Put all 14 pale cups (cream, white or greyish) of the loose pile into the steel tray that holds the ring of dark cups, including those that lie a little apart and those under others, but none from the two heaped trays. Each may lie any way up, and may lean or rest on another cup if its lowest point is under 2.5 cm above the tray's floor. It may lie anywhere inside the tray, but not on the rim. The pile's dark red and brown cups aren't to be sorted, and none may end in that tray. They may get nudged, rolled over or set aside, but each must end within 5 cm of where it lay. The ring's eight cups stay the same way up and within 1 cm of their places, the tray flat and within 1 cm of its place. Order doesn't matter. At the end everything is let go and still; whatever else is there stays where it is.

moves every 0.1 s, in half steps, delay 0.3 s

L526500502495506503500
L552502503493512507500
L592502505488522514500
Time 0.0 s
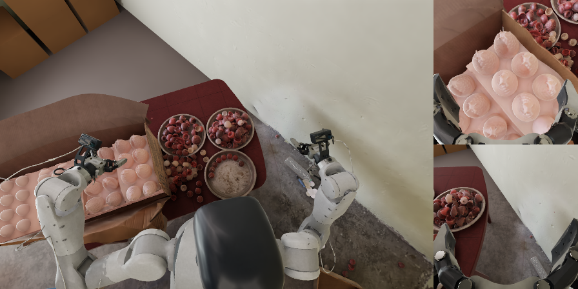C569 R587712348472526592596500529127e602762248 L395705322529559575593501463126e379715213

L616504507483526518500
L630504507481530521500
L630508507481530521500
L630508507481530521500
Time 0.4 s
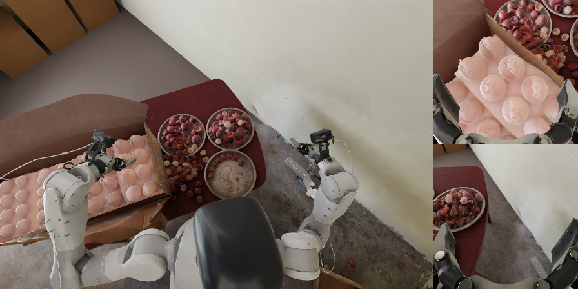C569 R587712348472526592596500529127e602762248 L408705323533565569589504454126e377708217

L630506507481530521500
L628508508481530521500
L626512510481530520500
L618534509481530520500
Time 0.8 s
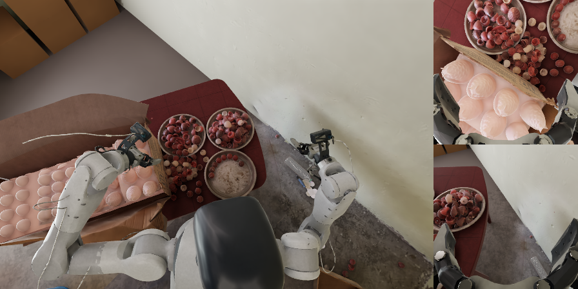C569 R587712348472526592596500529127e602762248 L438705324535579550574508433126e375686235

L612552508481528521500e573394597
L594584505479528521500e578420592
L574602505481528521500
L550620501479528519500
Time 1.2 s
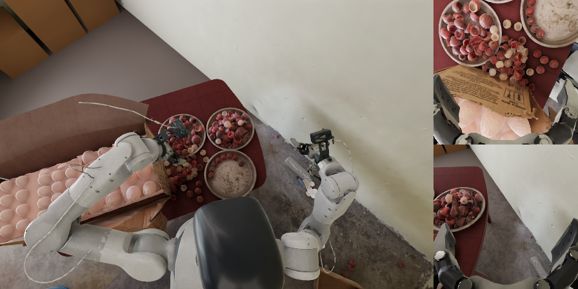C569 R587712348472526592596500529127e602762248 L460709326534588533559508420126e382667252

L539624497479528519500
L525602497484520516500
L518578499488516510500
L508540501493508505500
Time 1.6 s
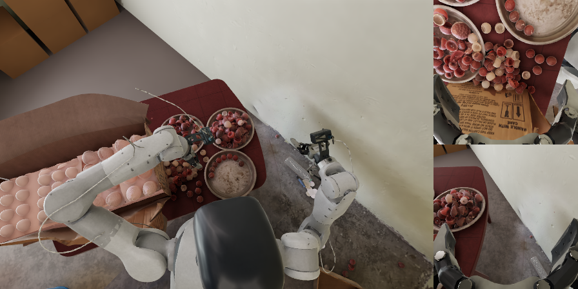C569 R587712348472526592596500529127e602762248 L475729326526595515540504409126e396657269

L502516500
hold
hold
hold
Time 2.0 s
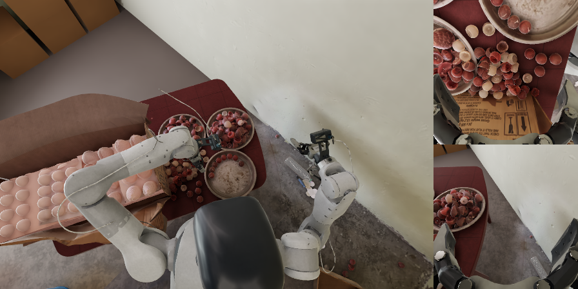C569 R587712348472526592596500529127e602762248 L478742326520598506531500405126e404658279

L501516508505518511494
L501532518511538522494
L505542523512548526488
L506544525512548526488
L505546523510548526488
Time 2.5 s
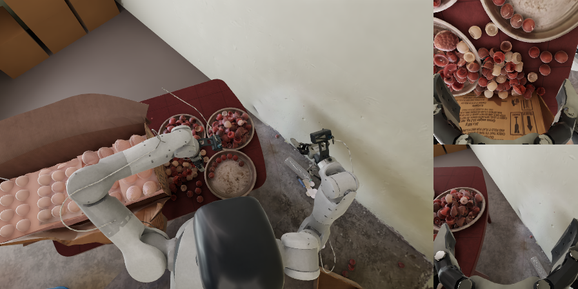C569 R587712348472526592596500529127e602762248 L478744328513599508518506402122e407658281

L505546523510550526488
L505546523512550526488
L507544523512548526488
L507546521510548528488
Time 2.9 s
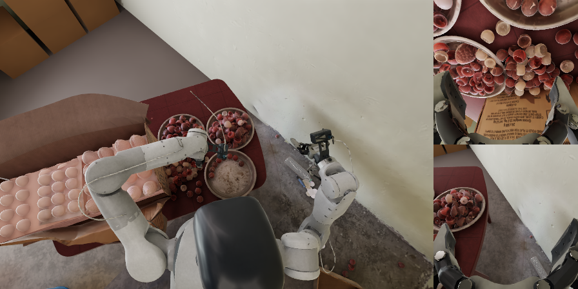C569 R587712348472526592596500529127e602762248 L478752333500599515484515402108e416659287

L505546521510548528488
L505546519510548526488
L505544519511546524488
L503528508504526513488e527502508
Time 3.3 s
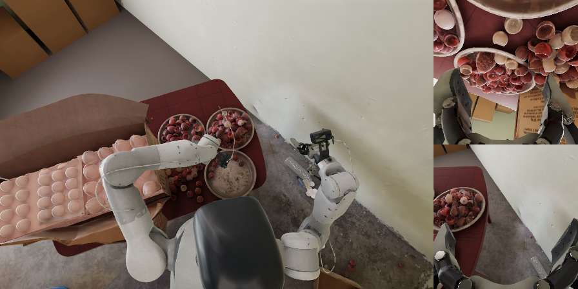C569 R587712348472526592596500529127e602762248 L479760339488596527448517416091e424662293

L501512496497506504488e518490501
L497498504502500502488
L500498502502500500488
L498500500500500500488
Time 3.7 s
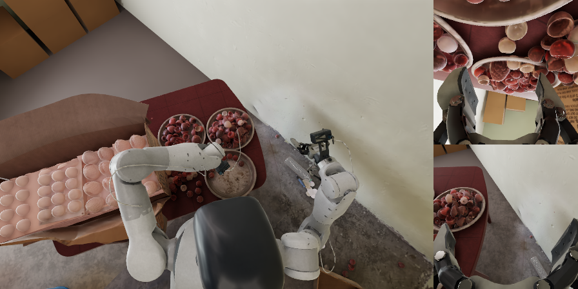C569 R587712348472526592596500529127e602762248 L480767342484592535427513433075e429665296

L498500502500500500488
L498500500500500500488
L500500500500500500488
L500500500500500500488
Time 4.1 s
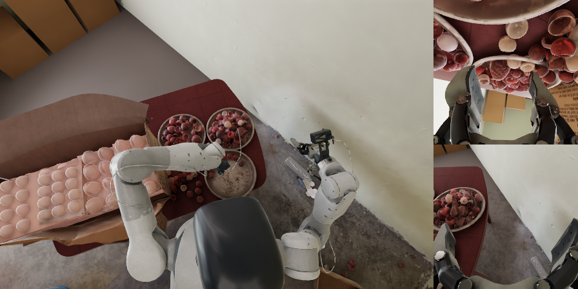C569 R587712348472526592596500529127e602762248 L480767342483592536427513433059e430664296

L500500500500500500489
L500500500500500500493
hold
hold
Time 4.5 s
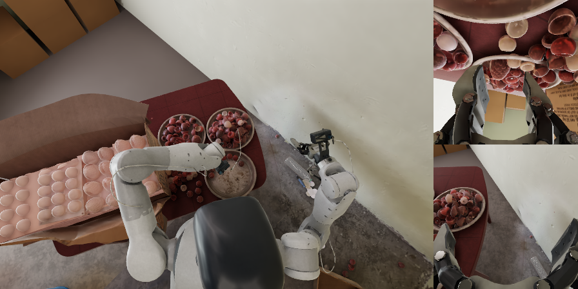C569 R587712348472526592596500529127e602762248 L480767342483592536427513433043e430664296

hold
L495522505
L490546513
L485570518
L485578522e534526515
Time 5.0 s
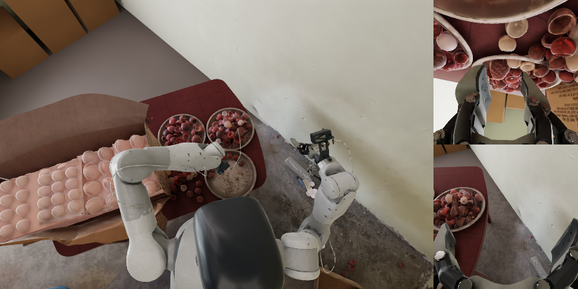C569 R587712348472526592596500529127e602762248 L480767343483592536427513433038e430665296

L488560516e541508510
L486536516
L492524517
L495528509e526504504
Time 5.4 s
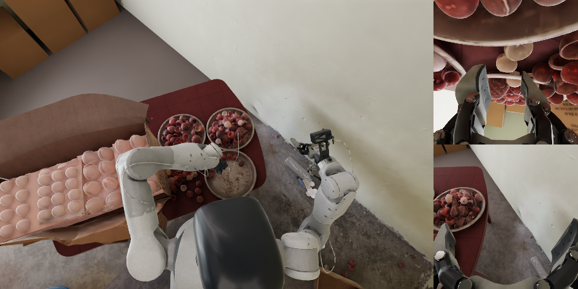C569 R587712348472526592596500529127e602762248 L477781346484592535427513433038e434671299

L497518504500500500494e528492500
L495504503500500502494
L499496506500498500488
L502498502500500500488
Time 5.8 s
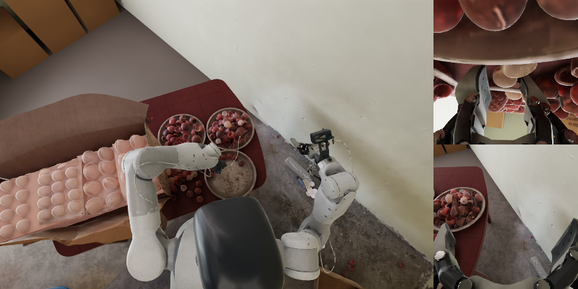C569 R587712348472526592596500529127e602762248 L477785348484592535427513433037e437671300

L502498500500500500488e521486497
L502498500500500500488e525482495
L500486498502500502494
L501478492500500500494
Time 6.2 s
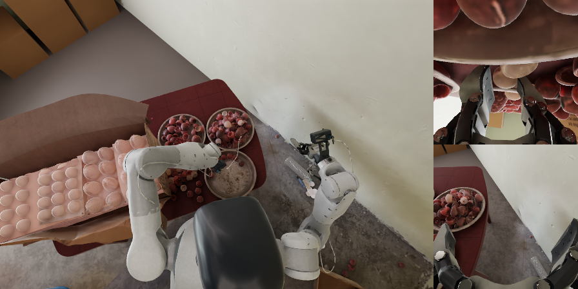C569 R587712348472526592596500529127e602762248 L476785349484592535427513432029e439670299

L510458483500500500494
L513444478500500500504
L531430464
L543422454
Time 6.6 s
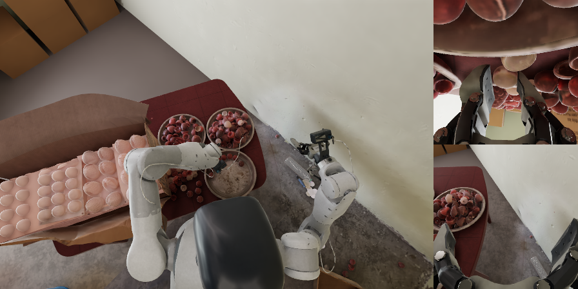C569 R587712348472526592596500529127e602762248 L477782347483592535427512433029e441666298

L546434458
L539452469
L519478482
L507494493
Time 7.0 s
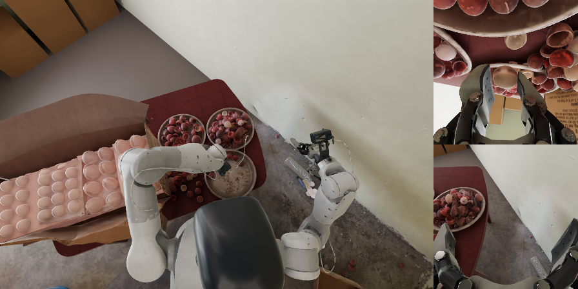C569 R587712348472526592596500529127e602762248 L483769340483592535428512432029e442657294

L499502496
L499502496
hold
hold
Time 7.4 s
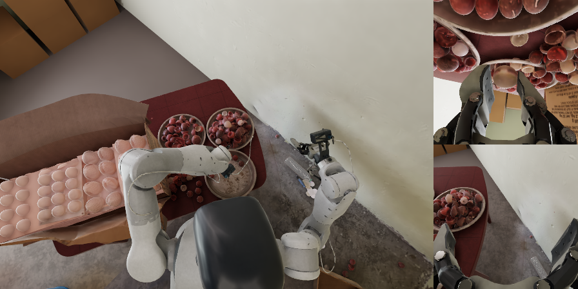C569 R587712348472526592596500529127e602762248 L486764337483592536427513433029e443653291

hold
hold
hold
hold
L515506478493484491500
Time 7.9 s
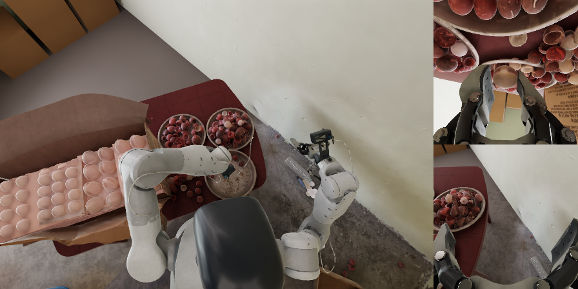C569 R587712348472526592596500529127e602762248 L486764337483592536427513433029e444653291

L531512456484468484500
L542514445480458481500
L547516440479452479500
L547526440477452477500
L544534444477452477500
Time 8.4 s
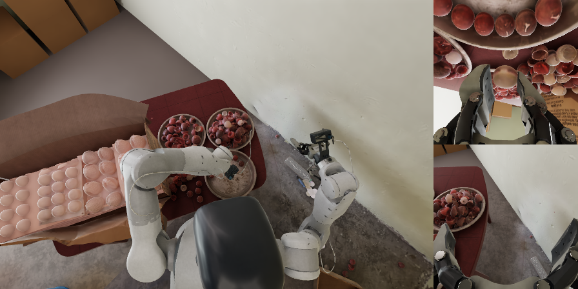C569 R587712348472526592596500529127e602762248 L490766330485596525440512421029e445653292

L529554464480458481500
L515568482482466483500
L503562492489480490500
L498548498496494497500
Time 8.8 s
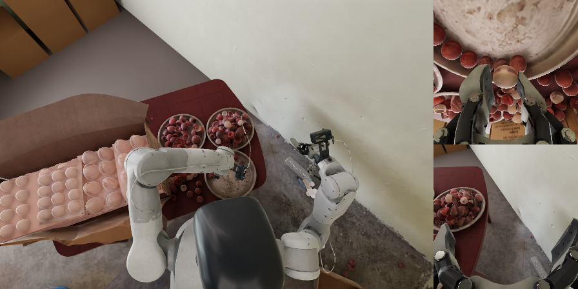C569 R587712348472526592596500529127e602762248 L499772318496600506472505404029e446658294

L500524500500500500514
L500510500500500502514
L502502502500500500510
hold
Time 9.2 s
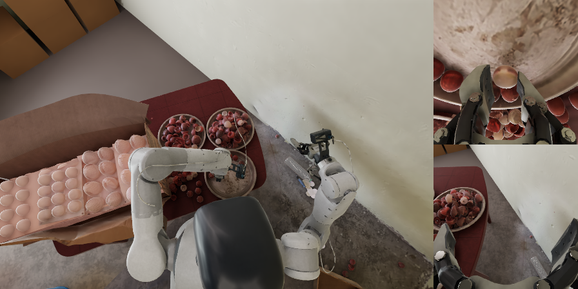C569 R587712348472526592596500529127e602762248 L500783316501600500483500401030e445665298

hold
hold
L499480504
L499460504
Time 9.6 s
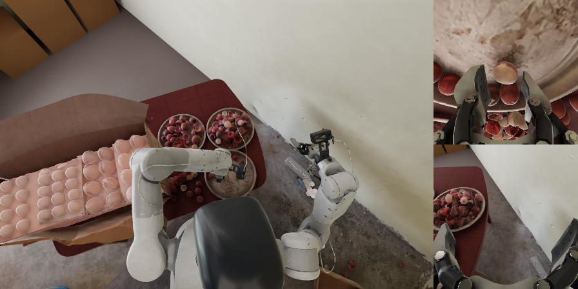C569 R587712348472526592596500529127e602762248 L500783316501600500483500401041e445666298

L488434516499500492500
L477420523498502486500
L444442555496504473500
L419468573495508465500
L397488584491502464500
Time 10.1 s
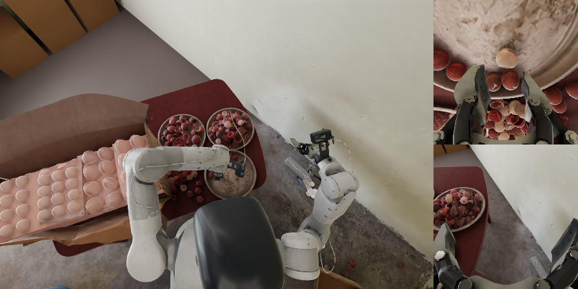C569 R587712348472526592596500529127e602762248 L498775318505600498483499401041e439662296

L403494583491502464500
L424498568492500471500
L444498551495498479500
L476496527498500488500e492510499
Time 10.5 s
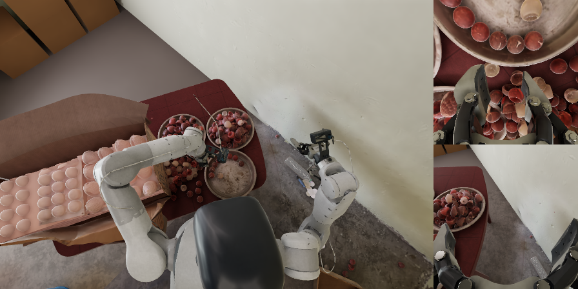C569 R587712348472526592596500529127e602762248 L483768332528596493475500403041e418665291

L492498511e506494501
hold
hold
hold
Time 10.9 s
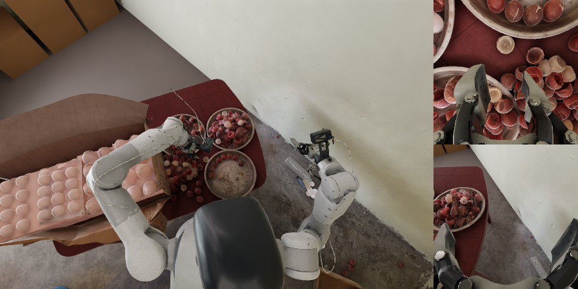C569 R587712348472526592596500529127e602762248 L474767340540591489475499403041e409672290

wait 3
L510522499500508500500
L521544497500514500500
L530566490498516500500e544526531
L534572489498518500500e554526534
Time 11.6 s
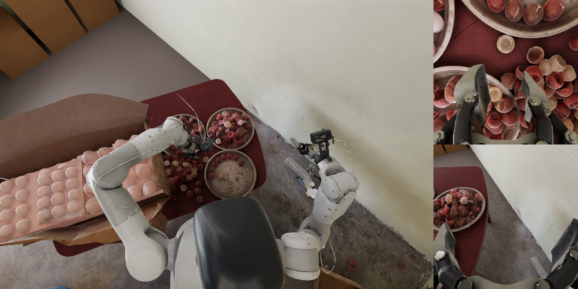C569 R587712348472526592596500529127e602762248 L474768341540591490474500403041e411672291

L520560491497512504500
L511540494
L508528497
L509528495e533490511
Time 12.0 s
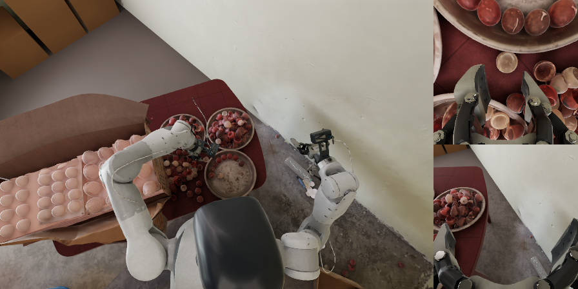C569 R587712348472526592596500529127e602762248 L480779339538591485463500407041e418676296

L505518497500498500494e537478507
L494506499502500502494
L494500501502500502488
L498500498500500500488e524482501
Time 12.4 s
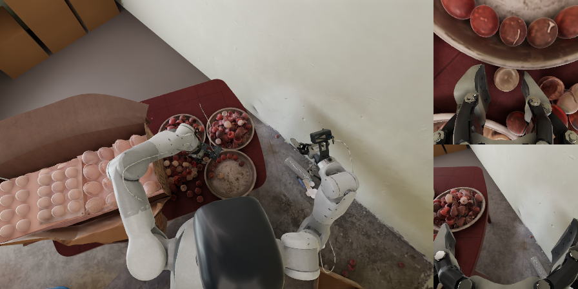C569 R587712348472526592596500529127e602762248 L482785338539591484463500407040e422678298

L498500498500500500488e532478503
L494502499499500504488
L494490501498500500494
L493480503500500498494
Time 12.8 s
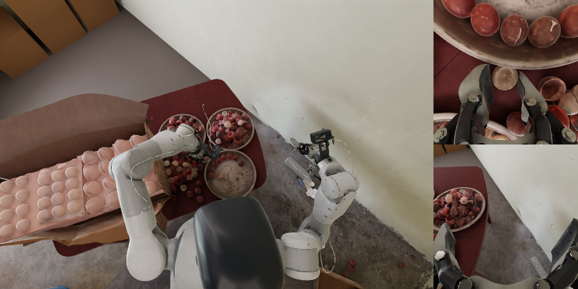C569 R587712348472526592596500529127e602762248 L482785338538591485463500407030e426675298

L486464510500498498494e520458491
L482452510500500500504e524450489
L483432508
L494416499
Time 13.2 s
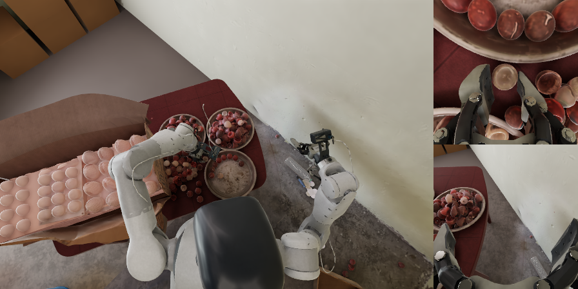C569 R587712348472526592596500529127e602762248 L480782338539591484463499407029e427670297

L507426497
L513444494
L507472495e522466487
L502488500e521478493
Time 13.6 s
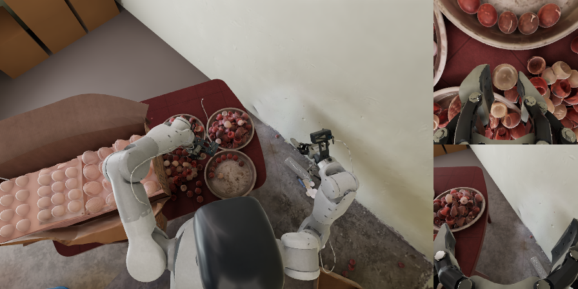C569 R587712348472526592596500529127e602762248 L479770339537591484462499407029e428662294

hold
hold
hold
hold
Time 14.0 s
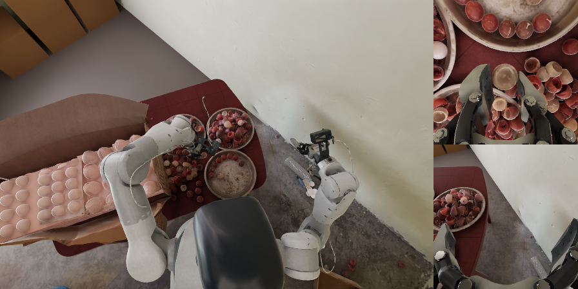C569 R587712348472526592596500529127e602762248 L480765338537591484462499408029e430658292

hold
hold
hold
hold
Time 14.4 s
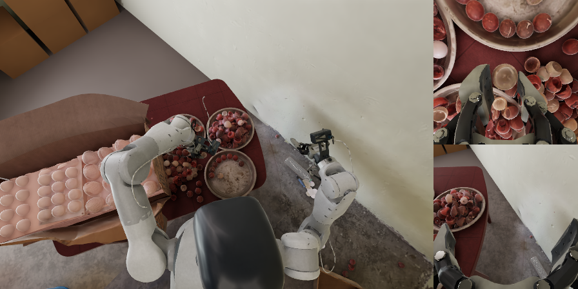C569 R587712348472526592596500529127e602762248 L480765338537591484462499407029e430657292

hold
L520504489501488504500
L540506477501478510500
L561512456499468518500
L574514450501458522500
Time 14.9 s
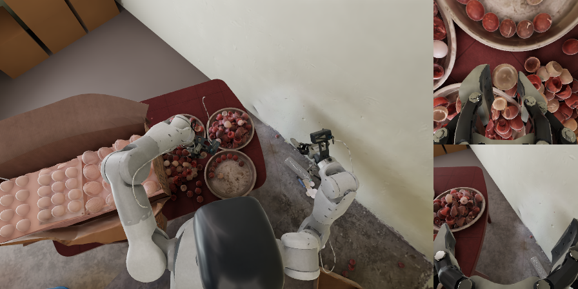C569 R587712348472526592596500529127e602762248 L482765338538591487467500406029e434655291

L577516440500458526500
L579514443500458526500
L578528447500458526500
L576542450501458524500e567522499
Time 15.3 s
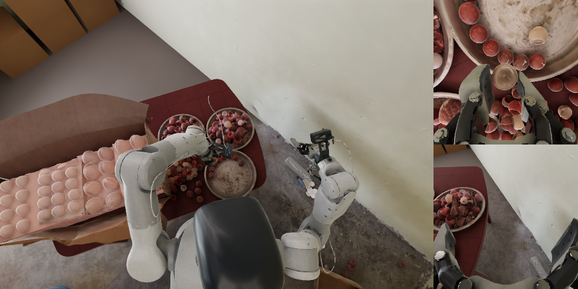C569 R587712348472526592596500529127e602762248 L497767329528596496497497400029e450649287

L547556466499470518500e527544526
L529562480499482508500
L509556493499490504500
L503542494e486540530
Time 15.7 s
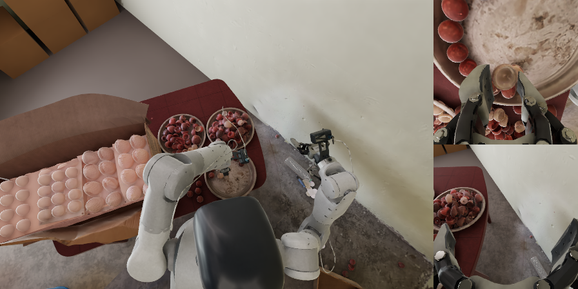C569 R587712348472526592596500529127e602762248 L509773321513599503525500403029e465649285

L502520502500500500514e470528528
L505506497496500497513
L506500499498500498509
hold
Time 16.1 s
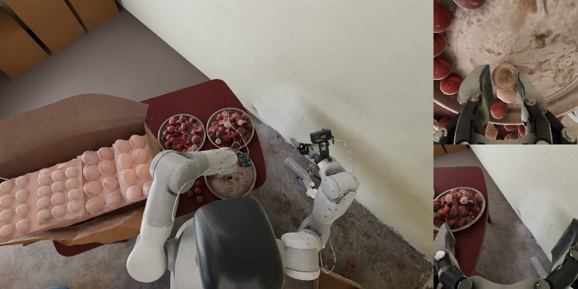C569 R587712348472526592596500529127e602762248 L510783320509599504531501405031e466656290

hold
hold
L500478502
L500456502
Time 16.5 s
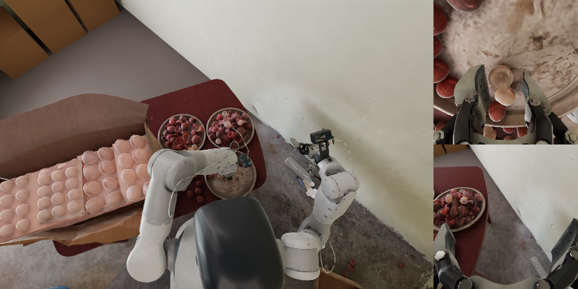C569 R587712348472526592596500529127e602762248 L511783319510599503531500405041e464658291

L477430505500490502500
L452416507499482504500e436448479
L409436517501472504500e416454482
L380462517501466504500
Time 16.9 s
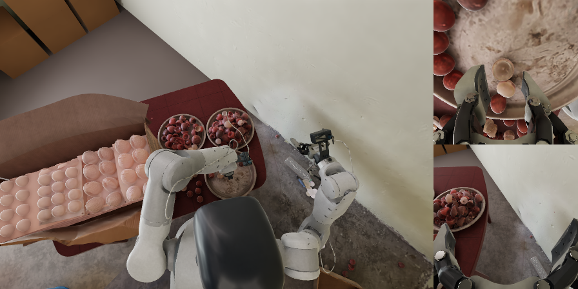C569 R587712348472526592596500529127e602762248 L510778320510599503532499405041e461654290

L358480516499462508500
L358480518499462508500
L358480520499460508500e410486477
L358478518499460508500e411490475
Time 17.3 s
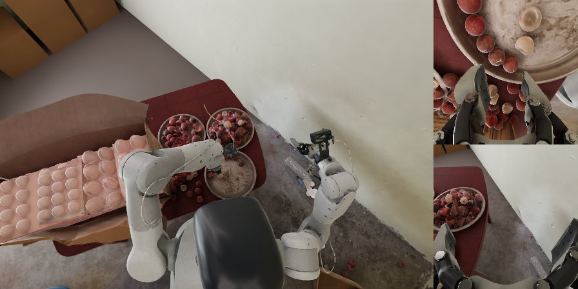C569 R587712348472526592596500529127e602762248 L491767323506600505551501414041e447646286

L362480517499462506500
L362480519501462508500
L387482516501470506500
L415486512499476504500e454502481
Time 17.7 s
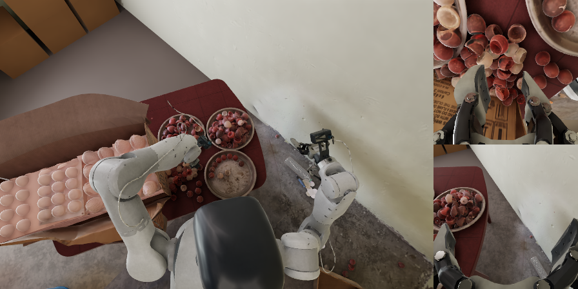C569 R587712348472526592596500529127e602762248 L460762327499600504574504433041e429643280

L456492508500488502500e471504490
L485498504
hold
hold
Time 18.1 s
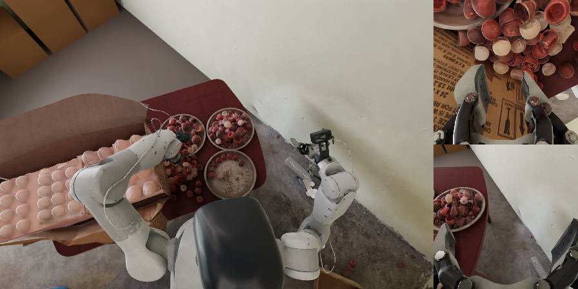C569 R587712348472526592596500529127e602762248 L443760329494600504584507446041e421642277

L500524502
L499546504
L496568501
L496576501
L496562497
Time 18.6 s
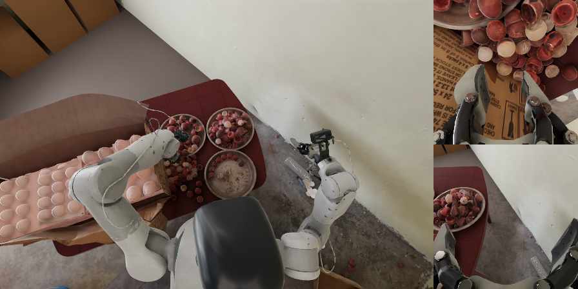C569 R587712348472526592596500529127e602762248 L442762330495600504584507447041e420644278

L496542497
L496530501
L498528502e492522513
L498518502500500500494e493516507
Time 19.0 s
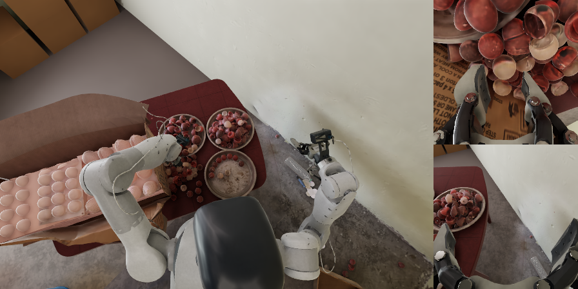C569 R587712348472526592596500529127e602762248 L442775330495600504584506447041e421650284

L502506500500500500494
L500502498500500500488
L502500498500500500488
L502500498500500500488
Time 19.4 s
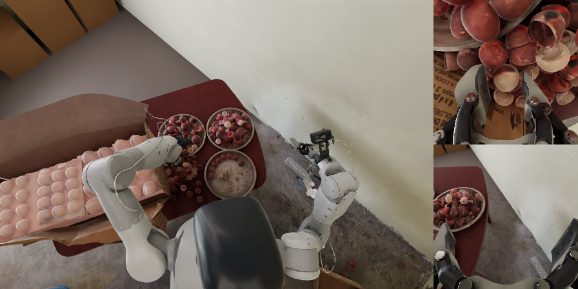C569 R587712348472526592596500529127e602762248 L441779331494600504584507447038e421653286

L500500498500500500488
L502488498500500500494
L502478498500500500494
L504458501500500500494
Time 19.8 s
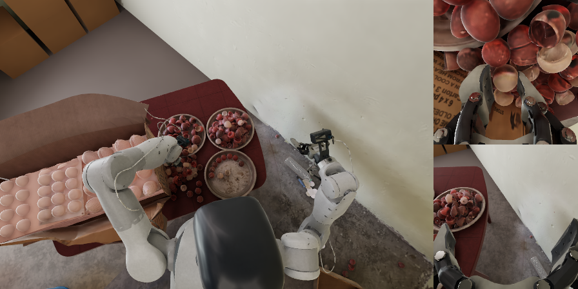C569 R587712348472526592596500529127e602762248 L441779331494600504584507447029e421653286

L506446499500500500504
L523428497
L537416493
L541428496e498470469
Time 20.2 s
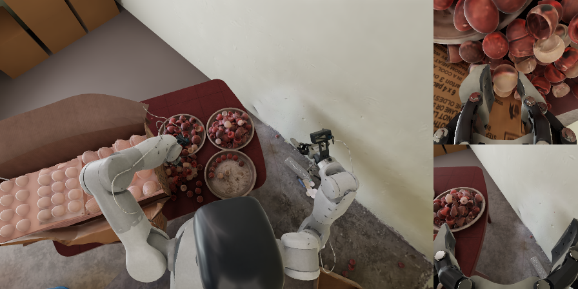C569 R587712348472526592596500529127e602762248 L442772330494600504584507447029e421649283

L537450497e499482480
L523476497
L508490501
hold
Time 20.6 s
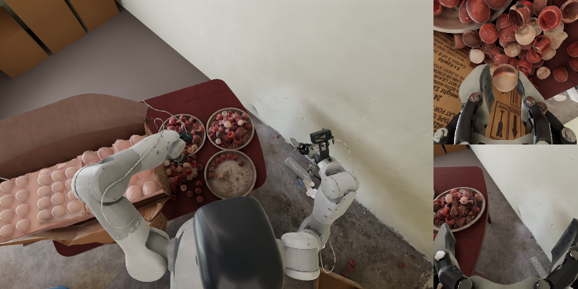C569 R587712348472526592596500529127e602762248 L448760329494600504585507447029e421644278

hold
L522504487
L544508476500498498500
L581518455499500496500
L601524444499500496500
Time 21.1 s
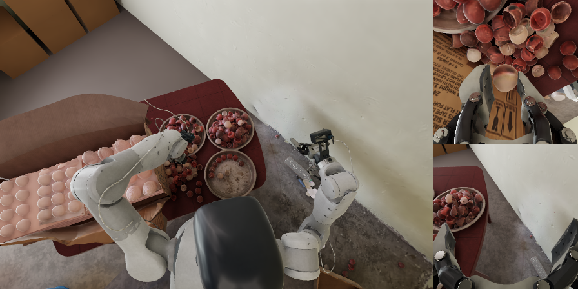C569 R587712348472526592596500529127e602762248 L450758328494600504585507447029e421643277

L615528434497502495500
L615528434497500495500
L617528434e545528537
L617528434499502496500e549534539
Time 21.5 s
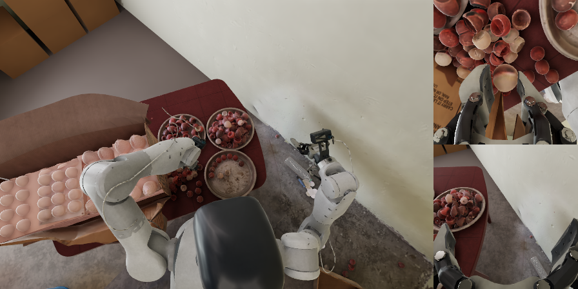C569 R587712348472526592596500529127e602762248 L466761320496600504586505449029e427643280

L617534432497500493500
L612540435497500495500
L577556458
L541570480
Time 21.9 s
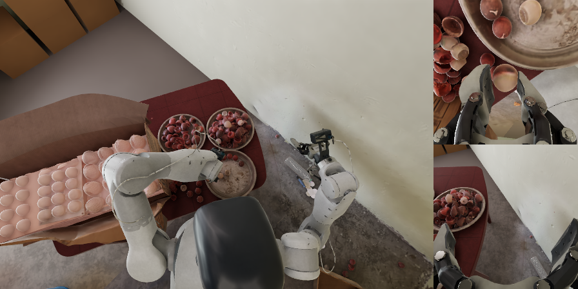C569 R587712348472526592596500529127e602762248 L489767307499600503587502451029e437648287

L511562492
L503548494e507540521
L500524502498498498514e498522512
L500508500498498498513
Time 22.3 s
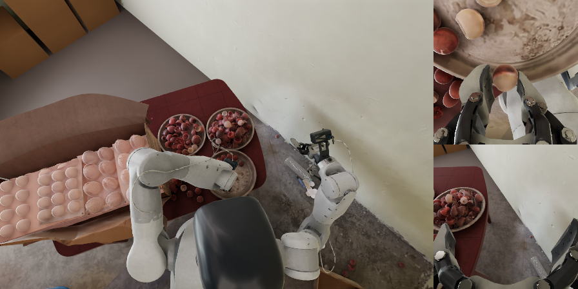C569 R587712348472526592596500529127e602762248 L502778300501600502587500450029e448657294

L499500504500498500510
L501498504
L501498504
hold
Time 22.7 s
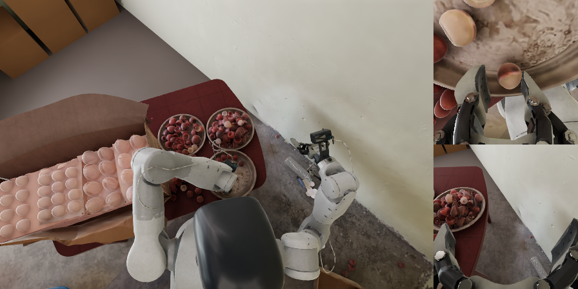C569 R587712348472526592596500529127e602762248 L502782299501600500587499451040e449661296

L500478502
L500458502
L479434517502494498500
L456422528502488498500
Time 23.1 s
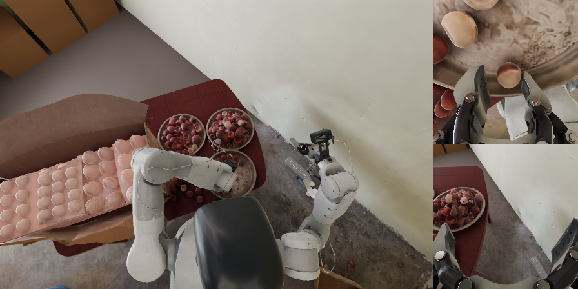C569 R587712348472526592596500529127e602762248 L502782300501600501587500451041e448660295

L420438551504480499494
L394462566504476499494
L377476569502472500495
L377476569502472500500
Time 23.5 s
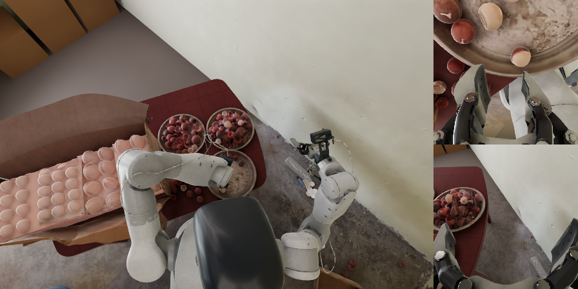C569 R587712348472526592596500529127e602762248 L496769304501600502590500457040e440652290

L381476572502472500500
L382476574504472499500e424506467
L405480559504478499500e439510475
L429486542502482498500
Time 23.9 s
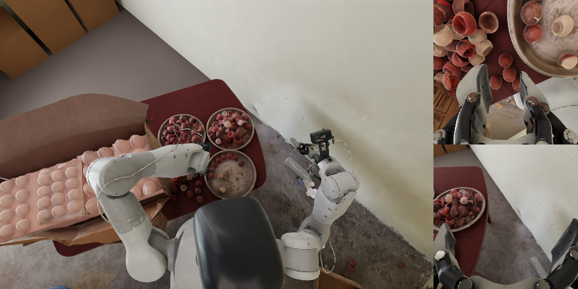C569 R587712348472526592596500529127e602762248 L473764317501600503596500473036e424648284

L464492523500492500500
L486498510
hold
hold
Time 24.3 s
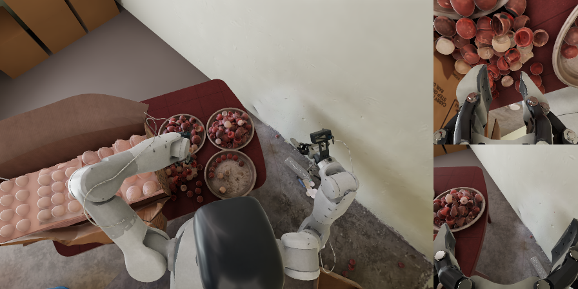C569 R587712348472526592596500529127e602762248 L456760328501600506599500486036e413649279

hold
L500524500
L500548502
L500572500
L500580502
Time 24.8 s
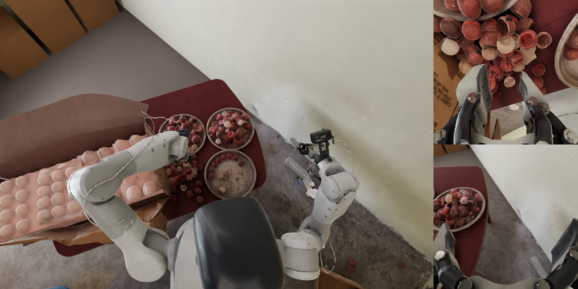C569 R587712348472526592596500529127e602762248 L455761329501600506599500487036e413651280

L498564498
L498544498
L500530502
L500530500
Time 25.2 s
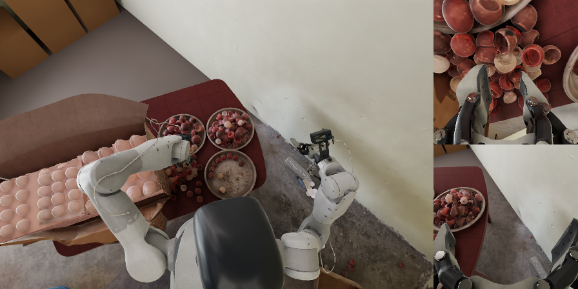C569 R587712348472526592596500529127e602762248 L455773329501600506599500487036e415656285

L500518500500500500494
L500506498500500500494
L498506500500500500488
L498506498500500500488
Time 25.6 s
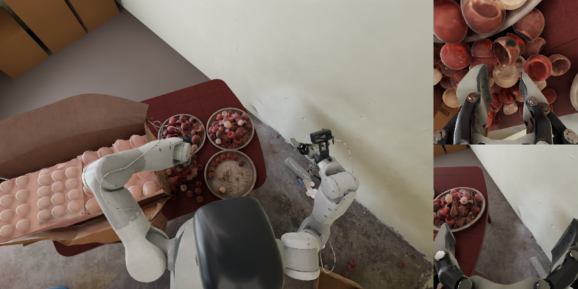C569 R587712348472526592596500529127e602762248 L455779330501600506599500487034e415660288

L498494498500500500488
L501482496500500500494
L501460496500500500494
L503446496500498500494e481476475
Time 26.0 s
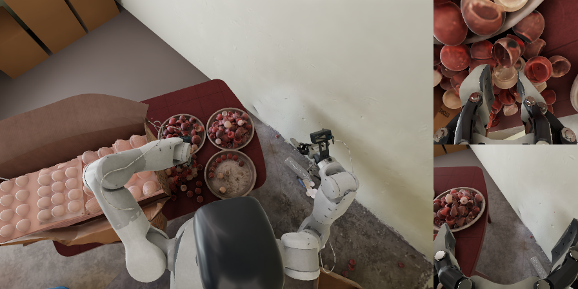C569 R587712348472526592596500529127e602762248 L455779330501600506599500487029e415659288

L517428494500498498504e486468470
L536416491
L539428494
L535448495
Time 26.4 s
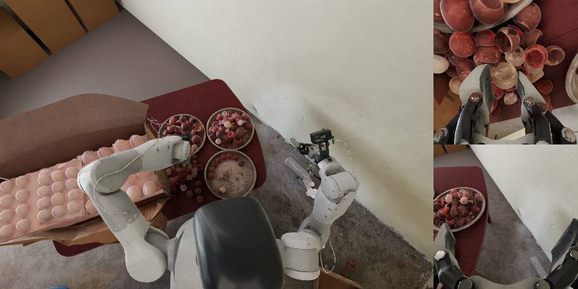C569 R587712348472526592596500529127e602762248 L455771329500600505599500488029e414656285

L521474495
L508490499
hold
hold
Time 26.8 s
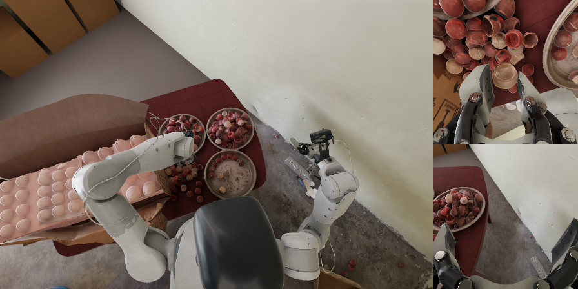C569 R587712348472526592596500529127e602762248 L462759328502600506599499488029e415650281

hold
L518504484498510502500
L536510473498518502500
L565522455493530503500
L583530443491538505500
L596534435489544505500
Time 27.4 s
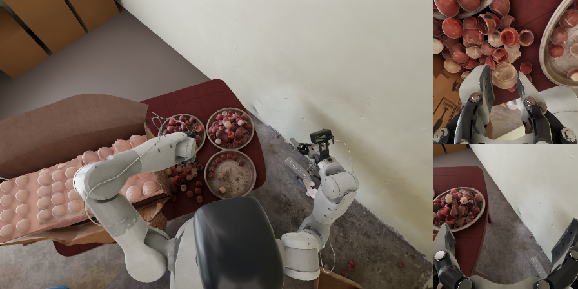C569 R587712348472526592596500529127e602762248 L465759325501600505598500482029e419650282

L599534431490546503500
L592546436492546503500
L583556441492544503500
L551564465492530503500e555550536
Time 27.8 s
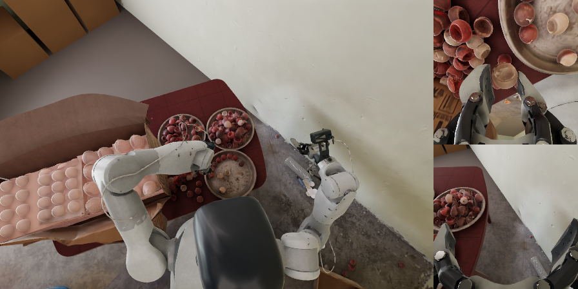C569 R587712348472526592596500529127e602762248 L481765315498600499591501458029e429651287

L524566487496518501500e532552531
L507554497498506500500
L503542496
L500522502500500500514
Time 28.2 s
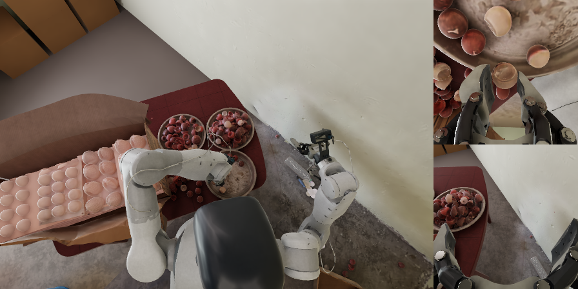C569 R587712348472526592596500529127e602762248 L494777306495600495576500435029e443658294

L500508502500500500514
L501500504500500500510
hold
hold
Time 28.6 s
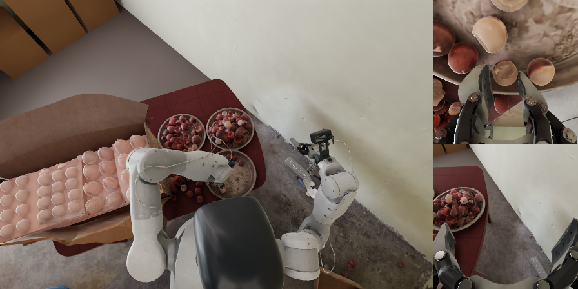C569 R587712348472526592596500529127e602762248 L494783305495600494576500434035e445663297

hold
L500480500
L500458500
L477432509499510504500
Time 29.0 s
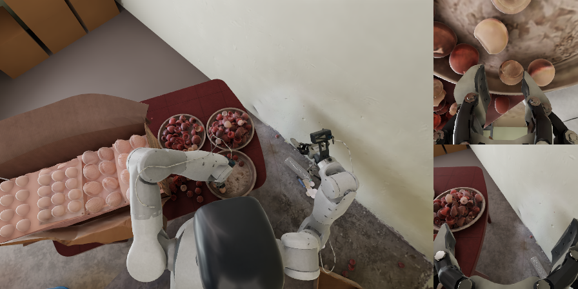C569 R587712348472526592596500529127e602762248 L494782305495600494576500435041e444662296

L451420515499520508500
L411442532498528514494
L379468539497536518494
L361482539495536521495
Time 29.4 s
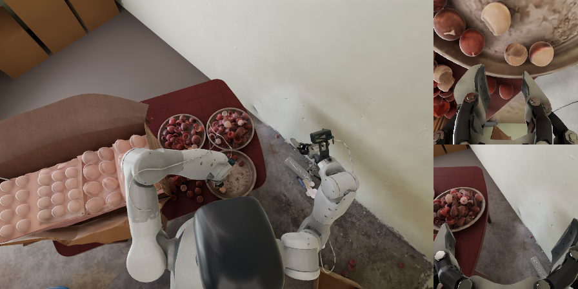C569 R587712348472526592596500529127e602762248 L491773306493599493572501431041e442657293

L362482535495536521500e448488480
L364484535495536520500e444492482
L368486532493536519500
L393486525496528516500
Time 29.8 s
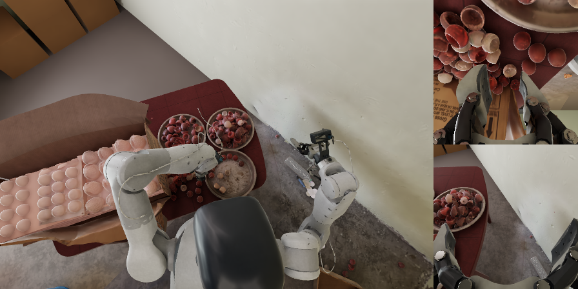C569 R587712348472526592596500529127e602762248 L467767314478597495550507414036e435649288

L419490519496520512500
L458494508497510506500
L488498500
hold
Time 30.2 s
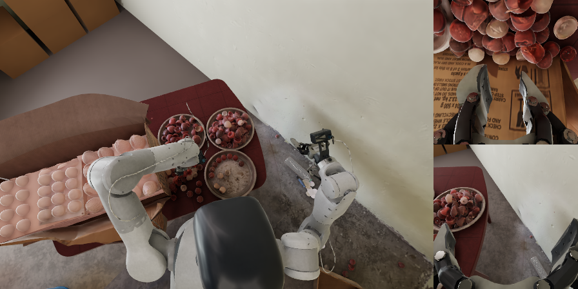C569 R587712348472526592596500529127e602762248 L443764320465594499526508404035e426648284

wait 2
L491520495504510501500
L479540489506522501500
L472556482504524501500
L472562486504520501500
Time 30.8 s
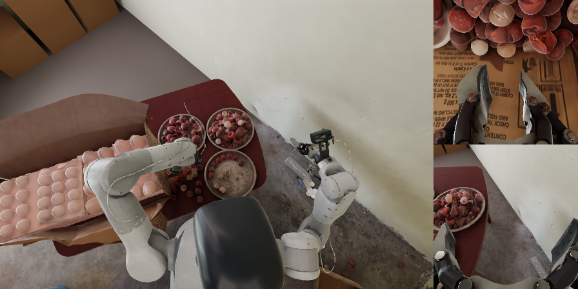C569 R587712348472526592596500529127e602762248 L440764321463593500522509403035e425648284

L479548489500510500500
L487532490
L490522499
L490522503
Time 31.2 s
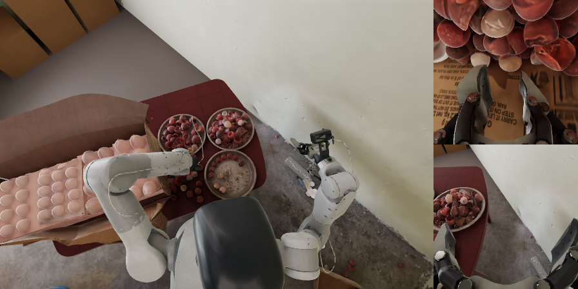C569 R587712348472526592596500529127e602762248 L435775320464593510507513401035e423651286

L494514501
L498506500
hold
hold
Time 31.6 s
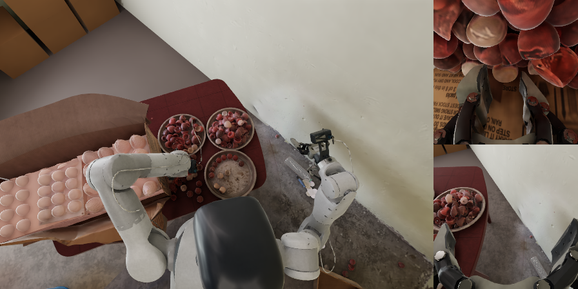C569 R587712348472526592596500529127e602762248 L433778319464593510506513401035e423653287

L498506502
L495512503
L494512501
L496510497
L497510493498500502494
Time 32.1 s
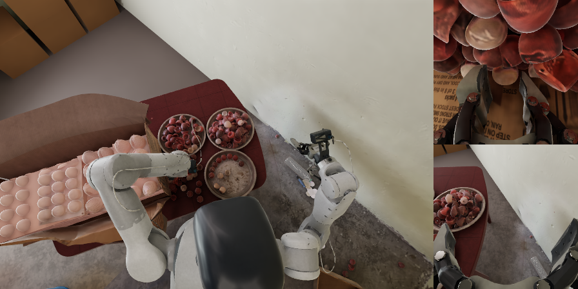C569 R587712348472526592596500529127e602762248 L433779320464593510507513401035e423654288

L497508492498500502494
L497508490498500502488
L497508490496500499494
L502496488496500499488
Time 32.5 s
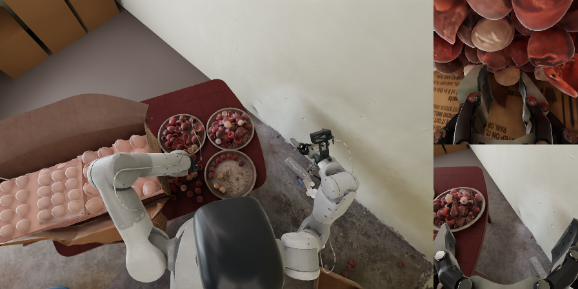C569 R587712348472526592596500529127e602762248 L433779321464593511506514401034e423655288

L506486487496500499494
L516464488498500500488
L523446493500500500494
L547432497502502500494
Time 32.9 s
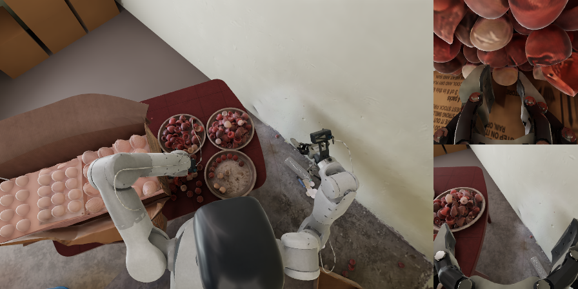C569 R587712348472526592596500529127e602762248 L433779320464593510507513401029e423654288

L563424495502502500494
L563438497502502500504
L551456499e511486492
L526478500e502496498
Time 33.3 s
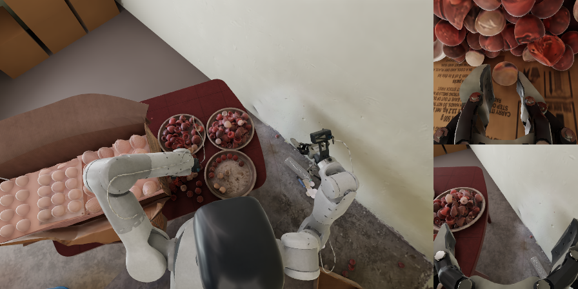C569 R587712348472526592596500529127e602762248 L439769318464593509508512401028e424648284

L512492504
hold
hold
hold
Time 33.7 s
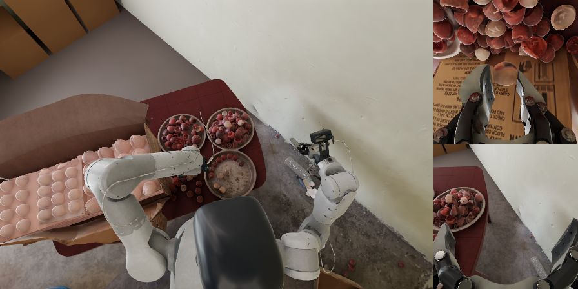C569 R587712348472526592596500529127e602762248 L448761318464593510507513401028e427645282

hold
L525502495498500498500
L552506491497500495500
L591512487497500492500
L615516484496498487500
L628518482494498485500
L630518482494498487500
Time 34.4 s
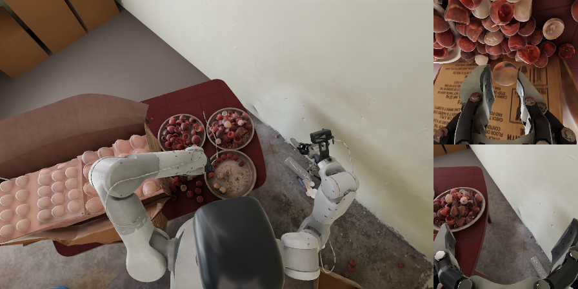C569 R587712348472526592596500529127e602762248 L455762317466594508508511401028e431646284

L632520483494498487500e556544534
L634520481494498485500e556548532
L632524479494498485500
L630526480494498485500
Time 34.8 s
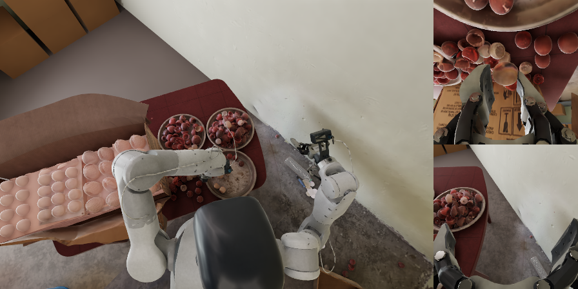C569 R587712348472526592596500529127e602762248 L480765313474597503512506401028e442651290

L591546487495498489500
L554562492497498492500
L521558495
L505546497
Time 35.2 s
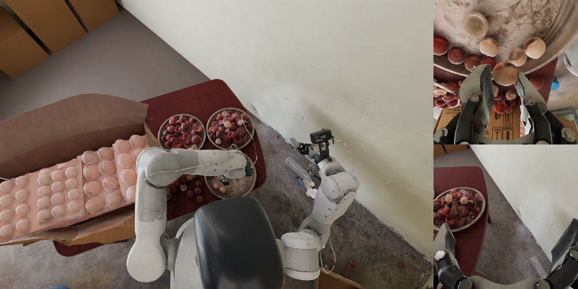C569 R587712348472526592596500529127e602762248 L505770309484599499514501401028e454660295

L500524500500500500514
L500508498500500500514
L502500500500500500510
L500502500
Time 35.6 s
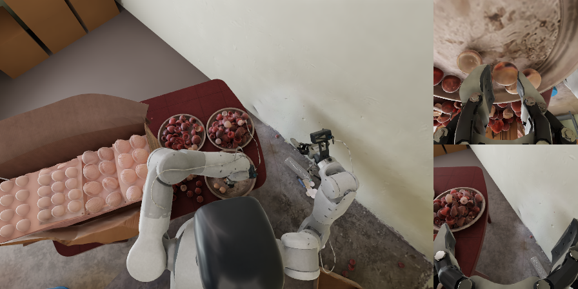C569 R587712348472526592596500529127e602762248 L509780308487599498515500401030e459667297

hold
hold
L500482500
L500464500
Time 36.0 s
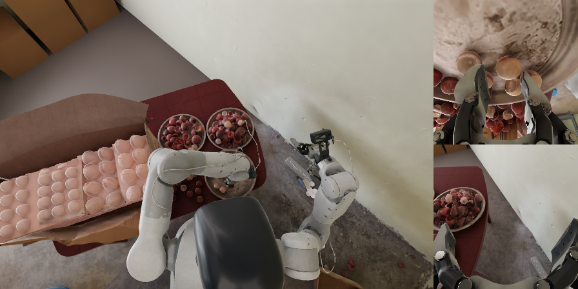C569 R587712348472526592596500529127e602762248 L509781309487599498515500401040e459667297

L481444507504500503500
L460436512505500505500
L420452521509502509494
L391472529510502512494
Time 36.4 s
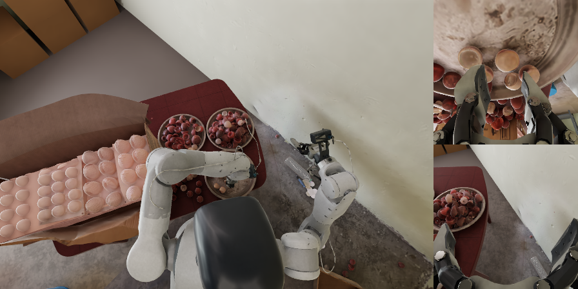C569 R587712348472526592596500529127e602762248 L509776309486599498515500401040e457665296

L372486530512502514493
L374488530512502514495
L375488529512502516500
L375488529512500516500
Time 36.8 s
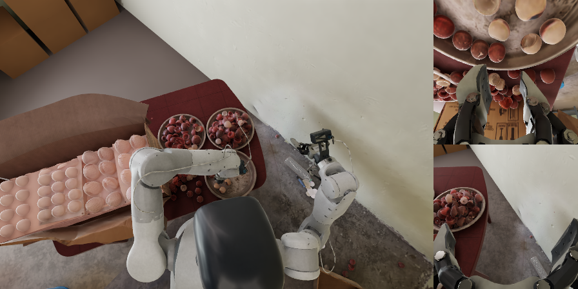C569 R587712348472526592596500529127e602762248 L492768314480598505513507401035e448656293

L375488527510500514500e432486478
L375488529510500514500e428490478
L379490525510500514500
L381488523510500514500
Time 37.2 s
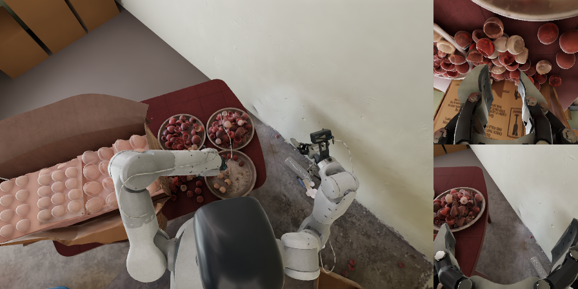C569 R587712348472526592596500529127e602762248 L467766320470594514510518402032e436650289

L404492519509500509500
L427494514507500507500
L465496503
L488498498
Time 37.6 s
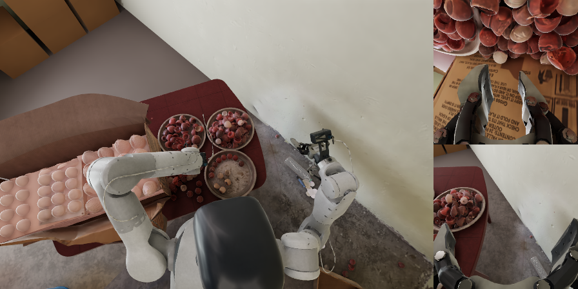C569 R587712348472526592596500529127e602762248 L442763327461589523506527404032e425648284

hold
hold
hold
L488522502502500498500
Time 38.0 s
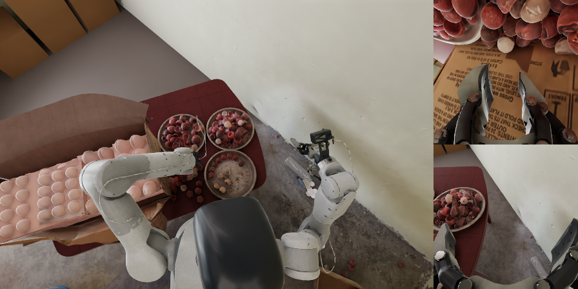C569 R587712348472526592596500529127e602762248 L437763328460588524506529404032e422648283

L477546509505500497500
L467564507503500496500
L464568511503500496500
L472552510
L483534506
L491524509
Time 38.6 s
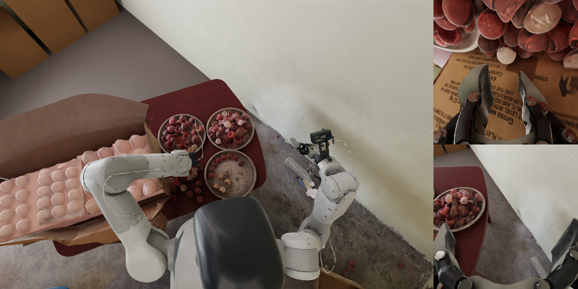C569 R587712348472526592596500529127e602762248 L433772330462588528505532405032e420652285

L489522506
L491514505
L496506501
hold
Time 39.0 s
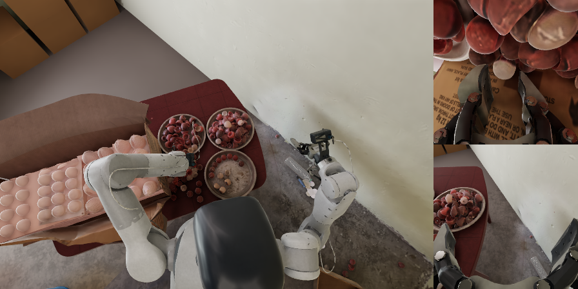C569 R587712348472526592596500529127e602762248 L430778332463589528506532405032e420657288

hold
L497506504
L495510505
L495512505
L494512501
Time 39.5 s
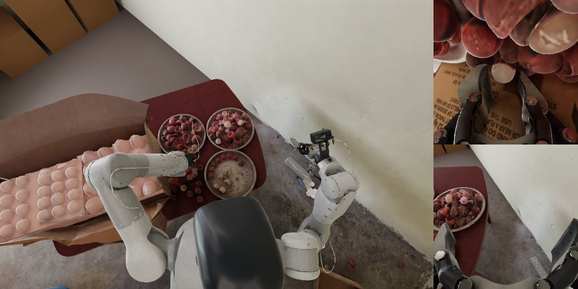C569 R587712348472526592596500529127e602762248 L429780332462588528506532405032e420658289

L494510497498500500494
L497508495498500500494
L497506495498500502488
L498502500500498502488
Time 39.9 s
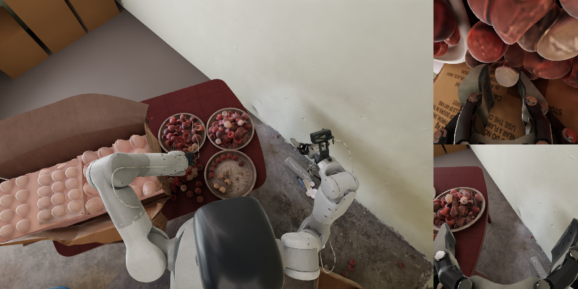C569 R587712348472526592596500529127e602762248 L429780333463588528506533406031e420658289

L503492496500498500488
L507480491500500500494
L516460486500500500494
L527446484500500500494
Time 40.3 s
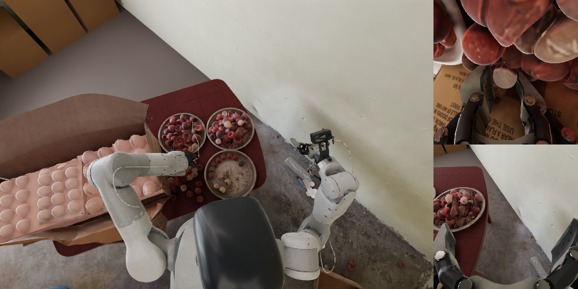C569 R587712348472526592596500529127e602762248 L429781333463588528506532405027e420658289

L549434481502502500504
L568426477
L565440483
L554456490e509484491
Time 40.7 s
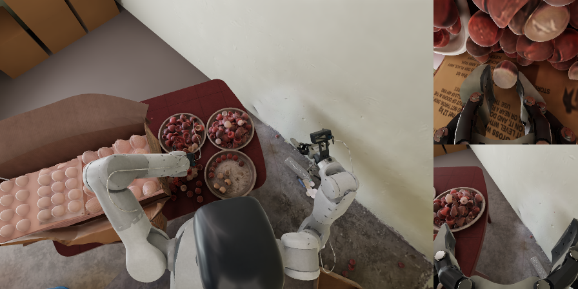C569 R587712348472526592596500529127e602762248 L432773330462589527507531405027e420654286

L529478494e503496496
L514492498
hold
hold
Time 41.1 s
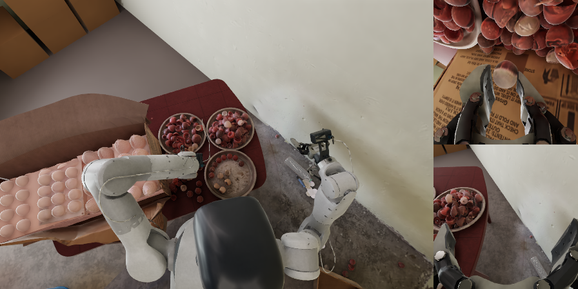C569 R587712348472526592596500529127e602762248 L443763326462588528506532405027e423648283

L524500489496500497500
L548502479495498495500
L585506468491498491500
L609510457488500488500
L622512453488500486500
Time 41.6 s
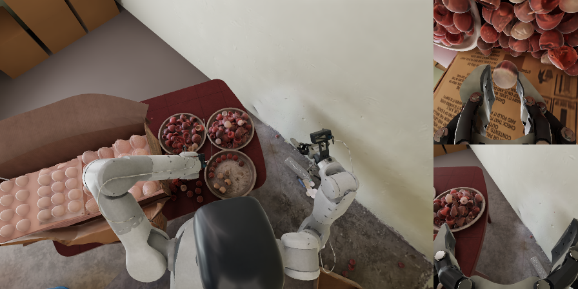C569 R587712348472526592596500529127e602762248 L447763324463589526507530405027e424649284

L624512453488500486500
L624510453486500486500
L626510451486500486500e552538532
L626512451488498486500e554544530
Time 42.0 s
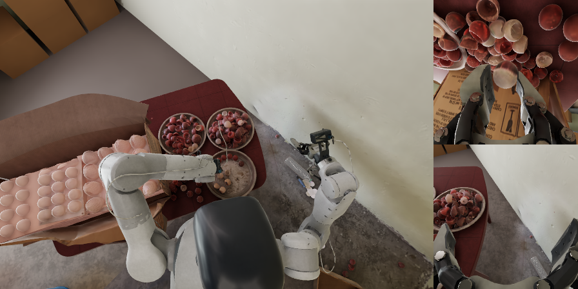C569 R587712348472526592596500529127e602762248 L468765315470594517511521403027e433651289

L627512447486498486500
L624516449486498486500
L622522451486498486500
L584544466489500490500
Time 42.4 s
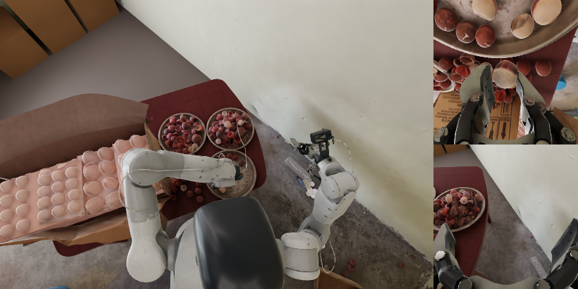C569 R587712348472526592596500529127e602762248 L492768305479598507514511402027e444658294

L547562481493500493500
L515558492
L505546497e526512500
L502524500500500500515e521494493
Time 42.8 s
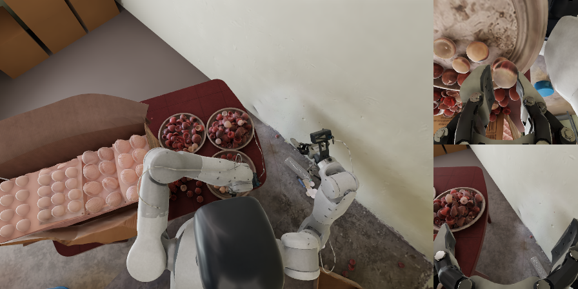C569 R587712348472526592596500529127e602762248 L513776297488599499516501401027e456667298

L497506504502500500515
L499498506500500500511
hold
hold
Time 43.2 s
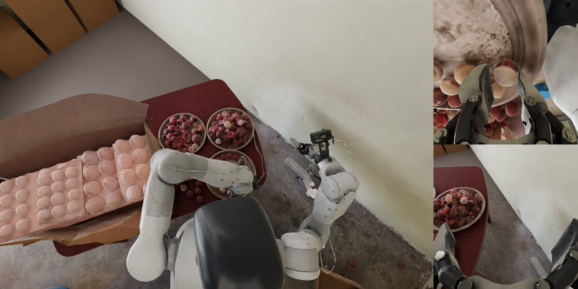C569 R587712348472526592596500529127e602762248 L513782296488599497516499401035e460670298

hold
L500478500
L500456500
L471438502504500499500
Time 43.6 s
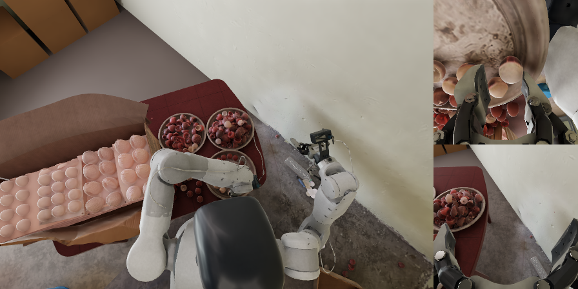C569 R587712348472526592596500529127e602762248 L513782296488599497516499401041e459669298

L439432501506502499500
L397452501508502501500
L370476502508504503500
L355492499507504505500
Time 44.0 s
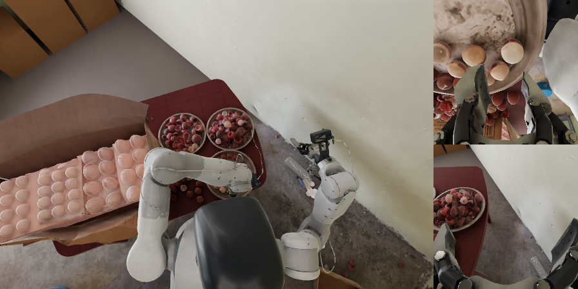C569 R587712348472526592596500529127e602762248 L509773297488599499517501401041e454664296

L357492498508502503500
L357490496508502503500
L359490496508502503500
L387494496
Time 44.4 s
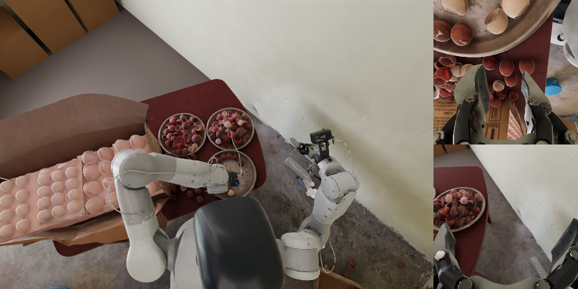C569 R587712348472526592596500529127e602762248 L480768298486599506514508401041e431653289

L414496494504500501500
L456496498
L487498494e483506492
Le493508503
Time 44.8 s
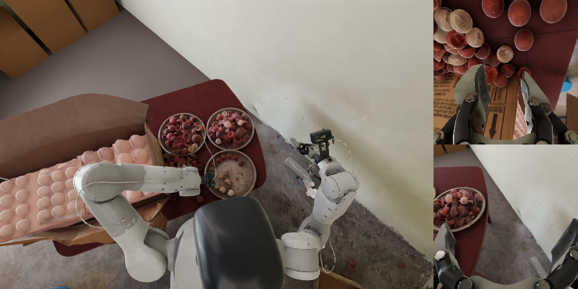C569 R587712348472526592596500529127e602762248 L459766299485598511512513402041e415649280

hold
hold
hold
L502526500498508514495
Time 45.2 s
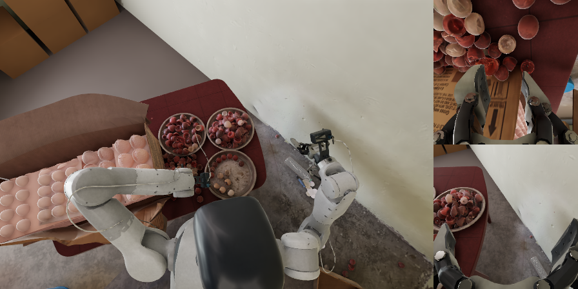C569 R587712348472526592596500529127e602762248 L455766298485598512512514402041e411650278

L506550501496514528495
L499568504495518536500
L491574507497520534500
L487558506497512520500
L488540502499502508500
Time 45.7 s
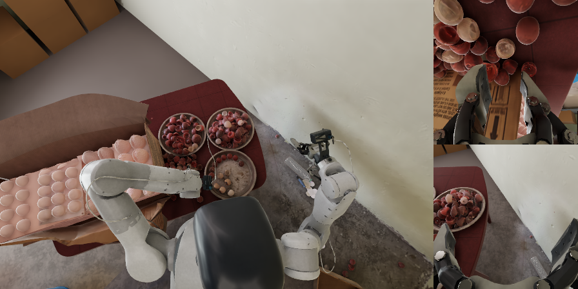C569 R587712348472526592596500529127e602762248 L455772298473596512504514401037e420652285

L489530506
L489528505
L493516503498500500494e493514505
L498506502500500500494
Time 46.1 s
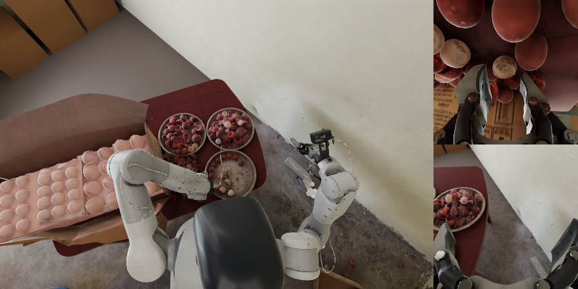C569 R587712348472526592596500529127e602762248 L453783300463592514496513401037e433660294

L500500502500500498488
L500500502500500500488
L504488499500500500488
L510478497500500500494
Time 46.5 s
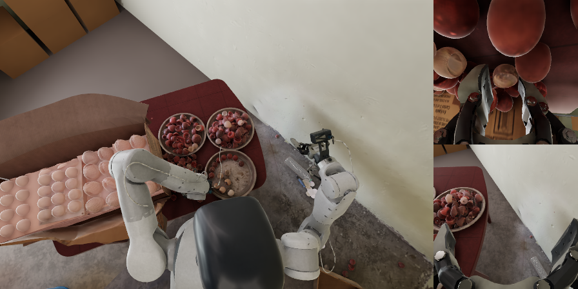C569 R587712348472526592596500529127e602762248 L452785300463592513496513401031e433662295

L519460497500500500494
L525446495500500500494
L546430501502500498504
L564420507
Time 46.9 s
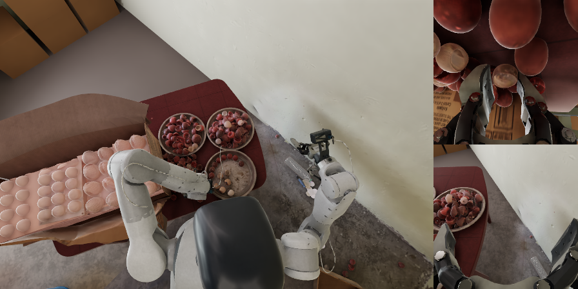C569 R587712348472526592596500529127e602762248 L453782299462592513496512401029e432660294

L563436513
L552454516
L527476510
L511490508
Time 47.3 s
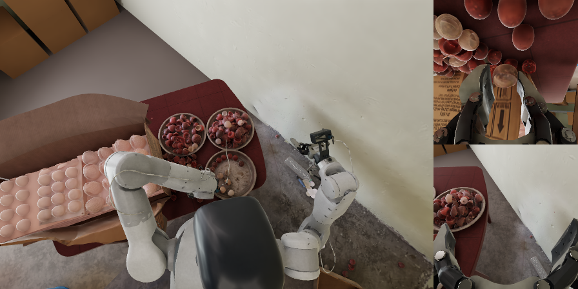C569 R587712348472526592596500529127e602762248 L462769298462592512497511401029e433653290

hold
hold
hold
L524502501498500498500
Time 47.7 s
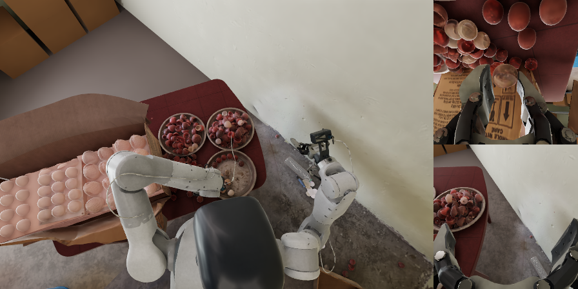C569 R587712348472526592596500529127e602762248 L467765300463592513496512401029e436651289

L548504501497498493500
L585508502495496489500
L609510501494492487500
L623512501494492485500
L625512500494492483500
L627512500494492483500
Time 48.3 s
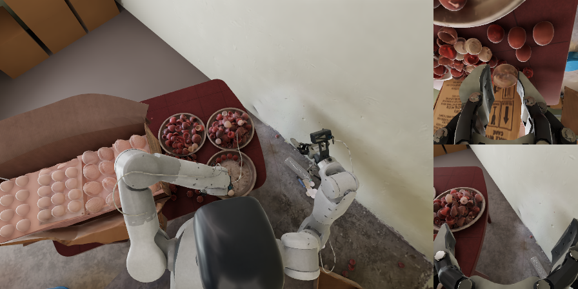C569 R587712348472526592596500529127e602762248 L482766300468594509500509400029e443655292

L627512500494492483500e572532506
L623522499492492483500e572538504
L619532503494492483500
L575550501495494489500
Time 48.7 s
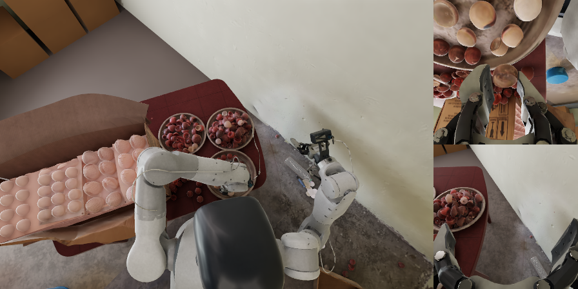C569 R587712348472526592596500529127e602762248 L506768299478598503507504400029e455662295

L536562499495496493500
L508556499
L502544500
L500522500500500500514
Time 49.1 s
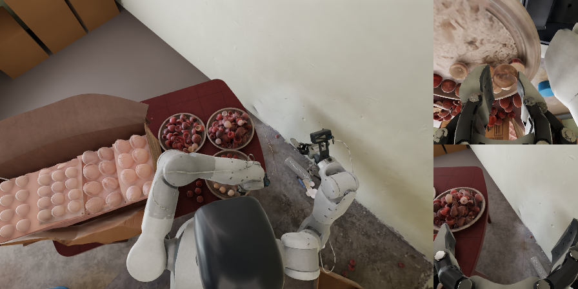C569 R587712348472526592596500529127e602762248 L522775299486599499511501401029e465669296

L498508500500500500513e509492495
L500502500500500498510e507488495
L497500504
hold
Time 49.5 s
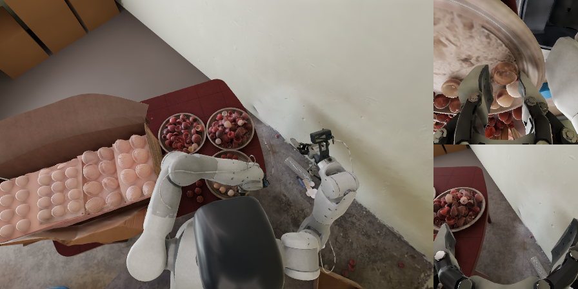C569 R587712348472526592596500529127e602762248 L523782299487599497512499401036e467674297

hold
L500480500
L500460500
L479438505
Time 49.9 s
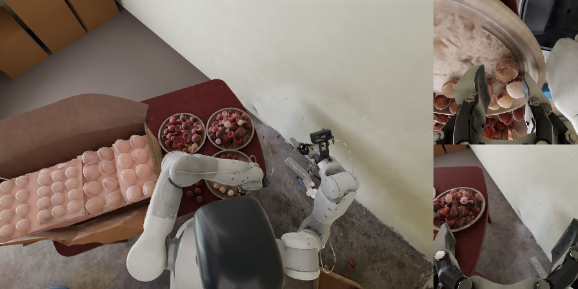C569 R587712348472526592596500529127e602762248 L523782299488599498512499401041e468672296

L457426506502498500500
L415444512502496500512
L387466514500496500512
L368480517500494502508
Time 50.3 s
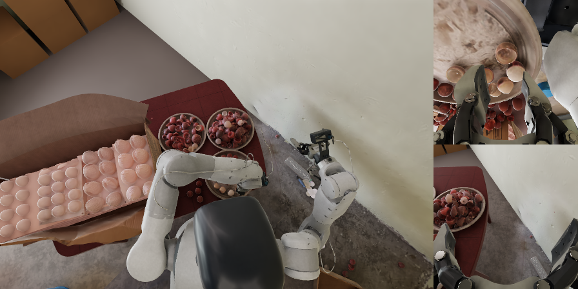C569 R587712348472526592596500529127e602762248 L520773300487599498512499401041e463667296

L368482515
L369484514500494500500
L367484513500494500500
L368482515500494500500e381490457
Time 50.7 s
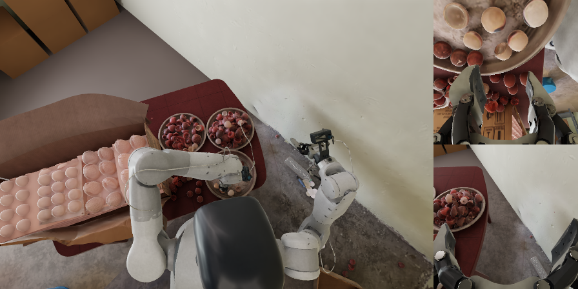C569 R587712348472526592596500529127e602762248 L498766303487599498515500401052e443658294

L369482514498492500500e382498449
L371484512498492500500
L373484514500494502500
L400486510
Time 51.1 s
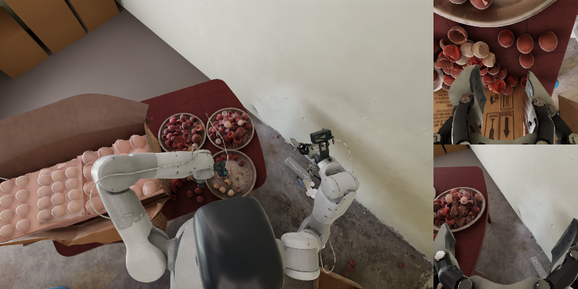C569 R587712348472526592596500529127e602762248 L468762307487599498518500402052e418654285

L426490508500494500500
L463494503
L488498500
hold
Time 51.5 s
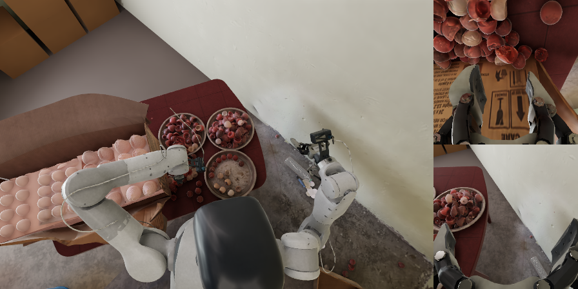C569 R587712348472526592596500529127e602762248 L447760310486599497521500402052e403655275

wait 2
L497522492508498501500
L496546485514496504500
L495568479514496504500
L492580483516498504500
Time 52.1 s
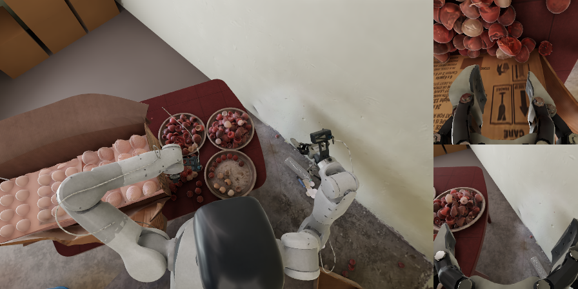C569 R587712348472526592596500529127e602762248 L446760310486599499522502403052e401655274

L492564485508498503500
L494544487
L496530501
L493528503
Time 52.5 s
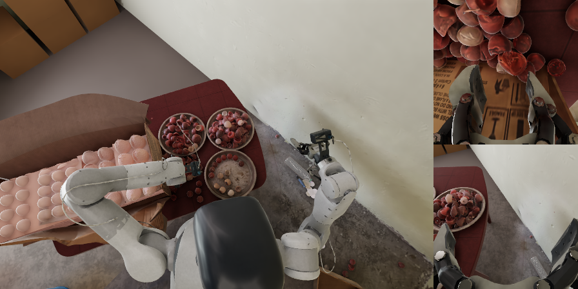C569 R587712348472526592596500529127e602762248 L444772309483598510525514404052e401659277

L496518501498500500494
L498508500498500500494
L500502500500500500488
L500502500500500500488
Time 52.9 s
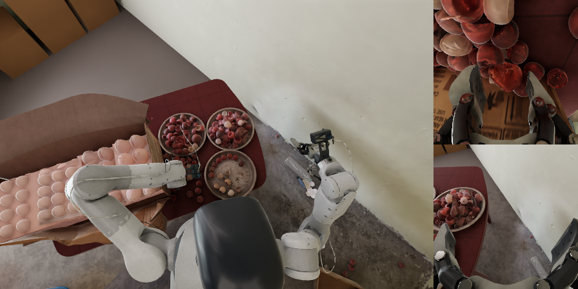C569 R587712348472526592596500529127e602762248 L443778308483598510525514404052e402662280

L500502500500500500488
L500500500500500500488
L504486499500500500494
L507470497500500500494
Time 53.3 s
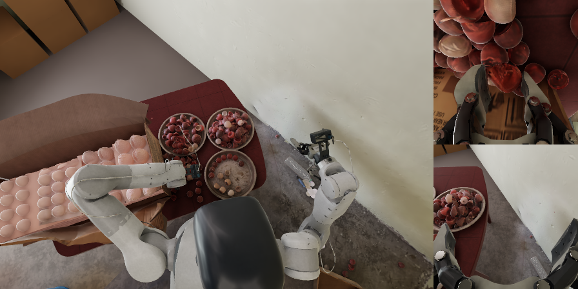C569 R587712348472526592596500529127e602762248 L443779308483598510525514404040e402662280

L511436495500500500494e482478467
L517410494502500498504e476470454
L520410499
L516420500
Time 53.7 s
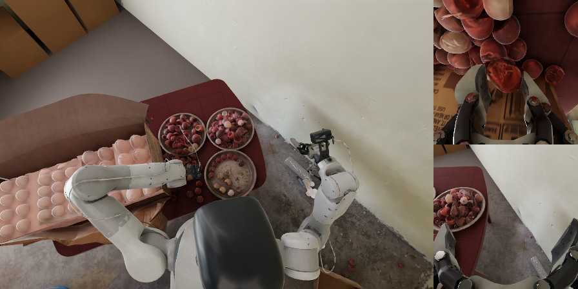C569 R587712348472526592596500529127e602762248 L444775307483598508525512404039e402660278

L510452501
L505480505
hold
hold
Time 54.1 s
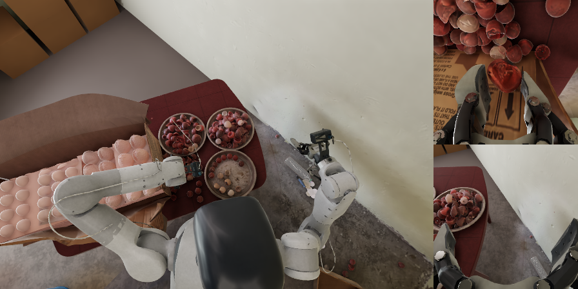C569 R587712348472526592596500529127e602762248 L446760306483598509525513404039e398655271

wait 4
L514506516498508500500
L529512535496518497500
L551520564495528495500
L567526582493536493500
L576530592491540493500
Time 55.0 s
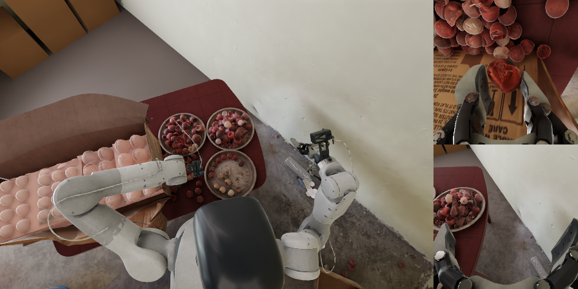C569 R587712348472526592596500529127e602762248 L449759308484598509521512403039e400655272

L578532592491540493500
L579532594491542491500
L579532594491542491500
L570544587491538493500
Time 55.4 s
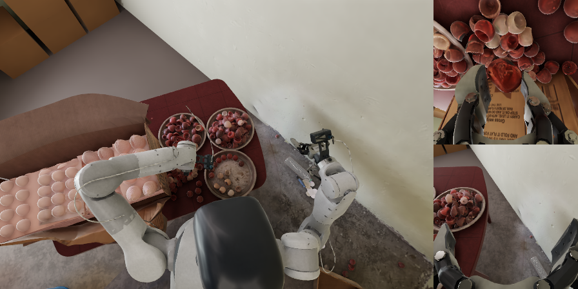C569 R587712348472526592596500529127e602762248 L462764323491599507494506400039e412658284

L566558576491536493500
L538564542493524495500
L518562515497510495500e536532517
L504550501e531506509
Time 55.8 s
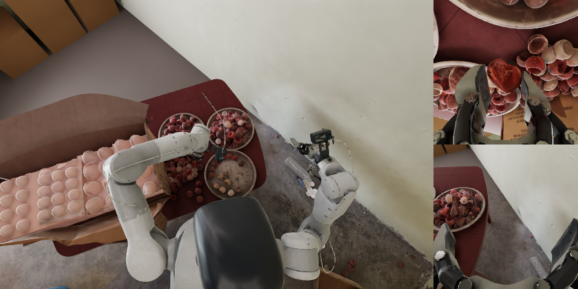C569 R587712348472526592596500529127e602762248 L477771341497600502463501407039e424668296

L496538501
L495518505500500502514
L500508500500500500512
L500502502500500500509e522480499
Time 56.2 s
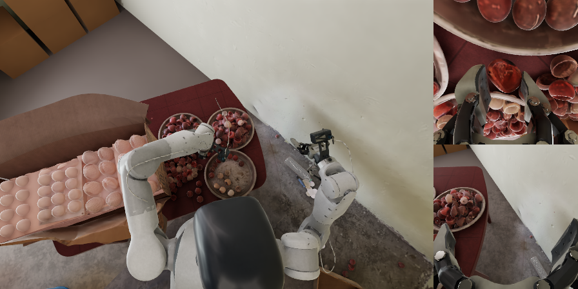C569 R587712348472526592596500529127e602762248 L480781344500600500455500410039e432675300

Le522480499
L495500503
L497500504
hold
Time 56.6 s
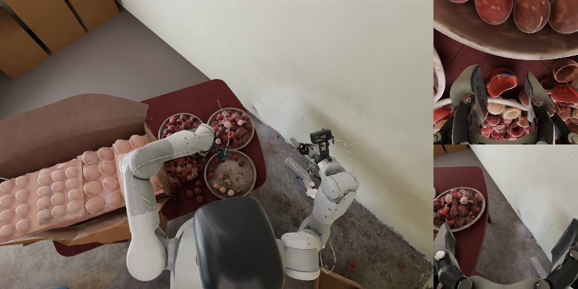C569 R587712348472526592596500529127e602762248 L481783344500600499455499411050e433675300

hold
hold
L502480500
L502460500
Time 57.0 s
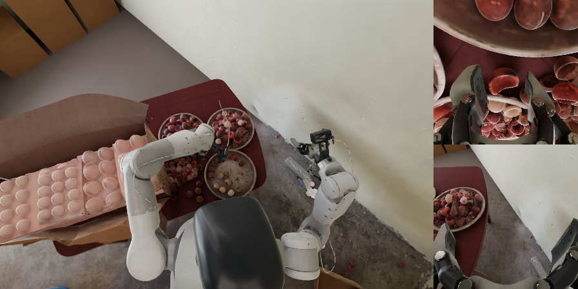C569 R587712348472526592596500529127e602762248 L480783344500600499455499411050e434674300

L485438490499496504494
L469426477497490508494e508422471
L436440452493482517488e507416463
L407462432492476525488
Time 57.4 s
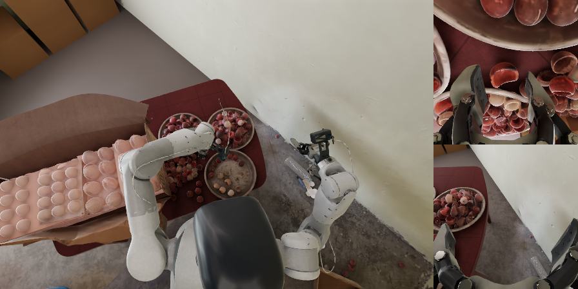C569 R587712348472526592596500529127e602762248 L480778344500600499456499410049e435670298

L392478420488474527489
L393476418488474527494
L396476420490474525500
L398478421488474525500
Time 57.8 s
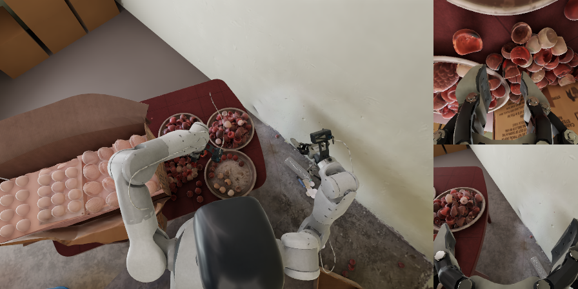C569 R587712348472526592596500529127e602762248 L467768333489599493471490405036e434656292

L418482438491478519500
L438486453494484515500e477486480
L467492473497492508500e477496491
L492500489
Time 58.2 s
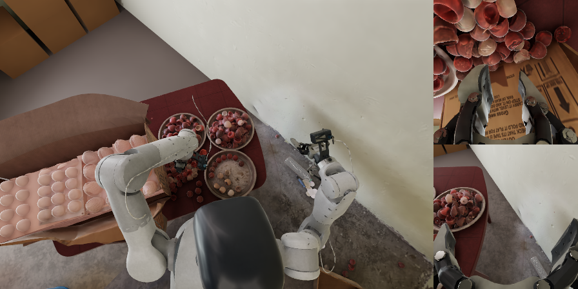C569 R587712348472526592596500529127e602762248 L448764318475595482491479403032e432647285

hold
hold
hold
L494522487510498501500
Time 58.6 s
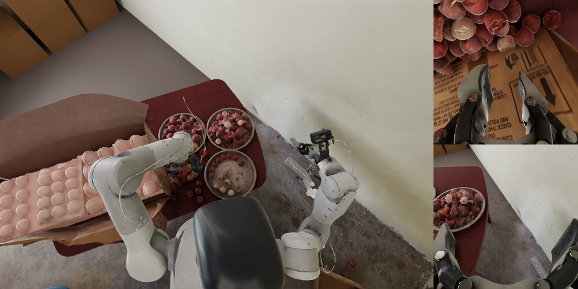C569 R587712348472526592596500529127e602762248 L442762314471593478498477403032e429646283

L489544478520496505500
L482562469521496505500
L477570475521498505500
L481554477510498503500
L488536482
L491526495e490522513
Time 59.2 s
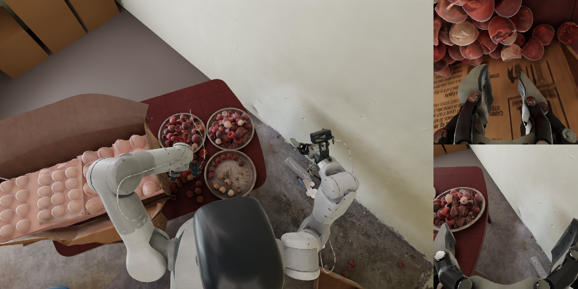C569 R587712348472526592596500529127e602762248 L439771312469595493500493400032e428647284

L490524497e488522512
L494514497
L498506500
hold
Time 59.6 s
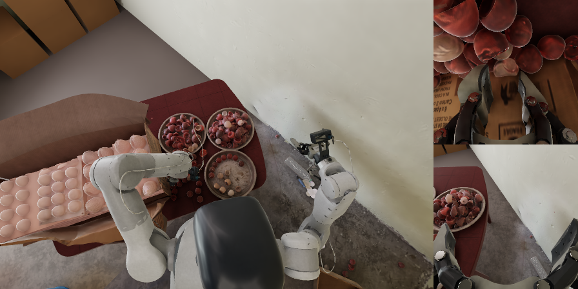C569 R587712348472526592596500529127e602762248 L437779309468595495501495400032e427651287

hold
L498504502
L496510501
L496510499
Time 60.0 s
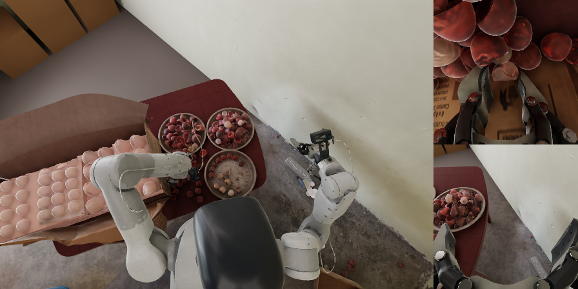C569 R587712348472526592596500529127e602762248 L436780309468595495501495400032e426652288

L496508499
L496506499500500500494
L498504500500500500494
L498502500500500500488
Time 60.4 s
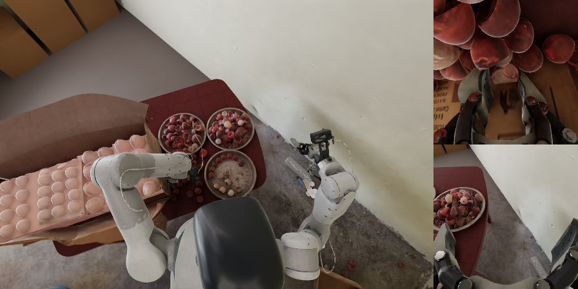C569 R587712348472526592596500529127e602762248 L436781309468595495501495400032e426653288

L498502500500500500494
L502492500500498500494
L506480501500498500494
L514460504500500500504
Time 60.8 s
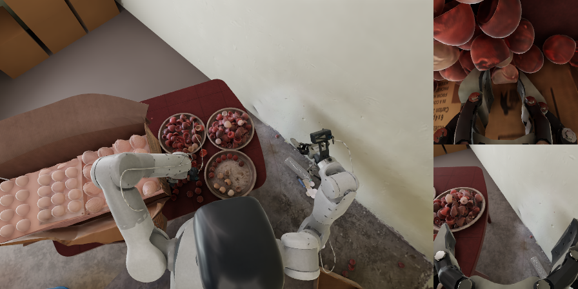C569 R587712348472526592596500529127e602762248 L436781309468595495500495400030e426653288

L521444505
L543430508
L561422511
L559436512
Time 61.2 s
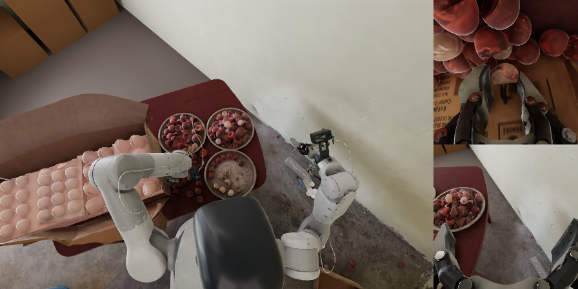C569 R587712348472526592596500529127e602762248 L438775310468595494502494400030e427649285

L549454513e516484490
L525478508e504496499
L512492504
hold
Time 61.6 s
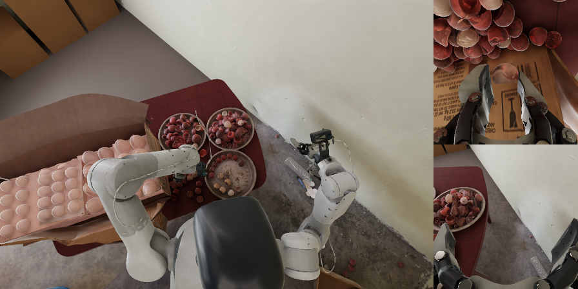C569 R587712348472526592596500529127e602762248 L448764310468595494502494400030e431643281

hold
L523500505500496500500
L547504509503494496500
L584510518505490493500
L610512522503484490500
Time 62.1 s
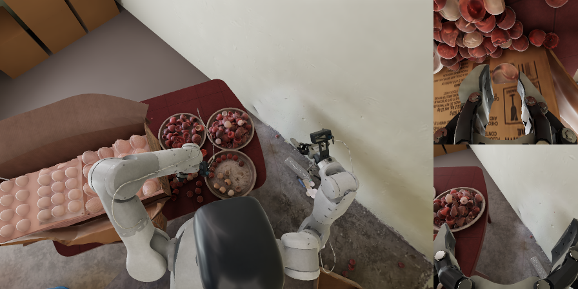C569 R587712348472526592596500529127e602762248 L451762311468595494502495400030e432643282

L624514526506484489500
L625514528506482489500e552540534
L626514524504482488500e550546533
L630516525504482486500
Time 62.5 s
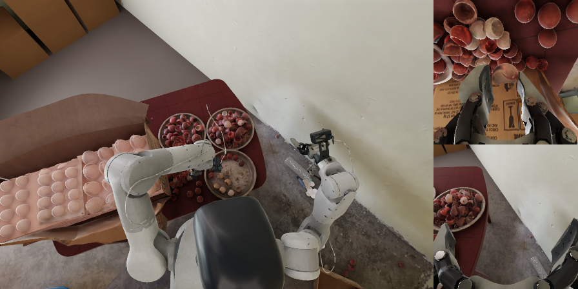C569 R587712348472526592596500529127e602762248 L468764314474596494512497401030e441646286

L630516525506482487500
L630514525506482489500
L626522522506482489500
L622530522506482487500e556570520
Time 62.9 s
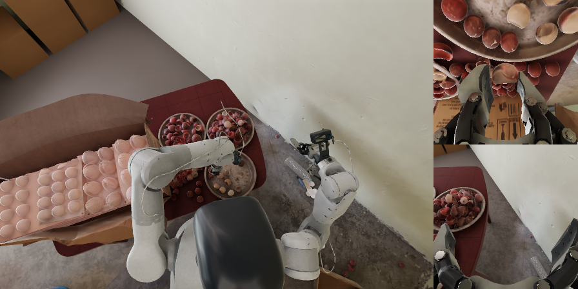C569 R587712348472526592596500529127e602762248 L493767320483598494526499403030e452655292

L579548513503486490500e533568521
L544564504499492492500
L514560498
L504546499
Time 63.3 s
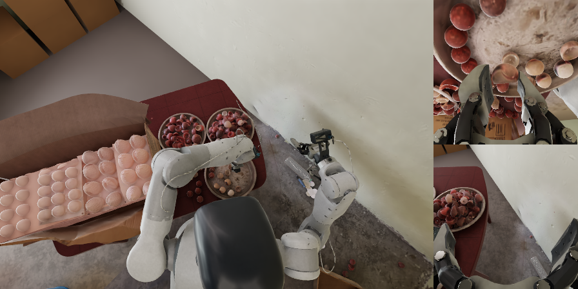C569 R587712348472526592596500529127e602762248 L517771324491600497538501408030e464665295

L500522500500498500514
L500508500500498500512
L500500500500500500508
hold
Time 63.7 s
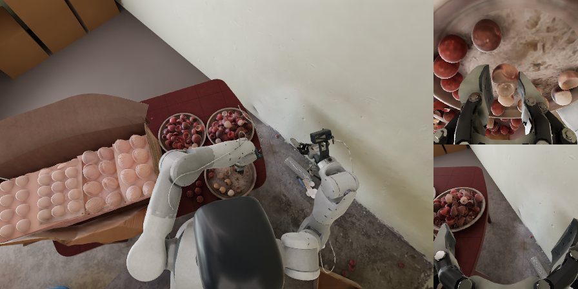C569 R587712348472526592596500529127e602762248 L520782325494600497541499409033e467673297

hold
hold
L502480500
L502458500
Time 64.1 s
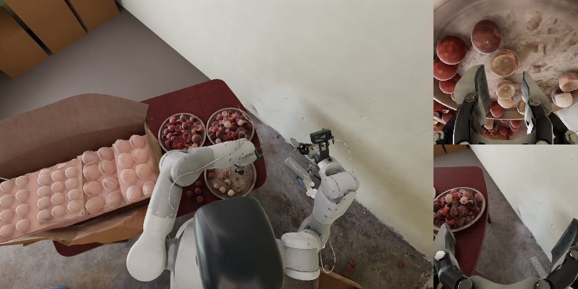C569 R587712348472526592596500529127e602762248 L520782325494600497541500409041e467674297

L472438498506496503500
L442430496512490504500
L402452492517484507494
L375476486521480509494
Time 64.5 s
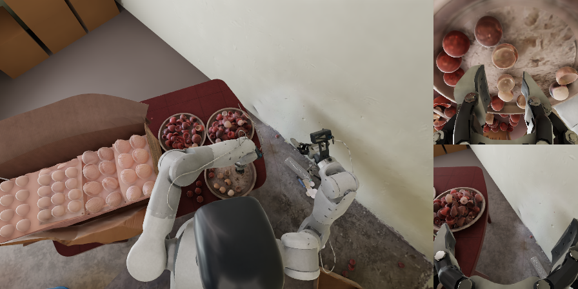C569 R587712348472526592596500529127e602762248 L519777325494600497542500409041e465670296

L357492480523480511488e408448481
L357492482523480511488e408458479
L360492478519478509491
L359492480521478509500
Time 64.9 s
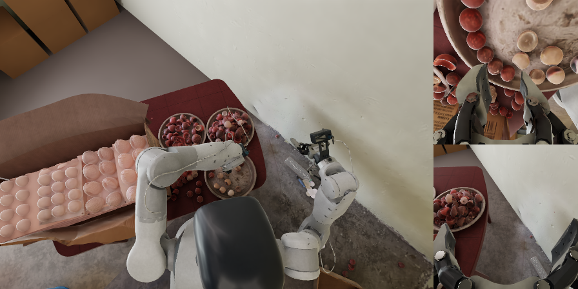C569 R587712348472526592596500529127e602762248 L499769324489599510553515416035e452656293

L359492482521478509500
L361494480521478509500
L389494484517482508500
L415496484511488508500
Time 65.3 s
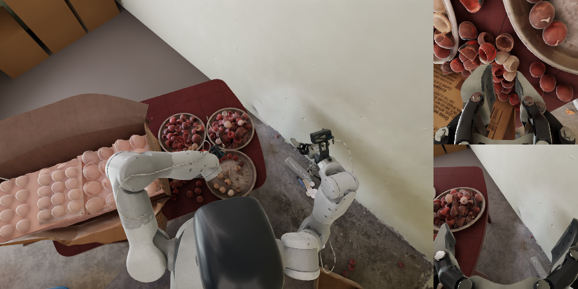C569 R587712348472526592596500529127e602762248 L471767322480595524564531430025e435649288

L459498492506494503500e471498488
L485500494e484502496
hold
hold
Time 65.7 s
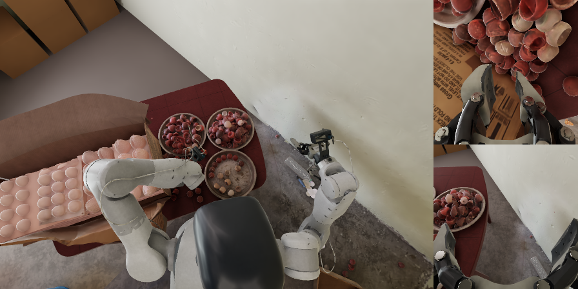C569 R587712348472526592596500529127e602762248 L450766319472590532569542442025e425646282

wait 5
L497498508489484492500
L493498517480466485500
L493494533478458483500
L493494531476458482500
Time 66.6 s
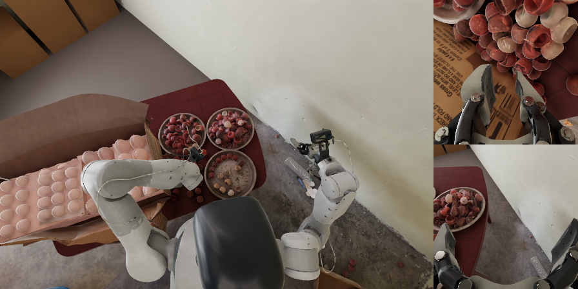C569 R587712348472526592596500529127e602762248 L450766318472592529571540442025e423647282

L493494533479456481500
L491496533479456481500
L491496531476458482500
L491496531476458482500
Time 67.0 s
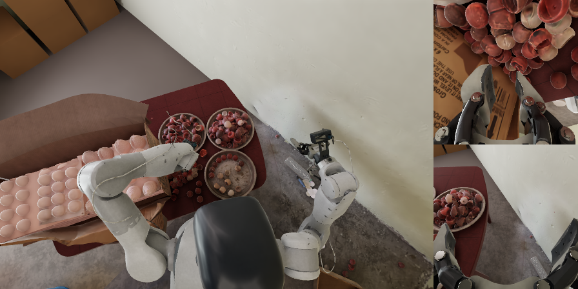C569 R587712348472526592596500529127e602762248 L449765322478598505589522460025e418650283

L495498523489474490500
L496502514498492498500
hold
hold
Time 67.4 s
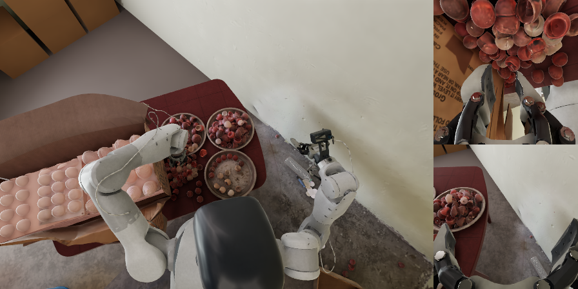C569 R587712348472526592596500529127e602762248 L447764326492598484599506484025e415656285

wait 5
L499524496
L497548493
L496564487
L494568485
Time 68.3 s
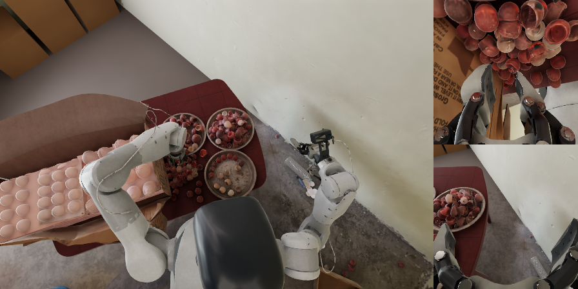C569 R587712348472526592596500529127e602762248 L447765327493598484599505486025e415658286

L494552487
L495536489
L497520495
L496514497
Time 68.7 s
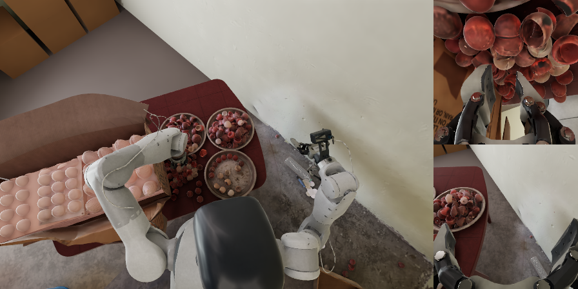C569 R587712348472526592596500529127e602762248 L447776326493598484599504486025e415663289

L496512499
L498516498
L499514496
L501510492
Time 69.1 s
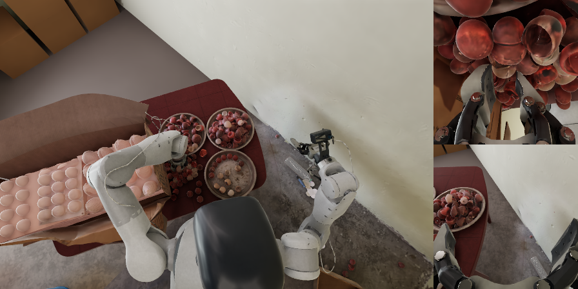C569 R587712348472526592596500529127e602762248 L446780325493598483599505486025e415665290

L503508490
L503508490
L503508490
L503508490
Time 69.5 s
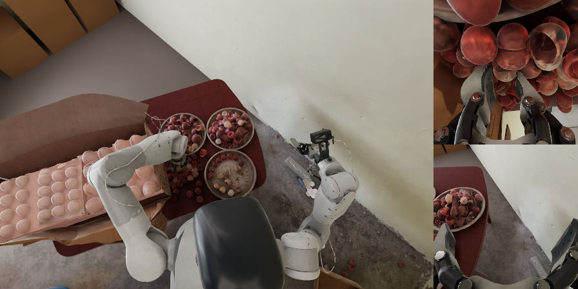C569 R587712348472526592596500529127e602762248 L446781326492598484599505486025e415666291

L503508490
L503508490
L503508490
L503508490
L503508490
L503508490
L503508490
L503506490498500498513
L503504492498500498513
L501504492498500500508
L498504498
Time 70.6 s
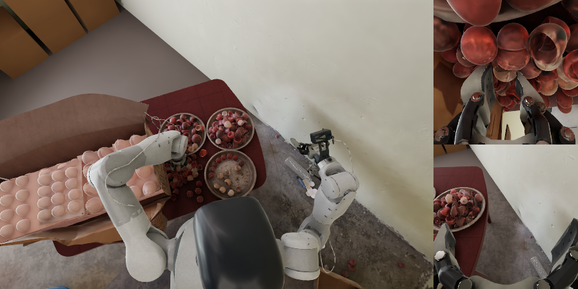C569 R587712348472526592596500529127e602762248 L446781326493598484599505487029e415666291

L498508498
L499510496
L496508497
L496506497
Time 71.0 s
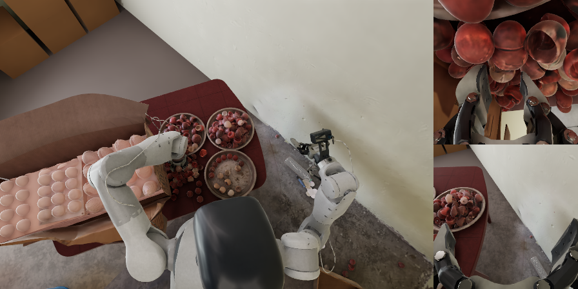C569 R587712348472526592596500529127e602762248 L446782325493598483599504486037e415666291

L498504500
hold
L498502500
L496504499
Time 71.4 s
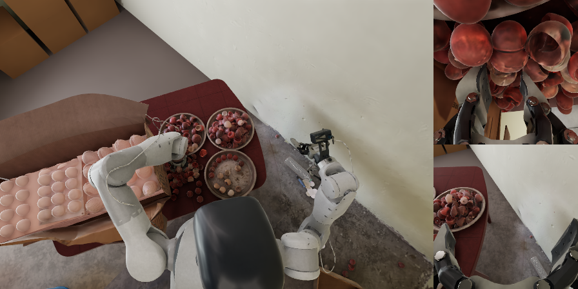C569 R587712348472526592596500529127e602762248 L446783324493598483599504486037e415667291

L496506499
L498508498
L498506498502502500494
L498502500502500500494
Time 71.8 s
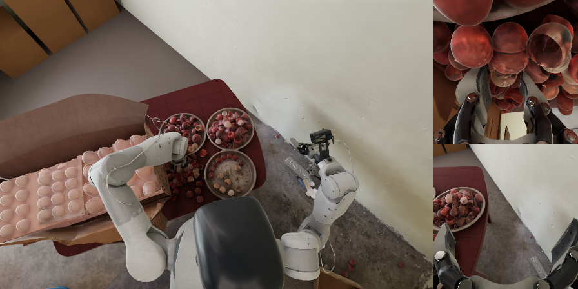C569 R587712348472526592596500529127e602762248 L446783324493598483599505486037e415667291

L498500498500500500488
L500498500500500500488e510492501
L500498500500500500488e510490501
L498498502500500500494
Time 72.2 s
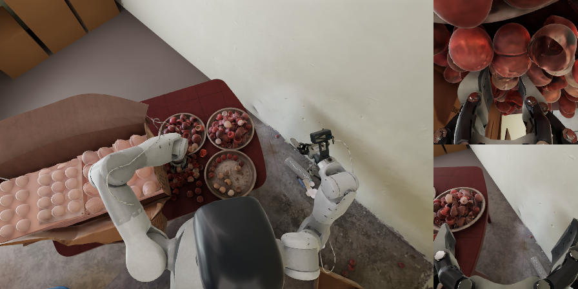C569 R587712348472526592596500529127e602762248 L446784324493598484599505486031e415667291

L502488502500500500494
L504478503500500500494
L505458507500500500504
L507446509
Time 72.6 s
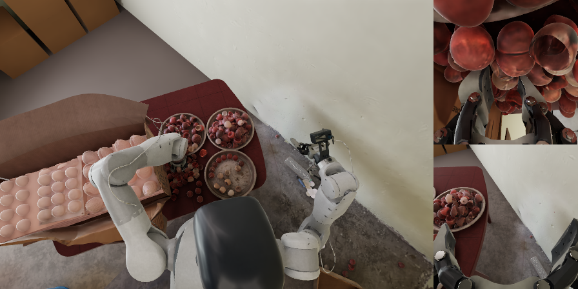C569 R587712348472526592596500529127e602762248 L446784324493598484599505486031e416666291

L525428512
L541418510
L545432509
L540452506
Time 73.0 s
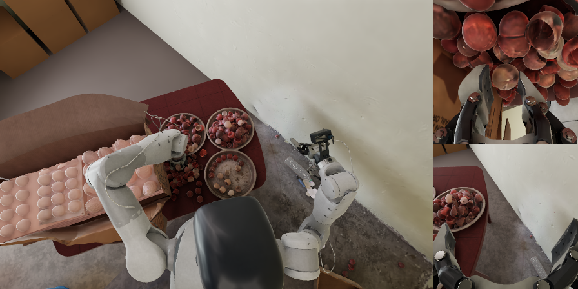C569 R587712348472526592596500529127e602762248 L447776325492598483599505486031e416662289

L522476501
L510490503
hold
hold
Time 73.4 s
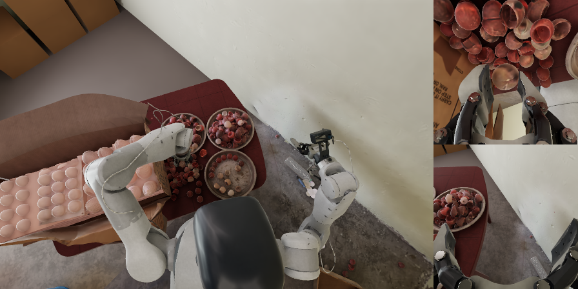C569 R587712348472526592596500529127e602762248 L454764326493598484599505486031e419656287

hold
hold
hold
hold
hold
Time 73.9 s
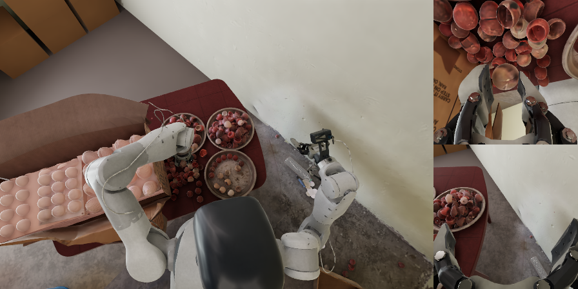C569 R587712348472526592596500529127e602762248 L455763326493598484599505486031e419656287

L524504501500504498500
L548506503502508498500
L588510507505514497500
L614514510505516495500
L628516510505520495500
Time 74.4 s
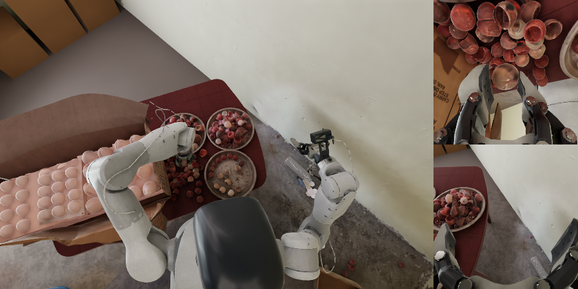C569 R587712348472526592596500529127e602762248 L458763327493598484599505485031e422656288

L628516510505520495500
L630516511505520495500
L630516513505518495500
L628524512503518494500
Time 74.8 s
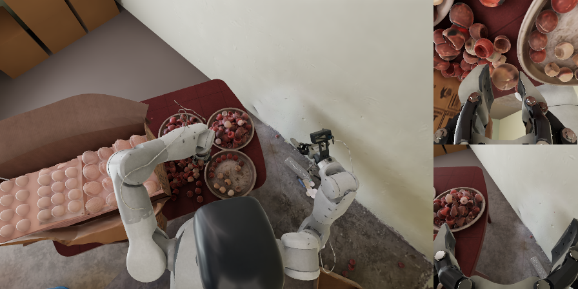C569 R587712348472526592596500529127e602762248 L479766329494599488596503473031e435659294

L624532510503518494500
L580552505503514496500
L540566502503510496500
L510560501
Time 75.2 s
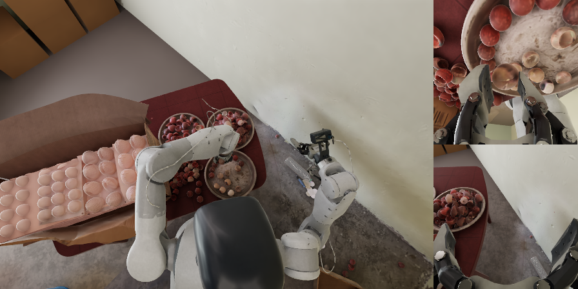C569 R587712348472526592596500529127e602762248 L505770331496600492592501461031e451666298

L502546498
L500524500500500500514
L500510500500500500512
L502502500500500500508
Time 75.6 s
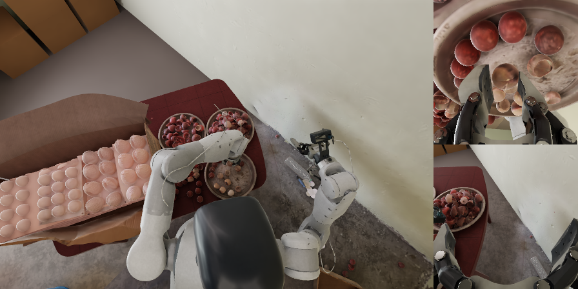C569 R587712348472526592596500529127e602762248 L513780332497600494589499455031e459675299

Le508494497
Le508494497
L497500504
hold
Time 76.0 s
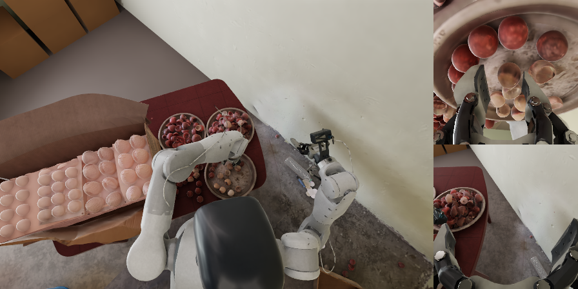C569 R587712348472526592596500529127e602762248 L513782332497600493590499455041e460676300

hold
L500482498
L500464498
L485442494500508500500
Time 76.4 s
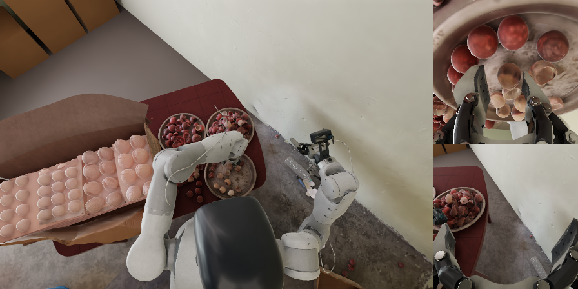C569 R587712348472526592596500529127e602762248 L513782332497600494589500455041e461675299

L469430490500516502500
L428446478500530502494
L396472467500544502494
L377490458497548504488
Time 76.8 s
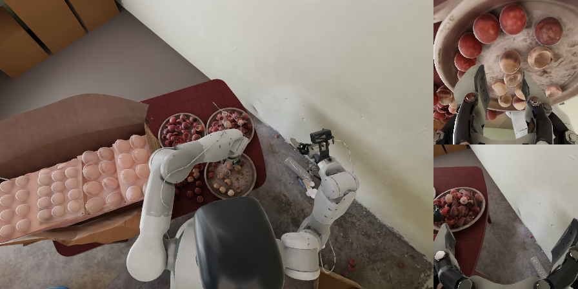C569 R587712348472526592596500529127e602762248 L511774331497600494588500452041e458669298

L377492454497546504488
L377492454497546504491
L377492454497546504500
L377494456497546504500
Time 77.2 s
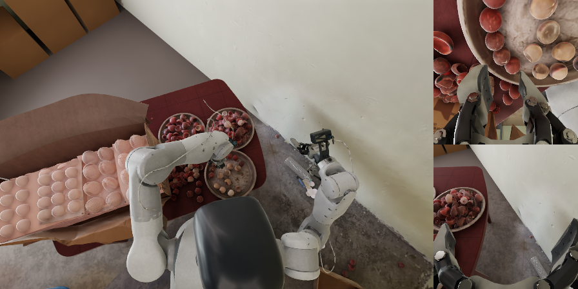C569 R587712348472526592596500529127e602762248 L491769326494600496568501427031e444658294

L377494454497546504500e408476452
L381494455497544504500e402484448
L387494454496542501500
L410494463496532501500
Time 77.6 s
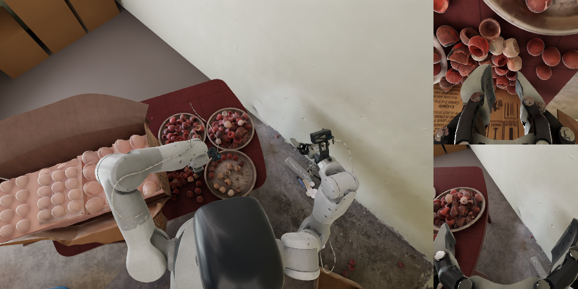C569 R587712348472526592596500529127e602762248 L467767318490599499538503408025e428650286

L432496470498522502500
L466498483498510500500
L490500488
hold
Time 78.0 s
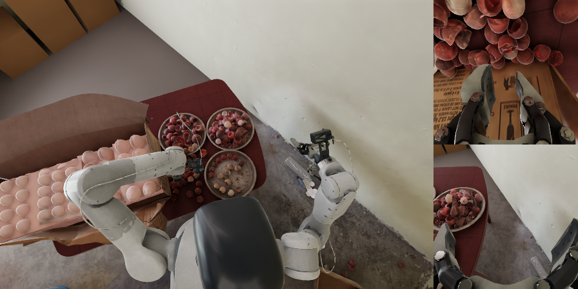C569 R587712348472526592596500529127e602762248 L446766312488599501510502401025e412648276

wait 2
L499526496500486502500
L499552496499470504500
L493568495497466506500
L488570496497470506500
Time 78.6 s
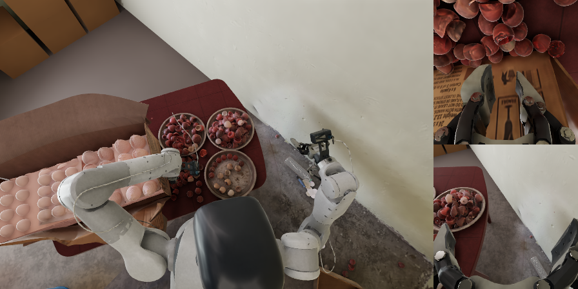C569 R587712348472526592596500529127e602762248 L444767310488599501510502401025e409648275

L490554497497484504500
L493538495
L496520499500500502512
L496512499500500502512
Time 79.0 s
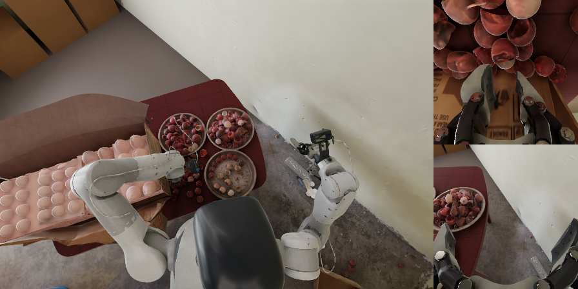C569 R587712348472526592596500529127e602762248 L442778310486599497531502405025e413654282

L498508502500500500509e493512503
L498510502e493512503
L498510502
L498508502
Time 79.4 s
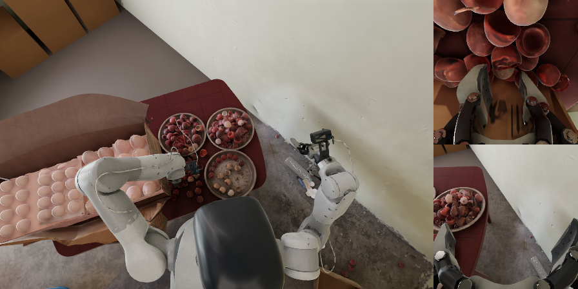C569 R587712348472526592596500529127e602762248 L442782309485599496531501405035e413656285

L498508502
L498508502
L498508502
L498508502
L498508502
L498508502
L498508502
L498508502
L498508502
L498508502
L498508502
L498506502500498500512
L498504502500498500512
L498508502500500500510
L495510505502500500506
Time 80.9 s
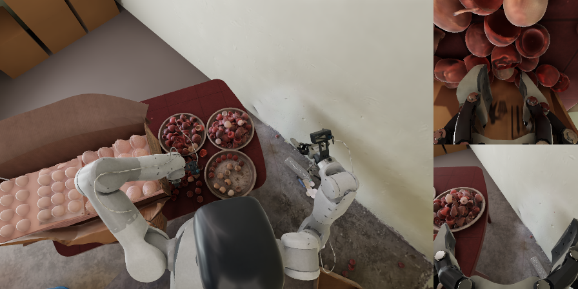C569 R587712348472526592596500529127e602762248 L442782309485599496531501405036e412657285

L493512507
L493516507
L493516507
L493516507
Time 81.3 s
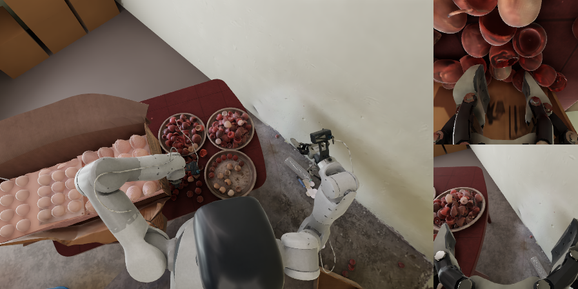C569 R587712348472526592596500529127e602762248 L442782308485599495531500405043e412657285

L493516509
L493516509
L493516507
L493516507
L493516509
L493516509
L493516507
L493516507
L493514507
L493514507
L493514507
L497498504502498502494
L502482500502498502494
L508450501502498500488
L514426502500500500490
L513432506502500500493
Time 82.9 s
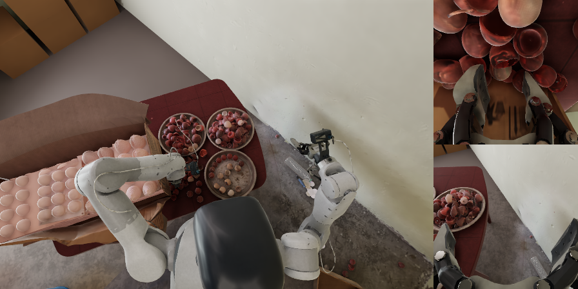C569 R587712348472526592596500529127e602762248 L442782308485599496532501405040e412656283

L509448505
L504472503
L502490502
Le492506499
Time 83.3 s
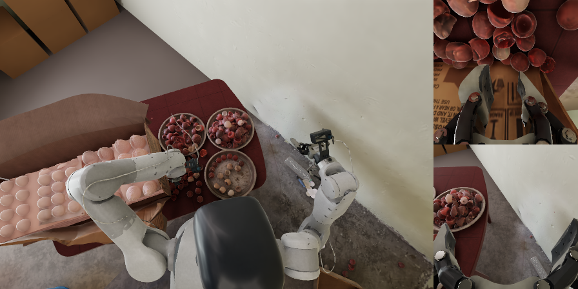C569 R587712348472526592596500529127e602762248 L444770308485599496532501405030e411651279

Le492506499
hold
hold
hold
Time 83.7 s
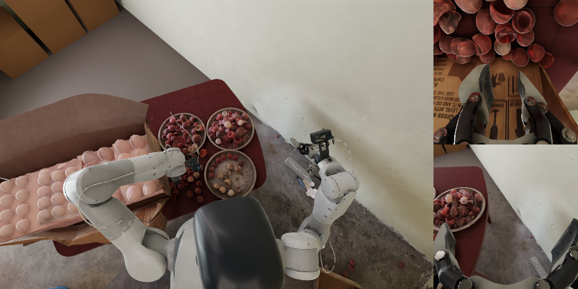C569 R587712348472526592596500529127e602762248 L445768309485599497532502405030e411649277

L498524498509496505500
L496546497519492511500
L495556489515494510500
L493556493513496508500
L492544497507498505500
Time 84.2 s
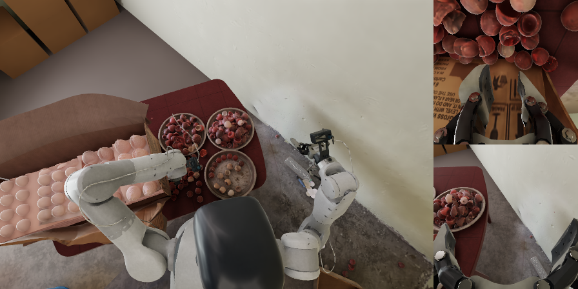C569 R587712348472526592596500529127e602762248 L444772310481598504535510407030e412651280

L493534495
L494520499
L495512503
L497510504
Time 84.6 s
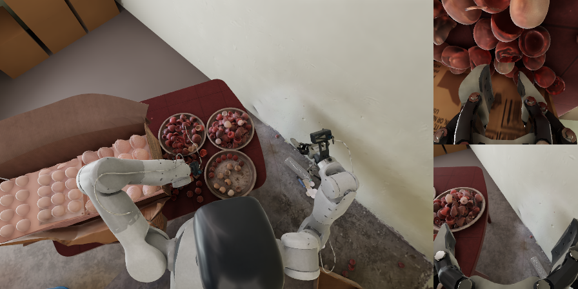C569 R587712348472526592596500529127e602762248 L443781309478597509536517408030e415655285

L497512506
L497508504
L499504504e492508501
Le490506499
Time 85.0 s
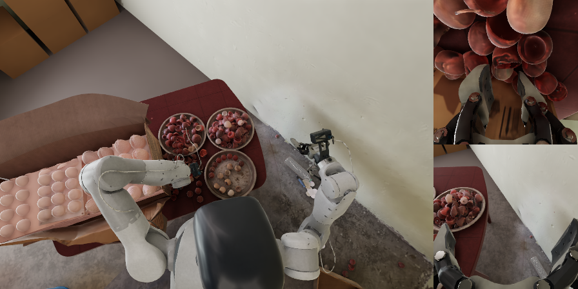C569 R587712348472526592596500529127e602762248 L442783309477597509536517408030e416657286

hold
L497504504
L497508504
L497510504
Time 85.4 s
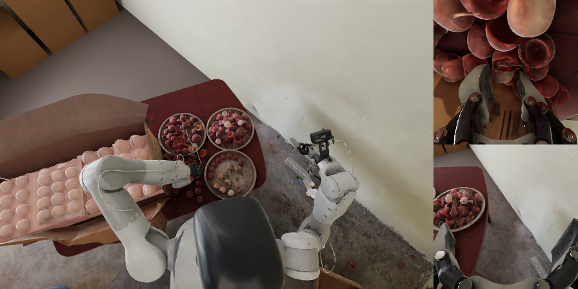C569 R587712348472526592596500529127e602762248 L442784309477597509536517408030e415658287

L497510504
L498506502500498498494
L498502502500498498494
L500500502500500500488
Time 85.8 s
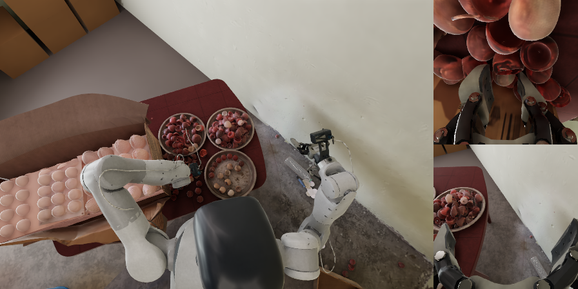C569 R587712348472526592596500529127e602762248 L442785309477597509536517408030e415659287

L500498502500500500488
L502488500500500500488
L504478501500500500494
L512458498500500500494
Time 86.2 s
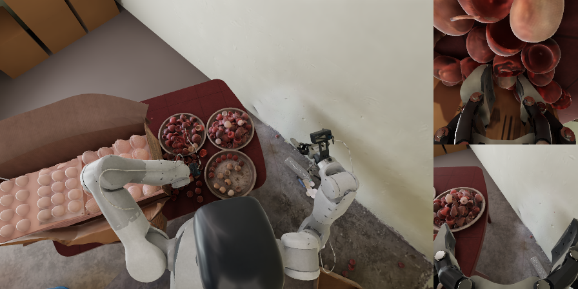C569 R587712348472526592596500529127e602762248 L442785309478597509537517409026e415659287

L517444496500500500494
L538428501502502498504
L554418502
L554432506
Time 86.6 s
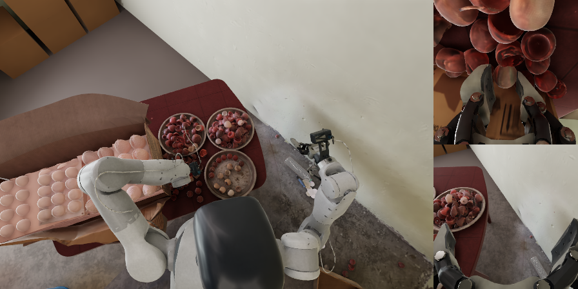C569 R587712348472526592596500529127e602762248 L443780309478597508537516409026e414656285

L546452507
L526478504
L509490505e498504502
Le493506503
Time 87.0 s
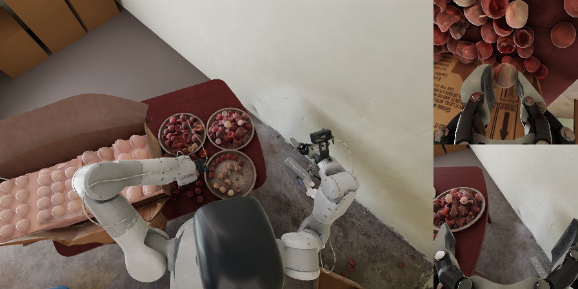C569 R587712348472526592596500529127e602762248 L452767308478597508537516409026e416649280

hold
hold
hold
L528502500498504500500
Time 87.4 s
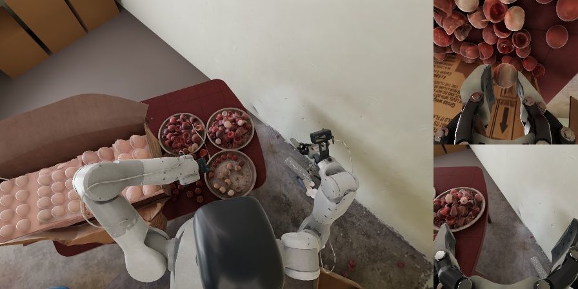C569 R587712348472526592596500529127e602762248 L454765309478597509537517408026e417649280

L553504499496506497500
L593506499495514495500
L619508499495518493500
L636508497495520491500
L636508497493520491500
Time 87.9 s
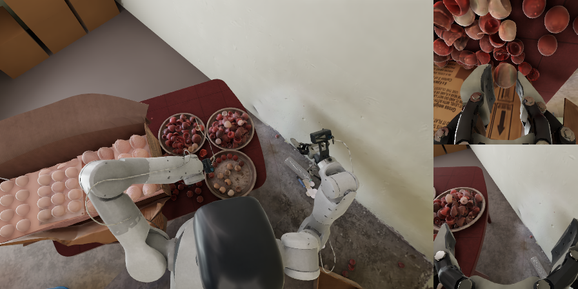C569 R587712348472526592596500529127e602762248 L461765308480598508534514407026e421650283

L638510498493520493500
L638510498493518493500e582544534
L638508498493520491500e581548528
L638508498494520489500
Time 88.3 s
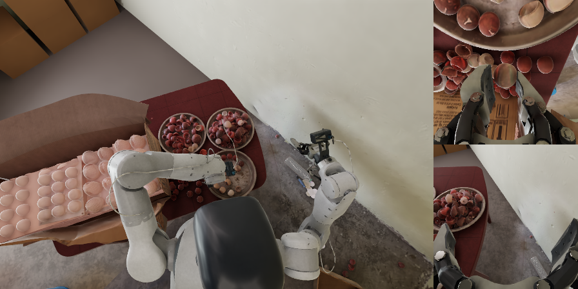C569 R587712348472526592596500529127e602762248 L487767308486599506522509403026e437654291

L638514498493518491500
L636518495493518493500
L593542497495514493500
L553564499497508493500
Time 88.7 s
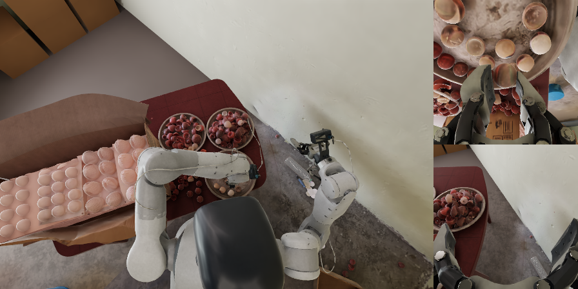C569 R587712348472526592596500529127e602762248 L514769307492600502508503400026e454663296

L516562500
L504548499
L500524500500500500516
L500508500500500500516e513494494
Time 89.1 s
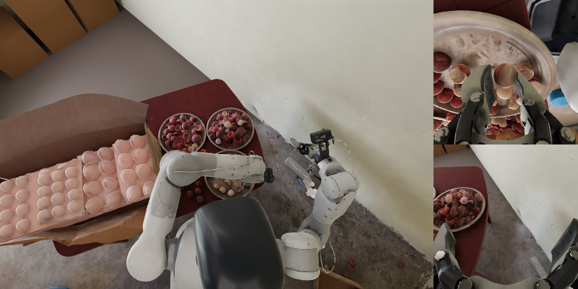C569 R587712348472526592596500529127e602762248 L530778307496600500500500400026e467672297

L502500500500500500512e511488494
L499498504
L499498504
hold
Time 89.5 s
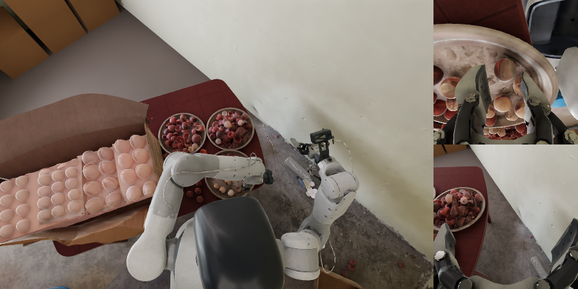C569 R587712348472526592596500529127e602762248 L531782306496600499500499400040e469675297

L502480502
L502460502
L484438516502506500500
L466430525500510500500
L434450551500516498511
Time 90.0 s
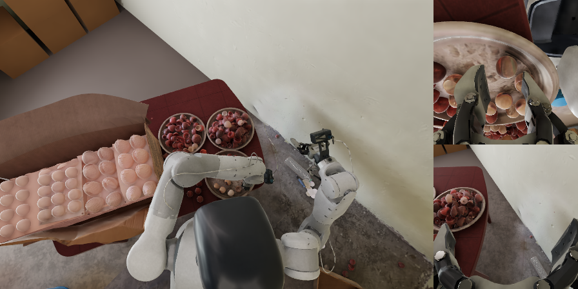C569 R587712348472526592596500529127e602762248 L531780307496600499500499400041e468673296

L409476570501522496511
L392490575500520498507
L392492573498520498500
L394492574498522498500
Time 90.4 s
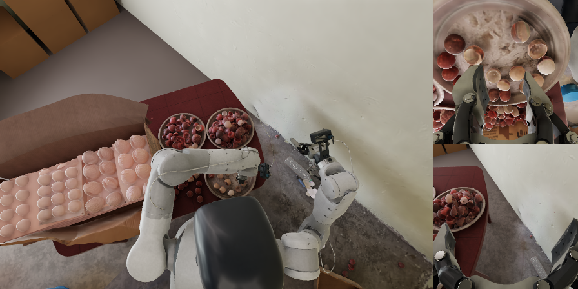C569 R587712348472526592596500529127e602762248 L522769314497600500489500401047e459666296

L394492576498520498500
L399494572498518498500
L399494572498518498500
L421496557498514498500
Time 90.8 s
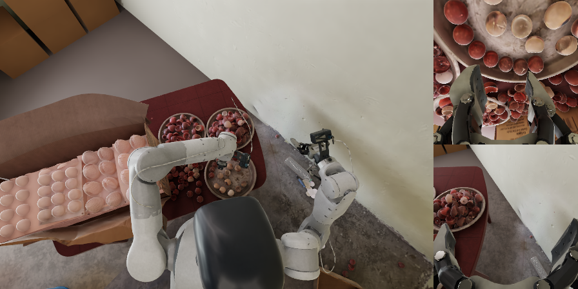C569 R587712348472526592596500529127e602762248 L501767330498600501472500404051e442664297

L441498542498508498500
L475500519e494496497
L493500505e507488497
hold
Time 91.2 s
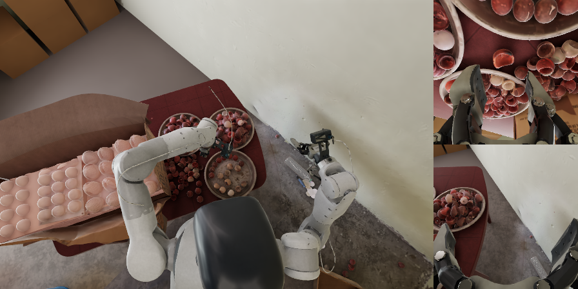C569 R587712348472526592596500529127e602762248 L482766343499600501460500409051e430667297

hold
hold
hold
L498524502508514513500
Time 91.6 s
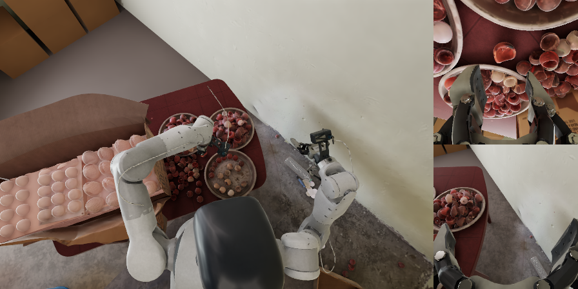C569 R587712348472526592596500529127e602762248 L480766345500600500459500409051e430667297

L495550503516526527500
L494570497516530533500
L490576499516530533500e577512513
L490562501509516520500e564504507
L486544500501506508500
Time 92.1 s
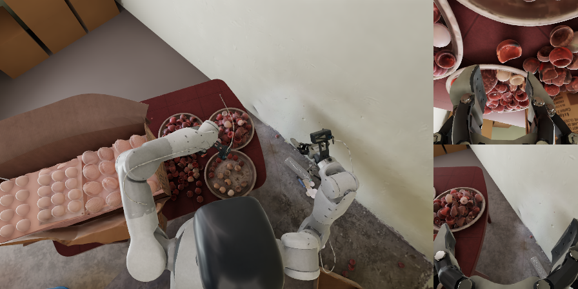C569 R587712348472526592596500529127e602762248 L479771347488599509448502414051e435668298

L485532508
L490534503e526506502
L494520501500498500494e533492497
L491502505501500504494
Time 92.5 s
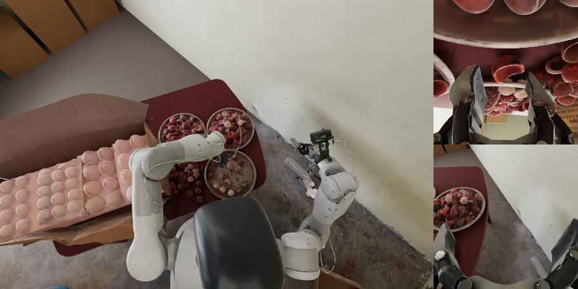C569 R587712348472526592596500529127e602762248 L477783348478596517439500420051e445670300

L495496505502500502488
L500498500500500500488
L500500500500500500488e525484494
L500500500500500500488e531482492
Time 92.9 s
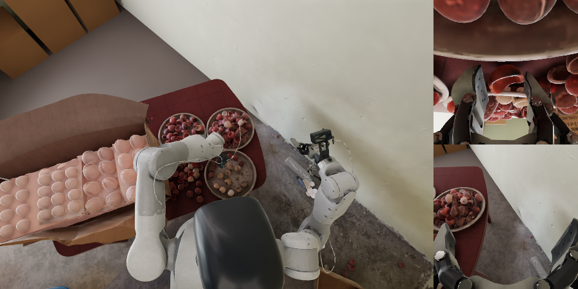C569 R587712348472526592596500529127e602762248 L477785348478596516440500420045e448670299

L502484498500500502494
L505470495500500500494
L516436490500500498494
L520412485500500500504
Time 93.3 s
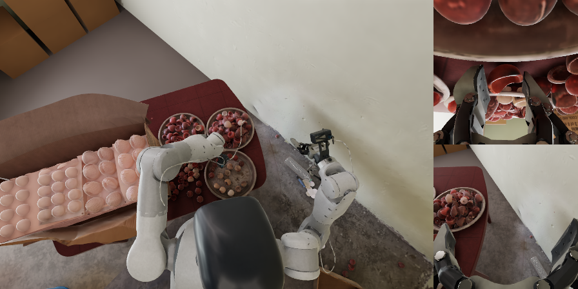C569 R587712348472526592596500529127e602762248 L477785347478596516440499420042e451667298

L522410491e520430460
L520422491e520438462
L509456493
L502484498
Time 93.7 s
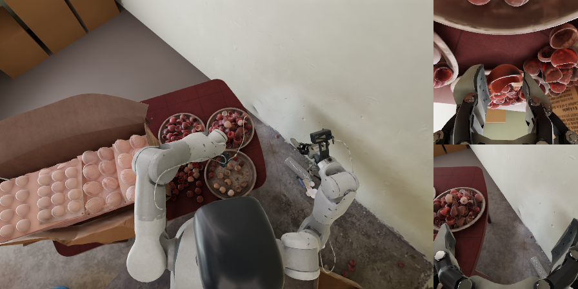C569 R587712348472526592596500529127e602762248 L480772345478596516440499420042e451660295

L499502496
L501502496
L500502498
hold
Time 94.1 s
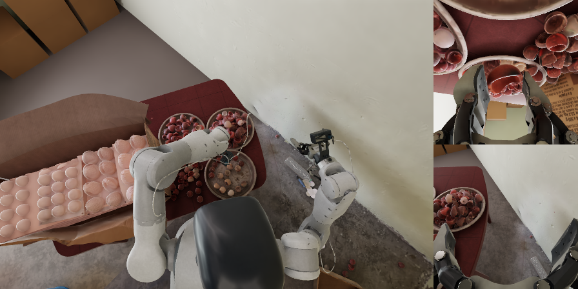C569 R587712348472526592596500529127e602762248 L481764344478596517440500420042e453653291

hold
hold
hold
hold
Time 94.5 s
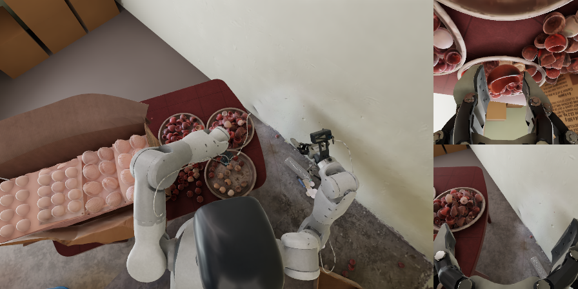C569 R587712348472526592596500529127e602762248 L481765344478596516440499420042e453653291

hold
L479502481498484498500
L457504463496468497500
L428502449496456499500
L416502439496446499500
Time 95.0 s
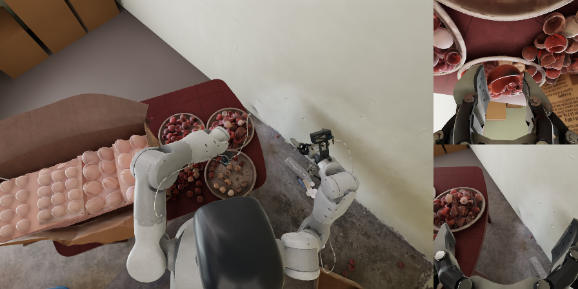C569 R587712348472526592596500529127e602762248 L481765343478596515442500419042e453652290

L409502432494442499500
L409504432492444499500
L411504433492444499500
L411504431494442499500
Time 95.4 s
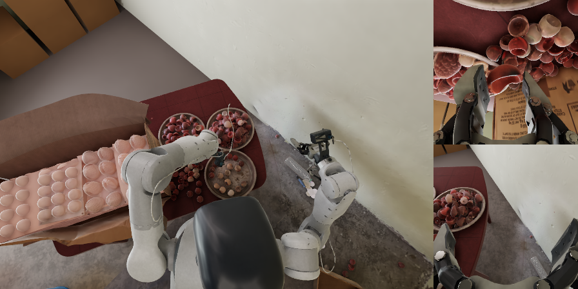C569 R587712348472526592596500529127e602762248 L469766332478597504472498404042e449647287

L413512431494442499500e432492484
L415520431492442499500e423502489
L443542447492454497500
L465560465494468499500
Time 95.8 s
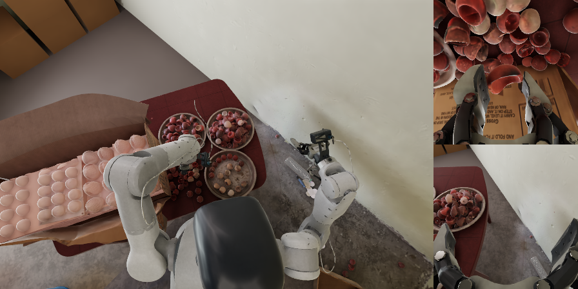C569 R587712348472526592596500529127e602762248 L452767319481598491514494401042e440643283

L485556478496486499500
L490542486
L497522495500500500514
L498508498500500500512
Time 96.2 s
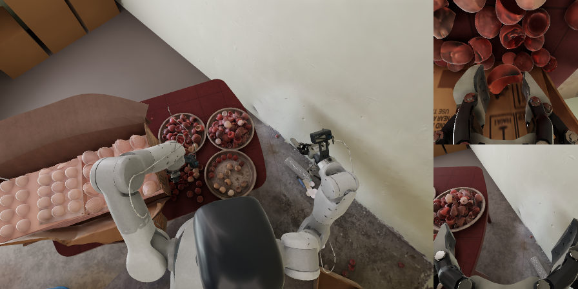C569 R587712348472526592596500529127e602762248 L441775310485597483541490409042e431646284

L500502500500500500508
hold
hold
hold
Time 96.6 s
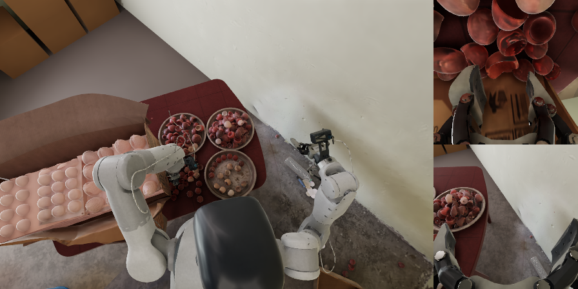C569 R587712348472526592596500529127e602762248 L441779309486597482542490410053e431649286

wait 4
L503478505
L507456507
L533438509518504503494
L556432504531510507494
L589454484543516510488
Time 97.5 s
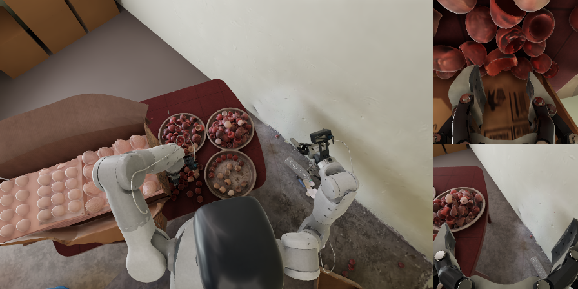C569 R587712348472526592596500529127e602762248 L441776309485597482542489410053e432646284

L607478475553518514488e575466470
L596494463545520512488e574486488
L582496465535518509491
L543498480518510505494
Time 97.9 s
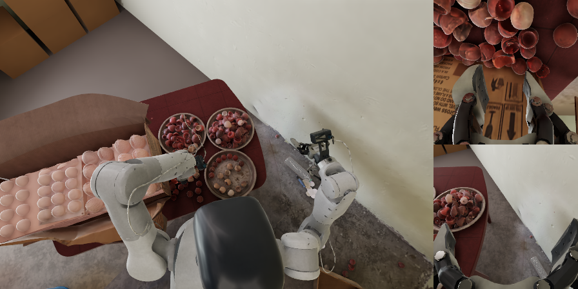C569 R587712348472526592596500529127e602762248 L453767310479597509538516409043e439638277

L518500490504506503500
hold
hold
hold
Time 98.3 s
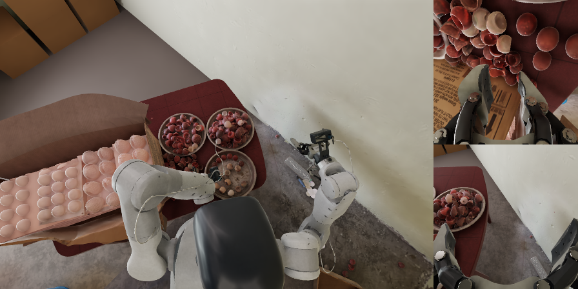C569 R587712348472526592596500529127e602762248 L466766305475592530528536411032e450637276

hold
L491520507500516500500
L482544512498532500500
L473562508494534501500
L472566510496532501500
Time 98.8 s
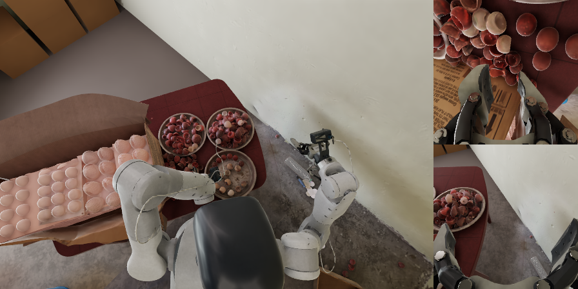C569 R587712348472526592596500529127e602762248 L466767306476592531526537411031e451637277

L480550509498516502500
L485534506
L495524507e495522521
L495524507e493522519
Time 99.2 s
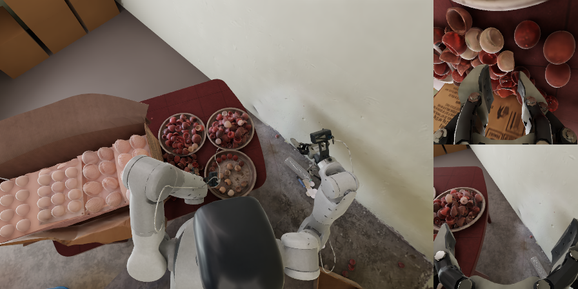C569 R587712348472526592596500529127e602762248 L463777309484592535505536407031e454643282

L497514504
L498504502
hold
hold
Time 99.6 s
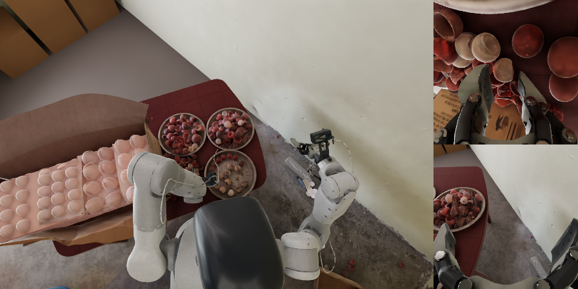C569 R587712348472526592596500529127e602762248 L462783311484592534504536407031e455647286

L500506502
L497510504
L498512502
L502512500
L502510500498502498494
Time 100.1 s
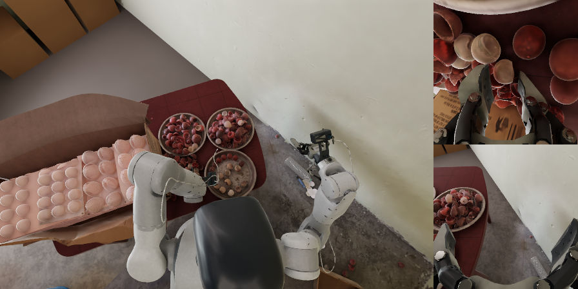C569 R587712348472526592596500529127e602762248 L461783311483592535505536407031e455648287

L502508498498502498494
L505504495496502497488e498502502
L503504492496502497488
L506494487496502499488
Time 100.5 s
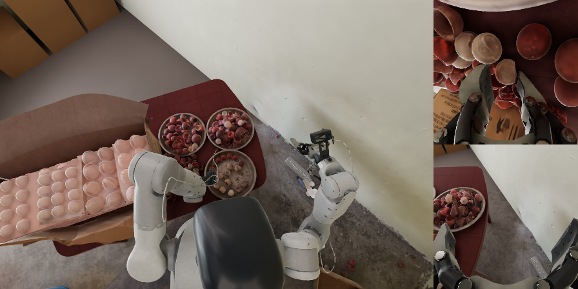C569 R587712348472526592596500529127e602762248 L461783312483592536505537407028e455648287

L507484483496500499488
L509464481498500500494
L511450481500500500494
L531432480500502498494
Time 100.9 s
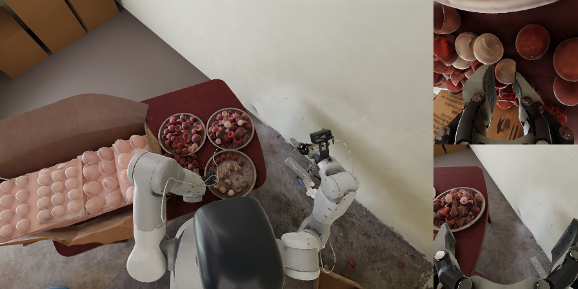C569 R587712348472526592596500529127e602762248 L462782311484593534504535406021e454646285

L547422481500502498504
L550434491
L545452496e485480476
L524476499e487494492
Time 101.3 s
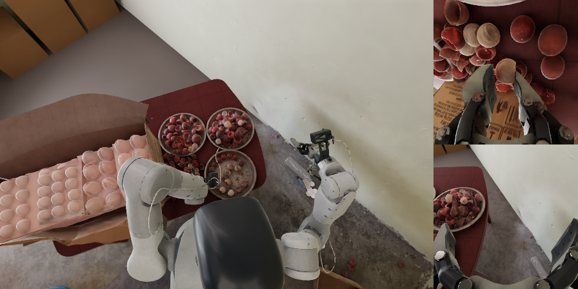C569 R587712348472526592596500529127e602762248 L465772307484593533505534406021e452639279

L514490502
hold
hold
hold
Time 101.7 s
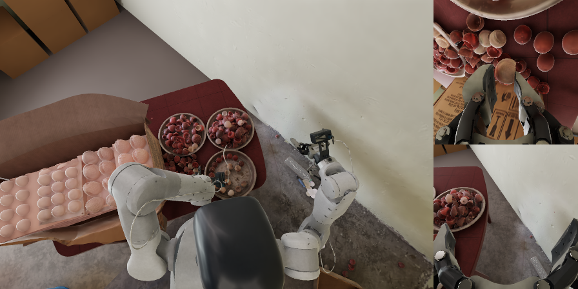C569 R587712348472526592596500529127e602762248 L472764306484593534504535406021e449635274

hold
L518504513497490495500
L537508525491480491500
L562512545486468484500
L577514553482460481500
L586516563483456477500
L586518561483458477500
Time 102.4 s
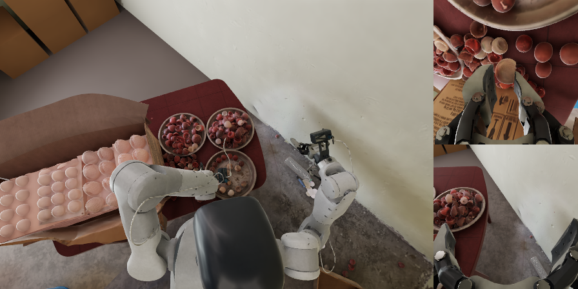C569 R587712348472526592596500529127e602762248 L477765309485595528515530406021e449637277

L582524560481458479500
L581530558481458479500e506582557
L555546540486468484500e501576549
L532560519490478488500
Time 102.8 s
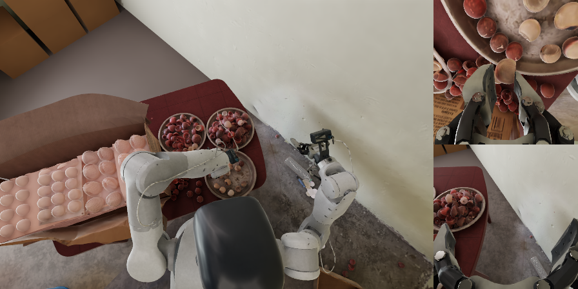C569 R587712348472526592596500529127e602762248 L493768320493599512547513413021e450648287

L512556504495490495500
L502544500
L500524498500500500521
L500510498500500500521
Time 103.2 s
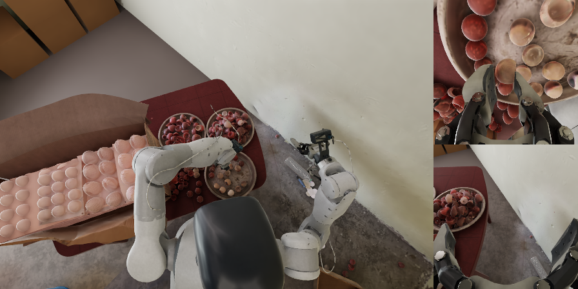C569 R587712348472526592596500529127e602762248 L502776327502600502565500424021e451660295

L500502502500500500515
hold
hold
L498504498
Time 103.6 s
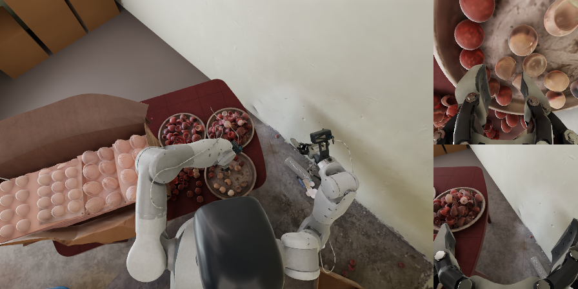C569 R587712348472526592596500529127e602762248 L503780327503600502565500424040e452663297

hold
L500480498
L500458498
L479442489508486503500
L455438475516472504500
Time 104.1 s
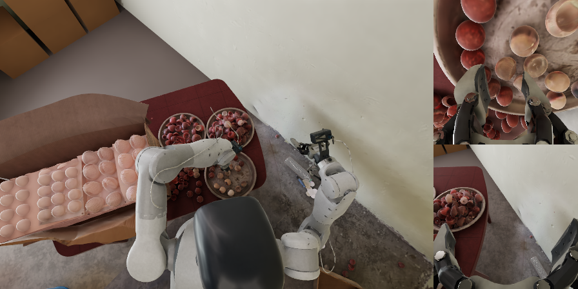C569 R587712348472526592596500529127e602762248 L502780327502600501565500424041e451662296

L431456460521462507494
L420476452527454510494
L413488445527450512492
L415488445525452510495e443490486
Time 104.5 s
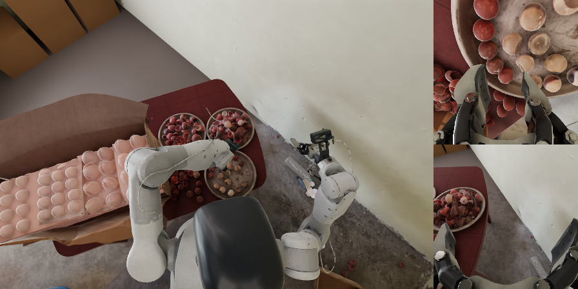C569 R587712348472526592596500529127e602762248 L496770325499600509576507435040e446654292

L426488453521458507500
L438490457519464507500
L470496471510482503500e489496494
L492500487e503492494
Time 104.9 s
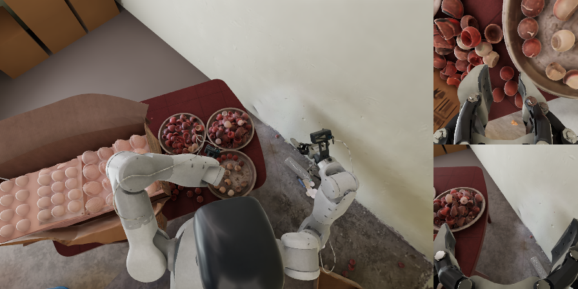C569 R587712348472526592596500529127e602762248 L479767316485595526593523470032e436649288

hold
hold
hold
hold
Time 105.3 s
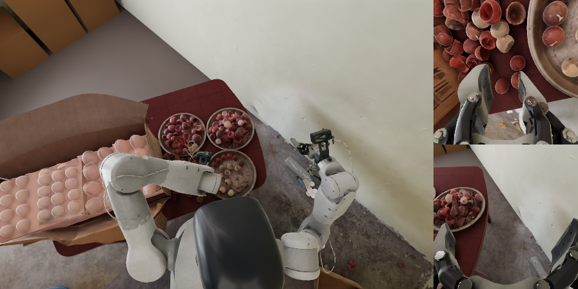C569 R587712348472526592596500529127e602762248 L473766311479593529595527483032e432650287

L493522509499500494500
L484544516496498485500
L475566519494494483500e488520510
L477576523495494481500e500524516
L479558519497496492500
L484540512
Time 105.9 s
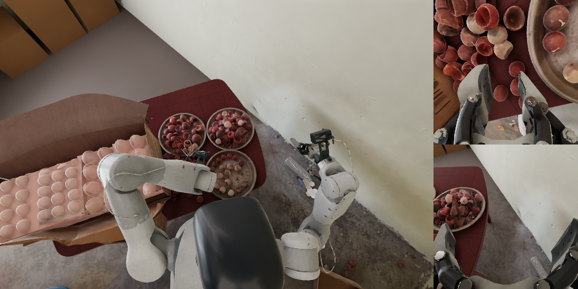C569 R587712348472526592596500529127e602762248 L472773314488595528597517482032e430653289

L497530510
L497530508e525512512
L497518504500500500494e525500506
L499506504500502500494
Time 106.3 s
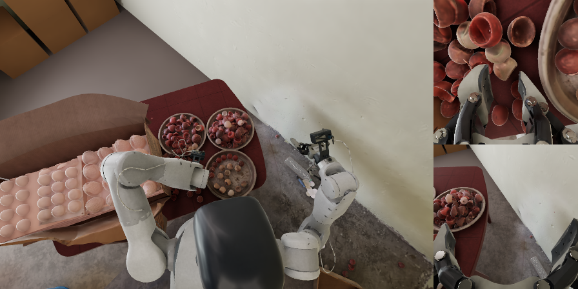C569 R587712348472526592596500529127e602762248 L469783317492596527598513484032e431656291

L500500500500500500488
L500500500500500500488
L497510504500500500488
L497510504500500500494
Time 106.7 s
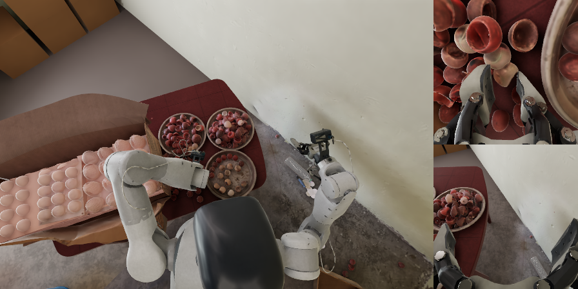C569 R587712348472526592596500529127e602762248 L469784317491596527598514484027e432657292

L498506502500500500494
L498504502500500500494
L498504500500500500504
L498502500
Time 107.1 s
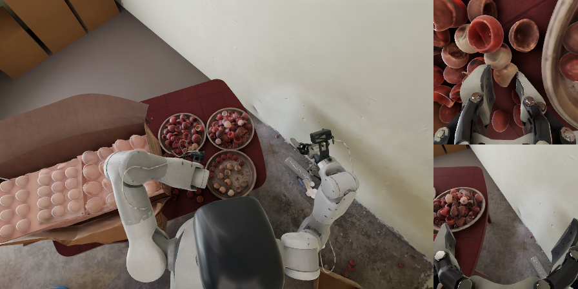C569 R587712348472526592596500529127e602762248 L468784317491596527598514484027e432657292

L498500500
hold
L502502498500500500514
L507502497
L505504497
L502506500500500500493e518494501
L500508502500500500491e522494501
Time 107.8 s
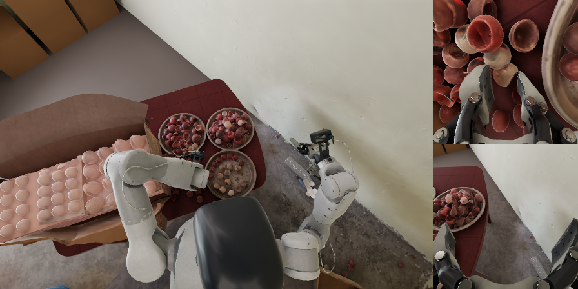C569 R587712348472526592596500529127e602762248 L469784317491596527598514484034e432657292

L497506506500500500494
L499504506
L501502506
L501502504
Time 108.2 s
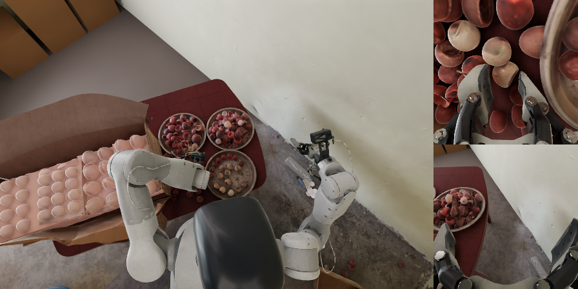C569 R587712348472526592596500529127e602762248 L469785316491596526598514483032e435656293

hold
hold
L502500498500500500494
L502500498500500500494
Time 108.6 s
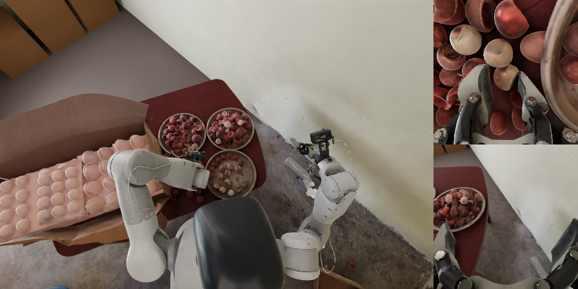C569 R587712348472526592596500529127e602762248 L469785317491596527598514484032e435656293

L502500498500500500488
L502500498500500500488
L505490495500500500488
L505478493500500500494e510476485
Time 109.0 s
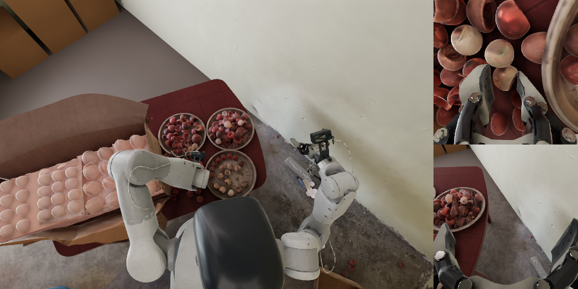C569 R587712348472526592596500529127e602762248 L469785317491596527598514484029e435656292

L506458489500502500494e508458475
L502444488502502500494
L522428487502500500504
L538418487
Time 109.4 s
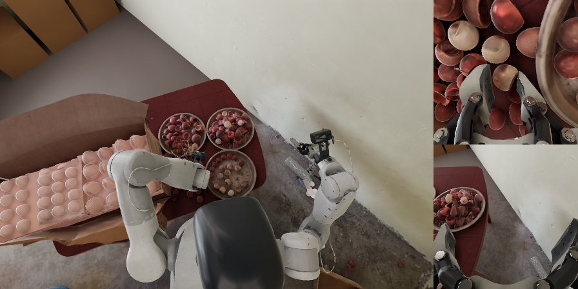C569 R587712348472526592596500529127e602762248 L470783316491596526598513484029e436654291

L545430496
L538450499e531462466
L520474501e527476480
L505486509
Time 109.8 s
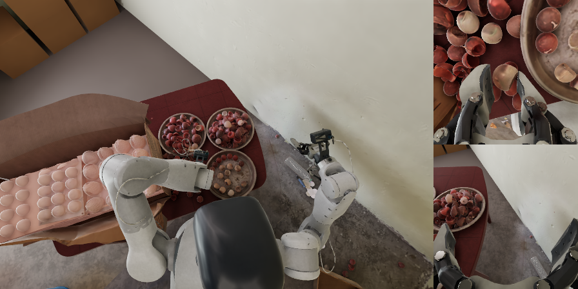C569 R587712348472526592596500529127e602762248 L475769313491596526598513484029e436645284

L497496504
L497496504
L497496504
L497496504
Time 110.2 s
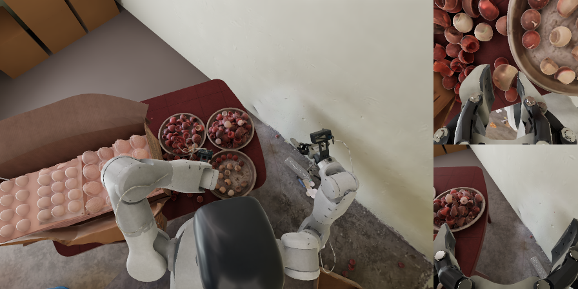C569 R587712348472526592596500529127e602762248 L479765312492596526598513483029e440641281

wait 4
L524504501496500499500
L550506503494500497500
L592510505491500495500
L617514505487500492500e578528521
L634514509485502490500e588534521
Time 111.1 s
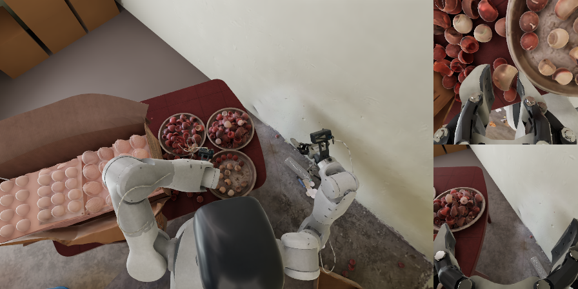C569 R587712348472526592596500529127e602762248 L481765313491596525598513484029e442642282

L634514511485502492500
L634522511485502492500
L630532509485500492500
L586552504489500492500
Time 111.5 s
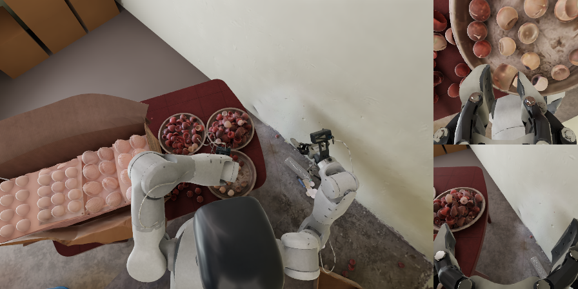C569 R587712348472526592596500529127e602762248 L504767314496599515598507483029e456647286

L544570502493500495500
L510564499
L504548499e497546524
L500524500500500500514e487530518
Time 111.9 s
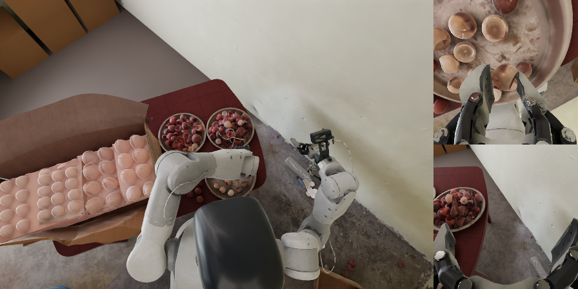C569 R587712348472526592596500529127e602762248 L525775315501600506598500482029e469659290

L503510496498500498514
L502500500500500498510
hold
hold
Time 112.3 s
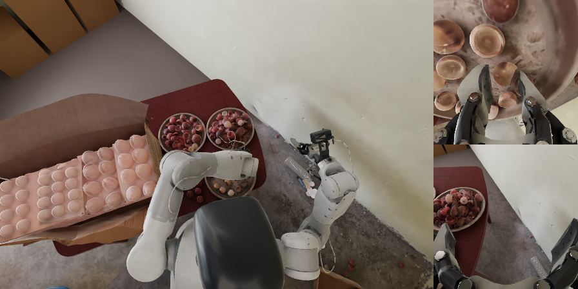C569 R587712348472526592596500529127e602762248 L525783315501600505598500482035e470667294

hold
hold
L500482498
L502460498
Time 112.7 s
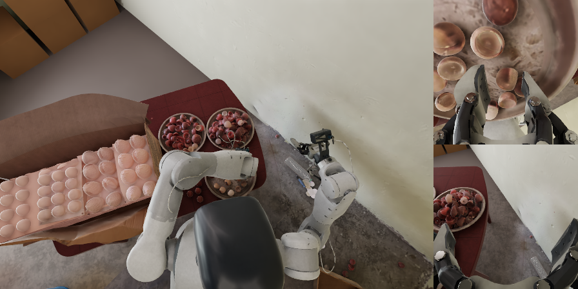C569 R587712348472526592596500529127e602762248 L525782315501600505598500482041e469666294

L479436503499510504500
L455424506501522508500
L411444514504534513494
L376470517504542517494
L357488514503542521491e439458485
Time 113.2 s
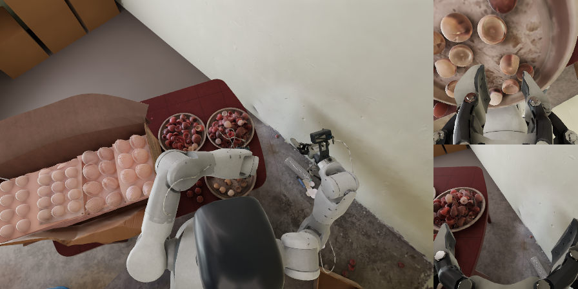C569 R587712348472526592596500529127e602762248 L523774315500600504597501477041e466660292

L359488514503542521494e440462483
L363490509501544520500
L363488511501542520500
L388490506502532516500
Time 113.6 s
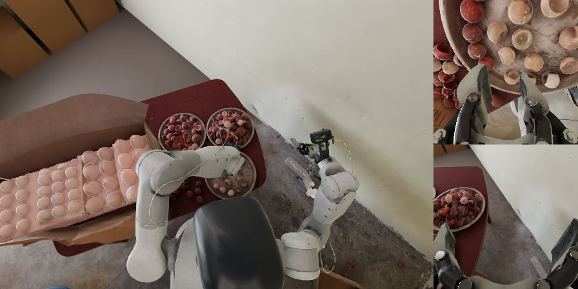C569 R587712348472526592596500529127e602762248 L500768318491599509585513448033e457649287

L414492506502522512500
L457494502501512506500e477492493
L484496502e484500500
hold
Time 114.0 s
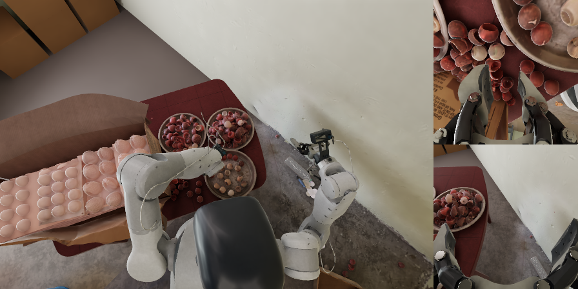C569 R587712348472526592596500529127e602762248 L476766320482597514565523427031e449643283

hold
hold
hold
L493524503
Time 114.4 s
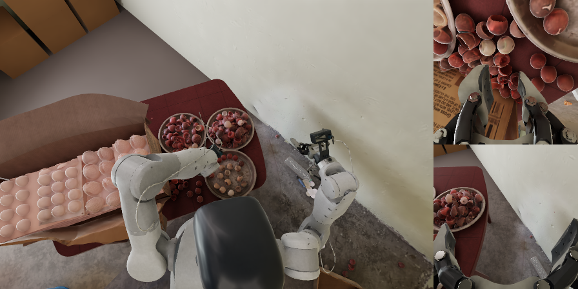C569 R587712348472526592596500529127e602762248 L473766321481597515562524426031e447643283

L489548506
L483568508
L482576510
L485560508
L489540506
L495528509
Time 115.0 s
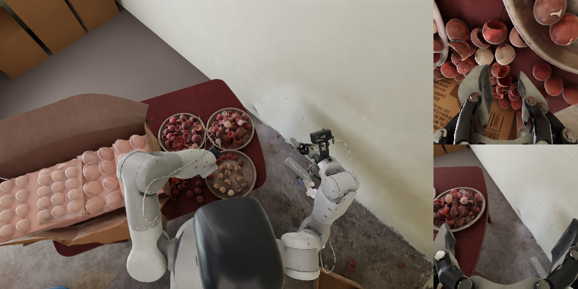C569 R587712348472526592596500529127e602762248 L471775322481597515562524425031e447648287

L495528507
L497516506500500500494e492516511
L498506502500500500494e491508505
L500502498498498500488
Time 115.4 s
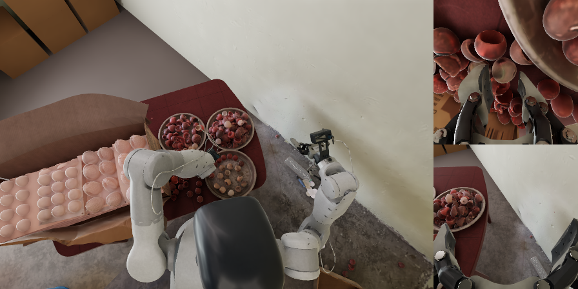C569 R587712348472526592596500529127e602762248 L469783323481597515562524425031e448654292

L500500498500500500488
L503490496500500500488
L505478495500500500504
L509458495
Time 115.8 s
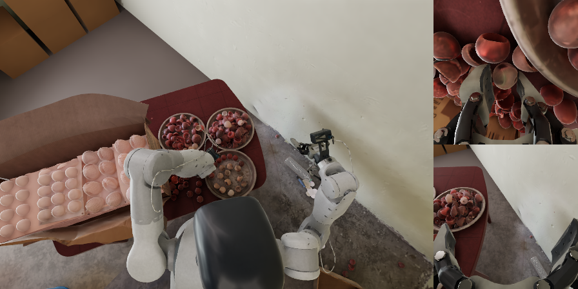C569 R587712348472526592596500529127e602762248 L468785324481597515562524426028e448655292

L511444494
L533428493
L552420491
L555434496
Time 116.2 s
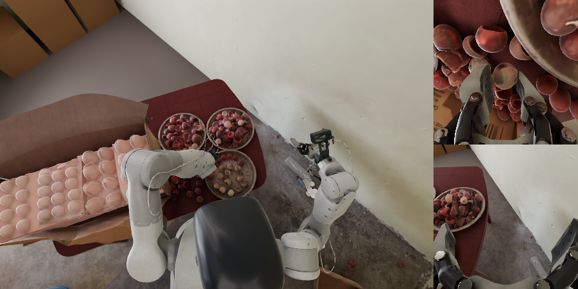C569 R587712348472526592596500529127e602762248 L469780322481597515562524426028e447651290

L547452497e504482484
L526476500e501494496
L512490504
L499496504
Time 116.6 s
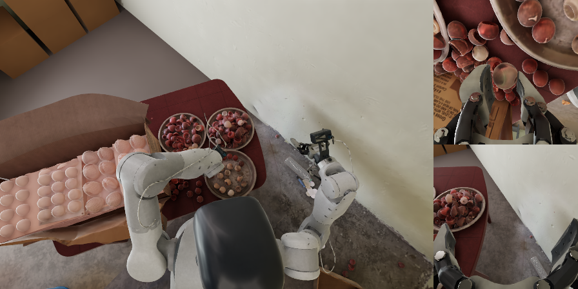C569 R587712348472526592596500529127e602762248 L478766319480597514562524425028e448644284

L499496504
L499496504
L499498504
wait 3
L524502503498502498500
L546504505494506497500
L585508502491512495500
L609512503489514492500
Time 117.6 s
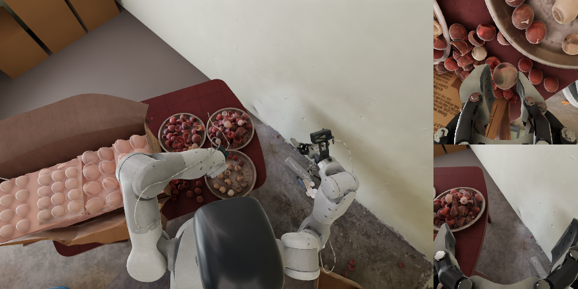C569 R587712348472526592596500529127e602762248 L480764320481597515562524425028e449644284

L624514506489514490500
L626514506489514490500
L628514506487514490500e550568529
L628514506487514490500e548578529
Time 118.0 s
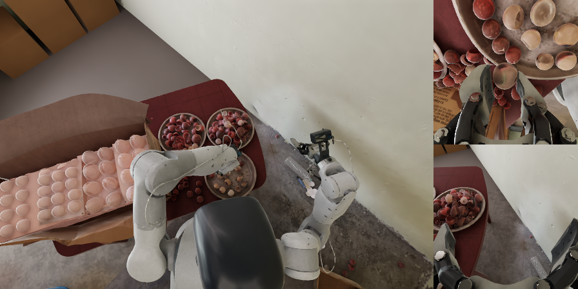C569 R587712348472526592596500529127e602762248 L497766321485598510557517420028e456650287

L627524502488514488500
L623532501488514488500
L579548501491510493500
L540562502495506495500e522570513
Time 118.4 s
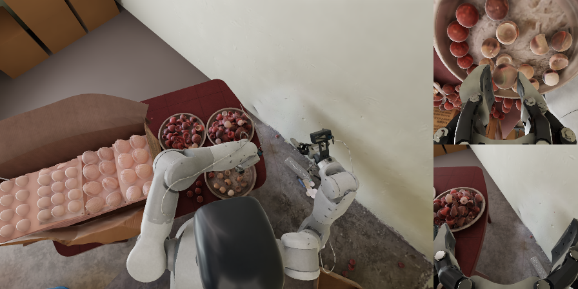C569 R587712348472526592596500529127e602762248 L521768323492600503549507413028e467662292

L510556497e504554513
L507544491
L505522495498500498514
L503510496500500500514
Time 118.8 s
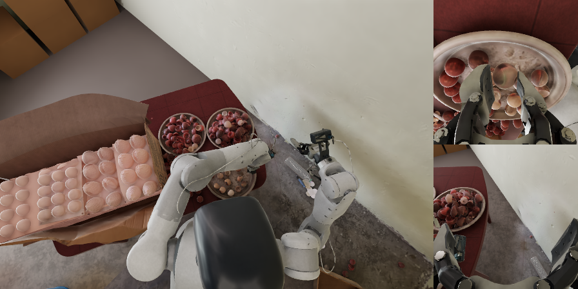C569 R587712348472526592596500529127e602762248 L535778324496600499543501410028e476675294

L500502498500500500510
hold
hold
hold
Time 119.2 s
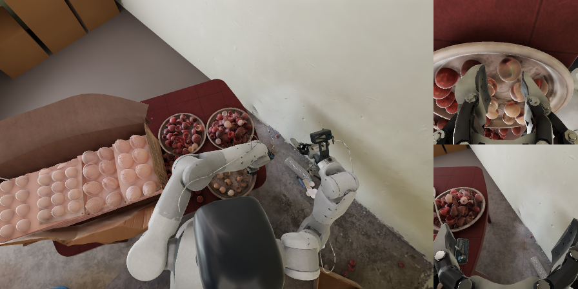C569 R587712348472526592596500529127e602762248 L535781323497600498543500410040e476679295

L501480496
L501458496
L469438502502504500500
L439432503506508503500
L396452505509512505494
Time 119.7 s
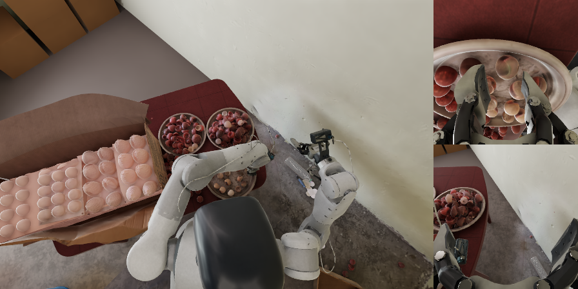C569 R587712348472526592596500529127e602762248 L535779323497600498543500410040e475677295

L373476500511516508494
L355492497511514510491e395448499
L355492497511514510494e394456493
L357492496509514507500
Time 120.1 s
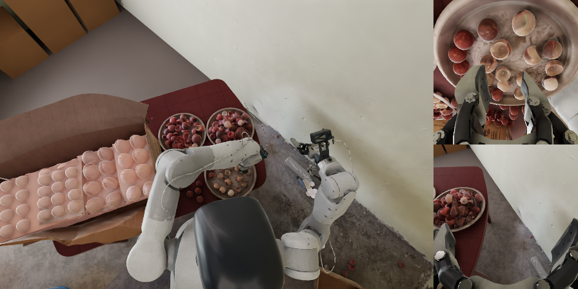C569 R587712348472526592596500529127e602762248 L521769324495600504537505407038e464664294

L357492496509516507500
L357492498509514507500
L359492496509512509500
L387494496507510507500
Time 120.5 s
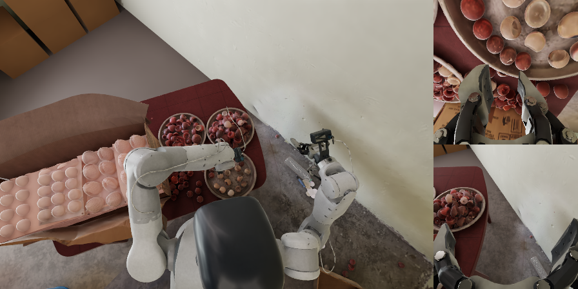C569 R587712348472526592596500529127e602762248 L492767325490599513526516405031e444655292

L414496496505508505500e437488473
L456496498e462498486
L484500496
L500500498
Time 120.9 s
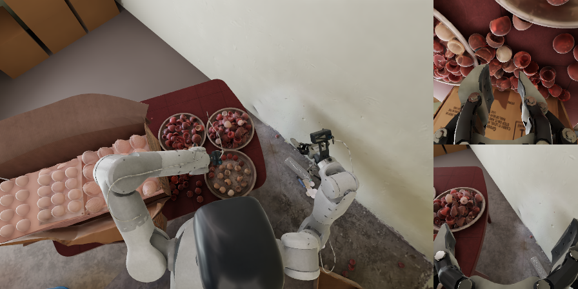C569 R587712348472526592596500529127e602762248 L467766325486597521516523404031e429649286

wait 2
L497522504
L495546509
L490566511
L488570512
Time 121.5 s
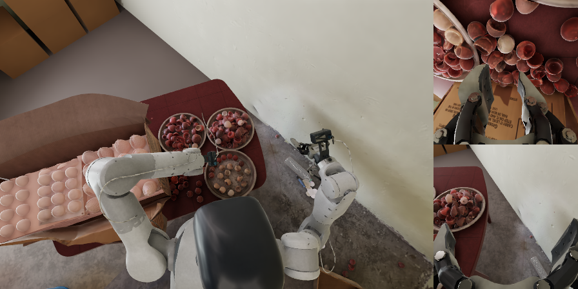C569 R587712348472526592596500529127e602762248 L463766325486597522515524404031e425649285

L491552509
L493534505
L497524508
L495524505
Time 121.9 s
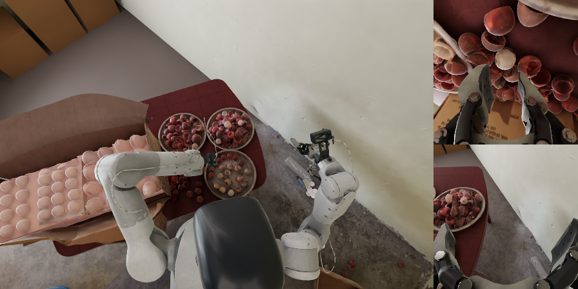C569 R587712348472526592596500529127e602762248 L462778327486597522515524404031e427655290

L498516502
L498508502
L501502504
hold
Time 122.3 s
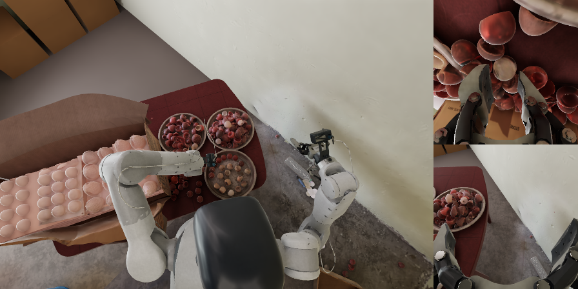C569 R587712348472526592596500529127e602762248 L461782328486597522515524404031e428658292

L499506504
L499512504
L497512504
L499510504
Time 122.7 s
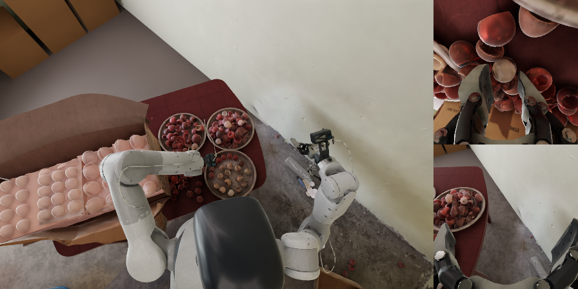C569 R587712348472526592596500529127e602762248 L461783328486597522515524404031e428659293

L500504502500498500494
L500502500500500500494
L500500500500500500488
L500500500500500500494
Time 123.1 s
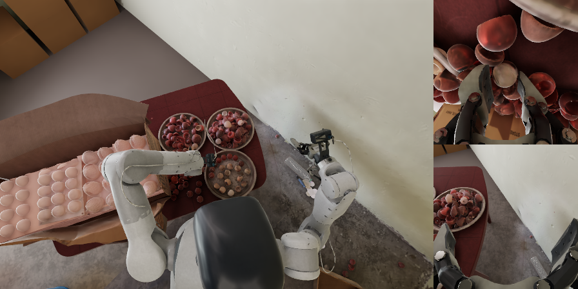C569 R587712348472526592596500529127e602762248 L461785329486597521515524404030e428660293

L502488498500500500494
L503478496500500500494
L507458493500500500504
L512446488
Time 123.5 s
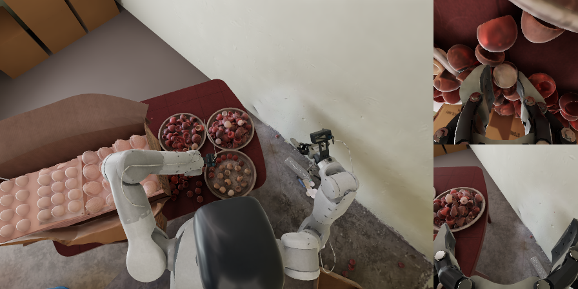C569 R587712348472526592596500529127e602762248 L461785329486597521515524404028e428660293

L531430484
L547420481
L551432485
L544452490e504482488
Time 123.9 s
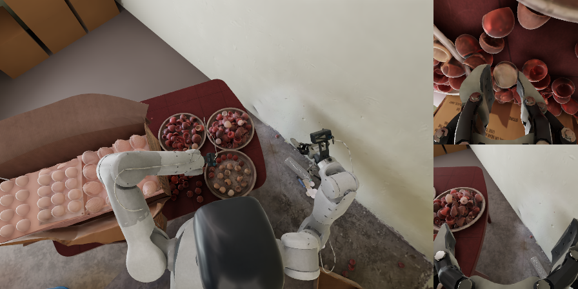C569 R587712348472526592596500529127e602762248 L462776327485597521516523404028e428655290

L523476493e499496496
L510492497
hold
hold
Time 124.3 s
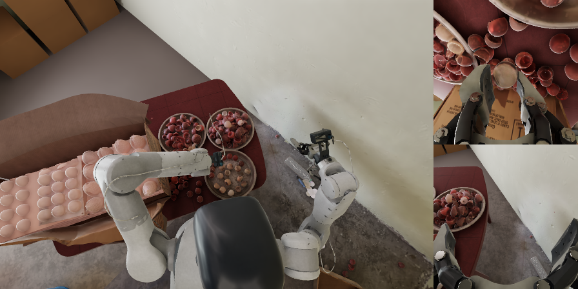C569 R587712348472526592596500529127e602762248 L471765324485597521516523404028e429649286

L523502495498500498500
L548504493494500497500
L587510488489500494500
L613514488485500494500
L629514486485500494500
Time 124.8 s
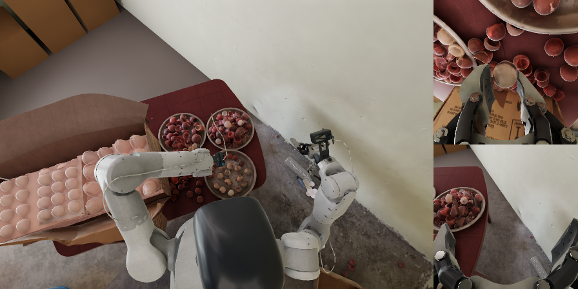C569 R587712348472526592596500529127e602762248 L474765323486597520516522404028e431650287

L631514486485500492500
L627524486485500492500e574560531
L621534487485498492500e577568525
L583554488487498492500
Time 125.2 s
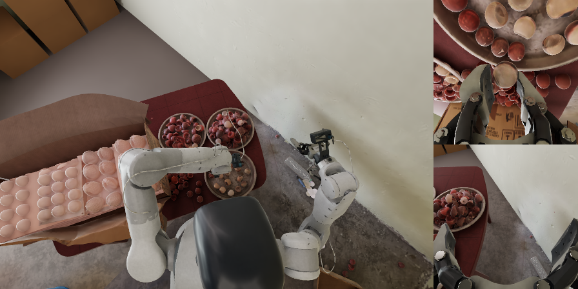C569 R587712348472526592596500529127e602762248 L496767320490599509518511402028e444657293

L539568495493500495500
L508560499
L502546498
L502522502500500500514e521502497
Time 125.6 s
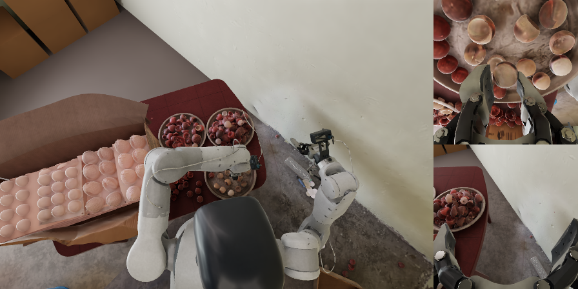C569 R587712348472526592596500529127e602762248 L516777317495600500519501402028e457668298

L500508500500500500514e519490493
L499498506502500502510
L499500504
hold
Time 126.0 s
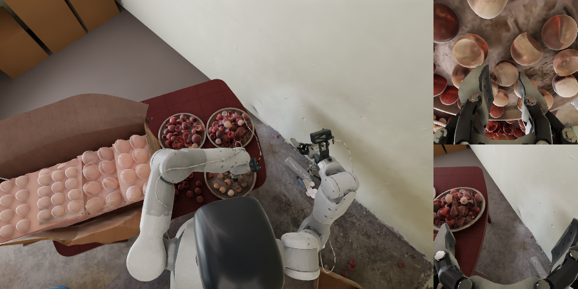C569 R587712348472526592596500529127e602762248 L516783316496600498519499402035e459672299

hold
L500472502
L500444502
L502402502
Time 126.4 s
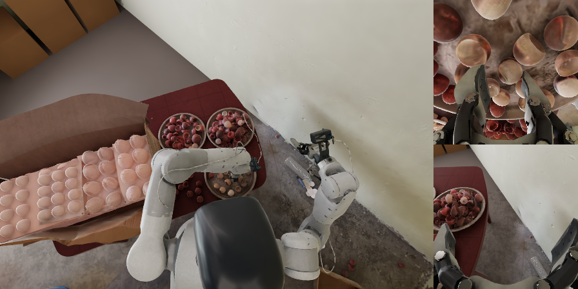C569 R587712348472526592596500529127e602762248 L516783317495600499519500402040e460671298

L502376500
L505388505
L506414503
L502458498
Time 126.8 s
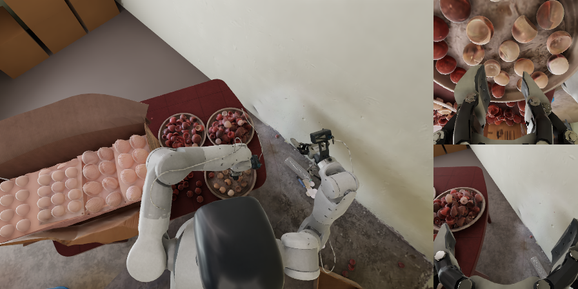C569 R587712348472526592596500529127e602762248 L515770317494600498519499402040e458664296

L502484500
hold
hold
hold
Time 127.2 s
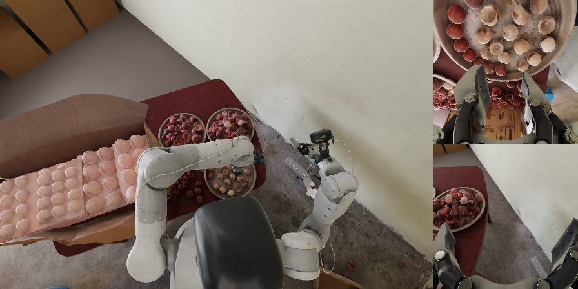C569 R587712348472526592596500529127e602762248 L516755318495600499519500402040e455656293

hold
hold
hold
hold
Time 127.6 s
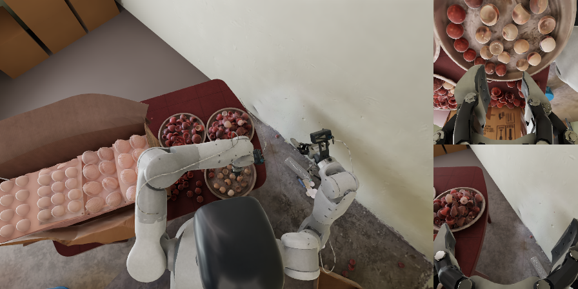C569 R587712348472526592596500529127e602762248 L516755318495600499519500402040e455656293

hold
hold
hold
hold
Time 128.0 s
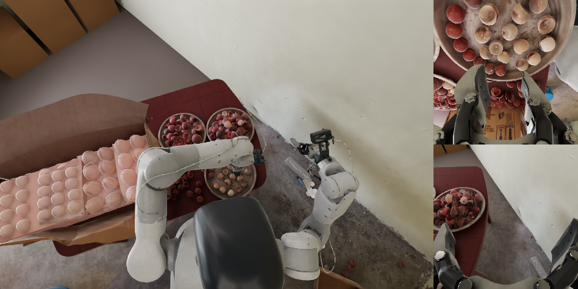C569 R587712348472526592596500529127e602762248 L516755317495600499519500402040e455656293

hold
hold
hold
hold
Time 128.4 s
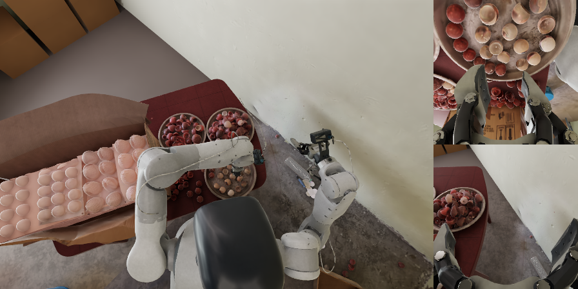C569 R587712348472526592596500529127e602762248 L516755317495600499519500402040e455656293

done
